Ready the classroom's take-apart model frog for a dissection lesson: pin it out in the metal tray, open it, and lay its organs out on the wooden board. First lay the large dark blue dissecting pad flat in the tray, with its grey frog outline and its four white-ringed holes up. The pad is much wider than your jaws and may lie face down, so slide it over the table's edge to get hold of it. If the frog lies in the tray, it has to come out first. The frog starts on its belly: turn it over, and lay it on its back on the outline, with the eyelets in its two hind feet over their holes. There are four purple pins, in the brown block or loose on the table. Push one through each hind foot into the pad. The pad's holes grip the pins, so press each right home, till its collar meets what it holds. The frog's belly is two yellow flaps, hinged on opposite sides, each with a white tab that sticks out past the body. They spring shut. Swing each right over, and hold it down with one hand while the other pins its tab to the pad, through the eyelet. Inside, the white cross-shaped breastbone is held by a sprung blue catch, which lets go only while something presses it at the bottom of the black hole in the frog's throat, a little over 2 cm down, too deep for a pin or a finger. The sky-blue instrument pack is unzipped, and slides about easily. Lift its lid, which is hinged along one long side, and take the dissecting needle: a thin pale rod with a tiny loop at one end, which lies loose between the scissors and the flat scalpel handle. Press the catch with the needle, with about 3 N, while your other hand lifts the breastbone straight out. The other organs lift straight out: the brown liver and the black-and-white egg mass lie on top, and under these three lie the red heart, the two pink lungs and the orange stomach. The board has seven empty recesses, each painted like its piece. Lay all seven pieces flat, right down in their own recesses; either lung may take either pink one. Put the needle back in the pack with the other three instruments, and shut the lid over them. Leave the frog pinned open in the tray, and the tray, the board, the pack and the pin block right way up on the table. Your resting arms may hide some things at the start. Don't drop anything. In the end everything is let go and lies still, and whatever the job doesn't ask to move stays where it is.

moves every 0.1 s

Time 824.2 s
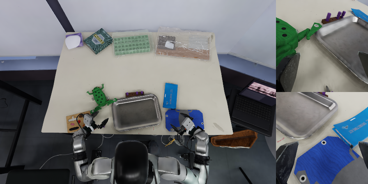C570 R554729299438546564569493572081e571708226 L447736306562530572578472445081e431720229

R505505507498495494460
R510511513496491487460
R515516517494489482460
R515519515492489481460
R515519514492489481465
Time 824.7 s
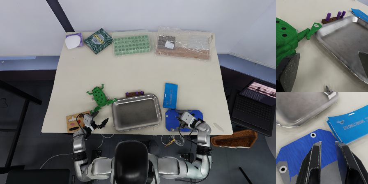C570 R557732305440559554557485581018e574705235 L447736306562530572578472445081e431720229

R515518513492489481482
R516518513492489480500
R516518512492490480500
R517517512492490479500
R517517512493490479500
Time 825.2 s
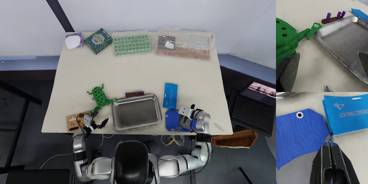C570 R563739312454581536535479591000e574701250 L447736306562530572578472445081e431720229

R518516513493490478500
R517517512492490479500
R512511507494493486500
R511511504494495487500
R511509506496495487500
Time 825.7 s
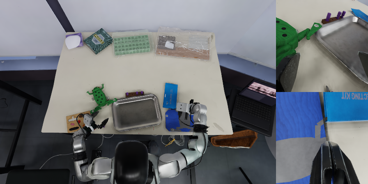C570 R568744317471593524518481596000e571699260 L447736306562530572578472445081e431720229

R509507509497495486500
R508505505497497491500e496492511
R507503505498497492500e497492510
R505502506498497493500
R506503507498497492500
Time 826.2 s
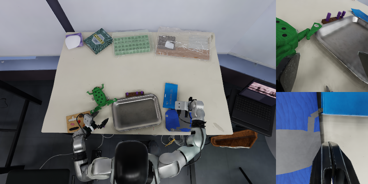C570 R570746319481596520511482598000e569697265 L447736306562530572578472445081e431720229

R506503508498497491500
R508503507498497491500
R506501505499498493500
R504499504500499496500
R502497503
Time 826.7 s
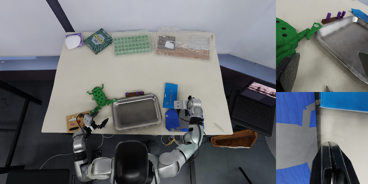C570 R572748320490598516506485599000e567697268 L447736306562530572578472445081e431720229

R501497503
R500496504
R500496504
R501497503
R501498501
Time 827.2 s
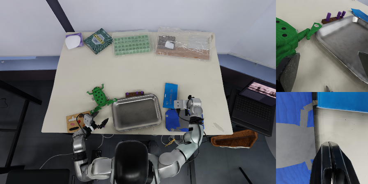C570 R572748321490598517505484599000e566696269 L447736306562530572578472445081e431720229

hold
hold
hold
hold
R500507501
R500514500
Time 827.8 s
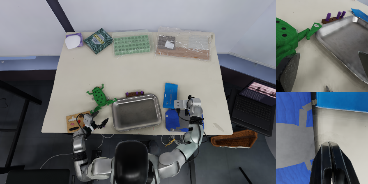C570 R572749321490598517505483598000e566697269 L447736306562530572578472445081e431720229

R501515497
R501512494
R501507490499501500500
R502503488499502499500
R504500485499504499500
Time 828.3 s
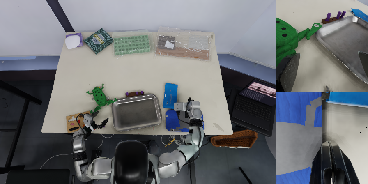C570 R573752318493598517506483598000e568698266 L447736306562530572578472445081e431720229

R504501481497505500500
R505501478496507500500
R505502478496507501500
R503501485498505501500
R502501486498505501500
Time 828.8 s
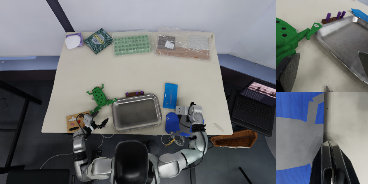C570 R576752311495599515513486598000e572698259 L447736306562530572578472445081e431720229

R503501486499505501500
R503502485498505501500
R502502490499503501500
R501502491499503501500
R502502490499503501500
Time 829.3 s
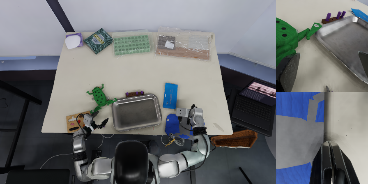C570 R577752308496599515517486598000e574697256 L447736306562530572578472445081e431720229

R503502488498504501500
R503502488498504501500
R503502489498503501500
R502502491499502501500
R501502494
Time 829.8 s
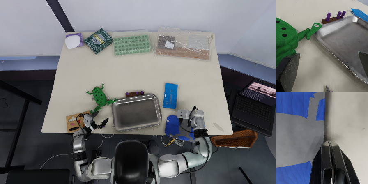C570 R578752305496599515520486597000e575697253 L447736306562530572578472445081e431720229

R501502495
R501502496
R501502496
R501503496
R501503496
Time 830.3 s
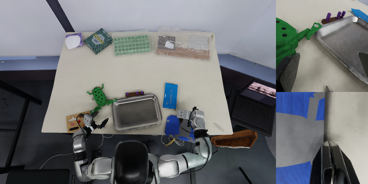C570 R578752304496599515520486597000e575697253 L447736306562530572578472445081e431720229

R501502497
R501502498
hold
hold
hold
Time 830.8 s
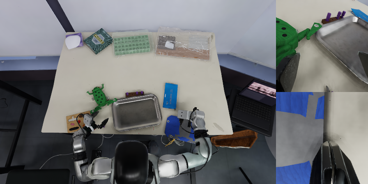C570 R578752304496599514521487597000e575696252 L447736306562530572578472445081e431720229

hold
R499491502
R500482504
R499472499505499500520
R499466495512498499520
R494470492519496499514
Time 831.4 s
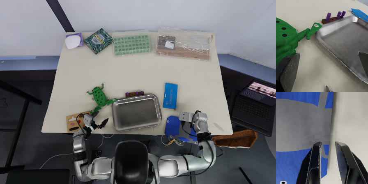C570 R580746299497599516520485597018e577691246 L447736306562530572578472445081e431720229

R490472496524495499500
R489474499528494499500
R489472502530493499500
R490469504531493498500
R493467505532493496500
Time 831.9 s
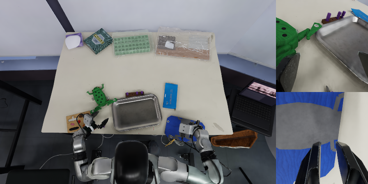C570 R576741291495589546516455588019e577685226 L447736306562530572578472445081e431720229

R496472498530494495500
R496477493528494494500
R496482487526494495500
R495486482525495495500
R495489479524495496500
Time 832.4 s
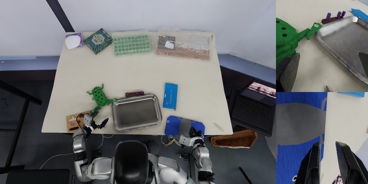C570 R576734284497565576510424565019e568691207 L447736306562530572578472445081e431720229

R494491477524495496500
R494493476523495496500
R494495474522496497500
R492499472521496498500
R492502470521497498500
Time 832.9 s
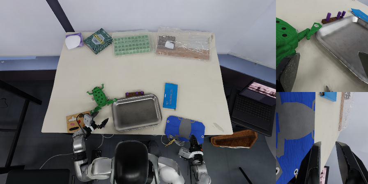C570 R575731274497534594503406534019e556696197 L447736306562530572578472445081e431720229

R491509468521499498500
R490514469521500498500
R491523471517501498523
R491528474513500498523
R493531483507500499512
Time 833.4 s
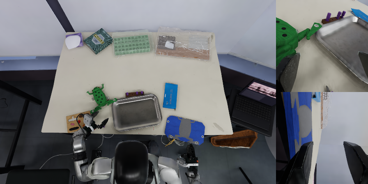C570 R572738263498505600500400505041e549705198 L447736306562530572578472445081e431720229

R495530490
R497523494
R498519495
R498516496
R498515497
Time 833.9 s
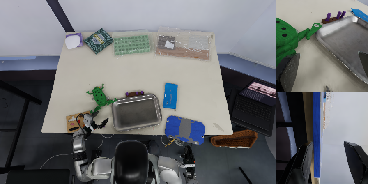C570 R572748262499504600499400504041e550711202 L447736306562530572578472445081e431720229

R497512497
R497510496
R497506499
R498504503
R498502505
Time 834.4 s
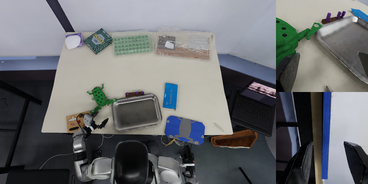C570 R572751263499504600499400504041e550713204 L447736306562530572578472445081e431720229

R498502505
R498501502
R498500500
R498499499
R498499499
R498499499
R497499499
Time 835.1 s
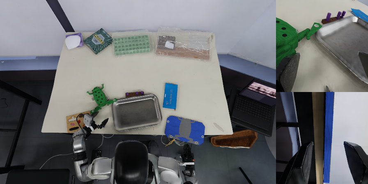C570 R572751265499505600499400505041e550713205 L447736306562530572578472445081e431720229

R498499499
hold
hold
hold
hold
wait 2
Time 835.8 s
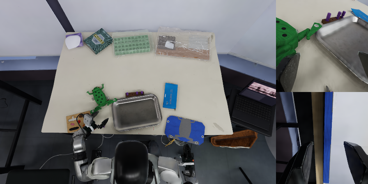C570 R571751264498504600500400504041e551713205 L447736306562530572578472445081e431720229

R499500507500496500490
R499500515500493500490
R499501518500491501494
R498503515499492501500
R498504512498493501500
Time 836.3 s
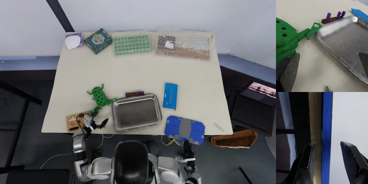C570 R571751270489504599499400504032e555714209 L447736306562530572578472445081e431720229

R498503507499495501500
R498502507499496501500
R498502507499496500500
R498501509500496500500
R498502509499495500500
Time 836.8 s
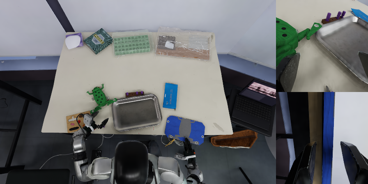C570 R571751273483504598499400504032e557714212 L447736306562530572578472445081e431720229

R498502509499495500500
R498502505499497500500
R499502503
R499501501500499501468
R499501501500499501468
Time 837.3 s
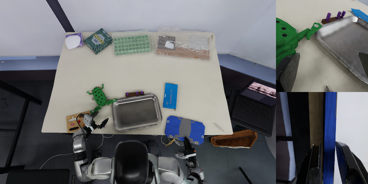C570 R571751275480504598499400504015e559715213 L447736306562530572578472445081e431720229

R499500501500499500482
R499504501498499499490
R499503501499499499490
R500502501499500500490
hold
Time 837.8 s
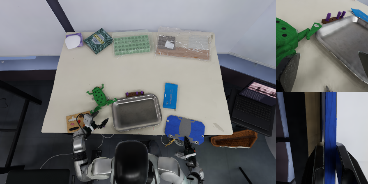C570 R570751275480503598500400503011e559714213 L447736306562530572578472445081e431720229

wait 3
R500490500 L497499509498493503500
R500479500 L494497517497486506500
R493467504501499501490 L494495522495482507500
R486459509504499503490 L493495522495480507500
R488465510507499504490 L495498514496487504500
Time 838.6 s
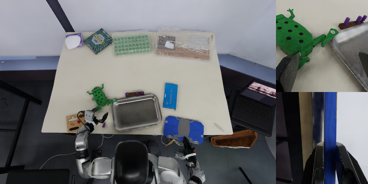C570 R567746275478512597499401512011e557710207 L444735313543539582590476464081e432722233

R486459513511500505490 L496500511495488504500
R484457516511500505490 L495500512495487504500
R483457514510500505490 L497499512495488503500
R482457516510500505490 L495502512494486503500
R480458516509499505490 L493502514493483504500
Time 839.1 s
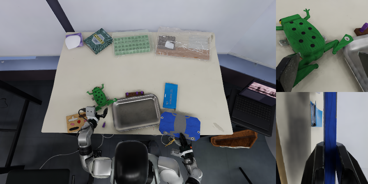C570 R561737279476510597503401511011e554708203 L442735318526545585596479481081e435724239

R474458518508498506490 L493502516492480505500
R471459518507496506490 L493502515491480505500
R468465518505495506490 L493505515490480505500
R465470518503494506490 L492505515490480506500
R463475518501494505490 L491508515488480506500
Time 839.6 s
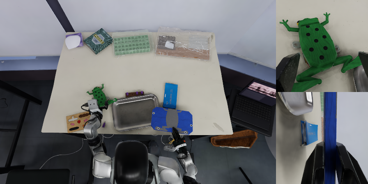C570 R549728286470512595505401514011e552708202 L440734326498555584598484513081e445727255

R462478518500493505490 L491508515488481506500
R461480518499492505490 L492510515486482506500e520488530
R460482518499491506490 L494510516486482506500
R459483517498491506490 L497512516487484505500
R458483517498491505490 L499515515489486504500
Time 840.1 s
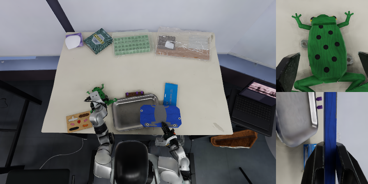C570 R532726293458524587504404529011e553714208 L437739334472570566590495544081e455722268

R459485516497491504490 L498509509493492504500
R458486516496491504490 L501502506497497503500
R459489516495492503490 L503495504
R459491516495493502490 L503493505502501503500
R459494516495494500490 L504493505502502502500
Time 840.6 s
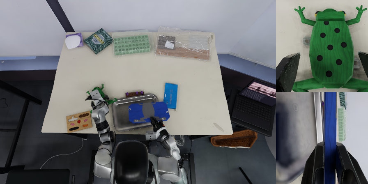C570 R516727300449538577499410543011e551724222 L435742334467573560587499550081e457720271

R460495516495494499490 L504493505502502502500
R472493511499496500490 L504494504
R476495509499496500490e483509522 L503495503
R477494510500497500490e482507521 L502497502
R474490513502496501490 Le494500499
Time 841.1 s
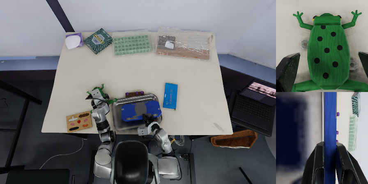C570 R506730304447549570492416553011e545729233 L436741335466572561587499549081e457720271

R479490510502497500490 Le493501498
R485493507503498502490 L502501501
R488493506505498503490 L501503499
R489494505506498504490 L498502498
R489491505507498504490 L498501499
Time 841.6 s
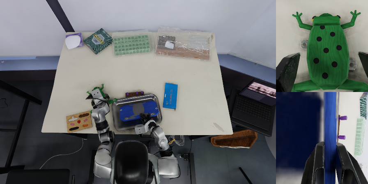C570 R502734305448554566488419557011e543729237 L436741335466572561587500548081e456720271

R489491505508498504490
R489492505507498504490
R490493505506498503490
R491492504505498503490
R492491503505499503490
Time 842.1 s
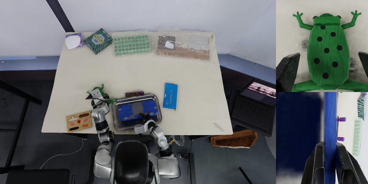C570 R501735306447552567488417555011e543729237 L436741335466572561587500549081e455720271

R493490502504499503490
R494490502504499502490
R494490502504499502490
R494490503504499502490
R494491502504499503490
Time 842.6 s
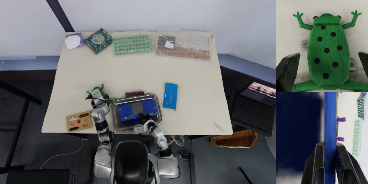C570 R501735306447552567488417555011e543729237 L436741335466572561587500549081e455720271

R495491502504499503490
R496492502504499502490
R498494502503500501490
R498495501
R499496501
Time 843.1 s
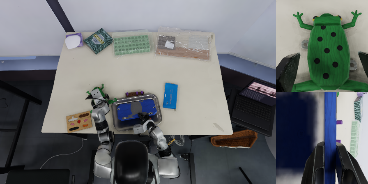C570 R500733306445549568489416553011e542730237 L436741335466572561587500549081e455720271

R500498501
hold
hold
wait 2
R500505500 L499506502
R499510501 L498513504
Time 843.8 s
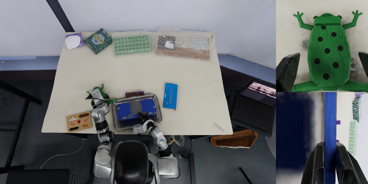C570 R499733307445548568490415551011e542730237 L436742336466572561587500549081e455720270

R499516500499501499514 L497517505
R498518499497501499511 L497519505
R499518497492500498508 L497517505
R500520495486499498500 L496515505
R501521492482499497508 L496513504
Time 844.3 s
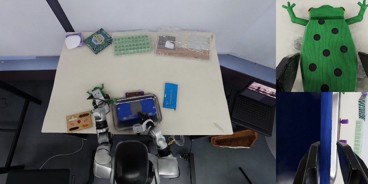C570 R499738307446553565488419557023e542730237 L435749338467572561587499549081e454720269

R501520490481499498508 L496513503
R503519489482500498500 L497508502
R504518488483500498500 L497503501
R503514490488500498500 L497500500
R502511490488501498500 L498499500500499501473
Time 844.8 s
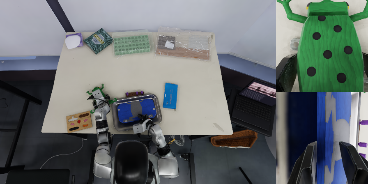C570 R499743304448566553486432571029e541730240 L435752339467572561587499549077e453720269

R502510490488501498500 L498500500500499501473
R502509490488500498500 L498500500500499501483
R502509489488500498500 L499500500500499501483
R502508489488500498500 L499500500500500501483
R502507489488500498500e506499506
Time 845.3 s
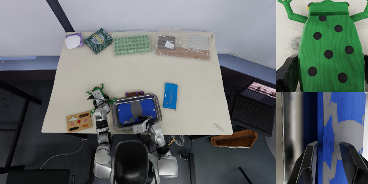C570 R500745300449574544485442580029e539730241 L435752339466572561587500549072e453720269

R503506491491500499500e509498506
R501505492493500500500
R500506493495500500500
R500506495496500499500
R501506495496500499500
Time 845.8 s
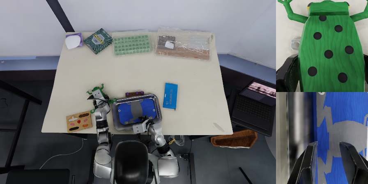C570 R500745299449576541485446583029e541729243 L435752339466572561587500549072e453720269

R502506496496500499500
R502506496496500499500
R502505497497500499500
R501504498
R501502498
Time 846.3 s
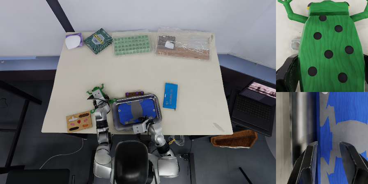C570 R500746299450577539484448584029e541729243 L435752339466572561587500549072e453720269

R500502499
R500501499
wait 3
R500490500 L501488500
R500480500501500500500 L501476500
R501468504508500501540 L507467501503504495490
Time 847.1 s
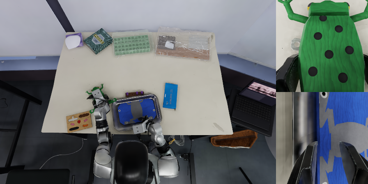C570 R500743298449577538484448584036e542729244 L434748338465572560587502549072e453720270

R503463508514501502540e511496511 L513463503506508490490
R508466511516501501529e518494510 L519466503508513487490
R511470511516500500509 L523469504509515485490
R511473510515499501500 L527472504510517483490
R515473512515500500500 L530474503509517482490
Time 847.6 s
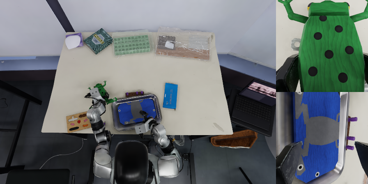C570 R503731302449568552484433572071e547727247 L440738338487571569592484534072e451718271

R516473513515500500500 L533475503508516480490
R517473513515500499500e522490504 L535478502506515479490
R516472513516499499500e523489504 L538482501503513478490
R516472513516500499500 L541486500500513477490e501494506
R516472514516499501500 L543487498500513476490e500496503
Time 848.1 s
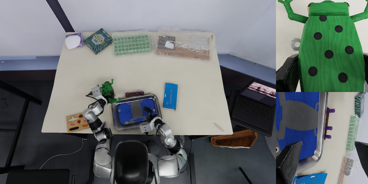C570 R510721306449557565482419556071e555724248 L453731339519566572589457517072e452716273

R518474514517498500500 L541486497502513476490
R518479513517496500500 L544482495506513476490
R516481512517495500500 L541481493507513477490
R515483512517494500500 L540479491509513477490
R515484511517494499500 L538477491510512477490e500511489
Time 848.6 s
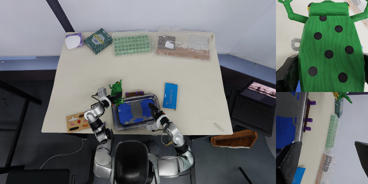C570 R516712312443538573478408532071e562719245 L469727336552551569570429500072e454718272

R515487511516493499500 L538475490511511476490e500512487
R514488510516493499500 L537472490512510476490
R514490510515492500500 L539469490512510475490
R514490509515492500500 L536470489511509476490
R514491509515492500500 L533472487510509476490e505510488
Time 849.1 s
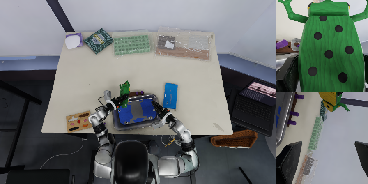C570 R520709315434523571475403508071e566716244 L483720332571523567544412483072e456723266

R514490509516492499500 L533475485509510475490e503510487
R511492510517493500500 L532477484508511475490
R509494510516493500500 L532478482508513475490
R503495511516494502500 L529482481506513476490
R500497511516494503500 L527487481505513477490
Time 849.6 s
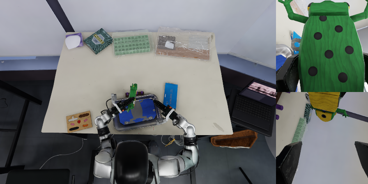C570 R522707318425507566477404485071e566715247 L494715326582495558514405472072e458727262

R494498513514495503500 L526488481504513478490
R491500513511496502500 L523489483504511480490
R491500512508497502500 L519490485503509484490
R492499511505499501500 L512491491502506489490
R494498510 L506492495501504493490
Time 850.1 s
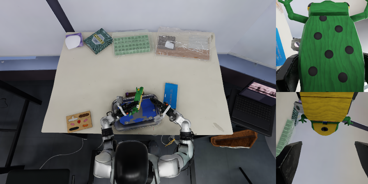C570 R517708323421495561483406469071e562717253 L502713320585474546489406468072e460728259

R495495509 L503493497501502495490
R497495509 L503492497502502496490
R497495508 L503492497502501496490
R497495508 L503492498501501496490
R497494508 L501493499501501497490
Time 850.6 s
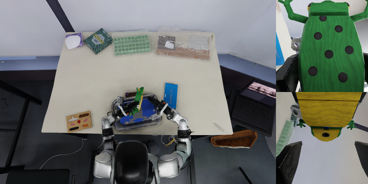C570 R513708325420495560483406469071e560718256 L503712320585472545486406468072e461728259

R499495507 L500495499
R502495505 L501497499
R503495504 L501498499
R503494503
R503494503
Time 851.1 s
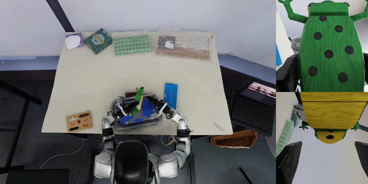C570 R513708326421495560483406469071e559718257 L503711320585470544484407468072e461728260

R503494503
R503495503
R503496502
R502498501
R501498500
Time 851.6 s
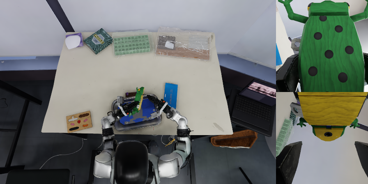C570 R513707327421494561483407469071e559718257 L503711320585470544484407468072e461728260

R501499500
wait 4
R494499503
R489499507500500501500
R485500509
R486504509499500501500
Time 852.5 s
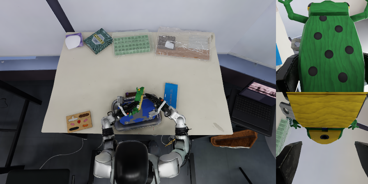C570 R510705329421492561485407467071e557718259 L503711320585470544484407468072e461728260

R490504507
R491504506
R491503504
R490503504
R492503504
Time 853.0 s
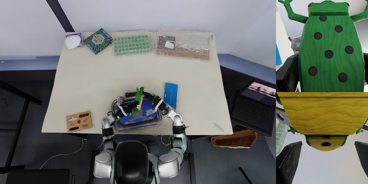C570 R507705331421491561486407468071e555718262 L503711320585470544484407468072e461728260

R492503505
R492503505
R493503503
R495503502
R497503501
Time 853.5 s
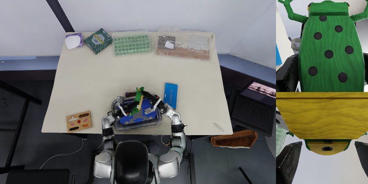C570 R505705332422491561485406468071e553718263 L503711320585470544484407468072e461728260

R497502500499500500465
R497502500499500500465
R497502499499500500478
R497501499500499500483
R498501499500499500483
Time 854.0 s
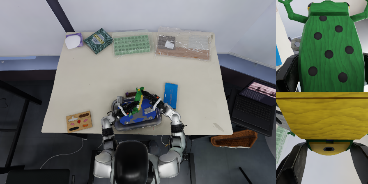C570 R505706333422492562485406468054e553718263 L503711320585470544484407468072e461728260

R498501499500499500483
R498501499
R498501499
R498501499
hold
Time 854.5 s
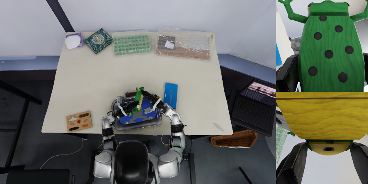C570 R505706333422491562485406468054e553718263 L503711320585471544484407468072e461728260

hold
L500500500500500500514
L500500500500500500510
L500500500500500500508
R502497501 L499501502
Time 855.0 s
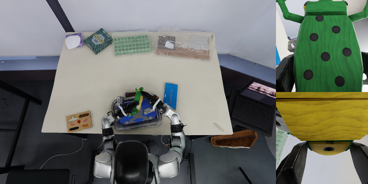C570 R504707333421492561485406468054e553718263 L503711319585470543484407467080e461728260

R502497501 L499501502
R502497500 L499501502
R502497500
R501498500 L490503499
L481506497
L474507493
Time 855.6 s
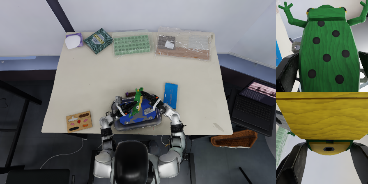C570 R504706332421492560485406468054e553718263 L500711319585470544485407467080e458728259

R502499502 L470509491
R502499502 L466509490
R502499501 L462509490
R498499503497499493490 L461506492
R494498505495496485490 L459504495
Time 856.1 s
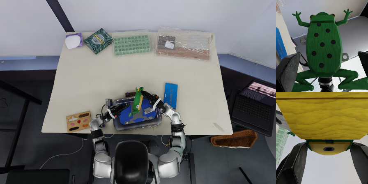C570 R504705333421496561481407469054e553717265 L485714316585470543484407466080e447726257

R491499506493494480490 L458504497502501503500e462482499
R490503505492493479490 L459504497506503506500e461477502
R491506504491494479490 L470506493510505511460
R492506504492494479490 L481508489512506513460
R493509504492495479490 L490509485514506515461
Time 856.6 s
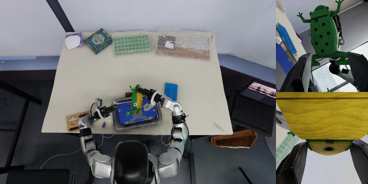C570 R500704335419526552456414474054e554706275 L472715313591475534493411454043e434718258

R494512504492495478490 L494509483515506516480
R495514503493496477490 L496508482515507516492
R496516502493496477490 L495509483515507516500
R496519501494497477490 L495509484515507516500
R496520501495497477490 L494509485516506516500
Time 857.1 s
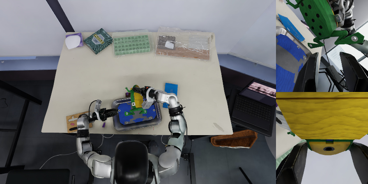C570 R496708336428555543432430476054e549695282 L472718306598490518504424435029e430715255

R496521500496497477490 L492509486516506516500
R498521501496497476490 L491509488516506516500
R498522501496497476490 L490509489516505516500e487487493
R500522502496498475490 L490509490517505516500e486486492
R502524501497500475490 L490508491517506515500
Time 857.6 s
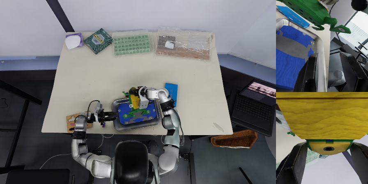C570 R493716336447577536415454474054e540688286 L470721301599509507511445417029e425711253

R504526500498501474490 L491507492517506514500
R504528498498501475490 L488510492517506516500
R506529497499503475490 L488510492517505516500
R509533496500505475490 L488509493517506516500e490485492
R509535494502507475490 L487508493517506515500e489483492
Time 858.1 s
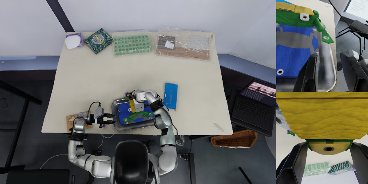C570 R492729333477591534404485476054e530688287 L467725296596529499508471405029e423708250

R509535496502506480490 L488508494517506515500
R507532498503505486490 L490507494517507513500
R508526503503504491490 L488508495517507515500
R507522503502502494490 L487509495517507515500
R506511504502501496490 L486508496517508515500e493484494
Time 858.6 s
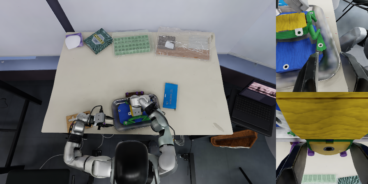C570 R492741331490593535402497480054e527694286 L466728293589545496499493400029e420704248

R507506504502501496490 L486507497518508516500e492482494
R506501503501501496490 L486508496517508516500
R506500503501501496490 L489508496517509514500
R506500503501500497490 L487508497517509514500
R505499503502500497490 L486507499518509515500
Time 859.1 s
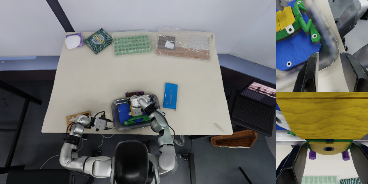C570 R493743331492593535402498481054e527694285 L463731289577563494479518404029e418699246

R504499503502500497490 L485507499518509515500e495482495
R503499502 L485506500518509515500e495481495
R502499501 L486507498517510515500
L488507498516511514500
L486506500516511515500
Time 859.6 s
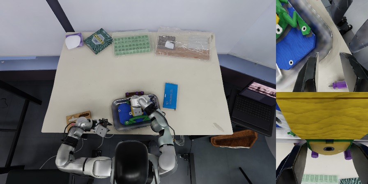C570 R494742332494593537402501481054e527694285 L460734287564577498457534416029e417693244

L485505501517511515500
L484505501517511515500
L484504501517512515500
L485503503517512514500
L485503503516512515500
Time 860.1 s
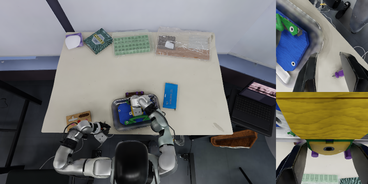C570 R494742332494593537402501481054e527694285 L457737284551586504437541434029e416691242

L484502503516513515500
L484502503516513515500
L484502504516513515500
L484501505516513515500
L485501507516513515500
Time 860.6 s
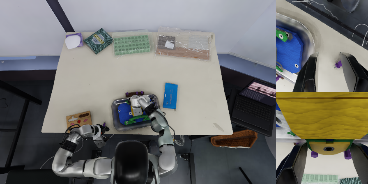C570 R494742332494593537402501481054e527694285 L453738283536592513416538462029e416690239

L485502508516513514500
L485502510516513514500
L484503510516512514500
L484503512516512515500
L484503513516512515500
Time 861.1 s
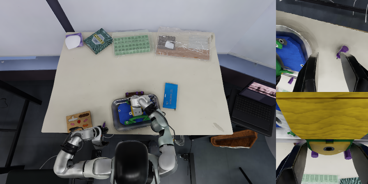C570 R494742332494593537402501481054e527694285 L451740285525593526405528491029e416694237

L484503515516512515500
L485503516516512515500
L484502517516511515500
L484502517515510515500
L486501513511506511500
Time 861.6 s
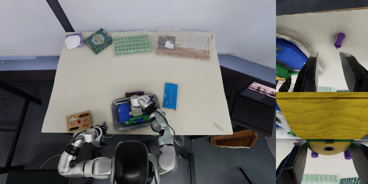C570 R494742332494593537402501481054e527694285 L449742289517590540402511516029e418700237

L487502510508503508500
L488504508506501506500
L488506508505500506500
L488506507505500506500
L489507507505500506500
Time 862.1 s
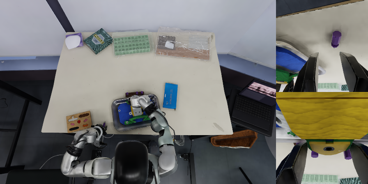C570 R494742332494593537402501481054e527694285 L448745291515588545403505524029e419704237

L490504505504499504500
L489502504502498504500
L490500503501497503500
L490499503501497502500
L490499503501496502500
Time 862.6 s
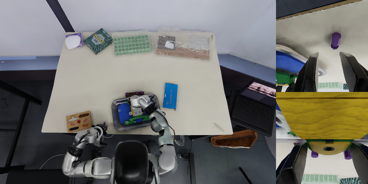C570 R494742332494593537402501481054e527694285 L448746291514588546403503525029e420705236

L490499503501496502500
L492498504502497502500
L494499502
L496499501
hold
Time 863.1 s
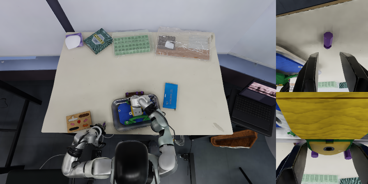C570 R494742332494593537402501481054e527694285 L445745292511587548403500522029e419705236

hold
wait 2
R499502500 L501505500
R499503501 L501509500499499500500
R499504501 L500512500
R500505501 L500511500
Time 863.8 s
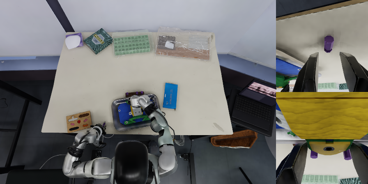C570 R494743332493593536402500481054e526694285 L445748292511587548402500522029e420706236

R499505500 L500510500
R500505500 L501509500
R500505500 L501509500
R500506499 L501510499
R501506499 L501507499
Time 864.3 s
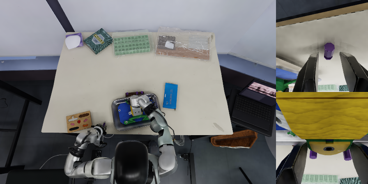C570 R493743332493593537402500481054e526694285 L445751293511587548402500522029e421708235

R501506498 L500504499
R501506498 L501502499500499499472
R501506498 L501502499500499499472
R501506498 L501501499500499500485
R501506497 L501501500500500500489
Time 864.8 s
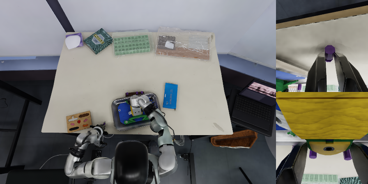C570 R493743333493592538402500481054e526694285 L445751293510587548402500521012e421709235

R502505497 L501501499500500500489
R501505497 L501501499500501499489
R502505498
R502505498
R502505498
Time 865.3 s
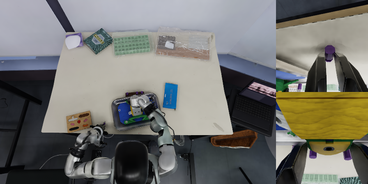C570 R493743333493592538402500481054e526694285 L445751293511587549402500521012e421709235

R502505497
R502506497
R502505498
R502505498
R502505498
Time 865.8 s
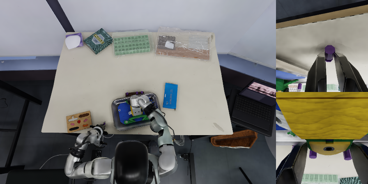C570 R493743333493592538402500481054e526694285 L445751293511587549402501521012e421708235

R501503499 L500487499
R501501500500498499490 L501472499498499500490
R500499501501497499490 L504461503495497495490
R500497502502497499490 L508458506492495490490
R500497502 L510465506488492486490
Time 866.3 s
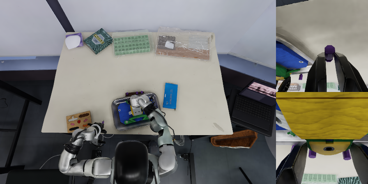C570 R493743333493592538402501479054e526694285 L445741293512589543402504520012e418700239

R500497502 L512472505485490483490
R500498502 L512479505484489483490
R500498502 L511484504483488484490
R500499502 L509491503482487486490
R501500502 L508494502482486487490
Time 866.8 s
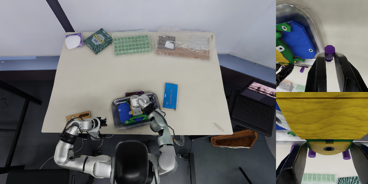C570 R493743333492592538402501478054e526694286 L451731295529593524404529502012e417689249

R501501501 L508499501481486488490
R500502501 L508500502482486488490
R501502501 L509500503482486488490
R501502501 L508499503483486489490
R501502500 L509497504483485489490
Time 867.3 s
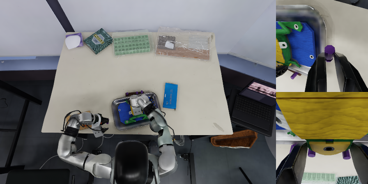C570 R493743333492592539402501478054e525694286 L455732295541591505412541475012e419690255

R501502500 L509496505484485489490
R501502500 L509495505484485489490
R501502500 L509495505485486489490
R501502499 L509494506485486489490
R501502499 L510494506485485489490
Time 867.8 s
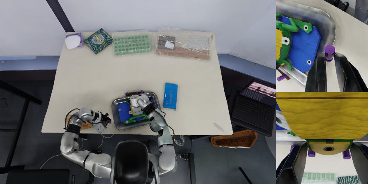C570 R493743334492592539402501478054e525693286 L458733295553584494425544450012e420692258

R501502499 L510493506484485489490
R501502499 L509492506484485490490e503496507
R501502499 L509492507484486490490e503495507
R501502499 L508493506484486491490
L508494506483485491490
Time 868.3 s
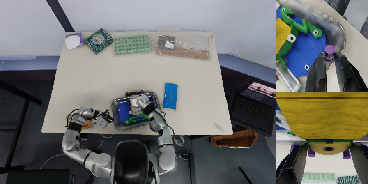C570 R493743334492592539402501478054e525694285 L463733296567572486445536424012e422693261

L508493506483486492490
L508492507482486493490
L508492507482486493490
L507493507483486493490
L507495507484485492490
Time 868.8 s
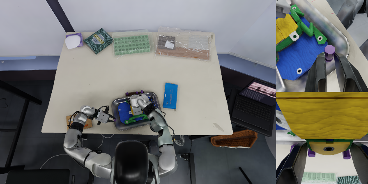C570 R493743334493592539402501478054e525694285 L465733297576562482463519409012e422694262

L507499507484485493490
L507501508484484493490e502500503
L506503508489488494490
L503504506493492496490
L501503506497495498490
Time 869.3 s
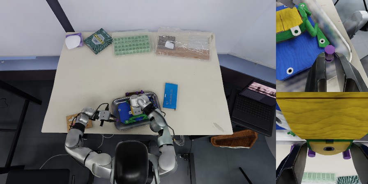C570 R493743334493592539402501478054e525694285 L468736298584552484481501402012e423696262

L501502506498497498490
L501502506499497498490
L501502506499497498490
L500499505
L501496506
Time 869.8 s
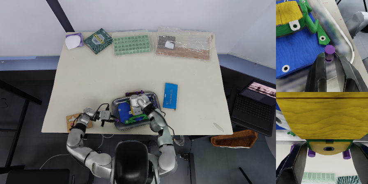C570 R493743334493592539402501478054e525694285 L468739298585551485484497401012e424698263

L500495505
L500494505
L500494505
L500494505
L500495505
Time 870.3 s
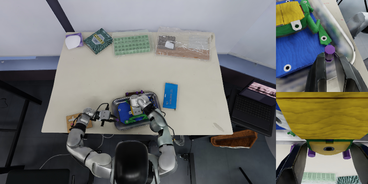C570 R493743334493592539402501478054e525694285 L468739299585550486485498401012e424698263

L501496504
L501497502
L501498501
hold
hold
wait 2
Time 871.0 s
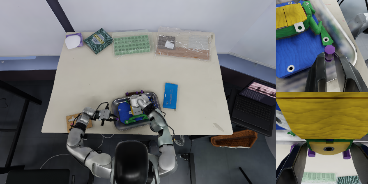C570 R493743334493592539402501478054e525694285 L468738300586550487486499401012e424698263

R501501499499500500515 L507500498
R501501499499500500515 L514500497
R501491499499500500511 L519501497
R500479500 L518504496
R498466501500500502461 L518504496
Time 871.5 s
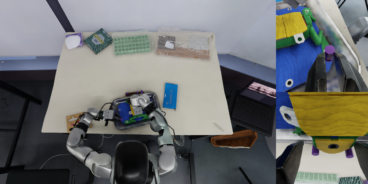C570 R494741333494592538402502479060e526693286 L475737299586549487485499401012e424698263

R496459501501501504461 L519504495
R499467503500507509474 L520503496
R500476504499512514494 L520503495
R502483506498516517500 L513503496
R502486506498517518500 L506504497
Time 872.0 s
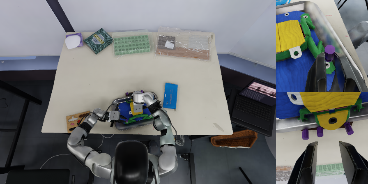C570 R496731335488592538401489495029e530692286 L482738298586549487486498401012e425698264

R501487507499518518500 L502503499
R500487507499518518500 L501503499
R500486506498518517500 L500503499
R501487505498518517500 L500502499
R500489505497518517500
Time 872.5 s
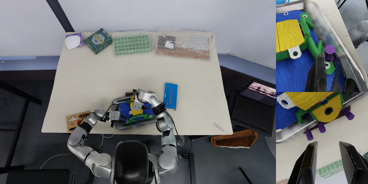C570 R498729337479590539408468523029e535697285 L482738297586550487485498401012e425698264

R500488505497518517500
R500489505496519517500
R499490504496519517500
R499491504497518516500
R499491505497518516500e506505497
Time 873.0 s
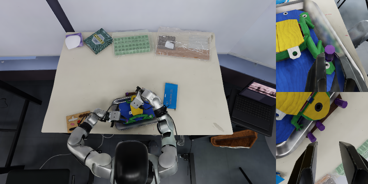C570 R500728338471587540428452550029e536702283 L483738297586550486485499401012e425698264

R499492505497519516500e505504498
R499494505496519516500
R498496505496518516500
R499494506497518516500
R501494507497519516500
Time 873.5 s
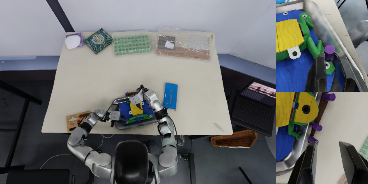C570 R500728340465583543456445571029e537705281 L483738297586550486485499401012e425698264

R501494508497519515500
R502495509497519515500
R503496508497519514500
R503497508497519515500
R502497507497519515500
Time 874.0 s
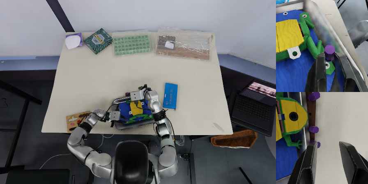C570 R501729342461579547487445582029e535708280 L483738297586550486485499401012e425698264

R502497507496519515500e498503499
R503497506496519515500e498502499
R501499504495518515500
R499499503496517516500
R500499504495517516500
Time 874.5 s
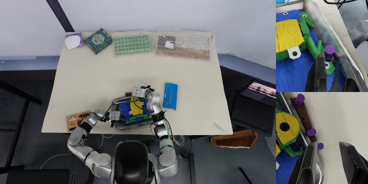C570 R503731344459575553526454585029e532710278 L483738297586550486485499401012e425698264

R502499505495517516500
R501500504495517516500
R502501503495517516500
R502501501495517516500
R503499502495517516500
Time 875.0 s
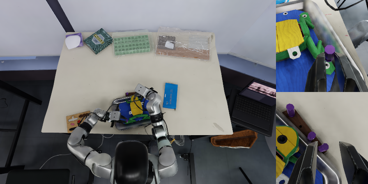C570 R504733345457570557557472577029e529712277 L483738297586550486485499401012e425698264

R502499500495517515500
R502500500495517515500
R503500499495517514500
R504500498495517514500
R503501499496513510500
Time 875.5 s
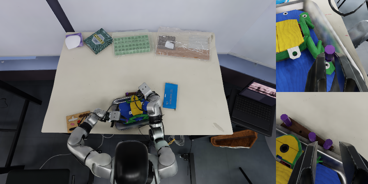C570 R506735344459567561579494561029e525713275 L483738297586550486485499401012e425698264

R502502500498508507500
R500503501500505504500
R498504500500504504500
R497503500500503503500
R497499501
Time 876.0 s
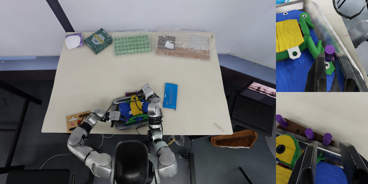C570 R507739343460567563585502552029e523714274 L483738297586550486485499401012e425698264

R496497501
R496496501
R496496501
R496496501
R496496501
R496496501
R497496501
R498497501
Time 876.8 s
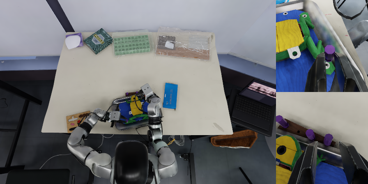C570 R507738344460567563585502553029e523714273 L483738297586550486485499401012e425698264

R498497501
R499498501
hold
hold
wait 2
R499505503499508500500 L499503501
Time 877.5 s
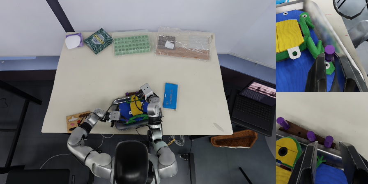C570 R507738344460566564585501552029e522714274 L483738297586550486485499401012e425698264

R498509505498516499500 L497505502
R499514506497521499500 L497507502
R503512504497514499500e489497499 L499505500e502503501
R505509501498507500500 L500503499
R503504500
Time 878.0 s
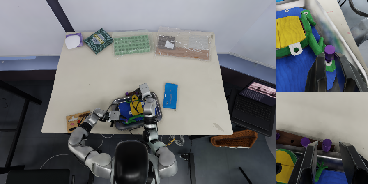C570 R506741346473567569594501535029e517713273 L482740298586550487486499401012e425699264

R500502499
R500502498
R500502498
R500502498
R500502499
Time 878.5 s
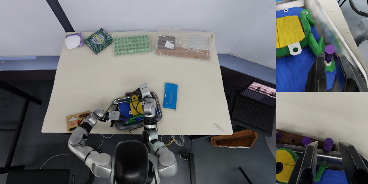C570 R506741346473567569594502535029e517713273 L482740298586550487486499401012e426699265

hold
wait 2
R500502501499493499500 L500501501
R499503502499487498500 L501502501
R498505503499485498500 L500502500
R493505503500485500500
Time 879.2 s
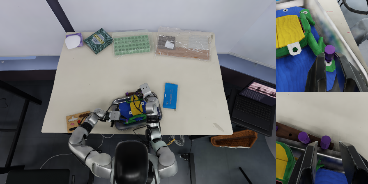C570 R507743346468569564590500544029e521713274 L482741298586550487485499401012e426699265

R493506503500490501500 L500502500
R496506504500496501500 L500504501
R496503504 L500505501
R499503505 L500505501
R499504505 L499506501
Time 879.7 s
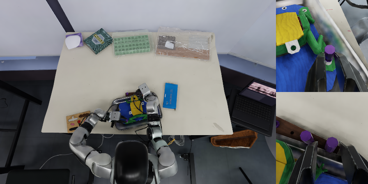C570 R504746347462570561585501552029e522712276 L482742298586550486485499401012e426700265

R499502504 L500504501
R500500503 L500502500
R501499502
R501499501500500501471
R502499501500500501471
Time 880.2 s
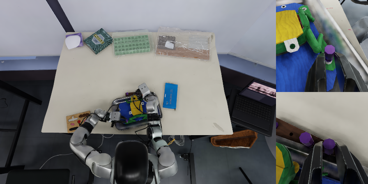C570 R504747347462569561585501552014e523711276 L482743298586550486485499401012e427701265

R502498502501501500485
R501499501500501500488
R501499501500500500488
R500499501500500500488
hold
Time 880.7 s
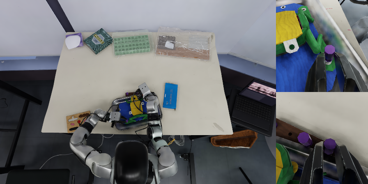C570 R504747348462570561585501552013e523711276 L482743298586550486485499401012e427701265

hold
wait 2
R500498502 L499502501
R500497503 L500505501
R500495504 L499506501
R500492505 L499508500
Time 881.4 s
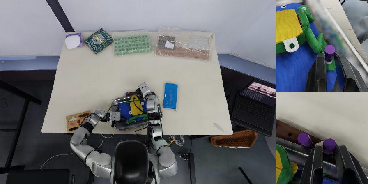C570 R504747348462570560586502552013e523710277 L482744298586549487485499401012e427702265

R499487505 L498508500
R500481506 L498508500
R499477507 L498506500
R500476508504499500490 L498505500
R500478508504499500490 L498504499
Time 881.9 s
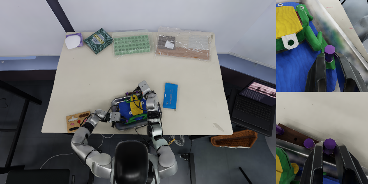C570 R503743348461571558585505552013e522708279 L482745298586548487484500401012e428703265

R501479508504500499490 L498504499
R501479509504500499490 L498505499
R502479509505500499490 L498505499498499502490
R502480509505500499490 L498505498497499502490
R502482508504500499490 L498505498497499502490
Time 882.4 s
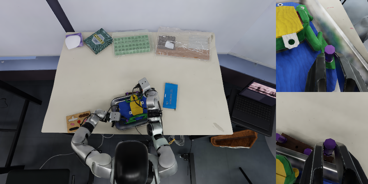C570 R504735351461568562586502552013e523705280 L482745298587548487485501401012e428703265

R501493502 L498504498
L499504498
L499504498
L498504498
L498504498
L498504498
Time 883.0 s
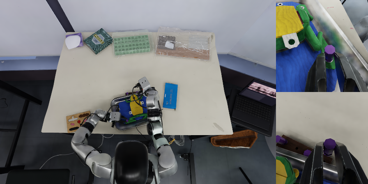C570 R504734351461569562586502552013e523704281 L482745298586549487485500401012e428703265

L498504498
L498505498
L498505498
R509502502 L498503499
R516503505499500499490 L499502499
R514503505 L499502499
R511506502 L499502499
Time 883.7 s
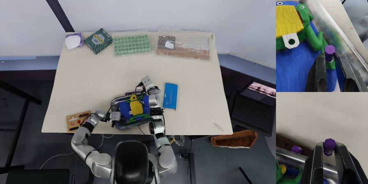C570 R509735353463570561586500551013e525703282 L483745298586549487485500401012e428702265

R509506502 L499502499
R510505503 L499502499
R506509500 L498502499
R502509499 L498502499
R501509499 L499502499
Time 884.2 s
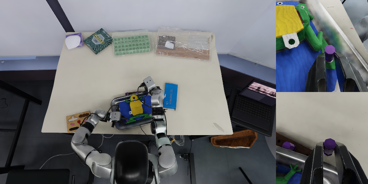C570 R512737353463570561585500552013e527703282 L483745298586549487485499401012e428702265

R501509499 L499502499
R500510499 L499502499
R500510499 L498502499
R500507499 L498502499
R499505499 L499502499
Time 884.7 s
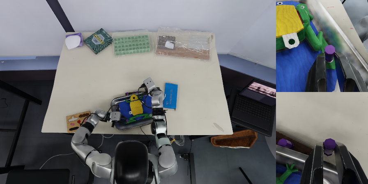C570 R512741353463570561585500552013e528704282 L483745298586549487485499401012e428702265

R499503499 L499502499
R499502499 L498502499
R499502499 L498502499
R499502499 L499502499
L499502499
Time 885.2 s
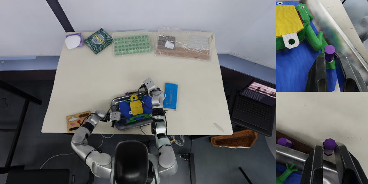C570 R512741353463570560585501552013e528705281 L483745298586549487485499401012e428702265

L498502499
L498502499
L499502499
R500500498 L499502499
R501500496 L498502499
R502500495 L498502499
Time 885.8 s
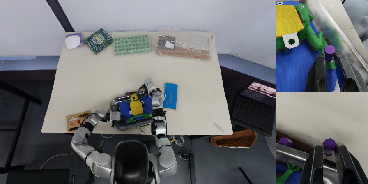C570 R512741352462569561586502552013e528706281 L483745298586549487485499401012e428702265

R502500495 L499502499
R502500495 L499502499
R502500495 L499502499
R502500497 L498502499
R501499498 L498502499
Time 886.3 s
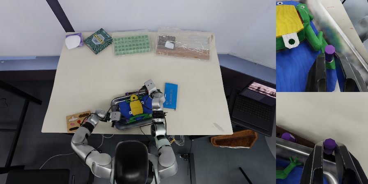C570 R513741350462569561586502551013e527709279 L483745298586549487485499401012e428702265

L499502499
L499502499
R500498500 L498502499
R500497500 L498502500
R499496500 L498502500
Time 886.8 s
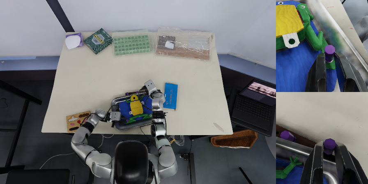C570 R513742350462570561586502551013e527709279 L483745298586549487485499401012e428702265

R499495500 L499502499
R499494501
R499493501
R498494502 L498502500
R498494502 L498502500
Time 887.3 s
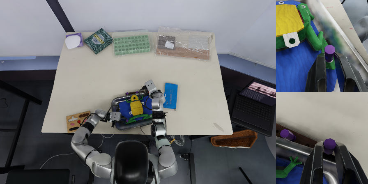C570 R514741349463571560586502551013e527709279 L483745298586549486485499401012e428702265

R498495502 L499502500
R498494502
R498494502
R498495502 L499502499
R498495502 L499502499
R498496502
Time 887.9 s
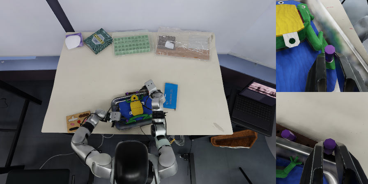C570 R513741349463571560586502551013e527709279 L483745298586549486485499401012e428702265

R499497502 L499502499
R500498501 L499502499
R500498501 L499502500
L499502500
L499502500
L499502499
R502499500 L499501499
R504500498 L499500499
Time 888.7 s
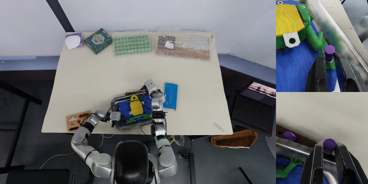C570 R513740350462570561585502552013e527709279 L483745298586549486485499401012e428702265

R506501497
R508503495
R509507495 L498501500
R510509495 L498502500
R509511495 L498501500
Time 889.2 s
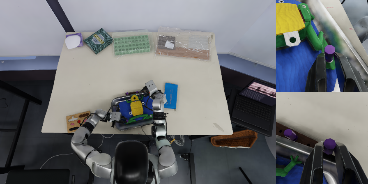C570 R514740349461569561585502553013e528710278 L483745298586549486485499401012e427702265

R509511495
R509512494 L499501500
R509512494
R508512494
R508512494
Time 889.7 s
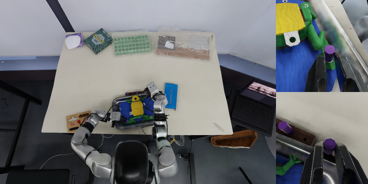C570 R516742348461568562585501552013e529712276 L483745298586550486485498401012e427702265

R508512494
R508512494 L500501500
R508511494
R508511494
R508510494
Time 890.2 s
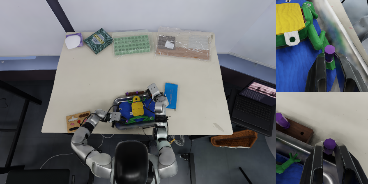C570 R518745346461569562585501552013e530714275 L482745298586550486485498401012e427702265

R508509494
R507508495 L498500499
R505507496 L497500497
R505507496 L496500496
R505507496 L494500495
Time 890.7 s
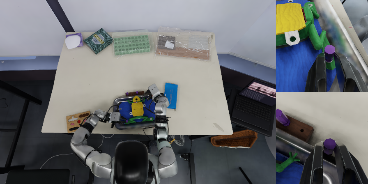C570 R518745345461569561585502553013e530715274 L482745298586549487486499401012e427702265

R505507497 L493500495
R504505498 L494500494
R503503499 L494500493
R503503499 L494500493
R502502499 L496500494
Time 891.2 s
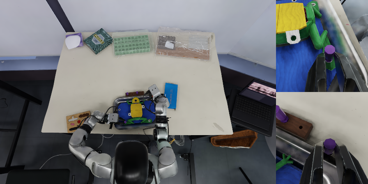C570 R519746345461569561585502552013e531715274 L479745296586550488487499401012e426701263

R501501499 L498500496
R500501499 L499500497
R498502498 L499500497
R498503498 L499500497
R498503498 L499500497
R499502499 L499500497
R499502499 L500500498
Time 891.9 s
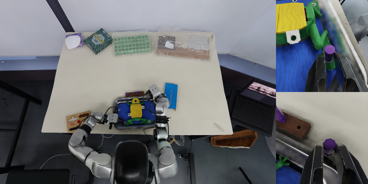C570 R519746345462569561586501552013e531715274 L479745296586550488487499401012e425701263

hold
hold
hold
R500500502 L499494499500501500515
R500500504 L497488500500501500515
R500499504 L496479502501500499512
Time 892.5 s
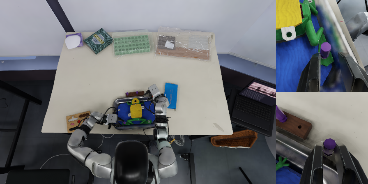C570 R519747345462570560585501552013e531715275 L477745294584552485485495401025e424700262

R501499503 L499470506503499497500
R501490502 L502466516503493497500
R501480502 L505467525503487497500
R502472500501498500490 L507475534503481498500
R503469497503495499490 L508483539503477499500
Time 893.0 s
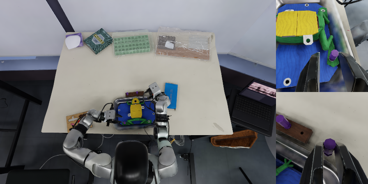C570 R519741346460569560585502553013e532713276 L476736300585553497500494400026e422694261

R503466489505490499490 L508488541503476500500
R504463483507487499490 L506489541503476500500
R503476485505490499490 L505489530503483499500
R502484480504492501490 L507490531503483499500
R502491472503492503490 L508490536503481500500
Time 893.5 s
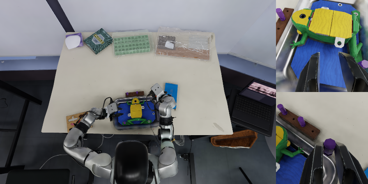C570 R520730340452565559577499564013e537714274 L476736311580557518526494404026e423693262

R506493464504492503490 L508490542502477501500
R505494463504493504490e524516474 L507490542502476501500
R504495463504493504490e525514472 L505491542501476502500
R501495462504492505490 L505490543502475502500
R499498462503493506490 L503491545501475503500e519507519
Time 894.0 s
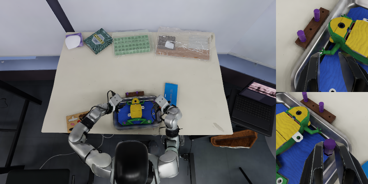C570 R523729322442560555568499573013e546722261 L478737328564563544559495420026e428695269

R503499462503494505490 L504491544501476504500e523507521
R505500463503496504490e516508465 L501496541501478504500
R505502463503497503490e516506462 L501500535502482503500
R503504463502498503490 L500499523503489501500
R502505465502498503490 L501492515504494499500
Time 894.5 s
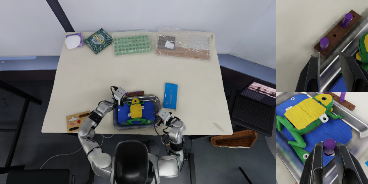C570 R523731307435556552564502577013e551726247 L479741338548568554577497436026e436698276

R504502478 L501487510505497499500
R504502481e507499475 L503487509505499498500
R504505481e507497474 L505487508504499498500
R503506479500500501490 L505487508504499498500
R502503485 L503489507504499498500
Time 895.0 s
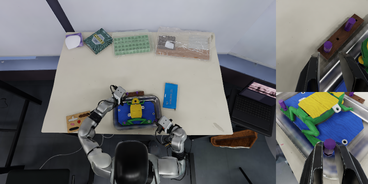C570 R524733296433554552562502578013e552726235 L478740340547567557578498437026e436698276

R503506489 L503493504
R504508492 L503495503
R504509494e503497486 L501498501
R505510495e504496487
R504511494
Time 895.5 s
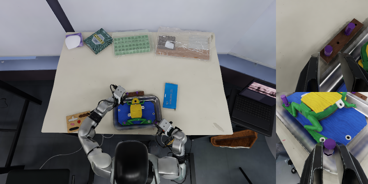C570 R524735294433553552562500578013e552726230 L479738341548565559578499438026e436698276

R502510493
R503509494
R503506496
R503504497
R503504497
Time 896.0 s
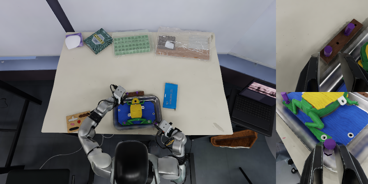C570 R524737293433553552562500579013e551726227 L479738341548565559578499438026e436698276

R503504497
R503504497
R502502498
R502501499
R502501499
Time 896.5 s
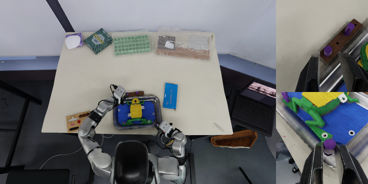C570 R524738293433553552562501578013e551725227 L479738341548565559578499438026e436698276

hold
hold
hold
hold
R495500504 L503506503
R490501507 L505511505
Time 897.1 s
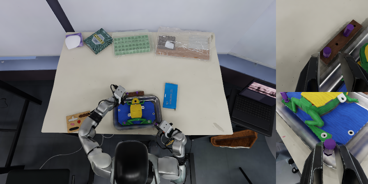C570 R524738293433553553563501578013e551726227 L480739341549565559578498438026e437698277

R486502509 L505516508
R486503509 L504518507
R490503506 L502514504
R491503505 L500512503
R491503506 L500512502
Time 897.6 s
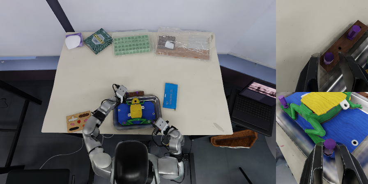C570 R519738296433553552562501578013e550727231 L482743344548564559579498438026e441701278

R491502507 L501513502
R494502504 L500510501
R495502503 L500508500
R494502504 L500508500
R492502505 L501508500
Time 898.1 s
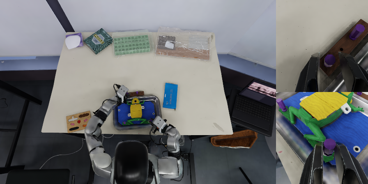C570 R516739298433553552562502578013e549727234 L483745345548564560579498438026e443702279

R492502505 L500509500
R494501503 L500507499
R497501502 L500505499
L500505498
L500505498499501502474
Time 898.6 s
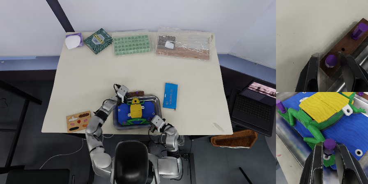C570 R515739299433553552563502578013e548728235 L483746346548564560579498439019e444702279

L500504498499501502474
L500504498499501502488
L500504498499501502489
L500504498499500501489
L499504498499500501489
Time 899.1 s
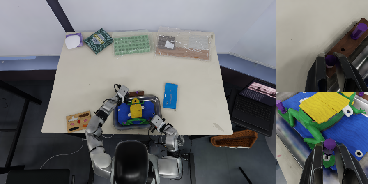C570 R515739299433553552562502578013e548728235 L483746346548564560578499438012e444702279

L499503498
L500503498
L500503498
L500503498
L500503498
L500503498
L500503498
L500503498
R502502499 L500499498
R503504499 L500495498
R503506499 L499490498
R502506500 L498484500
R502504500 L499476502
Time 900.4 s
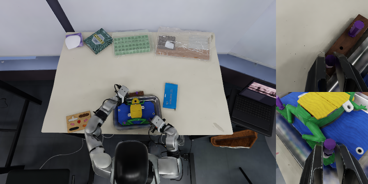C570 R515741299434554552562501578013e548728234 L483745344547568557578500437012e443701279

L501472504502499497490
L501473504502499497490
L502476504502499497490
L501478504
L501480505
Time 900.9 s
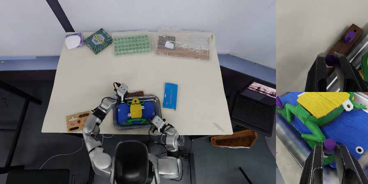C570 R516741299434554552562501578013e548728233 L483739344547568557578499437012e441697280

L501484505
R500502500 L501487505
R500505500 L501489504
R499507500 L501489504502500498490
R499507500 L500489505502499498490
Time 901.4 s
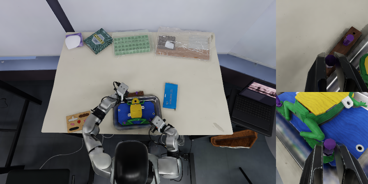C570 R516743299434554553563501578013e548728233 L483737344547567557578499437012e441697280

R498504500 L500492504
R498502500 L500496502
R498502499 L500498501
R499502499
R499502499
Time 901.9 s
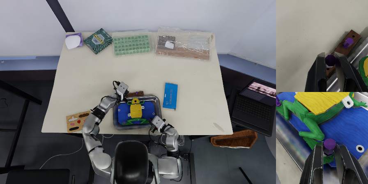C570 R516743300434553553563500578013e547728233 L483735345548566558578499438012e441696280

R499502499
R499502499
R499502499
hold
R500497499
R500492499
R499487500
R497483503
R498488503
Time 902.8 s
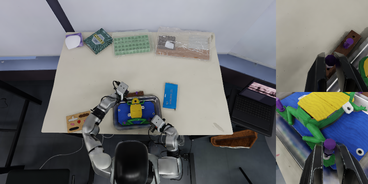C570 R515740300433553552563503578013e548728235 L483735345547566558578499438012e441696280

R499494501
R501497501
R501497501
R501497501
R501497501
R501497501
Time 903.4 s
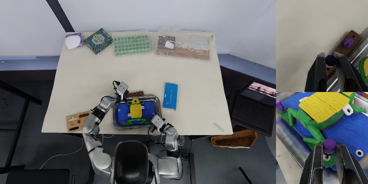C570 R515739299433554552563502578013e548728235 L483735345547566558578499438012e441696280

R500498501
hold
hold
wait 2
R501502499500500501490
R503505498
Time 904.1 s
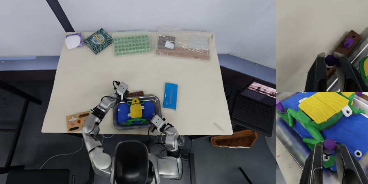C570 R515739300434553553563501578013e548728235 L483735345547566558578499438012e441696280

R502506498
R501507499
R499504499
R499503499
R499504499
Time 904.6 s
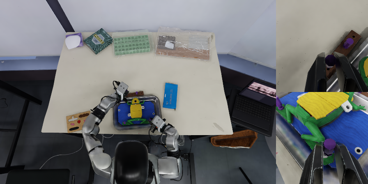C570 R516741299434553553563501578013e548728234 L483735345547566558578499438012e441696280

R499506499
R499508499
R498508499
R498506498
R498503498
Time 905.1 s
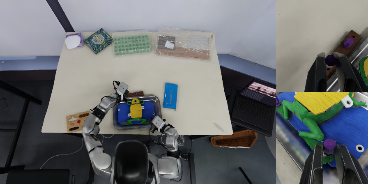C570 R516743300434553553563501578013e547728233 L483735345547566558578499438012e441696280

R498502498
R498502498
R498502498
R498502498
R498502498
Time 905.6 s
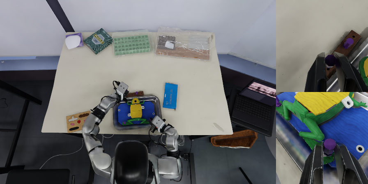C570 R516743300434553553563501578013e547728232 L483735345547566558578499438012e441696280

R498502498
R499501499
hold
R500504500
R500506500
R500508500
R501510498
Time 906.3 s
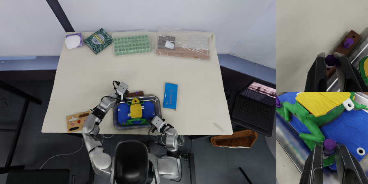C570 R515743300432551553562499579013e547728232 L483735345547566558578499438012e441696280

R503511497497501500490
R503512497497501499490
R503510497497501499490
R503510497496501499490
R503509497496502500490
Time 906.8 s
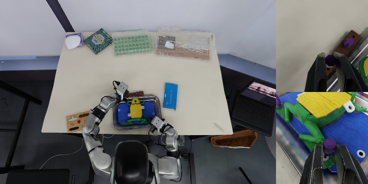C570 R515743300432549554561498579013e547728232 L483735345547566558578499438012e441696280

R503509497495502500490
R504509497495502499490
R504510497495502499490
R504510497495502499490
R504509497496502499490
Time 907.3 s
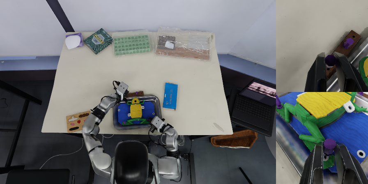C570 R515743300431549554561498579013e547728232 L483735345547566558578499438012e441696280

R504509496495502499490
R504505497495502499490
R504500497495502499490
R504497497495502499490
R504494496497501498490
R502492498
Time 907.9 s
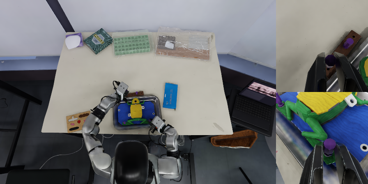C570 R515744299433553551563504578013e547728232 L483735345547566558578499438012e441696280

R500489502
R500492503
R500495502
R500496502
R500496502
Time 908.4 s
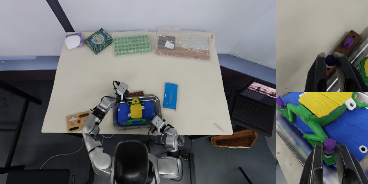C570 R515742298433554551563504578013e548728233 L483735345547566558578499438012e441696280

R501496502
R501496503
R501497503
R501498502
hold
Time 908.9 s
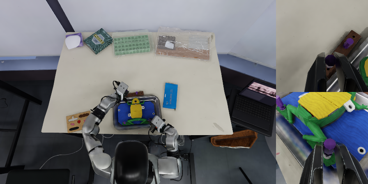C570 R515741299433553552562502578013e548728234 L483735345547566558578499438012e441696280

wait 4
R500501499
R499502499
R499502499
R499502499
R499503498
R499505498
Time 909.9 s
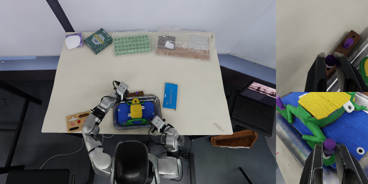C570 R515741299433553552562501578013e548728233 L483735345547566558578499438012e441696280

R499505499
R499505500
R499504500
R499504500
R500505500
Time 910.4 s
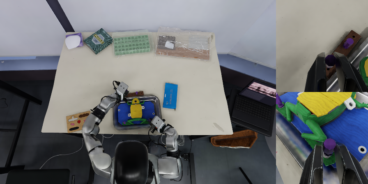C570 R515743299433553552562502578013e547728233 L483735345547566558578499438012e441696280

R500506500
R499504500
R499502500
hold
hold
R499504499
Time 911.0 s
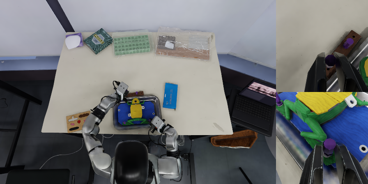C570 R515744299433553552562502578013e547728232 L483735345547566558578499438012e441696280

R499507499
R500508499
R502510498
R502508497
R502506497
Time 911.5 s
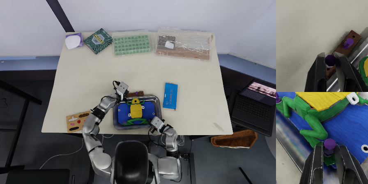C570 R515746299433552553562500579013e547728231 L483735345547566558578499438012e441696280

R502504498
R502504497
R502505497
R502504498
R502504498
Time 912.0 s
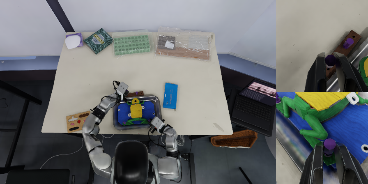C570 R515746299433552553562500579013e546728231 L483735345547566558578499438012e441696280

R502504498
R502503498
R501502499
hold
R501503499
R501505499
R501504499
R501504499
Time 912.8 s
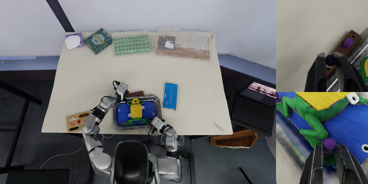C570 R515746299432552553562500579013e546728231 L483735345547566558578499438012e441696280

R500503499
R500503499
R501504499
R501504499
R500503499
R500503499
R500501499499500500514
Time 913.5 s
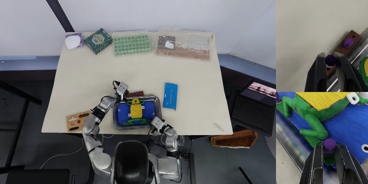C570 R515746299432551553561500579013e547728231 L483735345547566558578499438012e441696280

R499500500499500500514
R499496500499500500510
R498491500
R499483499
R500477500503499500500
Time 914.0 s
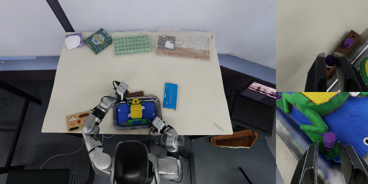C570 R516747297434555551563505577025e548728232 L483735345547566558578499438012e441696280

R501466502504498501500
R501460503505498501500
R499460513505492501475
R495464522504486503475
R494476532504482503488
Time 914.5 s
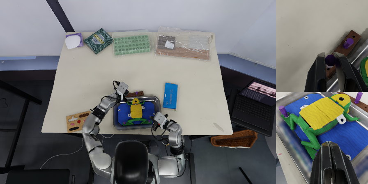C570 R517734302430553547557502582000e552726242 L483735345547566558578499438012e441696280

R494488534502480504500
R493500535503479503500
R494507534503480503500
R494506522503486502500e506485524
R495509515504489502500e505488517
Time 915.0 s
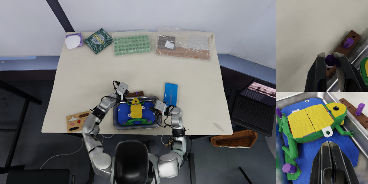C570 R516736315418551526534506594000e554720259 L483735345547566558578499438012e441696280

R495509512505491502500
R492508514505491503500
R494503512505493502500
R494502508505495502500
R495501506506497501500
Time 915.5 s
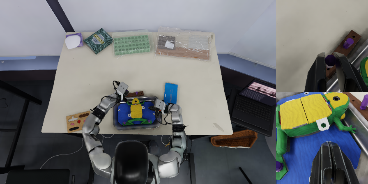C570 R515743318415549520527507596000e554718263 L483735345547566558578499438012e441696280

R495500506506498501500e502496504
R496499506506498500500e503495504
R494498505505497502500
R494496506505498502500
R495495507506498502500
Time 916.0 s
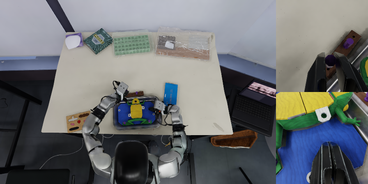C570 R516747317416550519526507596000e554718263 L483735345547566558578499438012e441696280

R494492507506498502500
R494490507506498502500
R495488507506498501500
R495488507506498501500
R494488507506498501500
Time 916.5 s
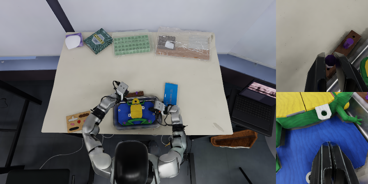C570 R516748318415550519526506596000e554718263 L483735345547566558578499438012e441696280

R495488507506498501500
R496491505504498501500
R497494503
R498496502
hold
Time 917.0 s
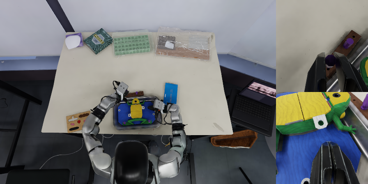C570 R514745319415548520524502597000e554717264 L483735345547566558578499438012e441696280

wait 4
R496504499 L493497500502504500490
R492508498 L485495500505508500490
R488508497500501500500 L479494500506510500490
R488509497 L480495498506511500490
R488505497 L481497495504511500490
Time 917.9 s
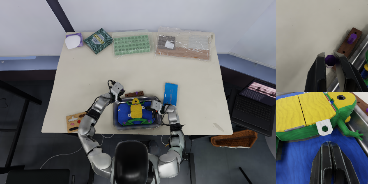C570 R510747319414547521525503597000e552719263 L476732345555561557571502429012e436694277

R488504498 L481498492503511501490
R491497498 L482499488501511501490
R494492498 L483500485499511502490
R497486498 L484501483498510502490
R498484498 L485501481498510502490
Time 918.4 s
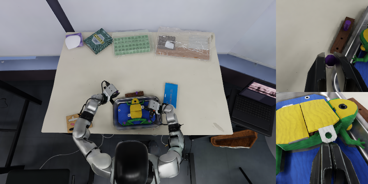C570 R507744319415548521525502597000e551719264 L469730340562561548559504419012e431692274

R496480498500499499500 L485501481498510501490
R494477499 L486501481498510501490
R489473499500498500500 L486501481498510501490
R486472499500498500500 L485502481498510501490
R480472498500497499500 L485502481498509501490
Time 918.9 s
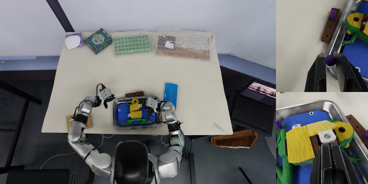C570 R502733319414548519523502597000e551717266 L463729332569562537545503411012e427691270

R475474497499497497500 L484502481498509501490
R469480497498497495500 L484502481498508501490
R466487496498497493500 L485502480498509501490
R465497497498497490500 L485502480498508501490
R464505497498497489500 L485502480498508501490
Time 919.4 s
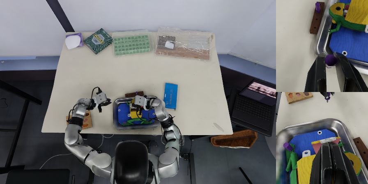C570 R487724317417554512516502599000e544712274 L458728324573564526532502405012e424689266

R466516498497498488500 L485503479497507501490
R470522499497498488500 L486503479497507500490
R478529500498499488500 L488505478497507500490
R482532500499498489500 L490505479498507500490
R490532501500498492500 L502512485498505500490
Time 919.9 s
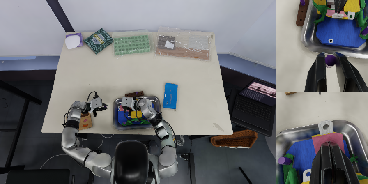C570 R476732316425565507512503599000e535710278 L453729316574565517523500403012e422689263

R494528501500498495500 L512517491499503500490
R499519502501499497500 L513516495
R501515502 L511515497
R502512501 L510514498
R502511501500499499500 L510515498
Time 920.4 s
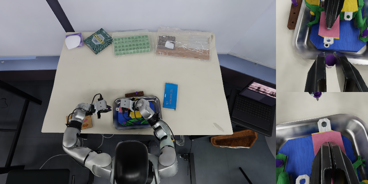C570 R474740316427568505510503600000e532711277 L459734315575564515519500402012e423691263

R502509501 L508514498
R502508501 L506512498
R502508500 L503509497
R503510500 L500507497
R503511500501499499500 L499505497
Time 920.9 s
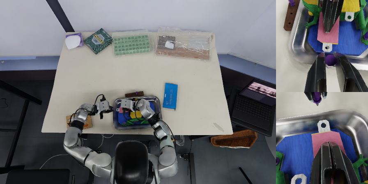C570 R474743316427568504509503600000e532712277 L462736315575564515519500402012e423692263

R503511500 L498505498
R503508500 L498505498
R502506500 L498505498
R502505500 L499503498
R502505500 L499502499
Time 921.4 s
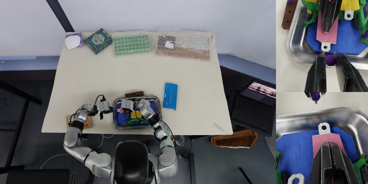C570 R475744316426567504507502600000e533712277 L461737314575565514520499402012e423692263

R502505499
R502504500
R502504500
R502503499
R502502499
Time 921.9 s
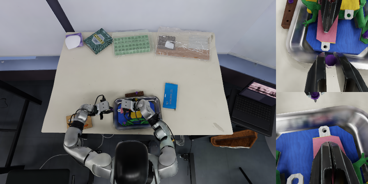C570 R475745316427568505508501600000e532712277 L461737314575565514520499402012e423692263

R501502499
R501502500
hold
R501501500
L509502503
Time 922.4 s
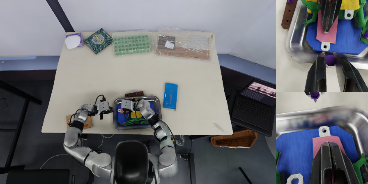C570 R475745316427568505507501600000e532712277 L462738314575565514520499402012e423692264

L517504505
L520505507
L518503506
L515502506
L508501504
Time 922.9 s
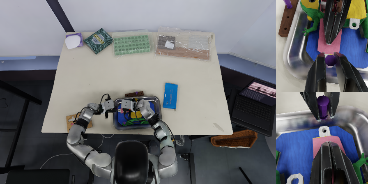C570 R475745316427568505507501600000e532712277 L469740316575565514520498402012e425694266

L505503503
L504504502
L504504502
L501503502
L500502501
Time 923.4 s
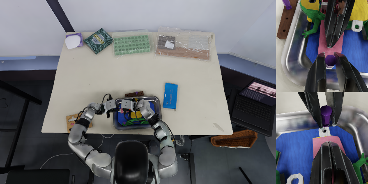C570 R475745316427568505507501600000e532712277 L470741317575565514520498402012e426695267

L500503501
L501505500
L501506501
L500507501
L500504501
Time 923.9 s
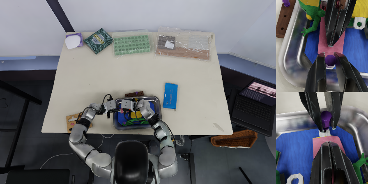C570 R475745316427568505507501600000e532712277 L470743317575565514520498402012e427696268

L499502501
hold
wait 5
L501502500
L501504500
L500506500
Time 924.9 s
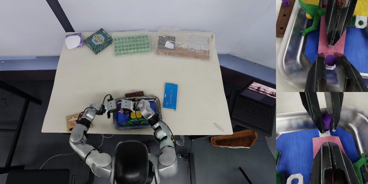C570 R475745316427568505507501600000e532712277 L471744317575564514520498402012e427697268

L499507500
L498507500
L497507500
L497505499
L497505499
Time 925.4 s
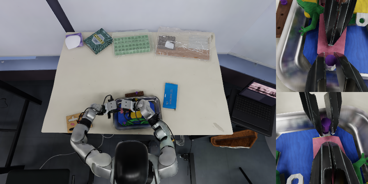C570 R475745316427568505507501600000e532712277 L471746317576564514519499402012e428698268

L498503499
L498503499
L497503500
L497503500
L497503500
L498503499
L498502500
L498502499
L498502499
L498501500
L498503500
L497504499
L498504499
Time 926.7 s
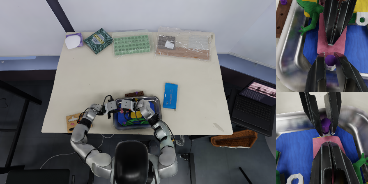C570 R475745316427568505507501600000e532712277 L471746317576563514518499402012e428699268

L498504500
L498504500
L498504499
L498504500
L498504500
L497504500
L498504500
R504491500 L498502500499499500515
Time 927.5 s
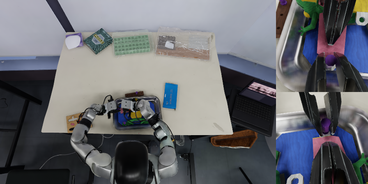C570 R475745316427568505508501600000e533712277 L471746317576563514518499402013e428699268

R507482500 L499500500499499500515
R512471500 L501497500499499500511
R511463500 L508489500501501498500
R513459506502503503521 L506483501502502497500
R516461510502507504521 L504477502502502497500
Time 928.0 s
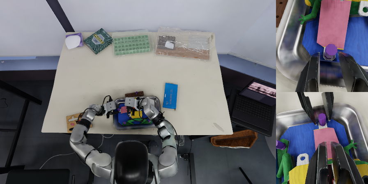C570 R483736317430571507513503599012e537710278 L468747316572567514522497402025e427697267

R515474520502514503515 L503469502502502496500
R514484527502518503500 L503464501502502496500
R512491532502521502500 L509462494504499491475
R514494535503523502500 L517463487507497486475
R514495535503523501500 L525472483510494481488
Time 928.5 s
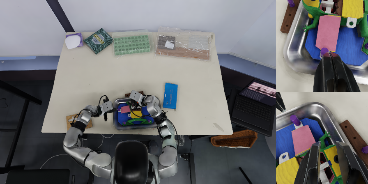C570 R490734328434570526541504591020e538709279 L467737313575563520527499404000e422692262

R515494536503523501500 L532480482512492479500
R513494533503521501500 L531491487508493483500
R510494528503518501500 L525497492504495489500
R508494522503514501500 L521502496501497492500
R506493517503510501500 L515503494500498494500
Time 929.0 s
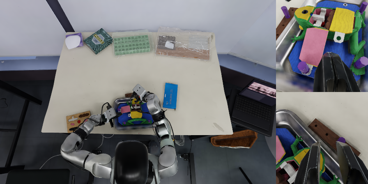C570 R495735338444571543564503577020e534708280 L475739308580551531536500407000e420694257

R503494514503506501500 L511503497500499495500
R500495511503504501500 L509502499501501496500
R499495510504503501500 L508503500502501497500
R498494510504503501500 L506503500502501497500
R498495510504502501500 L506502500502501497500
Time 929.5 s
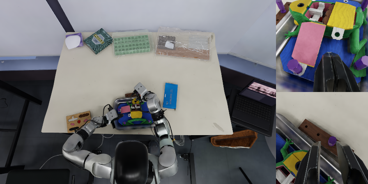C570 R498737341449572548571504570020e532708280 L476744307580550532539498408000e421697257

R498496509503502501500 L506501500502501497500
R498494509504502501500 L506501500502501497500
R496492508504501501500 L506499500501502497500
R496490507505500501500 L506496501501502496500
R495489505504499501500 L506494500501502497500
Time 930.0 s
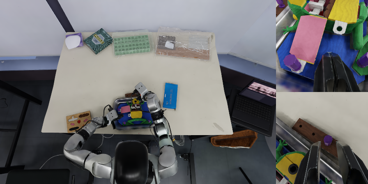C570 R499739342452572549574504567020e531708280 L476746307580551533539498408000e421699257

R494488505505498501500 L507492500502502496500
R494489504504498502500 L507492500502502497500
R494489504504498502500 L507492500502502497500
R495491504503498501500 L506494500501501497500
R497494503 L504495501
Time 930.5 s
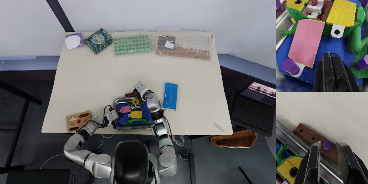C570 R498736344450570551573502568020e531707280 L477745307581549532538498407000e421699257

R499497501 L502496501
L501498501
hold
hold
hold
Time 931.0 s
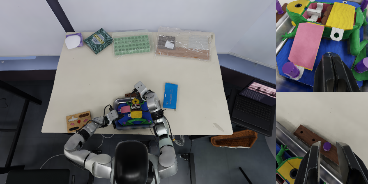C570 R497736344450570551573502569020e531707280 L478745307582548532538498407000e421699257

hold
hold
R499507501
R498513502
R497516503500499500500
R497515503
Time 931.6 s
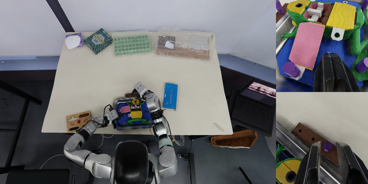C570 R497740344450570551572501569020e531707280 L478745307582548532538498407000e421699257

R498512503
R497509503501499501500
R497507502
R497506502
R497506502
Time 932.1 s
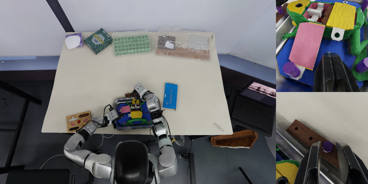C570 R497744345450570551571501570020e530708280 L478745307582548532538498407000e421699257

R497508501
R497505501
R497501501
R498499501
R498498501500500501479
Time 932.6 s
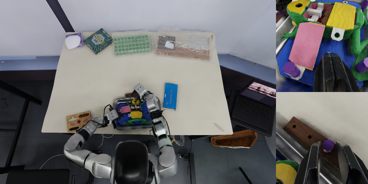C570 R496746345450570550571501570017e529708280 L478745307582548532538498407000e421699257

R498498501500500501479
R498498501500500501487
R498498500500499501487
R498498500500499500487
hold
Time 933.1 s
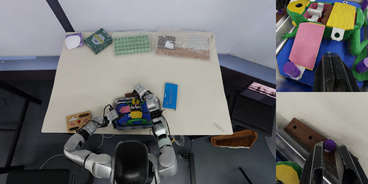C570 R496746345449570550571501570013e529707280 L478745307582548532538498407000e421699257

hold
hold
hold
R500496500 L504504499
R500492500 L509508498
R500485500 L511510498
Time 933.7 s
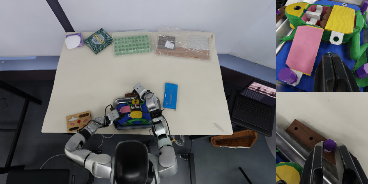C570 R496744345449570550571502570013e529706281 L480745307583546532538497407000e422700258

R501481500 L510512497
R504471501501499500490 L510510497
R508465502501498500490 L511506498
R507473501 L508504498
R514480502502494501490 L507499498
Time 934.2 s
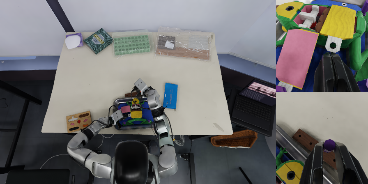C570 R497732347448569550570500572013e531703282 L484747307582546533538497408000e424702259

R522482504503490502490 L505495498
R529478506505486502490 L505488498
R529479503505485502490 L504482498
R529484494503484502490 L505478499501501500500
R532487489502484502490 L507477499
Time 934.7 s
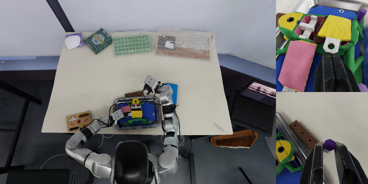C570 R511723347437565542554497584013e542697283 L486741307582548532537499407000e423699260

R531492482501485502490 L511475500500502500500
R529498477500485501490 L514473500
R528498474500486501490 L519472500499503501500
R527496474500486501490 L523473500499503502500
R527498473499487501490 L529479500498503505500
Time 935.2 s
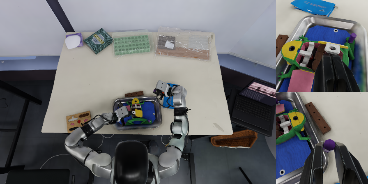C570 R524722337429565527534498594013e553697279 L494729308583549529533499406000e425694265

R528498473499489501490 L533485500497503506500
R527500471499491501490 L536495500496503509500
R525501470500492500490e528500479 L536501501496502510500
R521502469500493500490e529499475 L532513503495501512500e535507527
R519505467499494500490 L529521503495502512500e537509523
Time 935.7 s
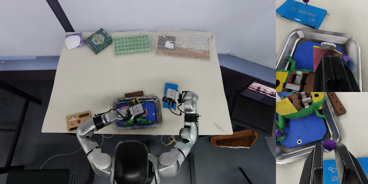C570 R536724324427567515521500598013e564697271 L512727307578559520526497404000e437694277

R513509466498495500490 L523527505497502511500
R515507467500497499490 L517528508500501511500
R511507470501498500490 L509531507501501509500
R508507474501499500490e518493472 L504530505501502507500
R504503485e513489482 L499519505502501504500
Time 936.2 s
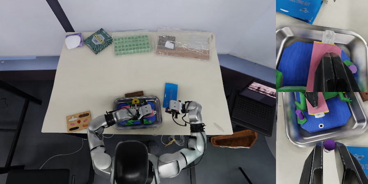C570 R541729310429570509515503599013e571699260 L519738309572568515524497403000e447698282

R497505493 L498515503501501503500
R488510498 L497513502501501503500
R489512499 L497513502501501503500
R495508500 L498510501501501503500
R498507501 L498508501
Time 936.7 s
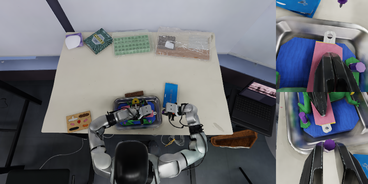C570 R536733308427568508513502599013e572699258 L519742309571569515523497403000e448700282

R499506502e502497499 L497508501
R498507501e502497499 L497507500
R498505501 L497507500501501502500
R498504501 L497507500501501503500
R498504502 L497508500500501503500
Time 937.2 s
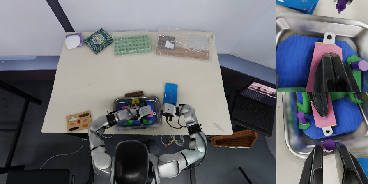C570 R533736308428569508514502599013e572699259 L518744309570570514522498403000e448700282

R498504502 L497507501
R501503502 L498506501
R504501502 L498504501
R505500502 L498504500
R505500502 L498503500
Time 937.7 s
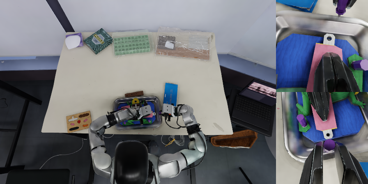C570 R531737308428569508514503599013e572699259 L518745309570570514522497402000e449700282

R505500502 L498503500
R505499502 L498503500
R504499502 L498503500
R503500501 L499502499
L499502500
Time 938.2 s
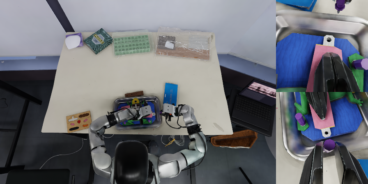C570 R533737308428569510516502599013e572699259 L518745309569571514521498402000e449700282

hold
hold
hold
R492502502
R483504503
R477505502
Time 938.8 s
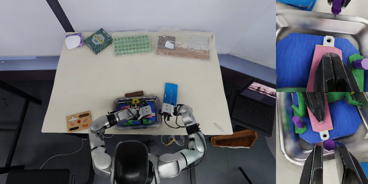C570 R530737309428569511517502599013e571700259 L518745309569571514521498402000e449700282

R478505501
R482505501
R488503500
R492505500
R493506500
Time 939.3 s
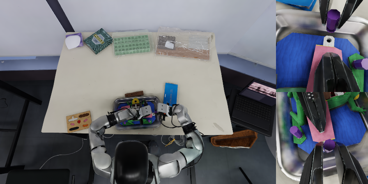C570 R525739310428569511517502599013e569702261 L518745309569571514521498402000e449701282

R494506500
R496503500
R496501500
R496503499
R496505499
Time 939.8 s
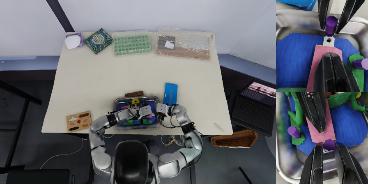C570 R524741310428569511517502599013e569703261 L518745309569571514521498402000e449701282

R497507499
R497508499
R497506499
R497503498
R497502498
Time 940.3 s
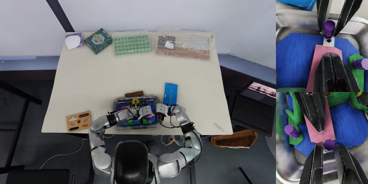C570 R524742310428569511517502599013e568704261 L518745309569571514521498402000e449701282

R497502498
R497502498
R497502498
R498502498
R499501499
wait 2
R500502500
R499504500
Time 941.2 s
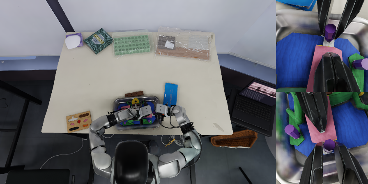C570 R523743310428569510516502599013e568704261 L518745309569571514521498402000e449701282

R500506500
R501507500
R502507500
R502507500
R502506500
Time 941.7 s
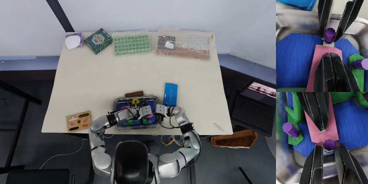C570 R523745310427568510515502599013e567705261 L518745309569571514521498402000e449701282

R502504500
R502504500
R502504500
R502504500
R502503500
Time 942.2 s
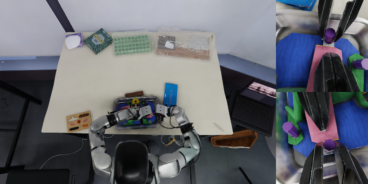C570 R523745310427568509515502599013e567705261 L518745309569571514521498402000e449700282

R502504500
R502504500
R502505500 L496493499
R502506499 L493486498
R502505499 L490478498
R503505499 L491472498
R503504499499501498514 L491462498501501497500
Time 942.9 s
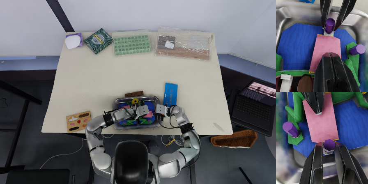C570 R523745310427568510514501599014e567705261 L512742308566574514523498403000e445697281

R502502499499501498514 L493454497502502496500
R502501499499501499511 L496460497502502496500
R499495500 L502474497501502496500
R499494500 L506484498501502496500
R500488500 L507487500502501496500
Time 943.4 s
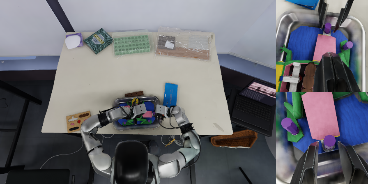C570 R524746309429569510515502599025e568705261 L508733307566574513522498402000e441692281

R502483501 L507487501502501496500
R504477501 L507487501502501496500
R503473501 L506488502502501496500
R505470505505500498540 L505491502502501497500
R506468510510501495540 L503494501
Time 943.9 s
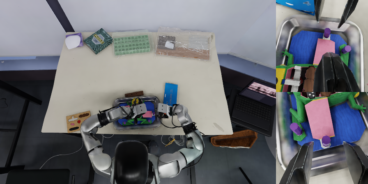C570 R526738310431571512516499599049e570701261 L510731308568572514521499402000e442691281

R508476515515501491540 L497499500499502506527
R507484519517501490522 L491502499497505514527
R509491520519502488509 L486506498496505521519
R510492519520502487500 L482510497495505524500
R511494516520502487500 L480510498495504525500
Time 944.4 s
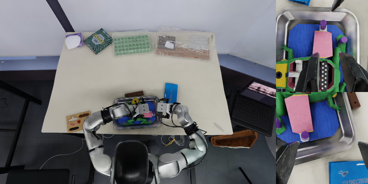C570 R530733317443576532516472595080e572697259 L507730306552585506512499401026e447684284

R512495514520503488500 L479509500496503525500
R514497510520503488500 L479508501497502526500
R514496509521503488500 L479508501497502526500
R514494509521503488500 L478510502498501526500
R513494508521503488500 L476513504499499526500
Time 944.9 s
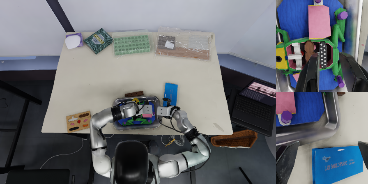C570 R535734320457574552513448584080e574697255 L502731305523597499506498400026e457676286

R515495507521503488500 L479519504499499522500
R515496506522503488500 L481523505500498519500
R516497505521504487500 L486517505501498512500
R516498503521506487500 L490509505501498507500
R517502499518507487500 L492504505501498503500
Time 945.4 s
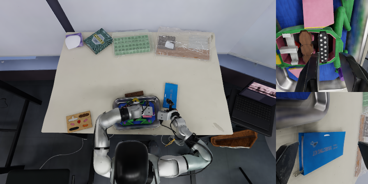C570 R543735321476560576506422563080e576698248 L497737305502600497506497400026e465676286

R516503497516507488500 L494503504501499502500
R512502497512506490500 L495503504
R508503498508504493500 L495502504
R505505498506503495500 L496502503
R504507498504502497500 L497501502
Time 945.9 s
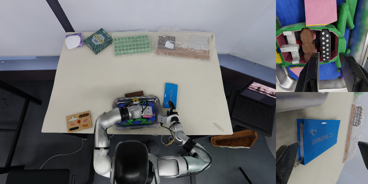C570 R547737320487550585501414551080e575701245 L496738306500600498506498400026e465676286

R505507498503502497500 L498500501
R505507498503502497500
R504507498503502496500
R503505498502501497500
R502502499
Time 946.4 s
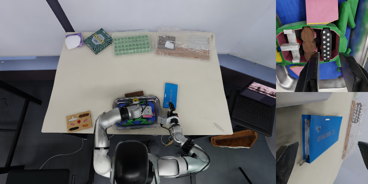C570 R548740319491548587500412548080e575703244 L496738306500600498507498400026e465676286

hold
hold
hold
R501501503 L501504501500499500495
R501502506 L502507502500499500495
R500502506 L502507503
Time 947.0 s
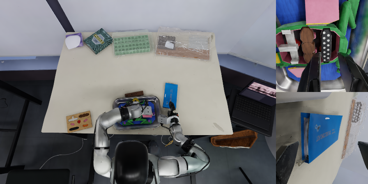C570 R549741320492547588499412547080e574703245 L496739306500600497508497400023e465677286

R499502506 L502507502
R500502506 L502508501
R500502507501499500500 L502509501
R500502505 L502506501
R499500503 L502505501
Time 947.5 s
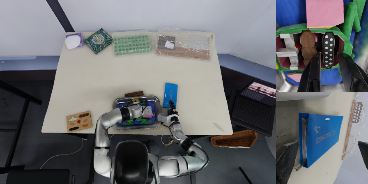C570 R549742322492547588499412547080e574704246 L496742306500600498508498400022e466679287

R499499501 L502505500
R498499501 L502504500501500500494
R498499501 L502502500501500500494
L502501499
L503501499
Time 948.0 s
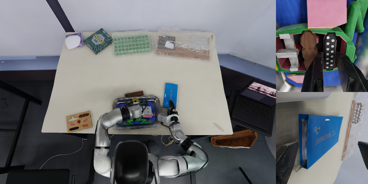C570 R549742323491547588499412547080e574704246 L496743307499600499509499400017e466680287

L503501499
L503500499
L502500499499501500493
L501500499499500500493
L501500500500500500494
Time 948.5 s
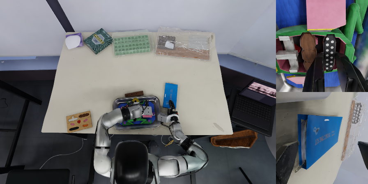C570 R548742323491547588499412547080e574704246 L496743307500600498509498400015e466680287

L501500500500501500495
L500500500500501500495
L501500500500501500504
hold
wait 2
R501500503 L500493500
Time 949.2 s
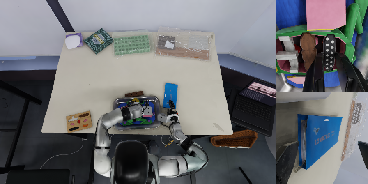C570 R548741323491547588499412547080e573704247 L496743307499600498508498400015e466679287

R501500506 L500486500
R501500507 L500479500
R501501507 L499477500
R501501504 L488475498498497498500
R501501502 L476476496497496497500
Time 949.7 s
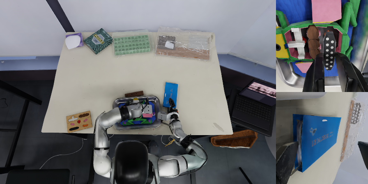C570 R549741326491546588498411546080e573705248 L495734308501600500507500400015e464674286

R501498500 L468478495496495496500
R501494500 L468481492495498495500
R501491500 L465483493496497495500
R501489501 L463484493496497496500
R501489502 L463487493497498497500
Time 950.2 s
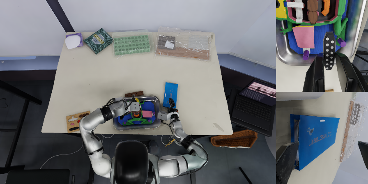C570 R548740326490547588498412547080e573704248 L481726306508600495513494401015e448668282

R501489502 L462488494498498497500
R502492501 L461492493
R502495501 L462495492499498499500
R498501501 L461498491
R494507500 L460500490500498500500
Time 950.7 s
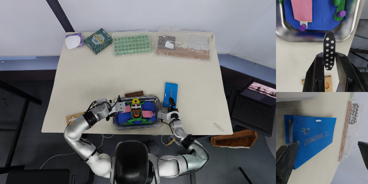C570 R548738326490547588499412547080e574703249 L462722303512599495516493402015e433665271

R491508503 L460502490501499501500
R491507505 L461503490
R494501506500502501492 L461504490501500502500
R498497504500504503492 L460504490501499502500
R503491502501508506478 L460504490501499501500
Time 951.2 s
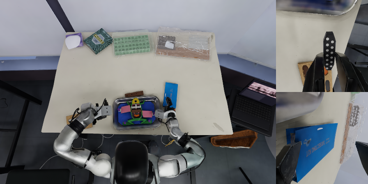C570 R544739328492546588502412547069e571707251 L445723299512599498518495402015e424667260

R506487500502511509482 L461504490501499501500
R508488498503513512490 L460504491501498501500
R509492496503514513500 L459506490501498502500
R508494497504515513500 L459508490500498503500
R509494497504515513500 L460509489500498503500
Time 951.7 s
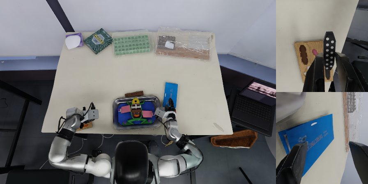C570 R547736327501542591526412541055e569711249 L428725295510599501520499402015e419670249

R509495496503515513480 L460511489499498504500
R509495496503515513480 L460513489499498505500
R508496497504515513489 L461516489498498506500
R508497496504515513500 L461517489498497507500
R507498495503515513500 L461518489498496507500
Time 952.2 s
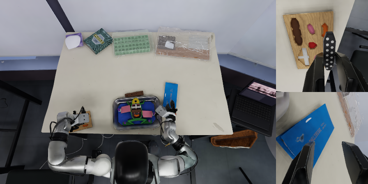C570 R549735325513539591551418528036e563718247 L412731291502600499521499402015e418672247

R507497496503514512500 L464518490498496507500
R505498497502510508500 L474513492498497505500
R504499497502508507500 L479512494499498504500
R503500496501508506500 L481512494499498504500
R502500496501507507500 L481512493498497504500
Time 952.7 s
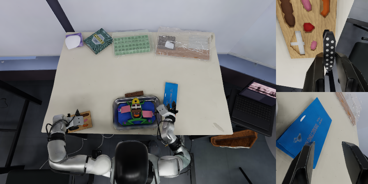C570 R551734324522539589564425517036e558722247 L401736288495600498523499403015e418673248

R502500497501506505500 L484509494498497504500
R501498498502506506476 L489510495499497502500
R500500498501506506476 L493511496
R500499498501505506487 L495511496
R500499498502505505500 L497510496
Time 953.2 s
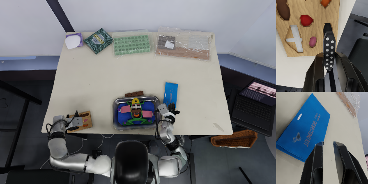C570 R552734324527540588570430510013e555724247 L398740288492600497523499403015e418674250

R499499498502504505500 L497509496
R499500498502508508500 L498507496
R501501497502511510500 L498504497499497500500
R500501497503513512500 L498503496499497500500
R502501497503513512500 L498503496499497500500
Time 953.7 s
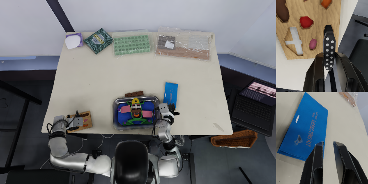C570 R552735323535541584581441495013e547727248 L398741288492600497522499402015e419675251

R502500498502509507487 L498502496499497500500
R501499499501504503487 L498502495499497500500
L498501497
R496500500 L499501497
R495500501 L499501498
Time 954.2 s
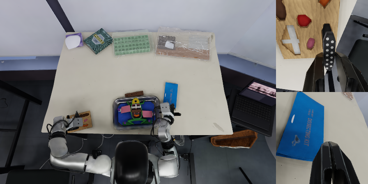C570 R554735322539541582583445489000e544728249 L398742287492600496524498403015e419675251

R495500501
R496500501
R497500500
R498500500
hold
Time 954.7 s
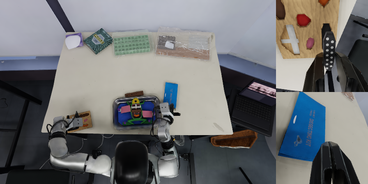C570 R553735323538541583583445489000e545728248 L398742287492600496525498403015e419675251

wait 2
R498500499499494494540 L499505500
R497500499499488488540 L499511501
R495501499499484485540 L499514501
R494500499499483485540 L501514503501500500500
R493500499498483485537 L500511502
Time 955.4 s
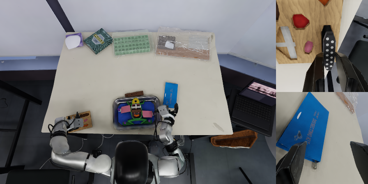C570 R552735322531537587573432503059e552726245 L397746286492600496525498403015e419676253

R495499499497483485522 L500509502
R495500499497484485507 L500507501
R496500499497484485500 L501506501
R497499499497484485500 L502504501
R498499499496484484500 L502502501
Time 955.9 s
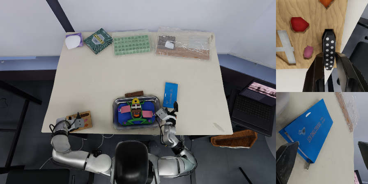C570 R550735321514537592549417526080e564718243 L397749287491600497526499403015e419677254

R498500499496484485500 L503501501
R497501498496484485500 L504501501500500499500
R499503498496484485500 L504502501500500497500
R500506499496485484500 L503502501501500495500
R501509499495486484500 L501502501501501494500
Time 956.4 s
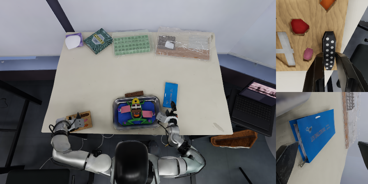C570 R548737320499542591521411541080e571710243 L398750287495600497527499404015e419678254

R501510500495486484500 L501502501501501494500
R502509504496488487500 L501502502501501496500
R504508506497492490500 L501501501
R506506508498495493500
R508504508500499495500
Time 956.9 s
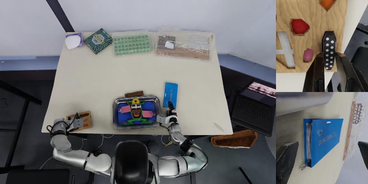C570 R547741321491548587500412548080e573706245 L398750287499600498526499404015e419679255

R508502510
R508501510
R508500511
R509499508
R508497505
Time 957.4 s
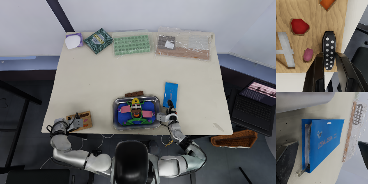C570 R547743324491547588499412548080e572707247 L398750287499600498526499403015e419679255

R508497503
R508497503
R508497502
R508497502
R507497503
R505498502
R503499501
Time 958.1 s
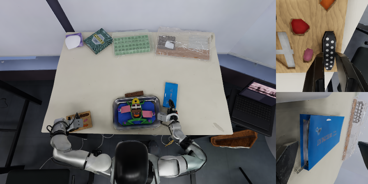C570 R549743324493547588499412547080e572706247 L398750287499600498526499403015e419679255

R501498501
hold
hold
hold
R500500503 L501501500500500499514
R500500506 L501501501500500499507
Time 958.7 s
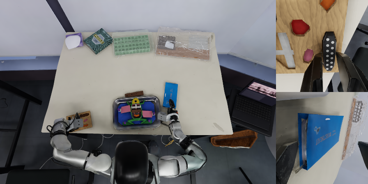C570 R549742325493547588499412547080e572706247 L398751287500600498526498403021e419679255

R501500508 L501491500
R499501507 L500481502
R499502504 L505472503499501500510
R498502502 L507469502498501500510
R498499501 L518476507497500499507
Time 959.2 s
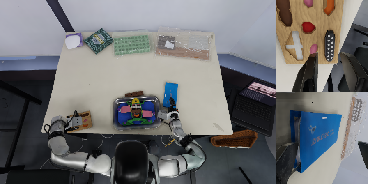C570 R550742327494547588499412547080e572706249 L400741289501600499526499404031e419675252

R497495501 L526484512497500498500
R498492500 L532489515497500497500
R498489501 L534489517498500497500
R499489502 L536489518498500497500
R499489502 L537490519498500496500
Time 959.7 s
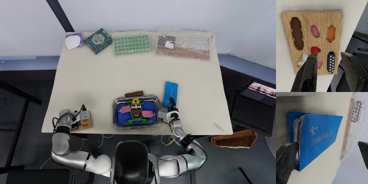C570 R549740327493548587499412548080e573705249 L414737295505600494526493404032e420673255

R499491502 L537490518499500496500
R499494502 L538491517500500497500
R499496502 L539492516500501497500
R499497502 L539493515
R499497502 L539494515502501499500
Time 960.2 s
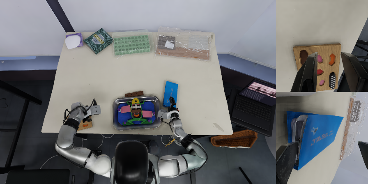C570 R549738327493548588499412548080e573705249 L430735301508599491524489404032e424672263

R499497502 L540494515503502499500
R500498502 L540495515503502499500
L540495515503502499500
L540495515503502499500e514504518
L540494515503502500500e515504518
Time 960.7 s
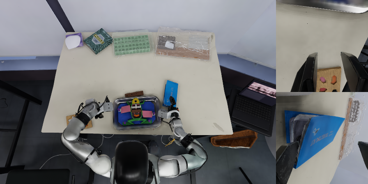C570 R549738328493547588499412547080e573704249 L446736306509599491522489403032e430673271

L539494515504502500500
L539492517505502500500
L538494515504502499500
L540494515503502499500
L539493513503502500500
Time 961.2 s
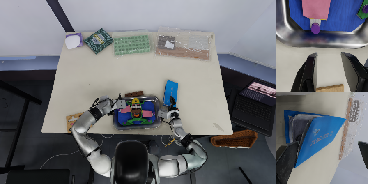C570 R549738328493547588499412547080e573704249 L463736311507599493517491402032e439675279

L539493512504501501500
L538492510504502501500
L539492509504502501500
L539492506504503502500
L538492505504502502500
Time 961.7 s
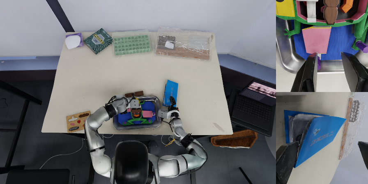C570 R549738328493547588499412547080e573704249 L481737313504600494512493401032e453676285

L525492505504501501500
L521492506504500501500
L520492505504501501500
L522492504504502501500
L517492504503501501500
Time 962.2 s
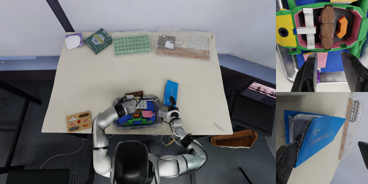C570 R549738328493547588499412547080e573704249 L490737313501600496510496401032e462677286

L514494504503501501500
L511497504
L508498504
L507499504503501500500
L507499504503501500500
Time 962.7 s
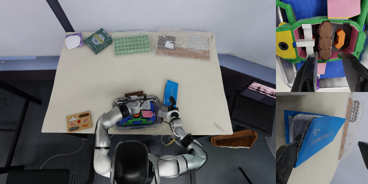C570 R549738328493547588499412547080e573704249 L494738312501600496509496401032e466678287

L507499504503501501500
L506498505503501501500
L502496506
L500495506
L500495505
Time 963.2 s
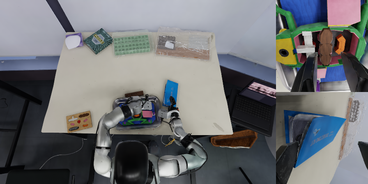C570 R549738328493547588499412547080e573704249 L496739313500600496509496400032e468679286

L499495504
L500495504
L500495503
L500496503
L500498501
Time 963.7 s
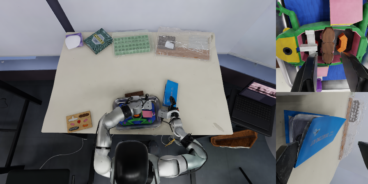C570 R549738328493547588499412547080e573704249 L496738314499600498508498400032e469679286

hold
hold
hold
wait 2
R496504501 L500504501500500500493
R492508503 L501507502500499500493
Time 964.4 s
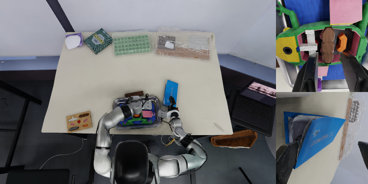C570 R549738328493547588500412547080e573705249 L496738313500600498508498400030e468679286

R489510505 L501512502500499500495
R491510506 L500514501
R494504505499502501492 L499512500
R497499503499504503492 L500509500
R502494500500507507478 L500506499
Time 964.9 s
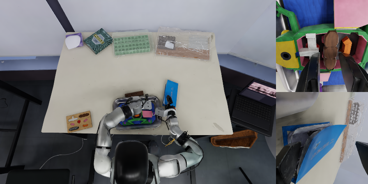C570 R545739331494546588503411546069e570708252 L496742314500600498509498400025e469681286

R505489498502510510482 L500505499
R506490497503513512490 L500505499500500500489
R507492497503514512500 L500505499500500500489
R507495496503514513500 L500505498499500500493
R508496495503515512500 L500504499
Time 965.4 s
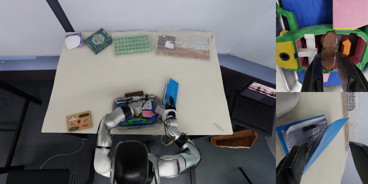C570 R548736330503542591527412540056e567713251 L496742314500600498509498400018e469681286

R508498495503515512479 L500504499
R507498495503514512479 L500504499
R507498495503514513489 L500504499500501500506
R506498495503514513500 L500504499
R505499495503514513500 L500504499
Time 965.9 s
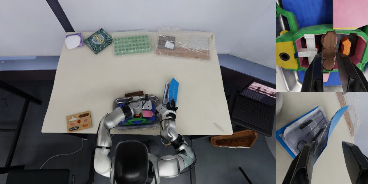C570 R550735328515539591552419527036e561719249 L496742314500600498509498400017e469681286

R506499495503514512500 L500504499
R505500495503514512500 L500504499
R505500495503514512500 L499504499
R503501495503514512476 L500504499
R503501495502514512476 L500504499
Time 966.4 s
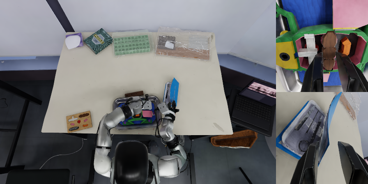C570 R553735326528539588570429509019e553724249 L496742314500600499509498400017e469681286

R501501496503513512487 L500504499
R502500496503513512500 L499504499
R500501497503513512500 L500504499
R499501497503513512500 L500504499
R498501498502508508488 L499504499
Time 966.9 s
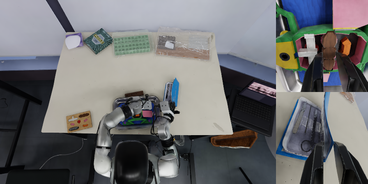C570 R554735325539541582582444489008e544728250 L496742314500600499509499400017e469681286

R498501499501503503488 L500504499
R497500500 L500504499
R494500501 L499504499
R493500500 L499504499
R493500500 L499504499
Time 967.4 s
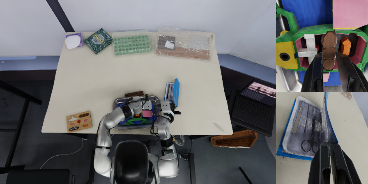C570 R555735325541541581582445486002e543728250 L496742314500600499509499400017e469681286

R493500501 L500504499
R495500500 L500504499
R497500500 L499504499
R498500500 L500504499
L500504499
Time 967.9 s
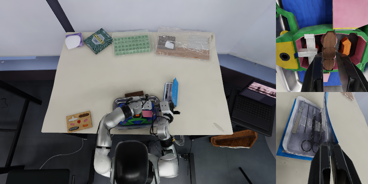C570 R553735325539541582583445488002e543728250 L496742314500600499509499400017e469681286

L499504499
L500504499
L500504499
R505499498501500508499 L500502500499500500514
R509497497502500516499 L500500500499500500509
R513497495503500522499 L499496498
R515497494503500523499 L499492497
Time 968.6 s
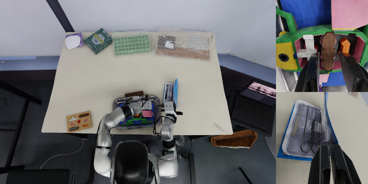C570 R556734324531545583591461487002e543728249 L496741314501600498508498400027e469681286

R516499494503501523499 L499493497
R516500494503501523499 L500496497
R517501494504501523499 L501498498
R517501493504500523499 L501499499
R516503493504500524499 L501499499
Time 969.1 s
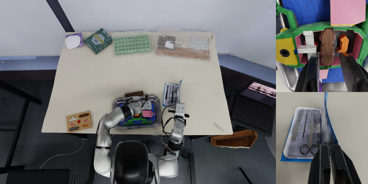C570 R562734322518548586598491485002e544728248 L496740314500600499508499400027e468680286

R515504494503500524499
R515505494503501522499
R513505495502501519499
R510505496502500516499
R506503497501500510499
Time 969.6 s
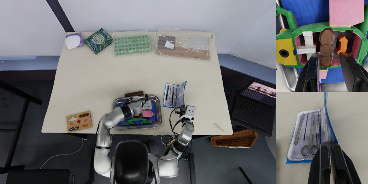C570 R568735320504548588596521484002e546728248 L496740313500600498509498400027e468680286

R505503498501500510499
R505503498501500511499
R506504498502499513499
R506504497502499512499
R503502498501499508499
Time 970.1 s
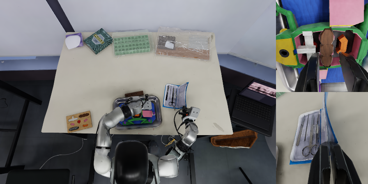C570 R570736319497546589592536484002e548727248 L496740313500600498509498400027e468680286

R501501499501500504499
R500500500500500502515
R500500500500500502515
R500500500500500501511
hold
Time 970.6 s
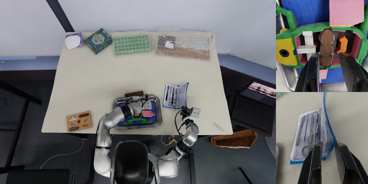C570 R571737319497546589591538484016e548727248 L496740313500600498509498400027e468680286

hold
hold
hold
hold
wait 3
R503491496 L501504501500499500500
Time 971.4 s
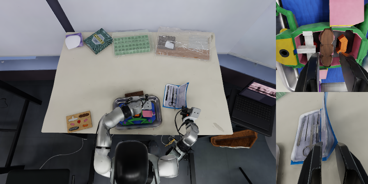C570 R571737319496545589591539484016e548727248 L496740313500600498509498400027e468680286

R505483493 L501509502500498500500
R501480493499499495500 L501510502
R493484494498499491500 L500509501
R486491498497499484500 L500506500501500501495
R481497501496499480500 L500504500501501501495
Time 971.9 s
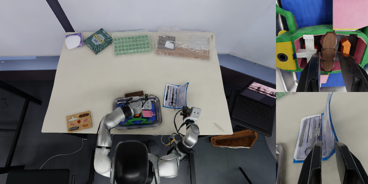C570 R570730317500546589594530484016e550726249 L496742314501600498511498401025e469682286

R481500504496496478493 L500503499500501501489
R482499505496494477493 L500503498500501500491
R485496507497490479500 L500503499500501501494
R487495508497488480500 L500503499500500501495
R489496508497486482500 L500502499499500501495
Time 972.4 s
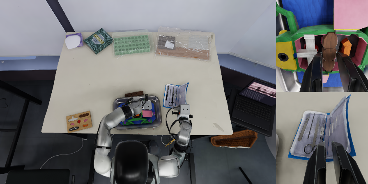C570 R563728319505550587600498495008e552725248 L496742314500600499511499401019e469682286

R490497508497485482500 L500502499499501500505
R492499507497485483500 L500502499
R493499508497485483500 L500502499
R494501507497486483500 L500502499
R496502508498486483500 L500502499
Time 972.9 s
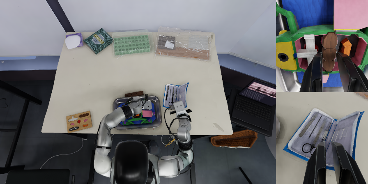C570 R559727323497553585593469522008e562719248 L496742314500600498511498401019e469682286

R497503508498486483500 L500502499
R499504508498486483500 L500502499
R500504508499486482500 L500502499
R499503508499486482500 L500502499
R500503508500486482500 L500502499
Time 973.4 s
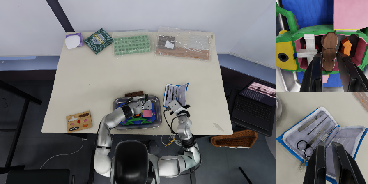C570 R557729326492558581574449544008e568712248 L496742314500600498511498401019e469682286

R501502509500487482500 L500502499
R501502510500486482500 L500502499
R500501510500486482500 L500502499
R500502510500486482500 L500502499
R500502510501486482500 L500502499
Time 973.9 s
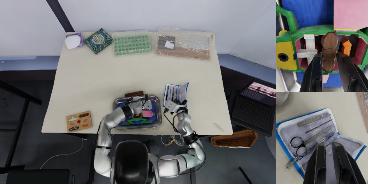C570 R555731329489562578547434559008e572706251 L496742314500600498511498401019e469682286

R500503510501486482500 L500502499
R500503510501486481500 L500502499
R500502510501486481500 L500502499
R501502510501486481500 L500502499
R500502510501485482500 L500502499
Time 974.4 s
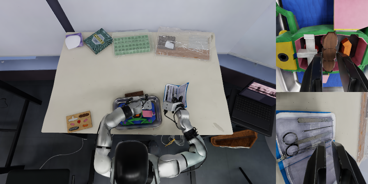C570 R553734332487565575513427567008e572702255 L496742314500600498511498401019e469682286

R500502510501485481500 L500502499
R500502511501486481500 L500502499
R501503511500486481500 L500502499
R502504511499487481500 L500502499
R502505511499486481500 L500502499
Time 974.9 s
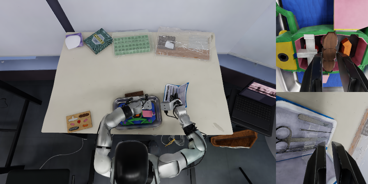C570 R551736336488570570478429567008e571699260 L496742314500600498511498401019e469682286

R502505512499487481500 L500502499
R501506512497487481500 L500502499
R502506513497488481500 L500502499
R503506513496488480500 L500502499
R505507512496488480500 L500502499
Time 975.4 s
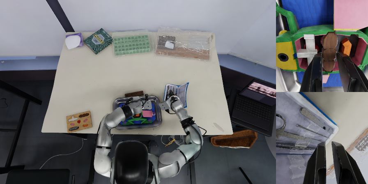C570 R550740340493576565448441562008e568697267 L496742314500600498511498401019e469682286

R504506511496488480500 L500502499
R505505509496488481500 L500502499
R505502508497488481500 L500502499
R506501506497487482500 L500502499
R505500506497486482500 L500502499
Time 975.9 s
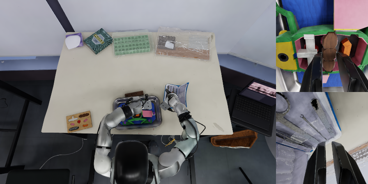C570 R550743343502581559423464552008e563695273 L496742314500600498511498401019e469682286

R505498505497485483500 L500502499
R504498503497485483500 L500502499
R505497501498485483500 L500502499
R504496501498484483500 L500502499
R505497502498485484500 L500502499
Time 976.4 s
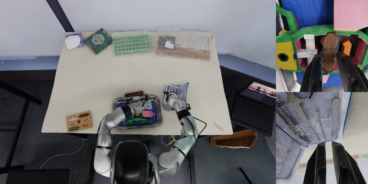C570 R551744342508583555405490530008e560691276 L496742314500600498511498401019e469682286

R505499503498486485500 L500502499
R505499503500492490500 L500502499
R503497504501496495500 L500502499
R501494505 L500502499
R502494505 L500502499
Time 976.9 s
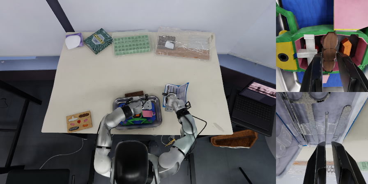C570 R552745342511584554402501519008e560690277 L496742314500600498511498401019e469682286

R501493506 L500502499
R502493506 L500502499
R500494505 L500502499
R499496503 L500502499
R499497502 L500502499
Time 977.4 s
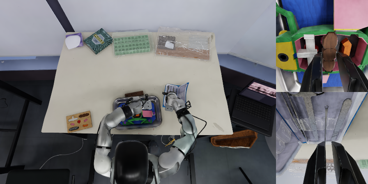C570 R552744343511583555402501519008e559690277 L496742314500600498511498401019e469682286

R499498501 L500502499
L500502499
L500502499
L500502499
L500502499
R502505500 L500502499500501500514
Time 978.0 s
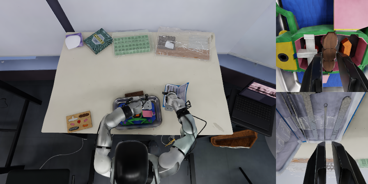C570 R552743343511582556402500519008e559690277 L496743314500600498511498401021e469682286

R503509500500499500500 L500502498
R503509500 L499501499500500501496
R503511498 L499499502501499500491
R503512498 L499499502500499500495
R502512498
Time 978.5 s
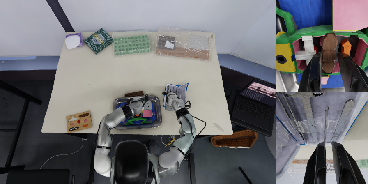C570 R552746344510582556402500518008e559691278 L496743314500600498510498401022e469682286

R503512497
R502512497
R502511497
R501508498
R502506498
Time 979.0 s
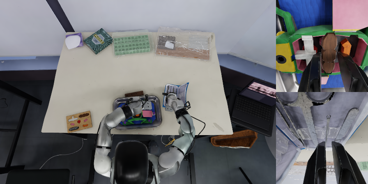C570 R553748344510582556402500519008e558693278 L496743314500600498510498401022e469682286

R501505497 L500499500501500500491
R501504497 L500500500501500500491
R501504497 L500500499500500500493
R502504497 L501500499500499500494
R501503498 L501500499500499500494
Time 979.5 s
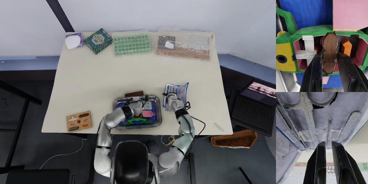C570 R553749343511582556402500519008e558693278 L496743314500600499510499401019e469682286

R501502498 L501500499500500500504
hold
hold
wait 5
R499502501 L500493500
R499504501 L500486500
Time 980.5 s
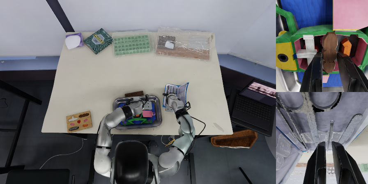C570 R553750343511582556402500519008e558693278 L496742314499600500510500400019e469681286

R500505500 L500479500
R500505500 L499477500
R499505500 L486477500498498499500
R499506501 L475477500496498499500
R499504500 L467480499495499500500
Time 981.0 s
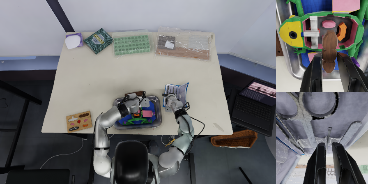C570 R553752343511582556402500519008e557694278 L491731314501600497512497401019e464674286

R500502500 L466482497495500500500
R499503498 L463485497495500500500
R500502499 L463487498496500500500
R499502499 L462490499497500501500
R500503498 L459491500
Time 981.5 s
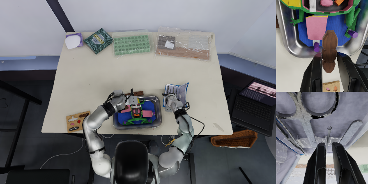C570 R553752344511582556402500519008e557694278 L475725313502600491514491401019e451668283

R499502498 L458494500499499502500
R499502498 L458496499
R500502498 L458499499501498502500
R500502499 L457500499501498502500
R500502499 L458501499501498502500
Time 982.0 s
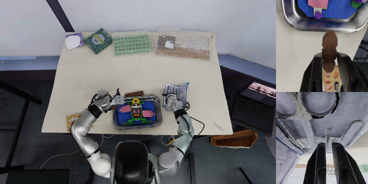C570 R553752344511582556402500519008e557694278 L457723313501600491518491402019e440667277

R500502499 L459501499501499502500
L458502499501499502500
L457504498501499503500
R500502499 L457508498501498503500
R500501499 L457510498501498503500
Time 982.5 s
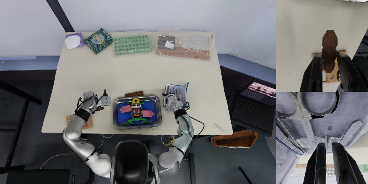C570 R553752344511582556402500519008e557694278 L441724312499600493520493402019e432668272

R499501499 L459514498501498502500
R499501498 L459517498502498502500
R499501499 L461521497502498502500
L462523497502498502500
R501502499 L464525497502498502500
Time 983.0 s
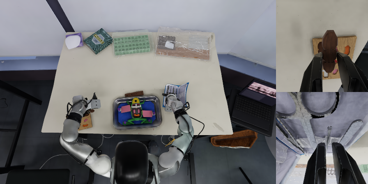C570 R553752344511582557402500519008e557694278 L425732310497600494523494403019e427672268

L467524498502498502500
R499501499 L476517499502499502500
R499501499 L480514499502499502500
R499501499 L483514498
R499501499 L483514497
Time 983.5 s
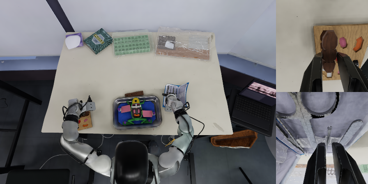C570 R553752344511582557402500519008e557694278 L414740309495600496524497403019e426677268

R499501499 L486511498501498501500
R499501499 L489508499
R499501499 L493508499
R499501499 L495509499
R499501499 L497510498
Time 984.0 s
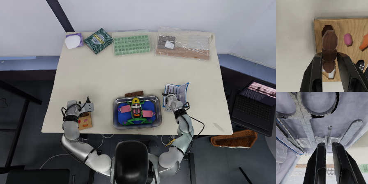C570 R553752344511582557402500519008e557694278 L412744309494600497525498403019e426680269

R499501499 L497510499
R499501499 L497510499
R499501499 L496507499
R499501499 L496504499
R499501499 L497502499
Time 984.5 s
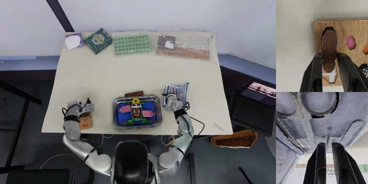C570 R553752344511582557402500519008e557694278 L411746309494600497525498403019e426681269

R499501499 L498502498
R499501499 L498502498
R499501499 L498502498
R499501499 L497501498
R499501499 L497500499
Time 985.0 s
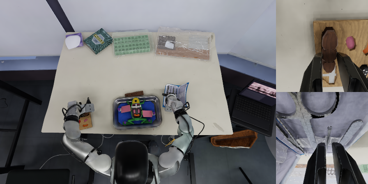C570 R553752344511582557402500519008e557694278 L411747308495600497525498403019e426682269

R499501499 L498500499
R499501499
R499501499
R499501499
R499502499
R499501499500499500492 L499504499
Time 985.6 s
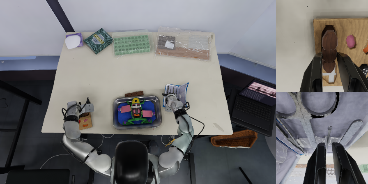C570 R553752344510582557402500518005e557694278 L411747308494600497526498403019e426682269

R499501499500499500492 L499507499
R500502498 L499505499
R503502498 L501504502
R502501498 L501504502
R502501498 L501504501
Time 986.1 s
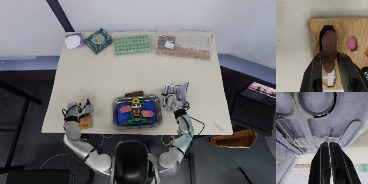C570 R552752344510582557402499518002e557694278 L410749308494600496526498403019e426683269

R503501498 L503502502
R502501499 L504501502
R502501499 L505501502
L505501502501501497500
L504502502501501496500
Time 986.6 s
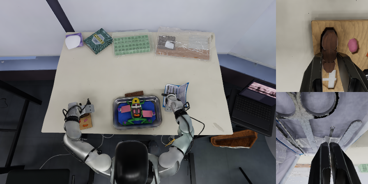C570 R553752344510582557402500518002e557694278 L411750308495600498526499403019e426683269

L503502502501501494500
L500502501501501494500
L501501501501501496500
hold
hold
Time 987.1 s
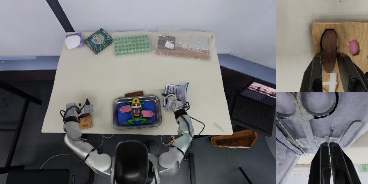C570 R553752344510582557402500518002e557694278 L411751308501600499525498403019e426685269

hold
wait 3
R499498499 L501501500500500500514
R499495499 L501501500500500500508
R499492500 L501491500
R498489502 L500482502
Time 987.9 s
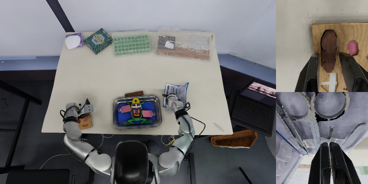C570 R554752342512583555402503518002e558693278 L412749309502600500525499403026e426684269

R496481504 L504472501
R495472506502500502499 L505468499498500501500
R494465509504500503499 L516474502496500500500
R493463510504500503499 L525481505495500499500
R492472509504500503499 L531485507495500499500
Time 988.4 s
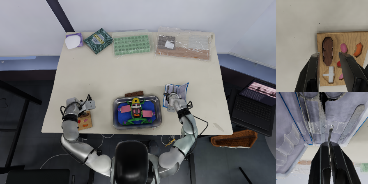C570 R555744341513584553402504518002e560689277 L419738311504600497524496403026e427677269

R492481508504500503499 L534485509496500499500
R493487508504500503499 L536486509496501499500
R494487509505500503499 L537486509497501499500
R495488509504500503499 L537487507498500499500
R494488509505500503499 L538489505498500499500
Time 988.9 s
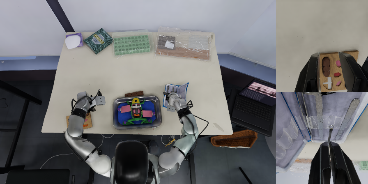C570 R554742342512584554402503518002e560688277 L434733315505600492522492403026e432674274

R496491507504500502499 L540492504498501500500
R496494505 L540492503498502500500
R499497503 L540493502499502501500
R499498502 L540494502500502501500
L540495501500502502500
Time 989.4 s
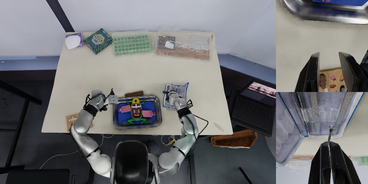C570 R553740343511582556402501518002e560688277 L452732315503599488518488402026e439672279

L540495501500502502500
L541495501501502502500
L540495501501502501500
L540495500501502502500
L540496500502502502500
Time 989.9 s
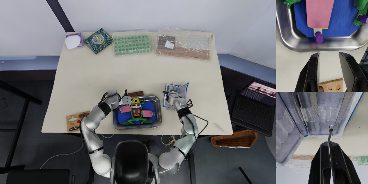C570 R553740343511582556402501518002e560688277 L468732314500599486514487402026e449672283

L539497498503501503500
L538498496504501503500
L537499493505501504500
L534499493505500505500
L523498496504499504500
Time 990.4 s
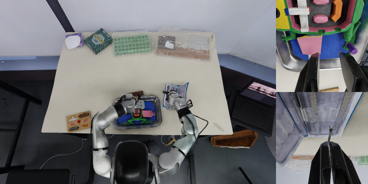C570 R553740343511582556402501518002e560688277 L486734310493599490511491401026e463673286

L519498497504499503500
L517498497505499503500
L520499495504501503500
L516498497504500502500
L512500500504500502500
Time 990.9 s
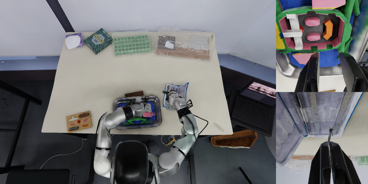C570 R553740343511582556402501518002e560688277 L493735308488599494510495401026e470675286

L508501500503499501500
L507502500
L505503500502499501500
L507503500
L506503500
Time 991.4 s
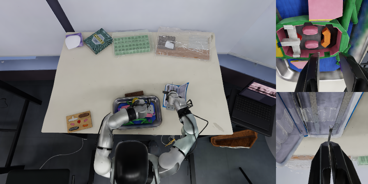C570 R553740343511582556402501518002e560688277 L496737307487599495510497401026e473677285

L505502501502500501500
L502500502
L501499502
L500498502
L500498502
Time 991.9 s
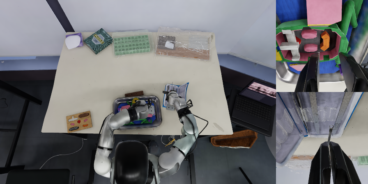C570 R553740343511582556402501518002e560688277 L497738307486599496510497401026e475678285

L500498502
L500498502
L500498502
L500498502
L500498502
L500498502
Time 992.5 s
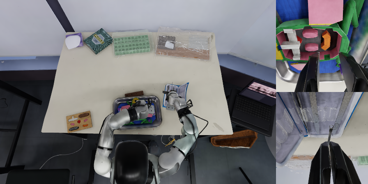C570 R553740343511582556402501518002e560688277 L497738307486599496510498401026e475678285

hold
hold
hold
hold
L501504500500500500490
L501509500500500500490
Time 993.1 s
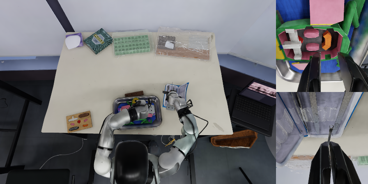C570 R553740343511582556402501518002e560688277 L497737307486599497510499401023e475677285

L500513500500499500494
L500514500
L500511500
L500510500
L500509500
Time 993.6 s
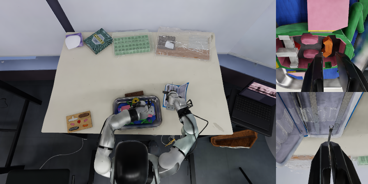C570 R553740343511582556402501518002e560688277 L497743307486599497512498401017e475681285

L500510500
L501508500
L501507500
L500506500
L499505499500500500495
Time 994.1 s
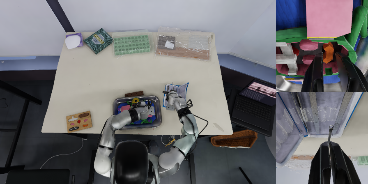C570 R553740343511582556402501518002e560688277 L497745307486599497512498401017e476683285

L499504499500501500495
L500502499
L499502499
L499502499
L499502499
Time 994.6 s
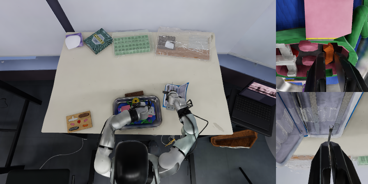C570 R553740343511582556402501518002e560688277 L497746307486599497511499401013e475683285

L499501500500499500494
L500501500499500500494
hold
hold
hold
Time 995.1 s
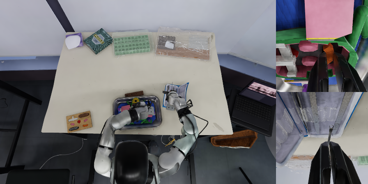C570 R553740343511582556402501518002e560688277 L497746307486599496511498401009e475683285

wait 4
L500494499
L500487500
L500481499
L500480499
R494491500498505506499 L499479497
R488483500497510513499 L500478497
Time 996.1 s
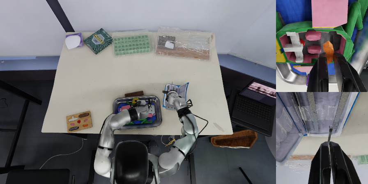C570 R552738343510583555402498521002e560687278 L497738308486599499509500400009e474678285

R482477500496513518499 L491476495500498501500
R481477499496514519499 L482475494
R480476500496513519499 L472477491500497503500
R479476500496513520499 L470479490501499503500
R479475500496513520499 L468483489501499503500
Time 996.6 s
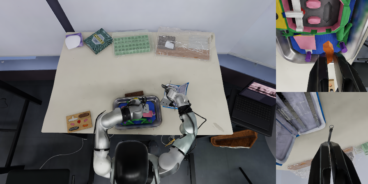C570 R545728344499587550412476541002e558685279 L486728306482598500513502401009e466670285

R479475500497514520499 L468484488501500502500
R479474501497514520499 L467488488e471481491
R478474501497514520499 L466490489501500501500e470481488
R478476498495513521499 L466496487
R478479495494512521499 L464501487
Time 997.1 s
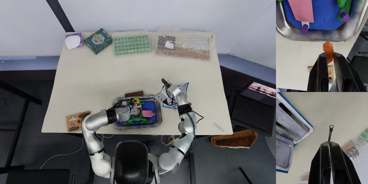C570 R538718344486588546433457561002e558683280 L470723303480598502515505401009e451663280

R476482490493510521499 L463503489499501498500
R476485487492509520499 L464505490
R476489483490508520499 L464505492500502498500
R478492482489508520499 L466505492500503498500
R476494483488508520499 L465506492
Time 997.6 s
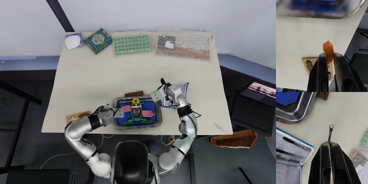C570 R528714338467587537456451575002e559685279 L453725299484599502516505401009e435662271

R475495485487508519499 L465507491500502498500
R473496489486507518499 L465509492499501498500
R471498491485507518499 L465510492499501498500
R471498493485507518499 L465513493499500498500
R473495495486509517499 L465514494499499497500
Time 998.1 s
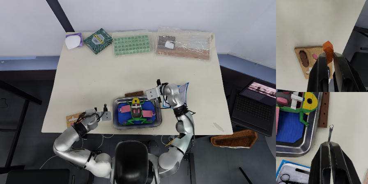C570 R517713334449582524478460589002e556687280 L437729295489599502518504402009e425666259

R475493497487510517499e493497504 L466516495498498497500
R475492497487510518499e495497503 L465518495498497497500
R477494497487510518499 L466519495498497496500
R477496496487510518499 L466520495498496495500
R477497495487508517499 L469519496498496496500
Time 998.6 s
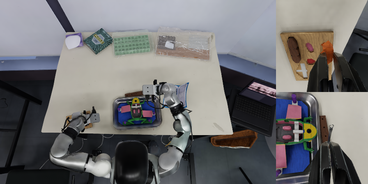C570 R508711333434573520499473596002e553687282 L423737293495600499524501403009e420670253

R480499494488506516499 L474517497499497496500
R485500495491504512499 L482512499500498497500
R487503495490503512499 L491512500
R486505494490502513499 L498514500
R487506494490501512499 L501513500
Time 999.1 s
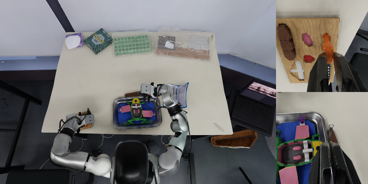C570 R500713330422561513510492599002e551691282 L415744291497600498526499404009e420672253

R491506496494501509499 L502508500
R493505497496501506499 L501503501
R495506497497500505499 L502501500
R495505497498499504499
R495506497498499504499 L502501499
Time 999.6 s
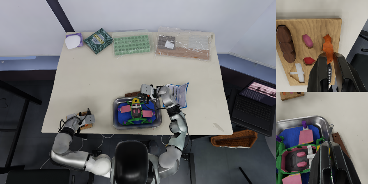C570 R499716330418556511512499599002e550694282 L415745292497600499526500404009e420673254

R494505497498499505499 L502501499
R495503498498500504499
R497500498
R498499499
R498499498
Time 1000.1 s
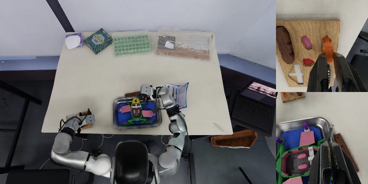C570 R498718329416554510513502599002e550696282 L416745292498600498527499404009e420673254

R498499498
R498499498
R498499499
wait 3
R498503501 L500505500
R498506501 L500509500
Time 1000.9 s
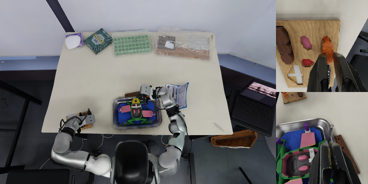C570 R497718329416553509512503599002e550696282 L416746291498600498527498404009e420673255

R498506501 L500508501
R500505501 L500505501
R501503501 L500504501
R501503500 L499504500
R501503500 L499504500
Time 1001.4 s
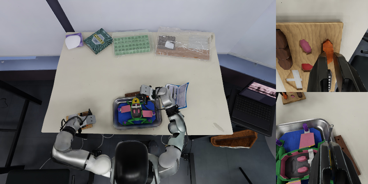C570 R496719329415552509512503599002e549696282 L416749292498600498527498404009e421674256

R501502500 L498503500
R501502500 L497502499500500501500
L497501499
L497501499499500503500
L498502499498500506500
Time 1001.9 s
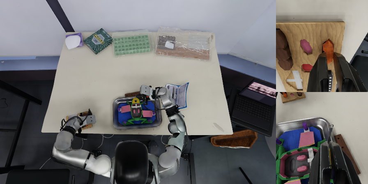C570 R497719329416553509512502599002e549696282 L415749292498600498527499404009e421674257

L498502498498500508500e500504502
L499502498498501509500e501504503
L499503498498501509500
L499502499498500507500
L499502499499501503500
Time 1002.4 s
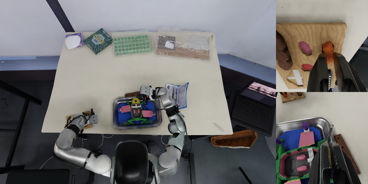C570 R497720329416553509512502599002e549696282 L416750292487599495527498404009e421675259

L499501498
L499501499
L499501499
L499501499
L499501499
L499501499
R500503500 L499501499500501501508
R500505500 L499501499500501501508
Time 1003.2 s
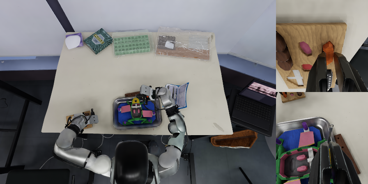C570 R497720329416553509512502599002e549697282 L416750292486599495527499404013e421674259

R499508500 L499491498499500501506
R500511499 L499481499
R500512499 L503469500500503501500
R500512500 L507464500499505501500
R500508500 L507474499499505501500
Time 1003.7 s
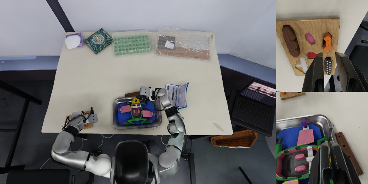C570 R496723329416553509512502599002e548698281 L417741293486599496524500403016e421672255

R501509500 L514478501498509502500
R501510499 L522477504499513503500
R500509499 L519480505500511503500
R500505499 L522483506500514503500
R500503499 L526483508500517504500
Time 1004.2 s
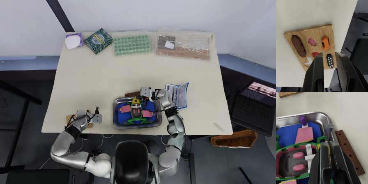C570 R497726329416553509512502599002e548699281 L425732294482598496506497400016e422669256

R500502499 L534483511502521505500
R500502500 L535487511503522505500
R500502499 L535492511504522505500
L535495512505522505500
L535496512505522504500e512499519
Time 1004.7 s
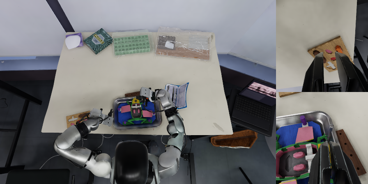C570 R496726329416553509512502599002e548700281 L440729298475597506473499404016e426666263

L535496513505522504500e513500519
L536496514505522504500
L536496514506522504500
L535498513505522503500
L535498513505522503500
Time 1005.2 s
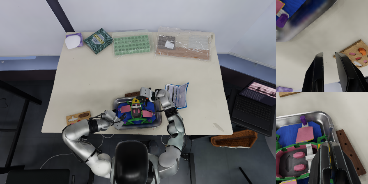C570 R496726329416553509512502599002e548700281 L455729302473594520442500419016e434665272

L535498513505522503500
L535498514506521503500
L533498514507521502500
L534497514507521502500
L534497514507522501500
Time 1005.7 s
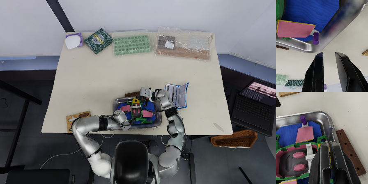C570 R497726329416553509512502599002e548700281 L470730307478591534418501443016e443665279

L535497514507522501500e516504509
L534497515508522501500
L536498515508522502500
L538499515508521503500
L537501514507519503500
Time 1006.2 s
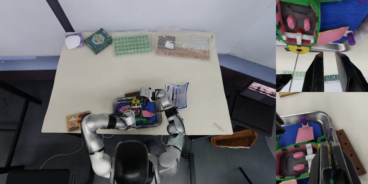C570 R497726329416553509512502599002e548700281 L486731312489588547403501474016e452667283

L525500511505513502500
L518501511505510502500
L516502511504508502500
L517503510504508502500
L512501510504506501500
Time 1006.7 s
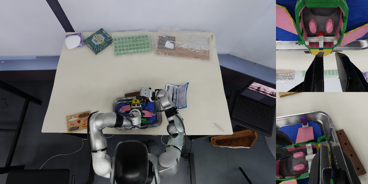C570 R497726329416553509512502599002e548700281 L494733315493585552401499488016e459669285

L506502509503503500500
L503503509
L501503508
L501503509
L501503508
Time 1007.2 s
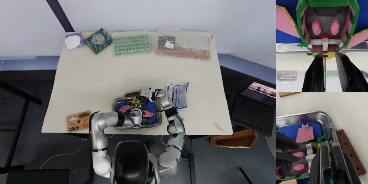C570 R497726329416553509512502599002e548700281 L496737317495585552400499491016e461671285

L501503508
L500500507
L500498506
L500496504
L500496503
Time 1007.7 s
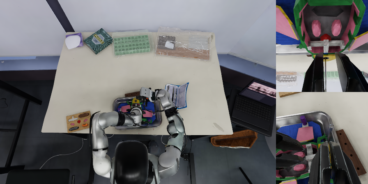C570 R497726329416553509512502599002e548700281 L496738318494585553400499491016e461672286

L501496503
L501496503
L501496503
L500497503
L500498502
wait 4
R500502501 L500503504
R500503501 L501506507
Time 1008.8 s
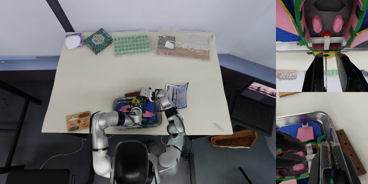C570 R497727329416553509513503599002e548700281 L496737320495584554400500491016e461672286

R500503501 L501507506
R499502500 L501508504
R499504500 L501508504
R499504500 L500508503
R500505500 L500508502
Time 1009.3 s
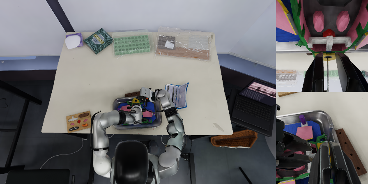C570 R497728329416553509513503599002e548700281 L496739322495584554400500491016e462674286

R500505500 L500508501
R499504500 L500509501
R500504499 L500508501
R500503499 L500506500
R500503499 L500504499
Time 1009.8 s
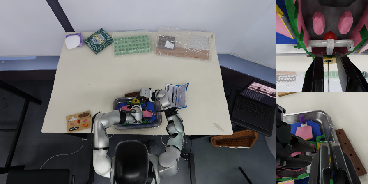C570 R497728330415552510512502599002e547700281 L496741324495584554400500491016e463676286

R500503499 L500504498
R500502499 L500504498
R500502499 L500503499500501501484
L500501499500501500484
L500501499500501500494
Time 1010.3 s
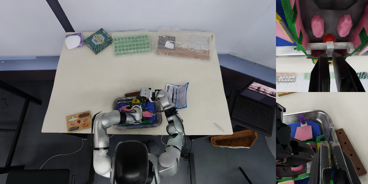C570 R496728330416553510513502599002e547700281 L496742323495584554400499491007e463676286

L500501499500501500495
L500501499500500500495
hold
hold
hold
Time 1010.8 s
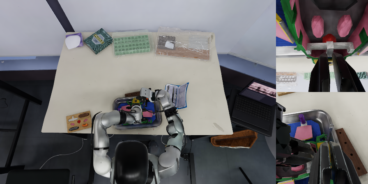C570 R496728329416553510513502599002e547700281 L496742323495584555400499491007e463676286

hold
R500501500 L500500500499500500514
R500502500 L500500500499500500507
R500502500 L500501500
R500502500 L500500501
hold
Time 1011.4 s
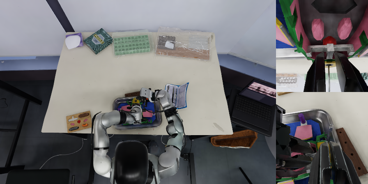C570 R496729329416553510513502599002e547701281 L496743323495584554400499492014e463676286

hold
hold
hold
hold
hold
L500500500500500500487
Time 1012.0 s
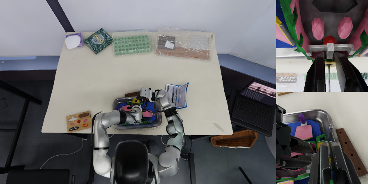C570 R496729329416553510512502599002e547701281 L496743323495584554400499492010e463676286

L500500500500500500487
L501500500500501500494
L500500500500500500494
L500500500500500500494
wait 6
L500497500
L500495500
L500493500
L500492500
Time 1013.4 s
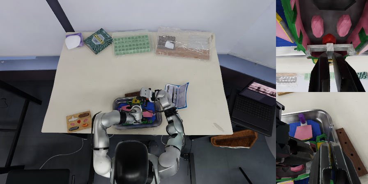C570 R496729329416553510512502599002e547701281 L496742323495584554400499492007e463676286

L500491501
L500491500
L500493500
L500495501
L500498501
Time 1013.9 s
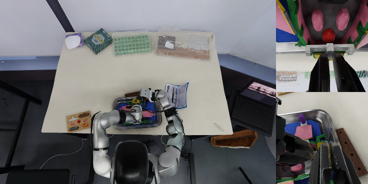C570 R496729329416553510512502599002e547701281 L496740323495584554400499492007e463674286

L500498501
L500498501
L500498501
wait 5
L499493494
L499487488
L488485485
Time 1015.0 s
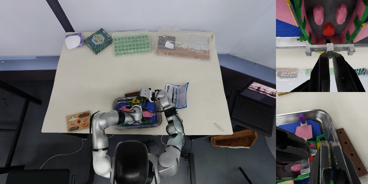C570 R496729329415553510512502599002e547701281 L496735322496583555400500492007e460671285

L476488485
R500496500 L466488488496500500494
R500491500 L464490489494500501494
R500486500 L464491490491500501494
R500483500 L465492489489500501494
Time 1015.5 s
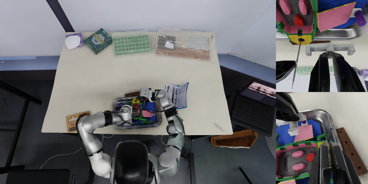C570 R497728329416554509513503599002e548700281 L482728319495586551401501489007e447664280

R500480501 L463493489488500501494
R499478502 L463494489488500501494
R498475503503499502499 L463496490489500501494
R498474503503499502499 L462498490490499501494
R498470503503499503499 L461500491492499501494e476506483
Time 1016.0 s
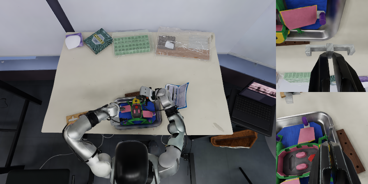C570 R497723329417556508513504599002e549697281 L465723316495592539401501486007e436661271

R498465503503499503499 L460501491493499501494e477508483
R503465503506498500499 L461502492495500501494
R509467504508497496499 L461502493496500502494
R517477505511495490499 L461504492496500501494
R521487506513494486499 L460505492496500501494
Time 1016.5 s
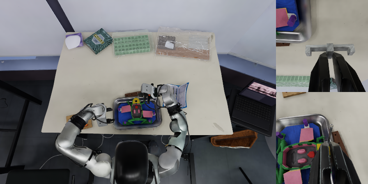C570 R500714330420559509510499600002e550692282 L450722313495594534401501484007e428664264

R524494507516492484499 L460505492496500501494
R522496507517491485499 L460505492496499502494
R521497507518490485499 L460506492497499502494
R520497507518490485499 L459506492497499501494
R519497507518489485499 L459508491497499501494
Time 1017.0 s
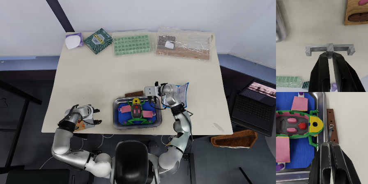C570 R512717332437576514493477597002e554688281 L431723311496594533402502481007e423666257

R519497507517488485499 L458511490496499502494
R519498507517488485499 L459514490497499502494
R521498508517489485499 L460515491498499502494
R520499508517489485499 L461518492499498502494
R520501507516488484499e508490496 L462520493500498502494
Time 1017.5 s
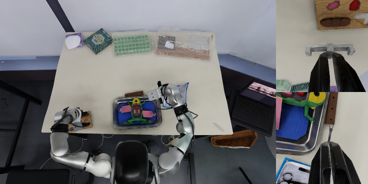C570 R520720333453585521472463589002e556687280 L417727308495595532402502479007e421669255

R520503507515488484499e507490496 L463523493501498502494
R520503507514488484499 L463524492502498503494
R519503508514487484499 L464526492502498503494e496514499
R520502509514487484499 L465526493502499503494
R521502509513487484499 L469522497504499503494
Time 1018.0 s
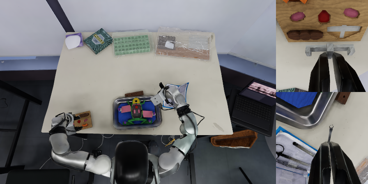C570 R531726336473591531445459573002e559685278 L400739304492594535403501475007e420674255

R521502509513487484499 L470519499505499503494
R522503508512487484499 L480522498
R522503508511487484499 L487524496
R521505508510486484499 L494516496
R522506508510486483499 L497509497
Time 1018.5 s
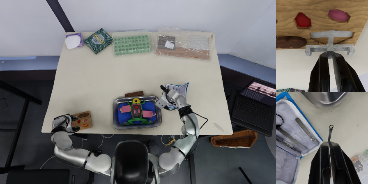C570 R538730337486591539424465555002e560685278 L395745305490592539403500475007e420678258

R522507509510487483499 L497505495
R521510509509487483499 L496506493
R520514509508487483499 L497506493
R518516509508486483499 L497506493
R517517509507487483499 L498504495
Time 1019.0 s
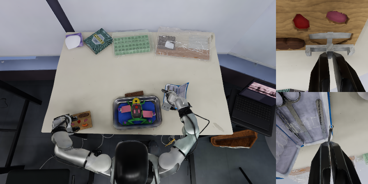C570 R548739340502587549407484532002e560686277 L394746305490592538403500475007e420679258

R514514509506489485499 L499503496
R512510509506491488499 L499502498
R509503507504495493499
R507502506504497496499
R504502506503499497499
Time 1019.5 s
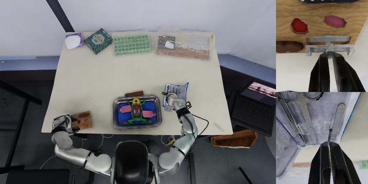C570 R551745342508584553402497521002e559689278 L394747304490592537403499475007e420679258

R504502506503499498499
R503502505502499498499
R505502505502499498499
R504502505503499498499
R504502505503499498499
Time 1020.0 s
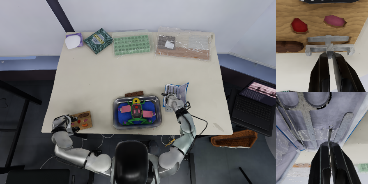C570 R552748342510584554402500518002e558690278 L394747304490592537403499475007e420679258

R504498504
R502496504
R503494504
R503494504
R502494504
R502494504
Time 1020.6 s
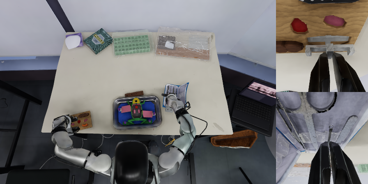C570 R553749342510583555402501517002e558691278 L394747304490592537403499475007e420679258

R501494504
R500495503
R500496502
R500498501
hold
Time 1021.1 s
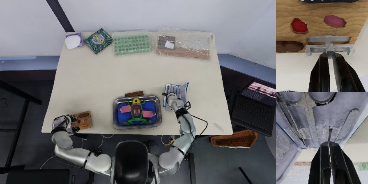C570 R553748343510582556402500518002e558691278 L394747304490592537403499475007e420679258

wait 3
R500502500 L501503500501500500494
R500505499 L501506500502500500494
R500507499 L501507500
R499509498 L500505501
R499510497 L500503502
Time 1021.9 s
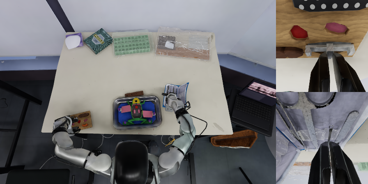C570 R553749343510582556402500518002e558691278 L394749304490592538403500475007e420680258

R500510497 L500501504502499500494
R500508498 L498500504
R500506498 L499499504503499500494
R501504498 L499500503506500501494
R501504498 L500501502509500502494
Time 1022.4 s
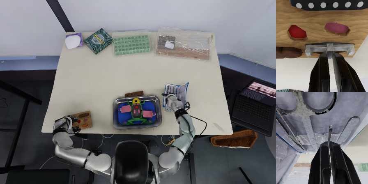C570 R552750343510582557402500518002e558692278 L394750304490590542403501474007e420680257

R501504497499500499514 L500501501511500503494
R501504497499500499506 L501501502511500504494
R500503498 L501501501507500503494
R500502499 L502501501504500501494
R500496499
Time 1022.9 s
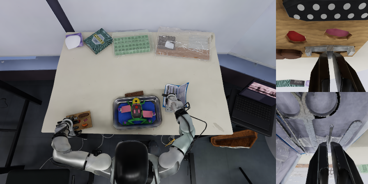C570 R553751343511582556402500518005e558692278 L394750304486584552403500474007e418680253

R499490500
R499487500
R498486501
R497487501
R498488501
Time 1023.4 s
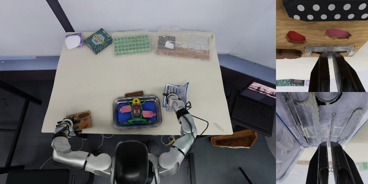C570 R554747343512582556402502518005e559690278 L394750305486584552403500474007e418680253

R497489501
R498488501
R498489501
R498492501
R498495502
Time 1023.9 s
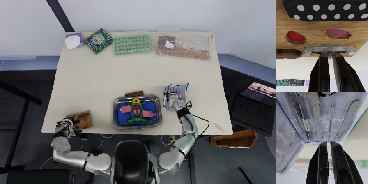C570 R554744342512582556402502518005e560688277 L394750305486584552403500474007e418680253

R498496502
R498496502
R497496502
R497496502
R498497501
hold
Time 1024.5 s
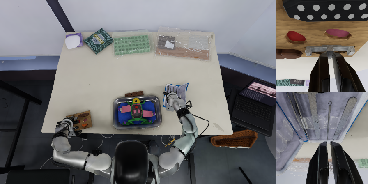C570 R553743343511582556402501518005e560688277 L394750305486584552403500474007e418680253

hold
hold
hold
R504487493499499500495 L502501500500500500514
R508475486498499500495 L502501500500500500509
R510467480 L501501500500500500506
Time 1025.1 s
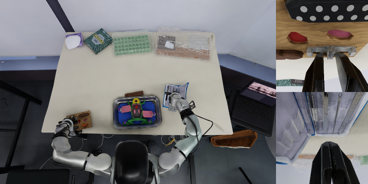C570 R557737340512582556402502519000e563684275 L394750305486584553403500474016e418680253

R502479485498498502500
R502479484498497502500
R504475483497497501500
R507474483498498501500
R510480480498498501500 L500492499
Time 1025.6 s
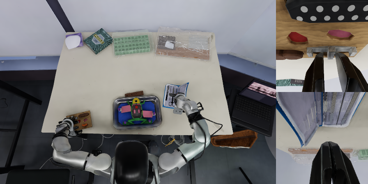C570 R560726333510584554401501516000e569677268 L394750305486584553403500474016e418680253

R514484477497497501500 L500484499
R520489475498496501500 L503475500499501500515
R524495474498496500500 L503472499498502500515
R529505477499496499500 L516478500495505500509
R530511480499496499500 L528486502493507500500
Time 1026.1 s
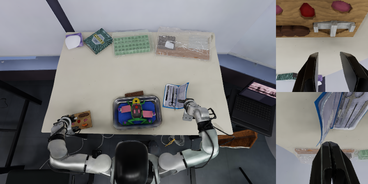C570 R569721323507585553401501513000e574672258 L396740305487584552403501474030e418675249

R529521490 L538491504492509500500
R529528497501500500500 L540492504492510499500
R520532508 L541492505492510499500
R513531515 L541492506492509499500
R503529521 L544493507493508498500
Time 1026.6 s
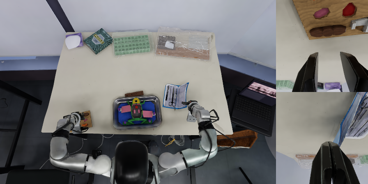C570 R577733325504584554400498510000e574677259 L413737307495591541401500488030e419673251

R501527521 L544493507494507498500
R491516516 L544493507494506498500
R485504510499502498500 L544492508495505498500
R475496507 L544493508495503497500
R467494505 L544493508496502497500
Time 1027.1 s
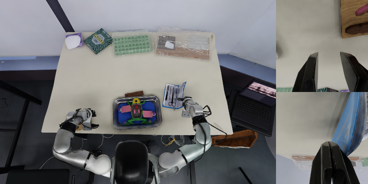C570 R572737331508584554401501512000e571681266 L429736310498594533400500495030e421672258

R464498504 L544494508497501497500e508504518
R464500504e495510507 L544493509497501497500e509504519
R465505505e494513509 L546491511498501496500
R464507506 L546489513498500496500
R469514506 L542491511498499496500
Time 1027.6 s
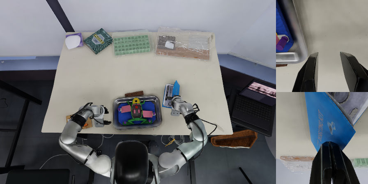C570 R555738334507584553401501511000e568685270 L449735313501597524400502496030e427673268

R473521505 L542492511498499496500
R483523503 L542492510498499497500
R490523501 L544492510499499497500
R498520500 L543492510
R501516500 L541493511501498499500
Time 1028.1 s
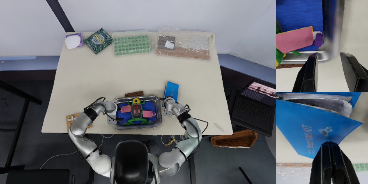C570 R547746335506584553401500511000e564690273 L466735316503598519400504496030e436674277

R503514499 L542493511
R502514498 L543493511503498499500e526506516
R502511498 L543493511505498500500e526507514
R501507499 L542494511505498500500
R501505499 L528493509505498500500
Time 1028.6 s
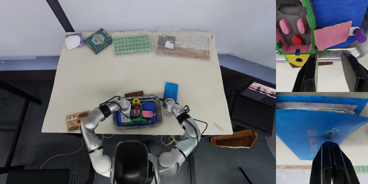C570 R548749335506584554401500511000e564692273 L484735319500598522400501495030e448677284

R501504498 L523494508504498500500
R501504498 L522494508504499500500
R501504498 L525494507504500500500
R501503499 L520492507504499500500
R500502499 L516494506504499499500
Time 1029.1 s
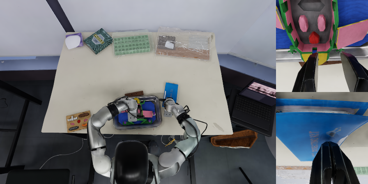C570 R548750335506584553401500511000e564692273 L491736320498597524400499493030e455678286

L514497505504499499500
L512498505503500499500
L510499505503500500500
L509500505
L508500504503500500500
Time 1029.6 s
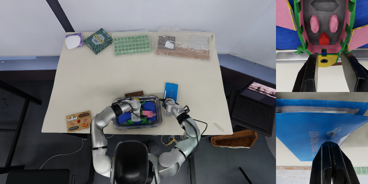C570 R548750335506584553401500511000e563692273 L495738321497597525400499492030e459680287

L506499505503500500500
L505497504503501500500
L503496504
L503495503
L503495503
L503495503
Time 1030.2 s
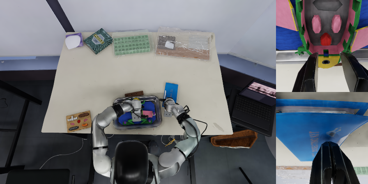C570 R548750335506584553401500511000e563692273 L496738321497597526400499492030e460680287

L503495503
L503496502
L502497501
L501498501
hold
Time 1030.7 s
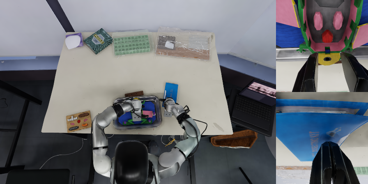C570 R548750335506584553401500511000e564692273 L497737322497596527400499492030e460680287

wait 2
R500492498500500500540 L500504499500500500494
R501483497500500500540 L500509498500501500494
R506472492500500500539 L500514498
R506464491502500501519 L499517497
R506468492502500501507 L499515498
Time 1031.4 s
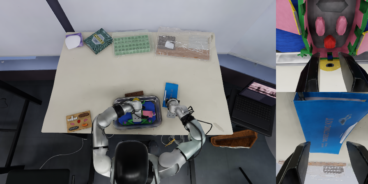C570 R552743332509585553401503513048e567688270 L497740321498596528400500494025e460681287

R502473493 L498511499
R502476495 L499509499
R504477495 L498508500
R502481497 L498508499
R501483498 L497507499
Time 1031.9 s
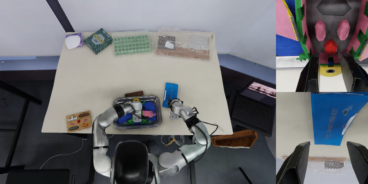C570 R555735328508585552401502512049e571682266 L497743321498596528400500494025e461683287

R501485499 L498506499
R501486499 L498506499
R501487500 L498506499
R501487500 L498505499
R500490501 L498506498
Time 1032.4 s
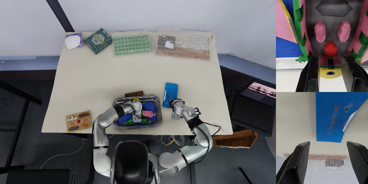C570 R556731326508585552401502512049e572680264 L497744322498596528400500494025e461684287

R499492502 L498508498
R498494503 L498507498
R499494503 L498505499
R499494503 L498504499
R499494503 L498504499
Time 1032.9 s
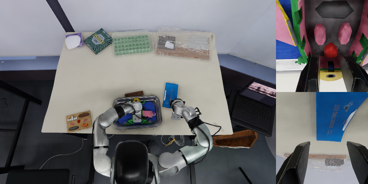C570 R556731326508585553401502512049e572680264 L497745322498596528400500494025e461684287

R499495502 L498504498499500501495
R499497502 L498503498499500501495
R500498501 L499502499
hold
hold
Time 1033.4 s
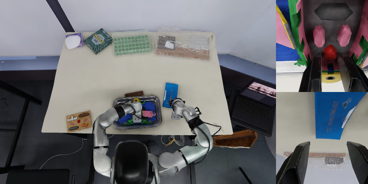C570 R556730327507584554401501512049e572680264 L497746321498596528400499494020e461684287

hold
L500500499500500500491
L500500500500500500491
L500500500500500499494
L500500500500500499495
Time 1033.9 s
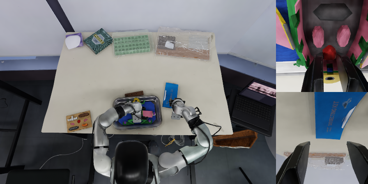C570 R556730327507584554401501512049e572680264 L497746321497596527400499493017e461684287

L500500500500500499495
L500500500500500500505
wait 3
L500493500
L500487500
L500481500
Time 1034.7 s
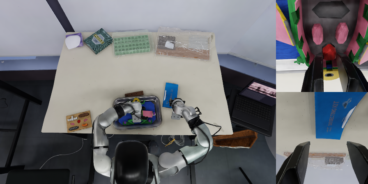C570 R556730327507584554401501512049e572680264 L497744321498596528400499494017e460683287

L501478500
L501476500
L502475499
L490474497500498499500
L480474494501497499500
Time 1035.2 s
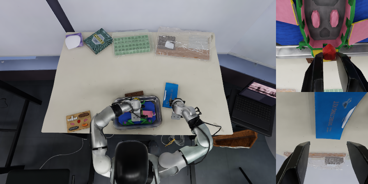C570 R556730327507584554401501512049e572680264 L494734321497596528400499492017e457678286

L470477492502496499500
L470481488502497499500
L469483488502497500500
L468484488503497500500
L468487489503497499500
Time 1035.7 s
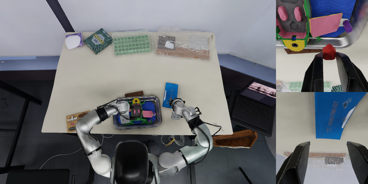C570 R556730327507584554401501512049e572680264 L478727317495595531401500485017e441672280

L466490489504498499500
L466493490504499500500
L465496491505500500500
L465500490504501501500
L463503490504501501500
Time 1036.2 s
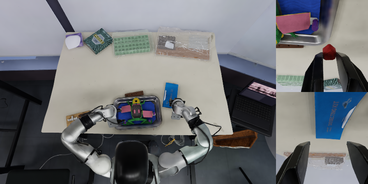C570 R556730327507584554401501512049e572680264 L461724313495593537402502481017e428671268

L464505489503502501500
L463506490503501501500
L463506490503501501500
L463507490504501501500
L462508490503501501500
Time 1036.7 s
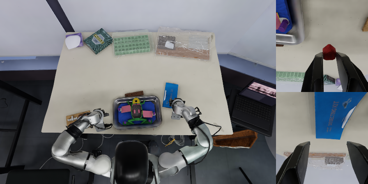C570 R556730327507584554401501512049e572680264 L444726308495590542402504480017e420672255

L462509490503501501500
L462511491502501501500
L461512491502500502500
L461514491501499502500
L461516491501499503500
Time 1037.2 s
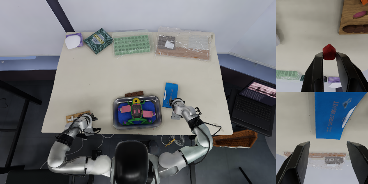C570 R556730327507584554401501512049e572680264 L428730304494589546402504480017e418673244

L461518491501498503500
L461519492501498503500
L460520493501497503500
L463519494501498503500
L472514495500498502500
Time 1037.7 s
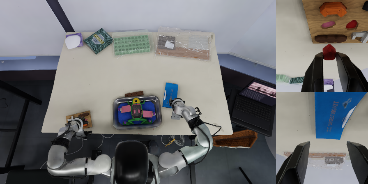C570 R556730327507584554401501512049e572680264 L414738301491588547403502477017e418673242

L477512495500498502500
L481512495
L482512495
L484510496500499502500
L487507497
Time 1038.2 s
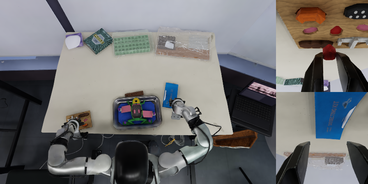C570 R556730327507584554401501512049e572680264 L407742300490587548403502476017e418674243

L491508497
L494509497
L495511497
L495511497
L496511497
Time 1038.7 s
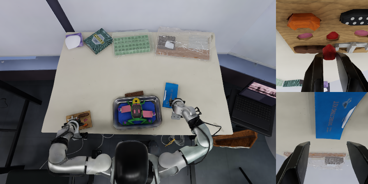C570 R556730327507584554401501512049e572680264 L406744300489587548403501476017e418675244

L496508497
L496505497
L496503497
L497503496
L497503496
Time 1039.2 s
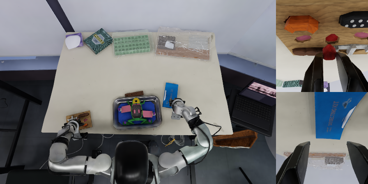C570 R556730327507584554401501512049e572680264 L405746300489587549403501476017e418675245

L497503496
L498502497
L499501499
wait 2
L499503500
L498506500
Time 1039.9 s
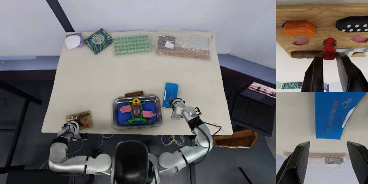C570 R556730327507584554401501512049e572680264 L405747299488587547403500475017e418675245

L498504500
hold
L500502501
L500504500
L500504499
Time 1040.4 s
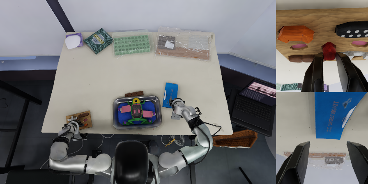C570 R556730327507584554401501512049e572680264 L404749299488587547403500475017e418676246

L500502499
L501501498
L502501497
L502501498
L500501498
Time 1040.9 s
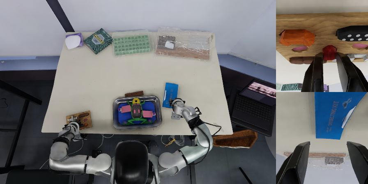C570 R556730327507584554401501512049e572680264 L405749299488587548403500476017e418676246

L499501498
hold
hold
hold
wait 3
L500501499496500499500
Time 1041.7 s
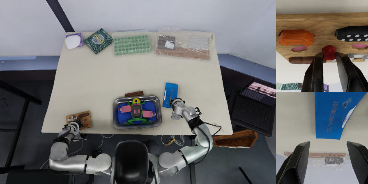C570 R556730327507584554401501512049e572680264 L405749299488587548403500475017e418676247

L500502500492500499500
L500502501490500498500
L501502501489500498500
L501502501489500498500
L501502501489500498500
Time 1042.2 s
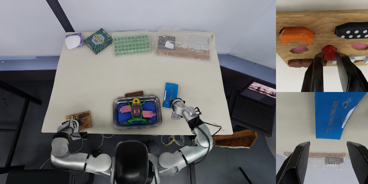C570 R556730327507584554401501512049e572680264 L405750299490592537403500476017e418677251

L501502500493500498500
L501501500497500499500
L501500500499500500514
L501500500499500500509
hold
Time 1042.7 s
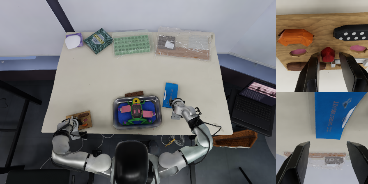C570 R556730327507584554401501512049e572680264 L404750298491595530403499475026e419677253

L502499503
L501499503
L501499503
L501500503
L501500503
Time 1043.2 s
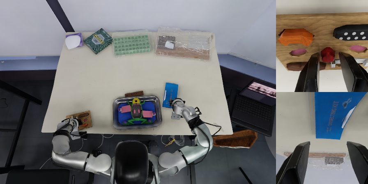C570 R556730327507584554401501512049e572680264 L404750298491595530403499475026e419677253

L501490503
L501480502
L505470503500498499510
L507468502499496500510
L519474508499491499506
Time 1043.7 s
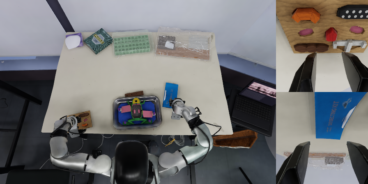C570 R556730327507584554401501512049e572680264 L406740301490595531404499472035e419674252

L530481513498488498500
L537485517498486496500
L538485518499485496500
L539486518500483496500
L539487518500483497500
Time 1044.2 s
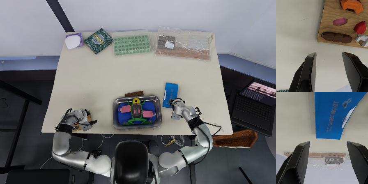C570 R556730327507584554401501512049e572680264 L420735307486596525412500452035e421673256

L540488516500482497500
L541489515500482496500
L541491512500481496500
L542492512500481496500e510505520
L541493510500480497500e512506522
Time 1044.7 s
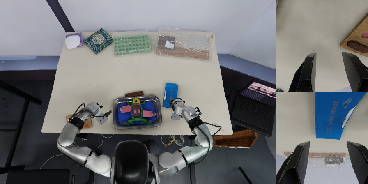C570 R556730327507584554401501512049e572680264 L438733312483597518428500431035e425674265

L542492511501480496500
L543491510501481496500
L540493509501480497500
L541493509501480497500
L540493509501480497500
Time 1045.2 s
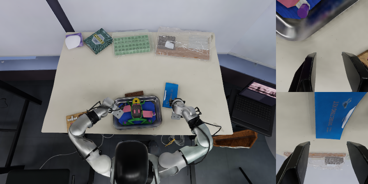C570 R556730327507584554401501512049e572680264 L456733315482598511449500414035e435676277

L538493509501479497500
L539493508501479497500
L539494506501479497500
L539494504501479497500e540496513
L538495502501479497500e540495509
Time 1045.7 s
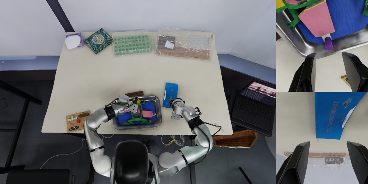C570 R556730327507584554401501512049e572680264 L475733316482598503474498403035e451678285

L535497501501479497500
L522499500501485498500
L520497501502488498500
L520496501502489498500
L522497500502490498500
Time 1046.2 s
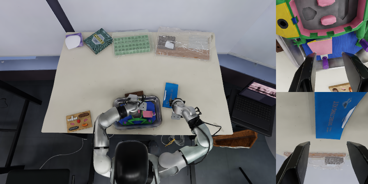C570 R556730327507584554401501512049e572680264 L485735315484599499492497400035e463679287

L515496501502490498500
L512498502502493499500e515495498
L509500502502495499500e513496498
L507501502501496500500
L505501503502496500500
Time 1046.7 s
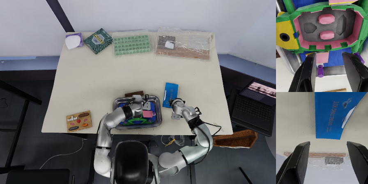C570 R556730327507584554401501512049e572680264 L492737313486599496503497400035e470680286

L505501503502497500500
L504502503502497500500
L504501503502497500500
L503498503
L501496504
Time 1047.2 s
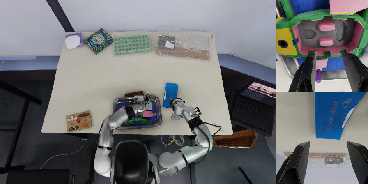C570 R556730327507584554401501512049e572680264 L493738313486599496506497400035e473682286

L501496504
L500496504
L500496504
L500496504
L500496503
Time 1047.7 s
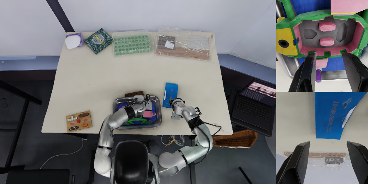C570 R556730327507584554401501512049e572680264 L493738313486599496507497400035e473681286

L500497503
L500498502
hold
hold
L499504501500500500495
L499508500500499500495
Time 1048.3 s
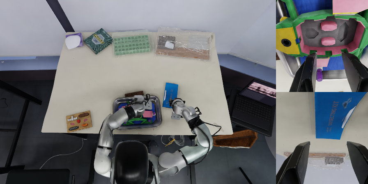C570 R556730327507584554401501512049e572680264 L493738314486599497507498400033e473681286

L499513500
L500514499
L500513499
L500509500
L500508500
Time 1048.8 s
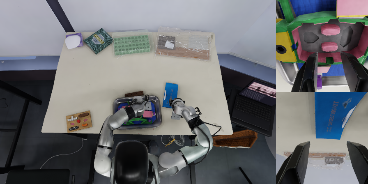C570 R556730327507584554401501512049e572680264 L493743314486599497509498400031e473684286

L500509500
L500510499
L500508499
L501506499
L501506499
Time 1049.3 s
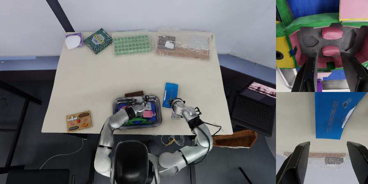C570 R556730327507584554401501512049e572680264 L493745314486599497509498400031e473686286

L501505499
L500504499
L500503499500501500494
L500503498500501500494
L500502498
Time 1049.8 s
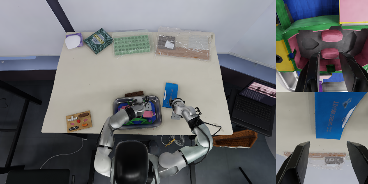C570 R556730327507584554401501512049e572680264 L493746314487599497508498400026e473687286

L500502499
hold
hold
L500501499500500500492
L500501499500500500492
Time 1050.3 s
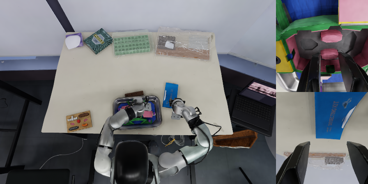C570 R556730327507584554401501512049e572680264 L493746314486599497508498400023e473687286

L500500500500500500494
L500500500500500500495
L500500500500500500495
L500500500500500500505
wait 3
L500493500
L500486500
L500481500
L500480499
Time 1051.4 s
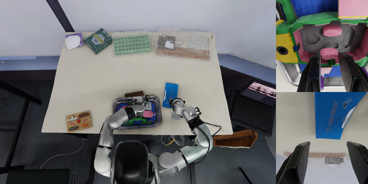C570 R556730327507584554401501512049e572680264 L493742315486599499507500400023e472684286

L501479498
L500476498
L488476496497503502500
L477477493495506503500
L468481491494510504500
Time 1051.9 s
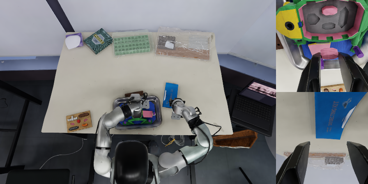C570 R556730327507584554401501512049e572680264 L488732314484599497504498400023e467676286

L467484488493513505500
L465487488493514505500
L465488488493515505500e474477492
L463491490496515505500e473477489
L463495487495516504500
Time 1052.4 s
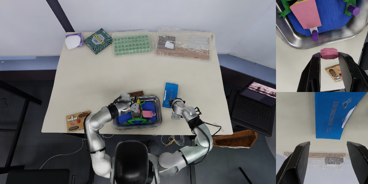C570 R556730327507584554401501512049e572680264 L471726311476597494484490402023e454667283

L461500488497516503500
L463501489499517503500
L464502491503518503500
L463504492503518502500
L463505492504518502500
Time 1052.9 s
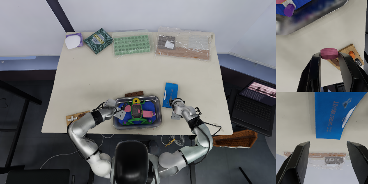C570 R556730327507584554401501512049e572680264 L453726306473596501464491407023e438664274

L463505492504518502500
L464507492504519502500
L464508493503519502500
L464511494503519502500
L465513494503519502500
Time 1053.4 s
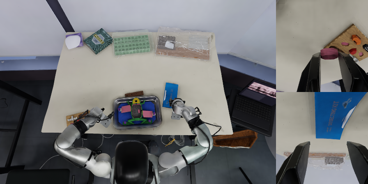C570 R556730327507584554401501512049e572680264 L436730303474595514442497418023e425666261

L465517495503518502500
L466519496503518503500
L466522496502517503500
L470521497502516503500
L479516497501511502500
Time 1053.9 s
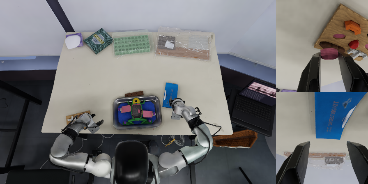C570 R556730327507584554401501512049e572680264 L423737302477594525426500433023e420670252

L483513498501509501500
L485513498501507501500
L485513498500507501500
L488511498500506501500e497507497
L491507498500504501500e498507497
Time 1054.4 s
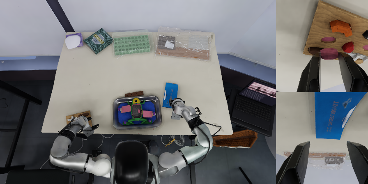C570 R556730327507584554401501512049e572680264 L416743300478593528419498441023e419672251

L497504502
L500501508503502500500
L500507503
L500508502
L499509500
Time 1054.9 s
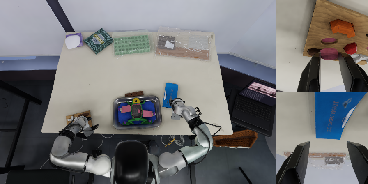C570 R556730327507584554401501512049e572680264 L415745301479593531417500444023e419673252

L498507499
L499504499
L500502499
L500502499
L500502499
L500502499
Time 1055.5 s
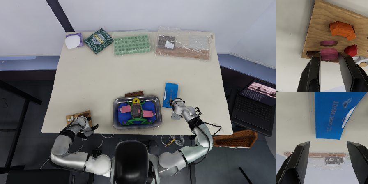C570 R556730327507584554401501512049e572680264 L415746301478593531417499444023e419674252

hold
hold
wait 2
L500504500
L500507500
L500506500
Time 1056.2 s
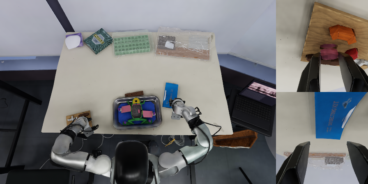C570 R556730327507584554401501512049e572680264 L415748301478593530417499444023e419674253

L500504500
L499504500
L500504499
L500503498499500499500
L502502497
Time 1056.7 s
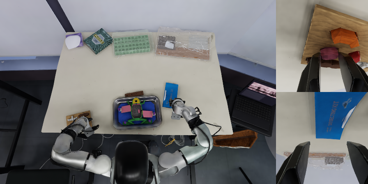C570 R556730327507584554401501512049e572680264 L415749301479593530417499444023e420675254

L502502496498500498500
L502501497495500496500
L501502498492500494500
L500502499489500493500
L501501499488499492500
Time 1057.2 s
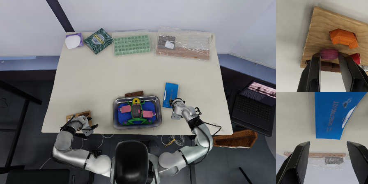C570 R556730327507584554401501512049e572680264 L415750301484596521417499445023e421675257

L500501499488499491500
L500501499489499491500
L500500498493499494500
L499500498496498497500
L501501498
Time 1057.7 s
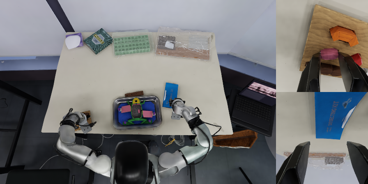C570 R556730327507584554401501512049e572680264 L415750301492599510417499445023e423676264

Le498503498
hold
hold
hold
hold
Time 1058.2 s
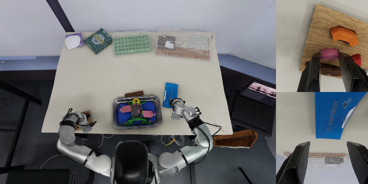C570 R556730327507584554401501512049e572680264 L415750301492599510418499443023e423677263

hold
L501500499500500499514
L501500499500500499508
hold
hold
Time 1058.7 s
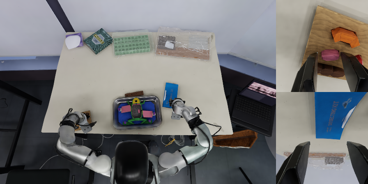C570 R556730327507584554401501512049e572680264 L415750301493599510417500444031e423676263

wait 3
L499490500
L499480500
L505471501500499500505
L512468501499497498505
L526474503498492496500
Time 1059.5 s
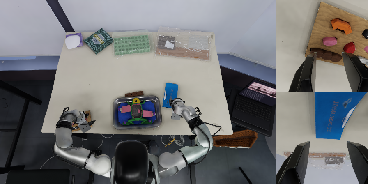C570 R556730327507584554401501512049e572680264 L417740301493599510419500442035e422673260

L535480504497489494500
L541485505497486494500
L542485507497486493500
L543487507497485493500
L544488508498486493500
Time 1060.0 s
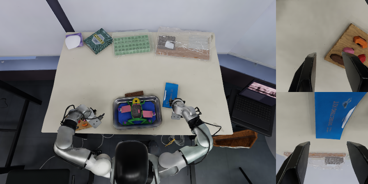C570 R556730327507584554401501512049e572680264 L433734303499600504432503427035e424670261

L545490507498485493500
L545492507498485494500
L545494507497484494500e509501515
L544495508497484493500e511503517
L545496508498484493500
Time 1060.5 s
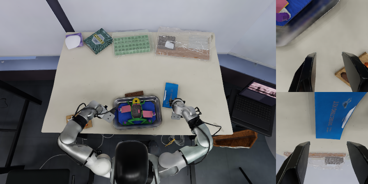C570 R556730327507584554401501512049e572680264 L451733306506600500450503413035e428669267

L545494509499485493500
L544497508498485493500
L545496509498485493500
L544496509498484493500
L543497509498483493500
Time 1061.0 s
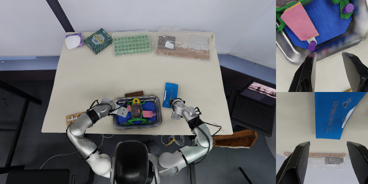C570 R556730327507584554401501512049e572680264 L468732309513599498467503406035e436669275

L543498508498483493500
L543499508498484493500
L543499508498484493500
L540499509498484493500e524513514
L528498507499489495500e516511509
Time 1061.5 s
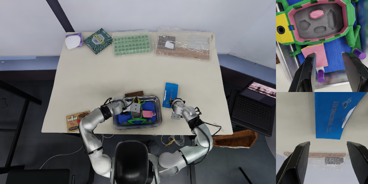C570 R556730327507584554401501512050e572680264 L486734311521598498489500401035e447673283

L523497508500490496500
L524496507500491496500
L526498505499492496500
L520497505500493496500
L516499504500495497500
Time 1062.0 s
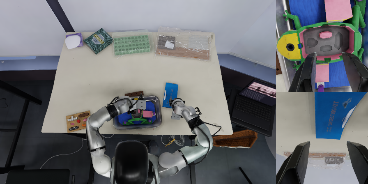C570 R556730327507584554401501512050e572680264 L495735313526597500502499400035e454676285

L512501503500496497500
L511502502500497498500
L510502503500497498500
L510502502500498498500
L510502502500497498500
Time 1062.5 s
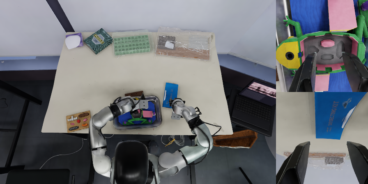C570 R556730327507584554401501512050e572680264 L498738314527596500506498400035e456679286

L509500502501498498500
L507498501
L504497501
L504497500
L504497500
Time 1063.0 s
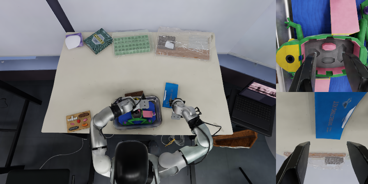C570 R556730327507584554401501512050e572680264 L499739314528596501508499400035e457679286

L504496500
L503497500
L502498500
L501498501
L501498501
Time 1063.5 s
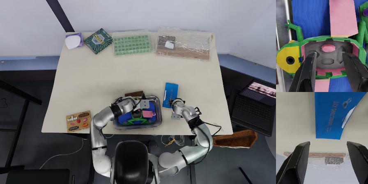C570 R556730327507584554401501512050e572680264 L500738314529596501508499400035e457679286

hold
hold
hold
L501504500500501500495
L502509499500501500495
L501513499
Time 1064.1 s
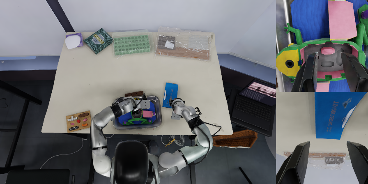C570 R556730327507584554401501512050e572680264 L501739314530596500507498400031e458680287

L498515500
L497513501
L497511501
L498510501
L498511500
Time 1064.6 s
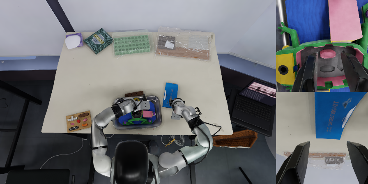C570 R556730327507584554401501512050e572680264 L501743314530595500507498400031e458683287

L498510500
L497509500
L498508500
L497506501
L498504501
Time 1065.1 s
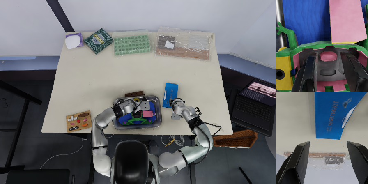C570 R556730327507584554401501512050e572680264 L501745314530595500507498400031e458684287

L497503500500501501494
L497503500500501501494
L497503500
L498502499
L498502499
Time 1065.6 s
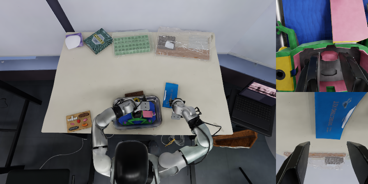C570 R556730327507584554401501512050e572680264 L501746314529596501506499400026e458684287

hold
L499501500500499500492
L499500501500499500492
L500500500500500500494
L500500500500500500495
L500500500500500500495
L500500500500500500505
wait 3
L500493500
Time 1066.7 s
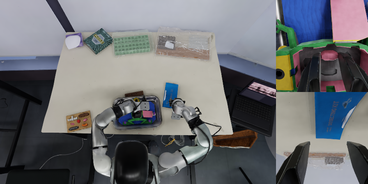C570 R556730327507584554401501512050e572680264 L501746314529596501507499400023e458685287

L500486500
L500480500
L502478500
L503477498
L503475498
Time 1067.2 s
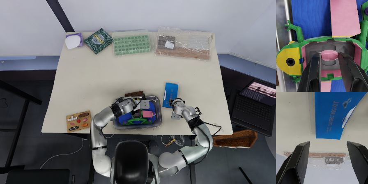C570 R556730327507584554401501512050e572680264 L500738315528596502506500400023e456680286

L492475498500495496500
L481475498501489494500
L471477497501485491500
L473480493501485490500
L473483492502486490500
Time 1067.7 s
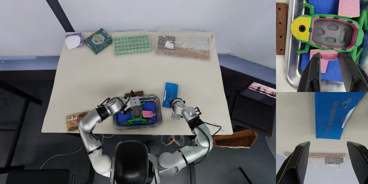C570 R556730327507584554401501512050e572680264 L487729315535593511527501404023e443676281

L471484494502485491500
L470485494503486491500
L469487494503486491500e468505473
L471489492503488491500e471505472
L469490494503488493500
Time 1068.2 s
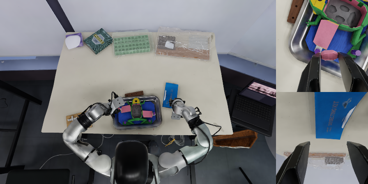C570 R556730327507584554401501512050e572680264 L470725312540588523550500414023e427676269

L470491494503489494500
L468495494503489495500
L469498492502491495500
L468499492502491495500
L467500493503492496500
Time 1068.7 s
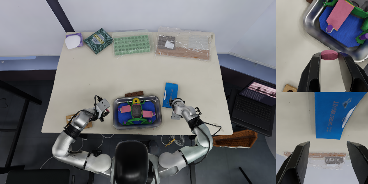C570 R556730327507584554401501512050e572680264 L454723309540585534566499424023e420675255

L466501493503492497500
L465502493503491497500
L464502493502491497500
L462502494502490497500
L461503494502490497500
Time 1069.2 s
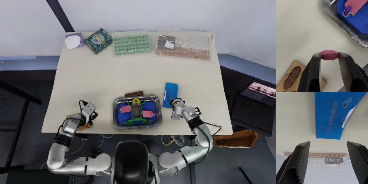C570 R556730327507584554401501512050e572680264 L437724305537583542576499435023e418672243

L461505493502489498500
L461507493502489498500
L461509493501487499500
L461511493500486499500
L462514492500485499500
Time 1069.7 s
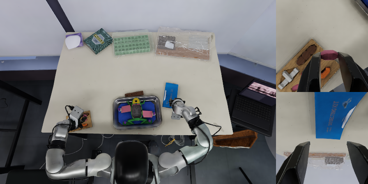C570 R556730327507584554401501512050e572680264 L421728302529582549587499450023e418671239

L461516491499484499500
L462519491499483499500
L461520492499482500500
L463523492498482500500
L465521492498483501500
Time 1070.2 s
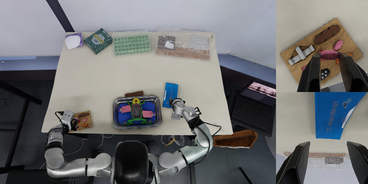C570 R556730327507584554401501512050e572680264 L406736298518583553596498471023e418673240

L474515494499487501500
L478513495499489501500
L481512495499491500500
L481513494499491500500
L483510494499492501500
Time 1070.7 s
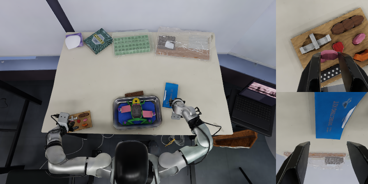C570 R556730327507584554401501512050e572680264 L398742296510584553599498484023e417676243

L487507495499494501500
L490507496499496501500
L493509497500497500500
L494510497
L494509496500497501500
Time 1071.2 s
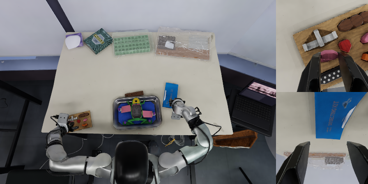C570 R556730327507584554401501512050e572680264 L396745296509584553599498487023e417677245

L494509496
L495507496
L496505497
L494502496
L495502496
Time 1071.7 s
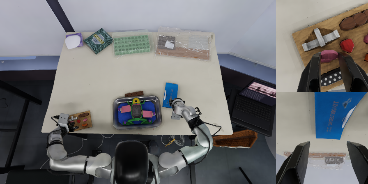C570 R556730327507584554401501512050e572680264 L396746296508584554599499488023e417678246

L495502496
L495502496
L496501497
L498501499
hold
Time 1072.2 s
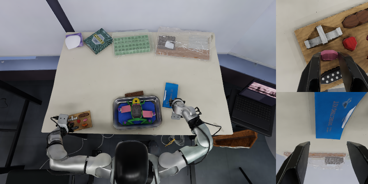C570 R556730327507584554401501512050e572680264 L395747295507584553599499489023e417678246

hold
hold
hold
L499503499
L498507498
L498506499
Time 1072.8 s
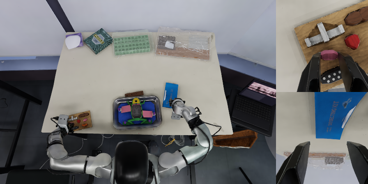C570 R556730327507584554401501512050e572680264 L394749295506585553599499489023e417679246

L499504500
L500503500
L500504499499499499500
L500503499
L501503497498500500500
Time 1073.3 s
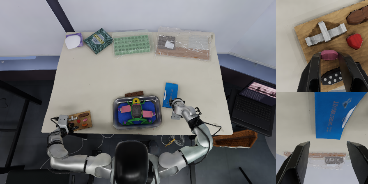C570 R556730327507584554401501512050e572680264 L394749295507584553599499490023e417680247

L500503496497500500500
L500503496493500501500
L501504497489500501500
L501504497486501502500
L500504497485501502500
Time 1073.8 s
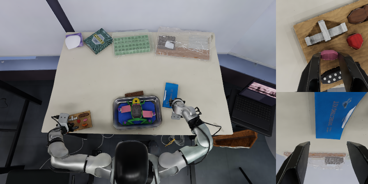C570 R556730327507584554401501512050e572680264 L394749295506589545600498491023e417680248

L500505498484501502500
L500505497484500502500
L501505498489501502500
L500505497493501502500
L500505497496501501500
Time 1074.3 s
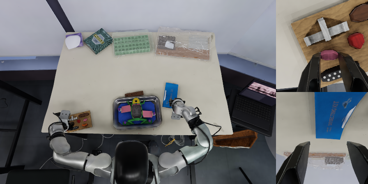C570 R556730327507584554401501512050e572680264 L394750295505595531600498491023e418681253

L500504498
L500502499
L500502498
L500502498
L500502499
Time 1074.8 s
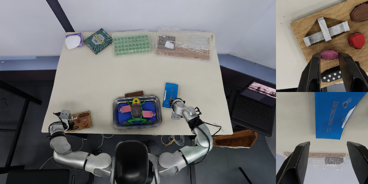C570 R556730327507584554401501512050e572680264 L394750295505595531600497491023e418682253

L500502499499501501514
L500502499499501501509
hold
hold
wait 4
L500494499
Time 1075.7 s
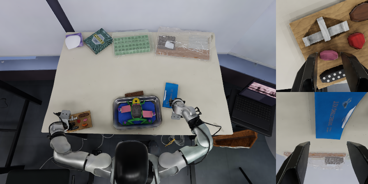C570 R556730327507584554401501512050e572680264 L394750295505595530600498491032e418681253

L500487499
L503479499499500500524
L504476499500500500524
L509472500500501500514
L513471500
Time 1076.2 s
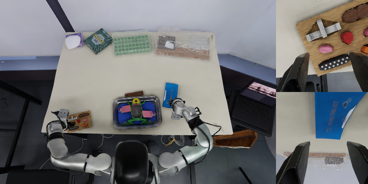C570 R556730327507584554401501512050e572680264 L396741294504595530600499491055e418677250

L516469500
L517469500
L511479500
L506490501
L503496502
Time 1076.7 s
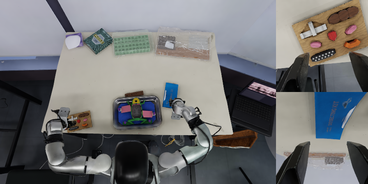C570 R556730327507584554401501512050e572680264 L400733294504596528600499490055e418674246

L501496503
L501496503
L501496504
L501497503
L501498502
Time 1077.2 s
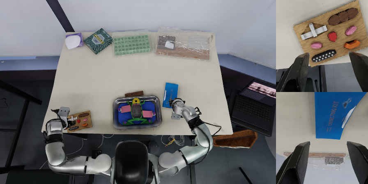C570 R556730327507584554401501512050e572680264 L400732294503596529600499490055e418673246

hold
hold
hold
hold
hold
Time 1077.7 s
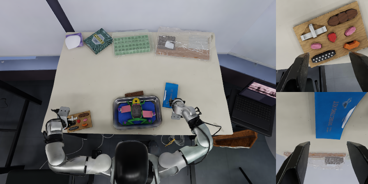C570 R556730327507584554401501512050e572680264 L400732295504595529599499490055e418673246

hold
hold
hold
hold
hold
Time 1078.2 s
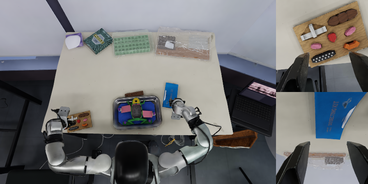C570 R556730327507584554401501512050e572680264 L400732295504595529599499490055e418673246

hold
hold
hold
hold
hold
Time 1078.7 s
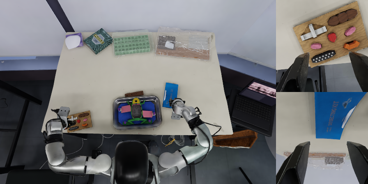C570 R556730327507584554401501512050e572680264 L400732295504595529599499490055e418673246

done
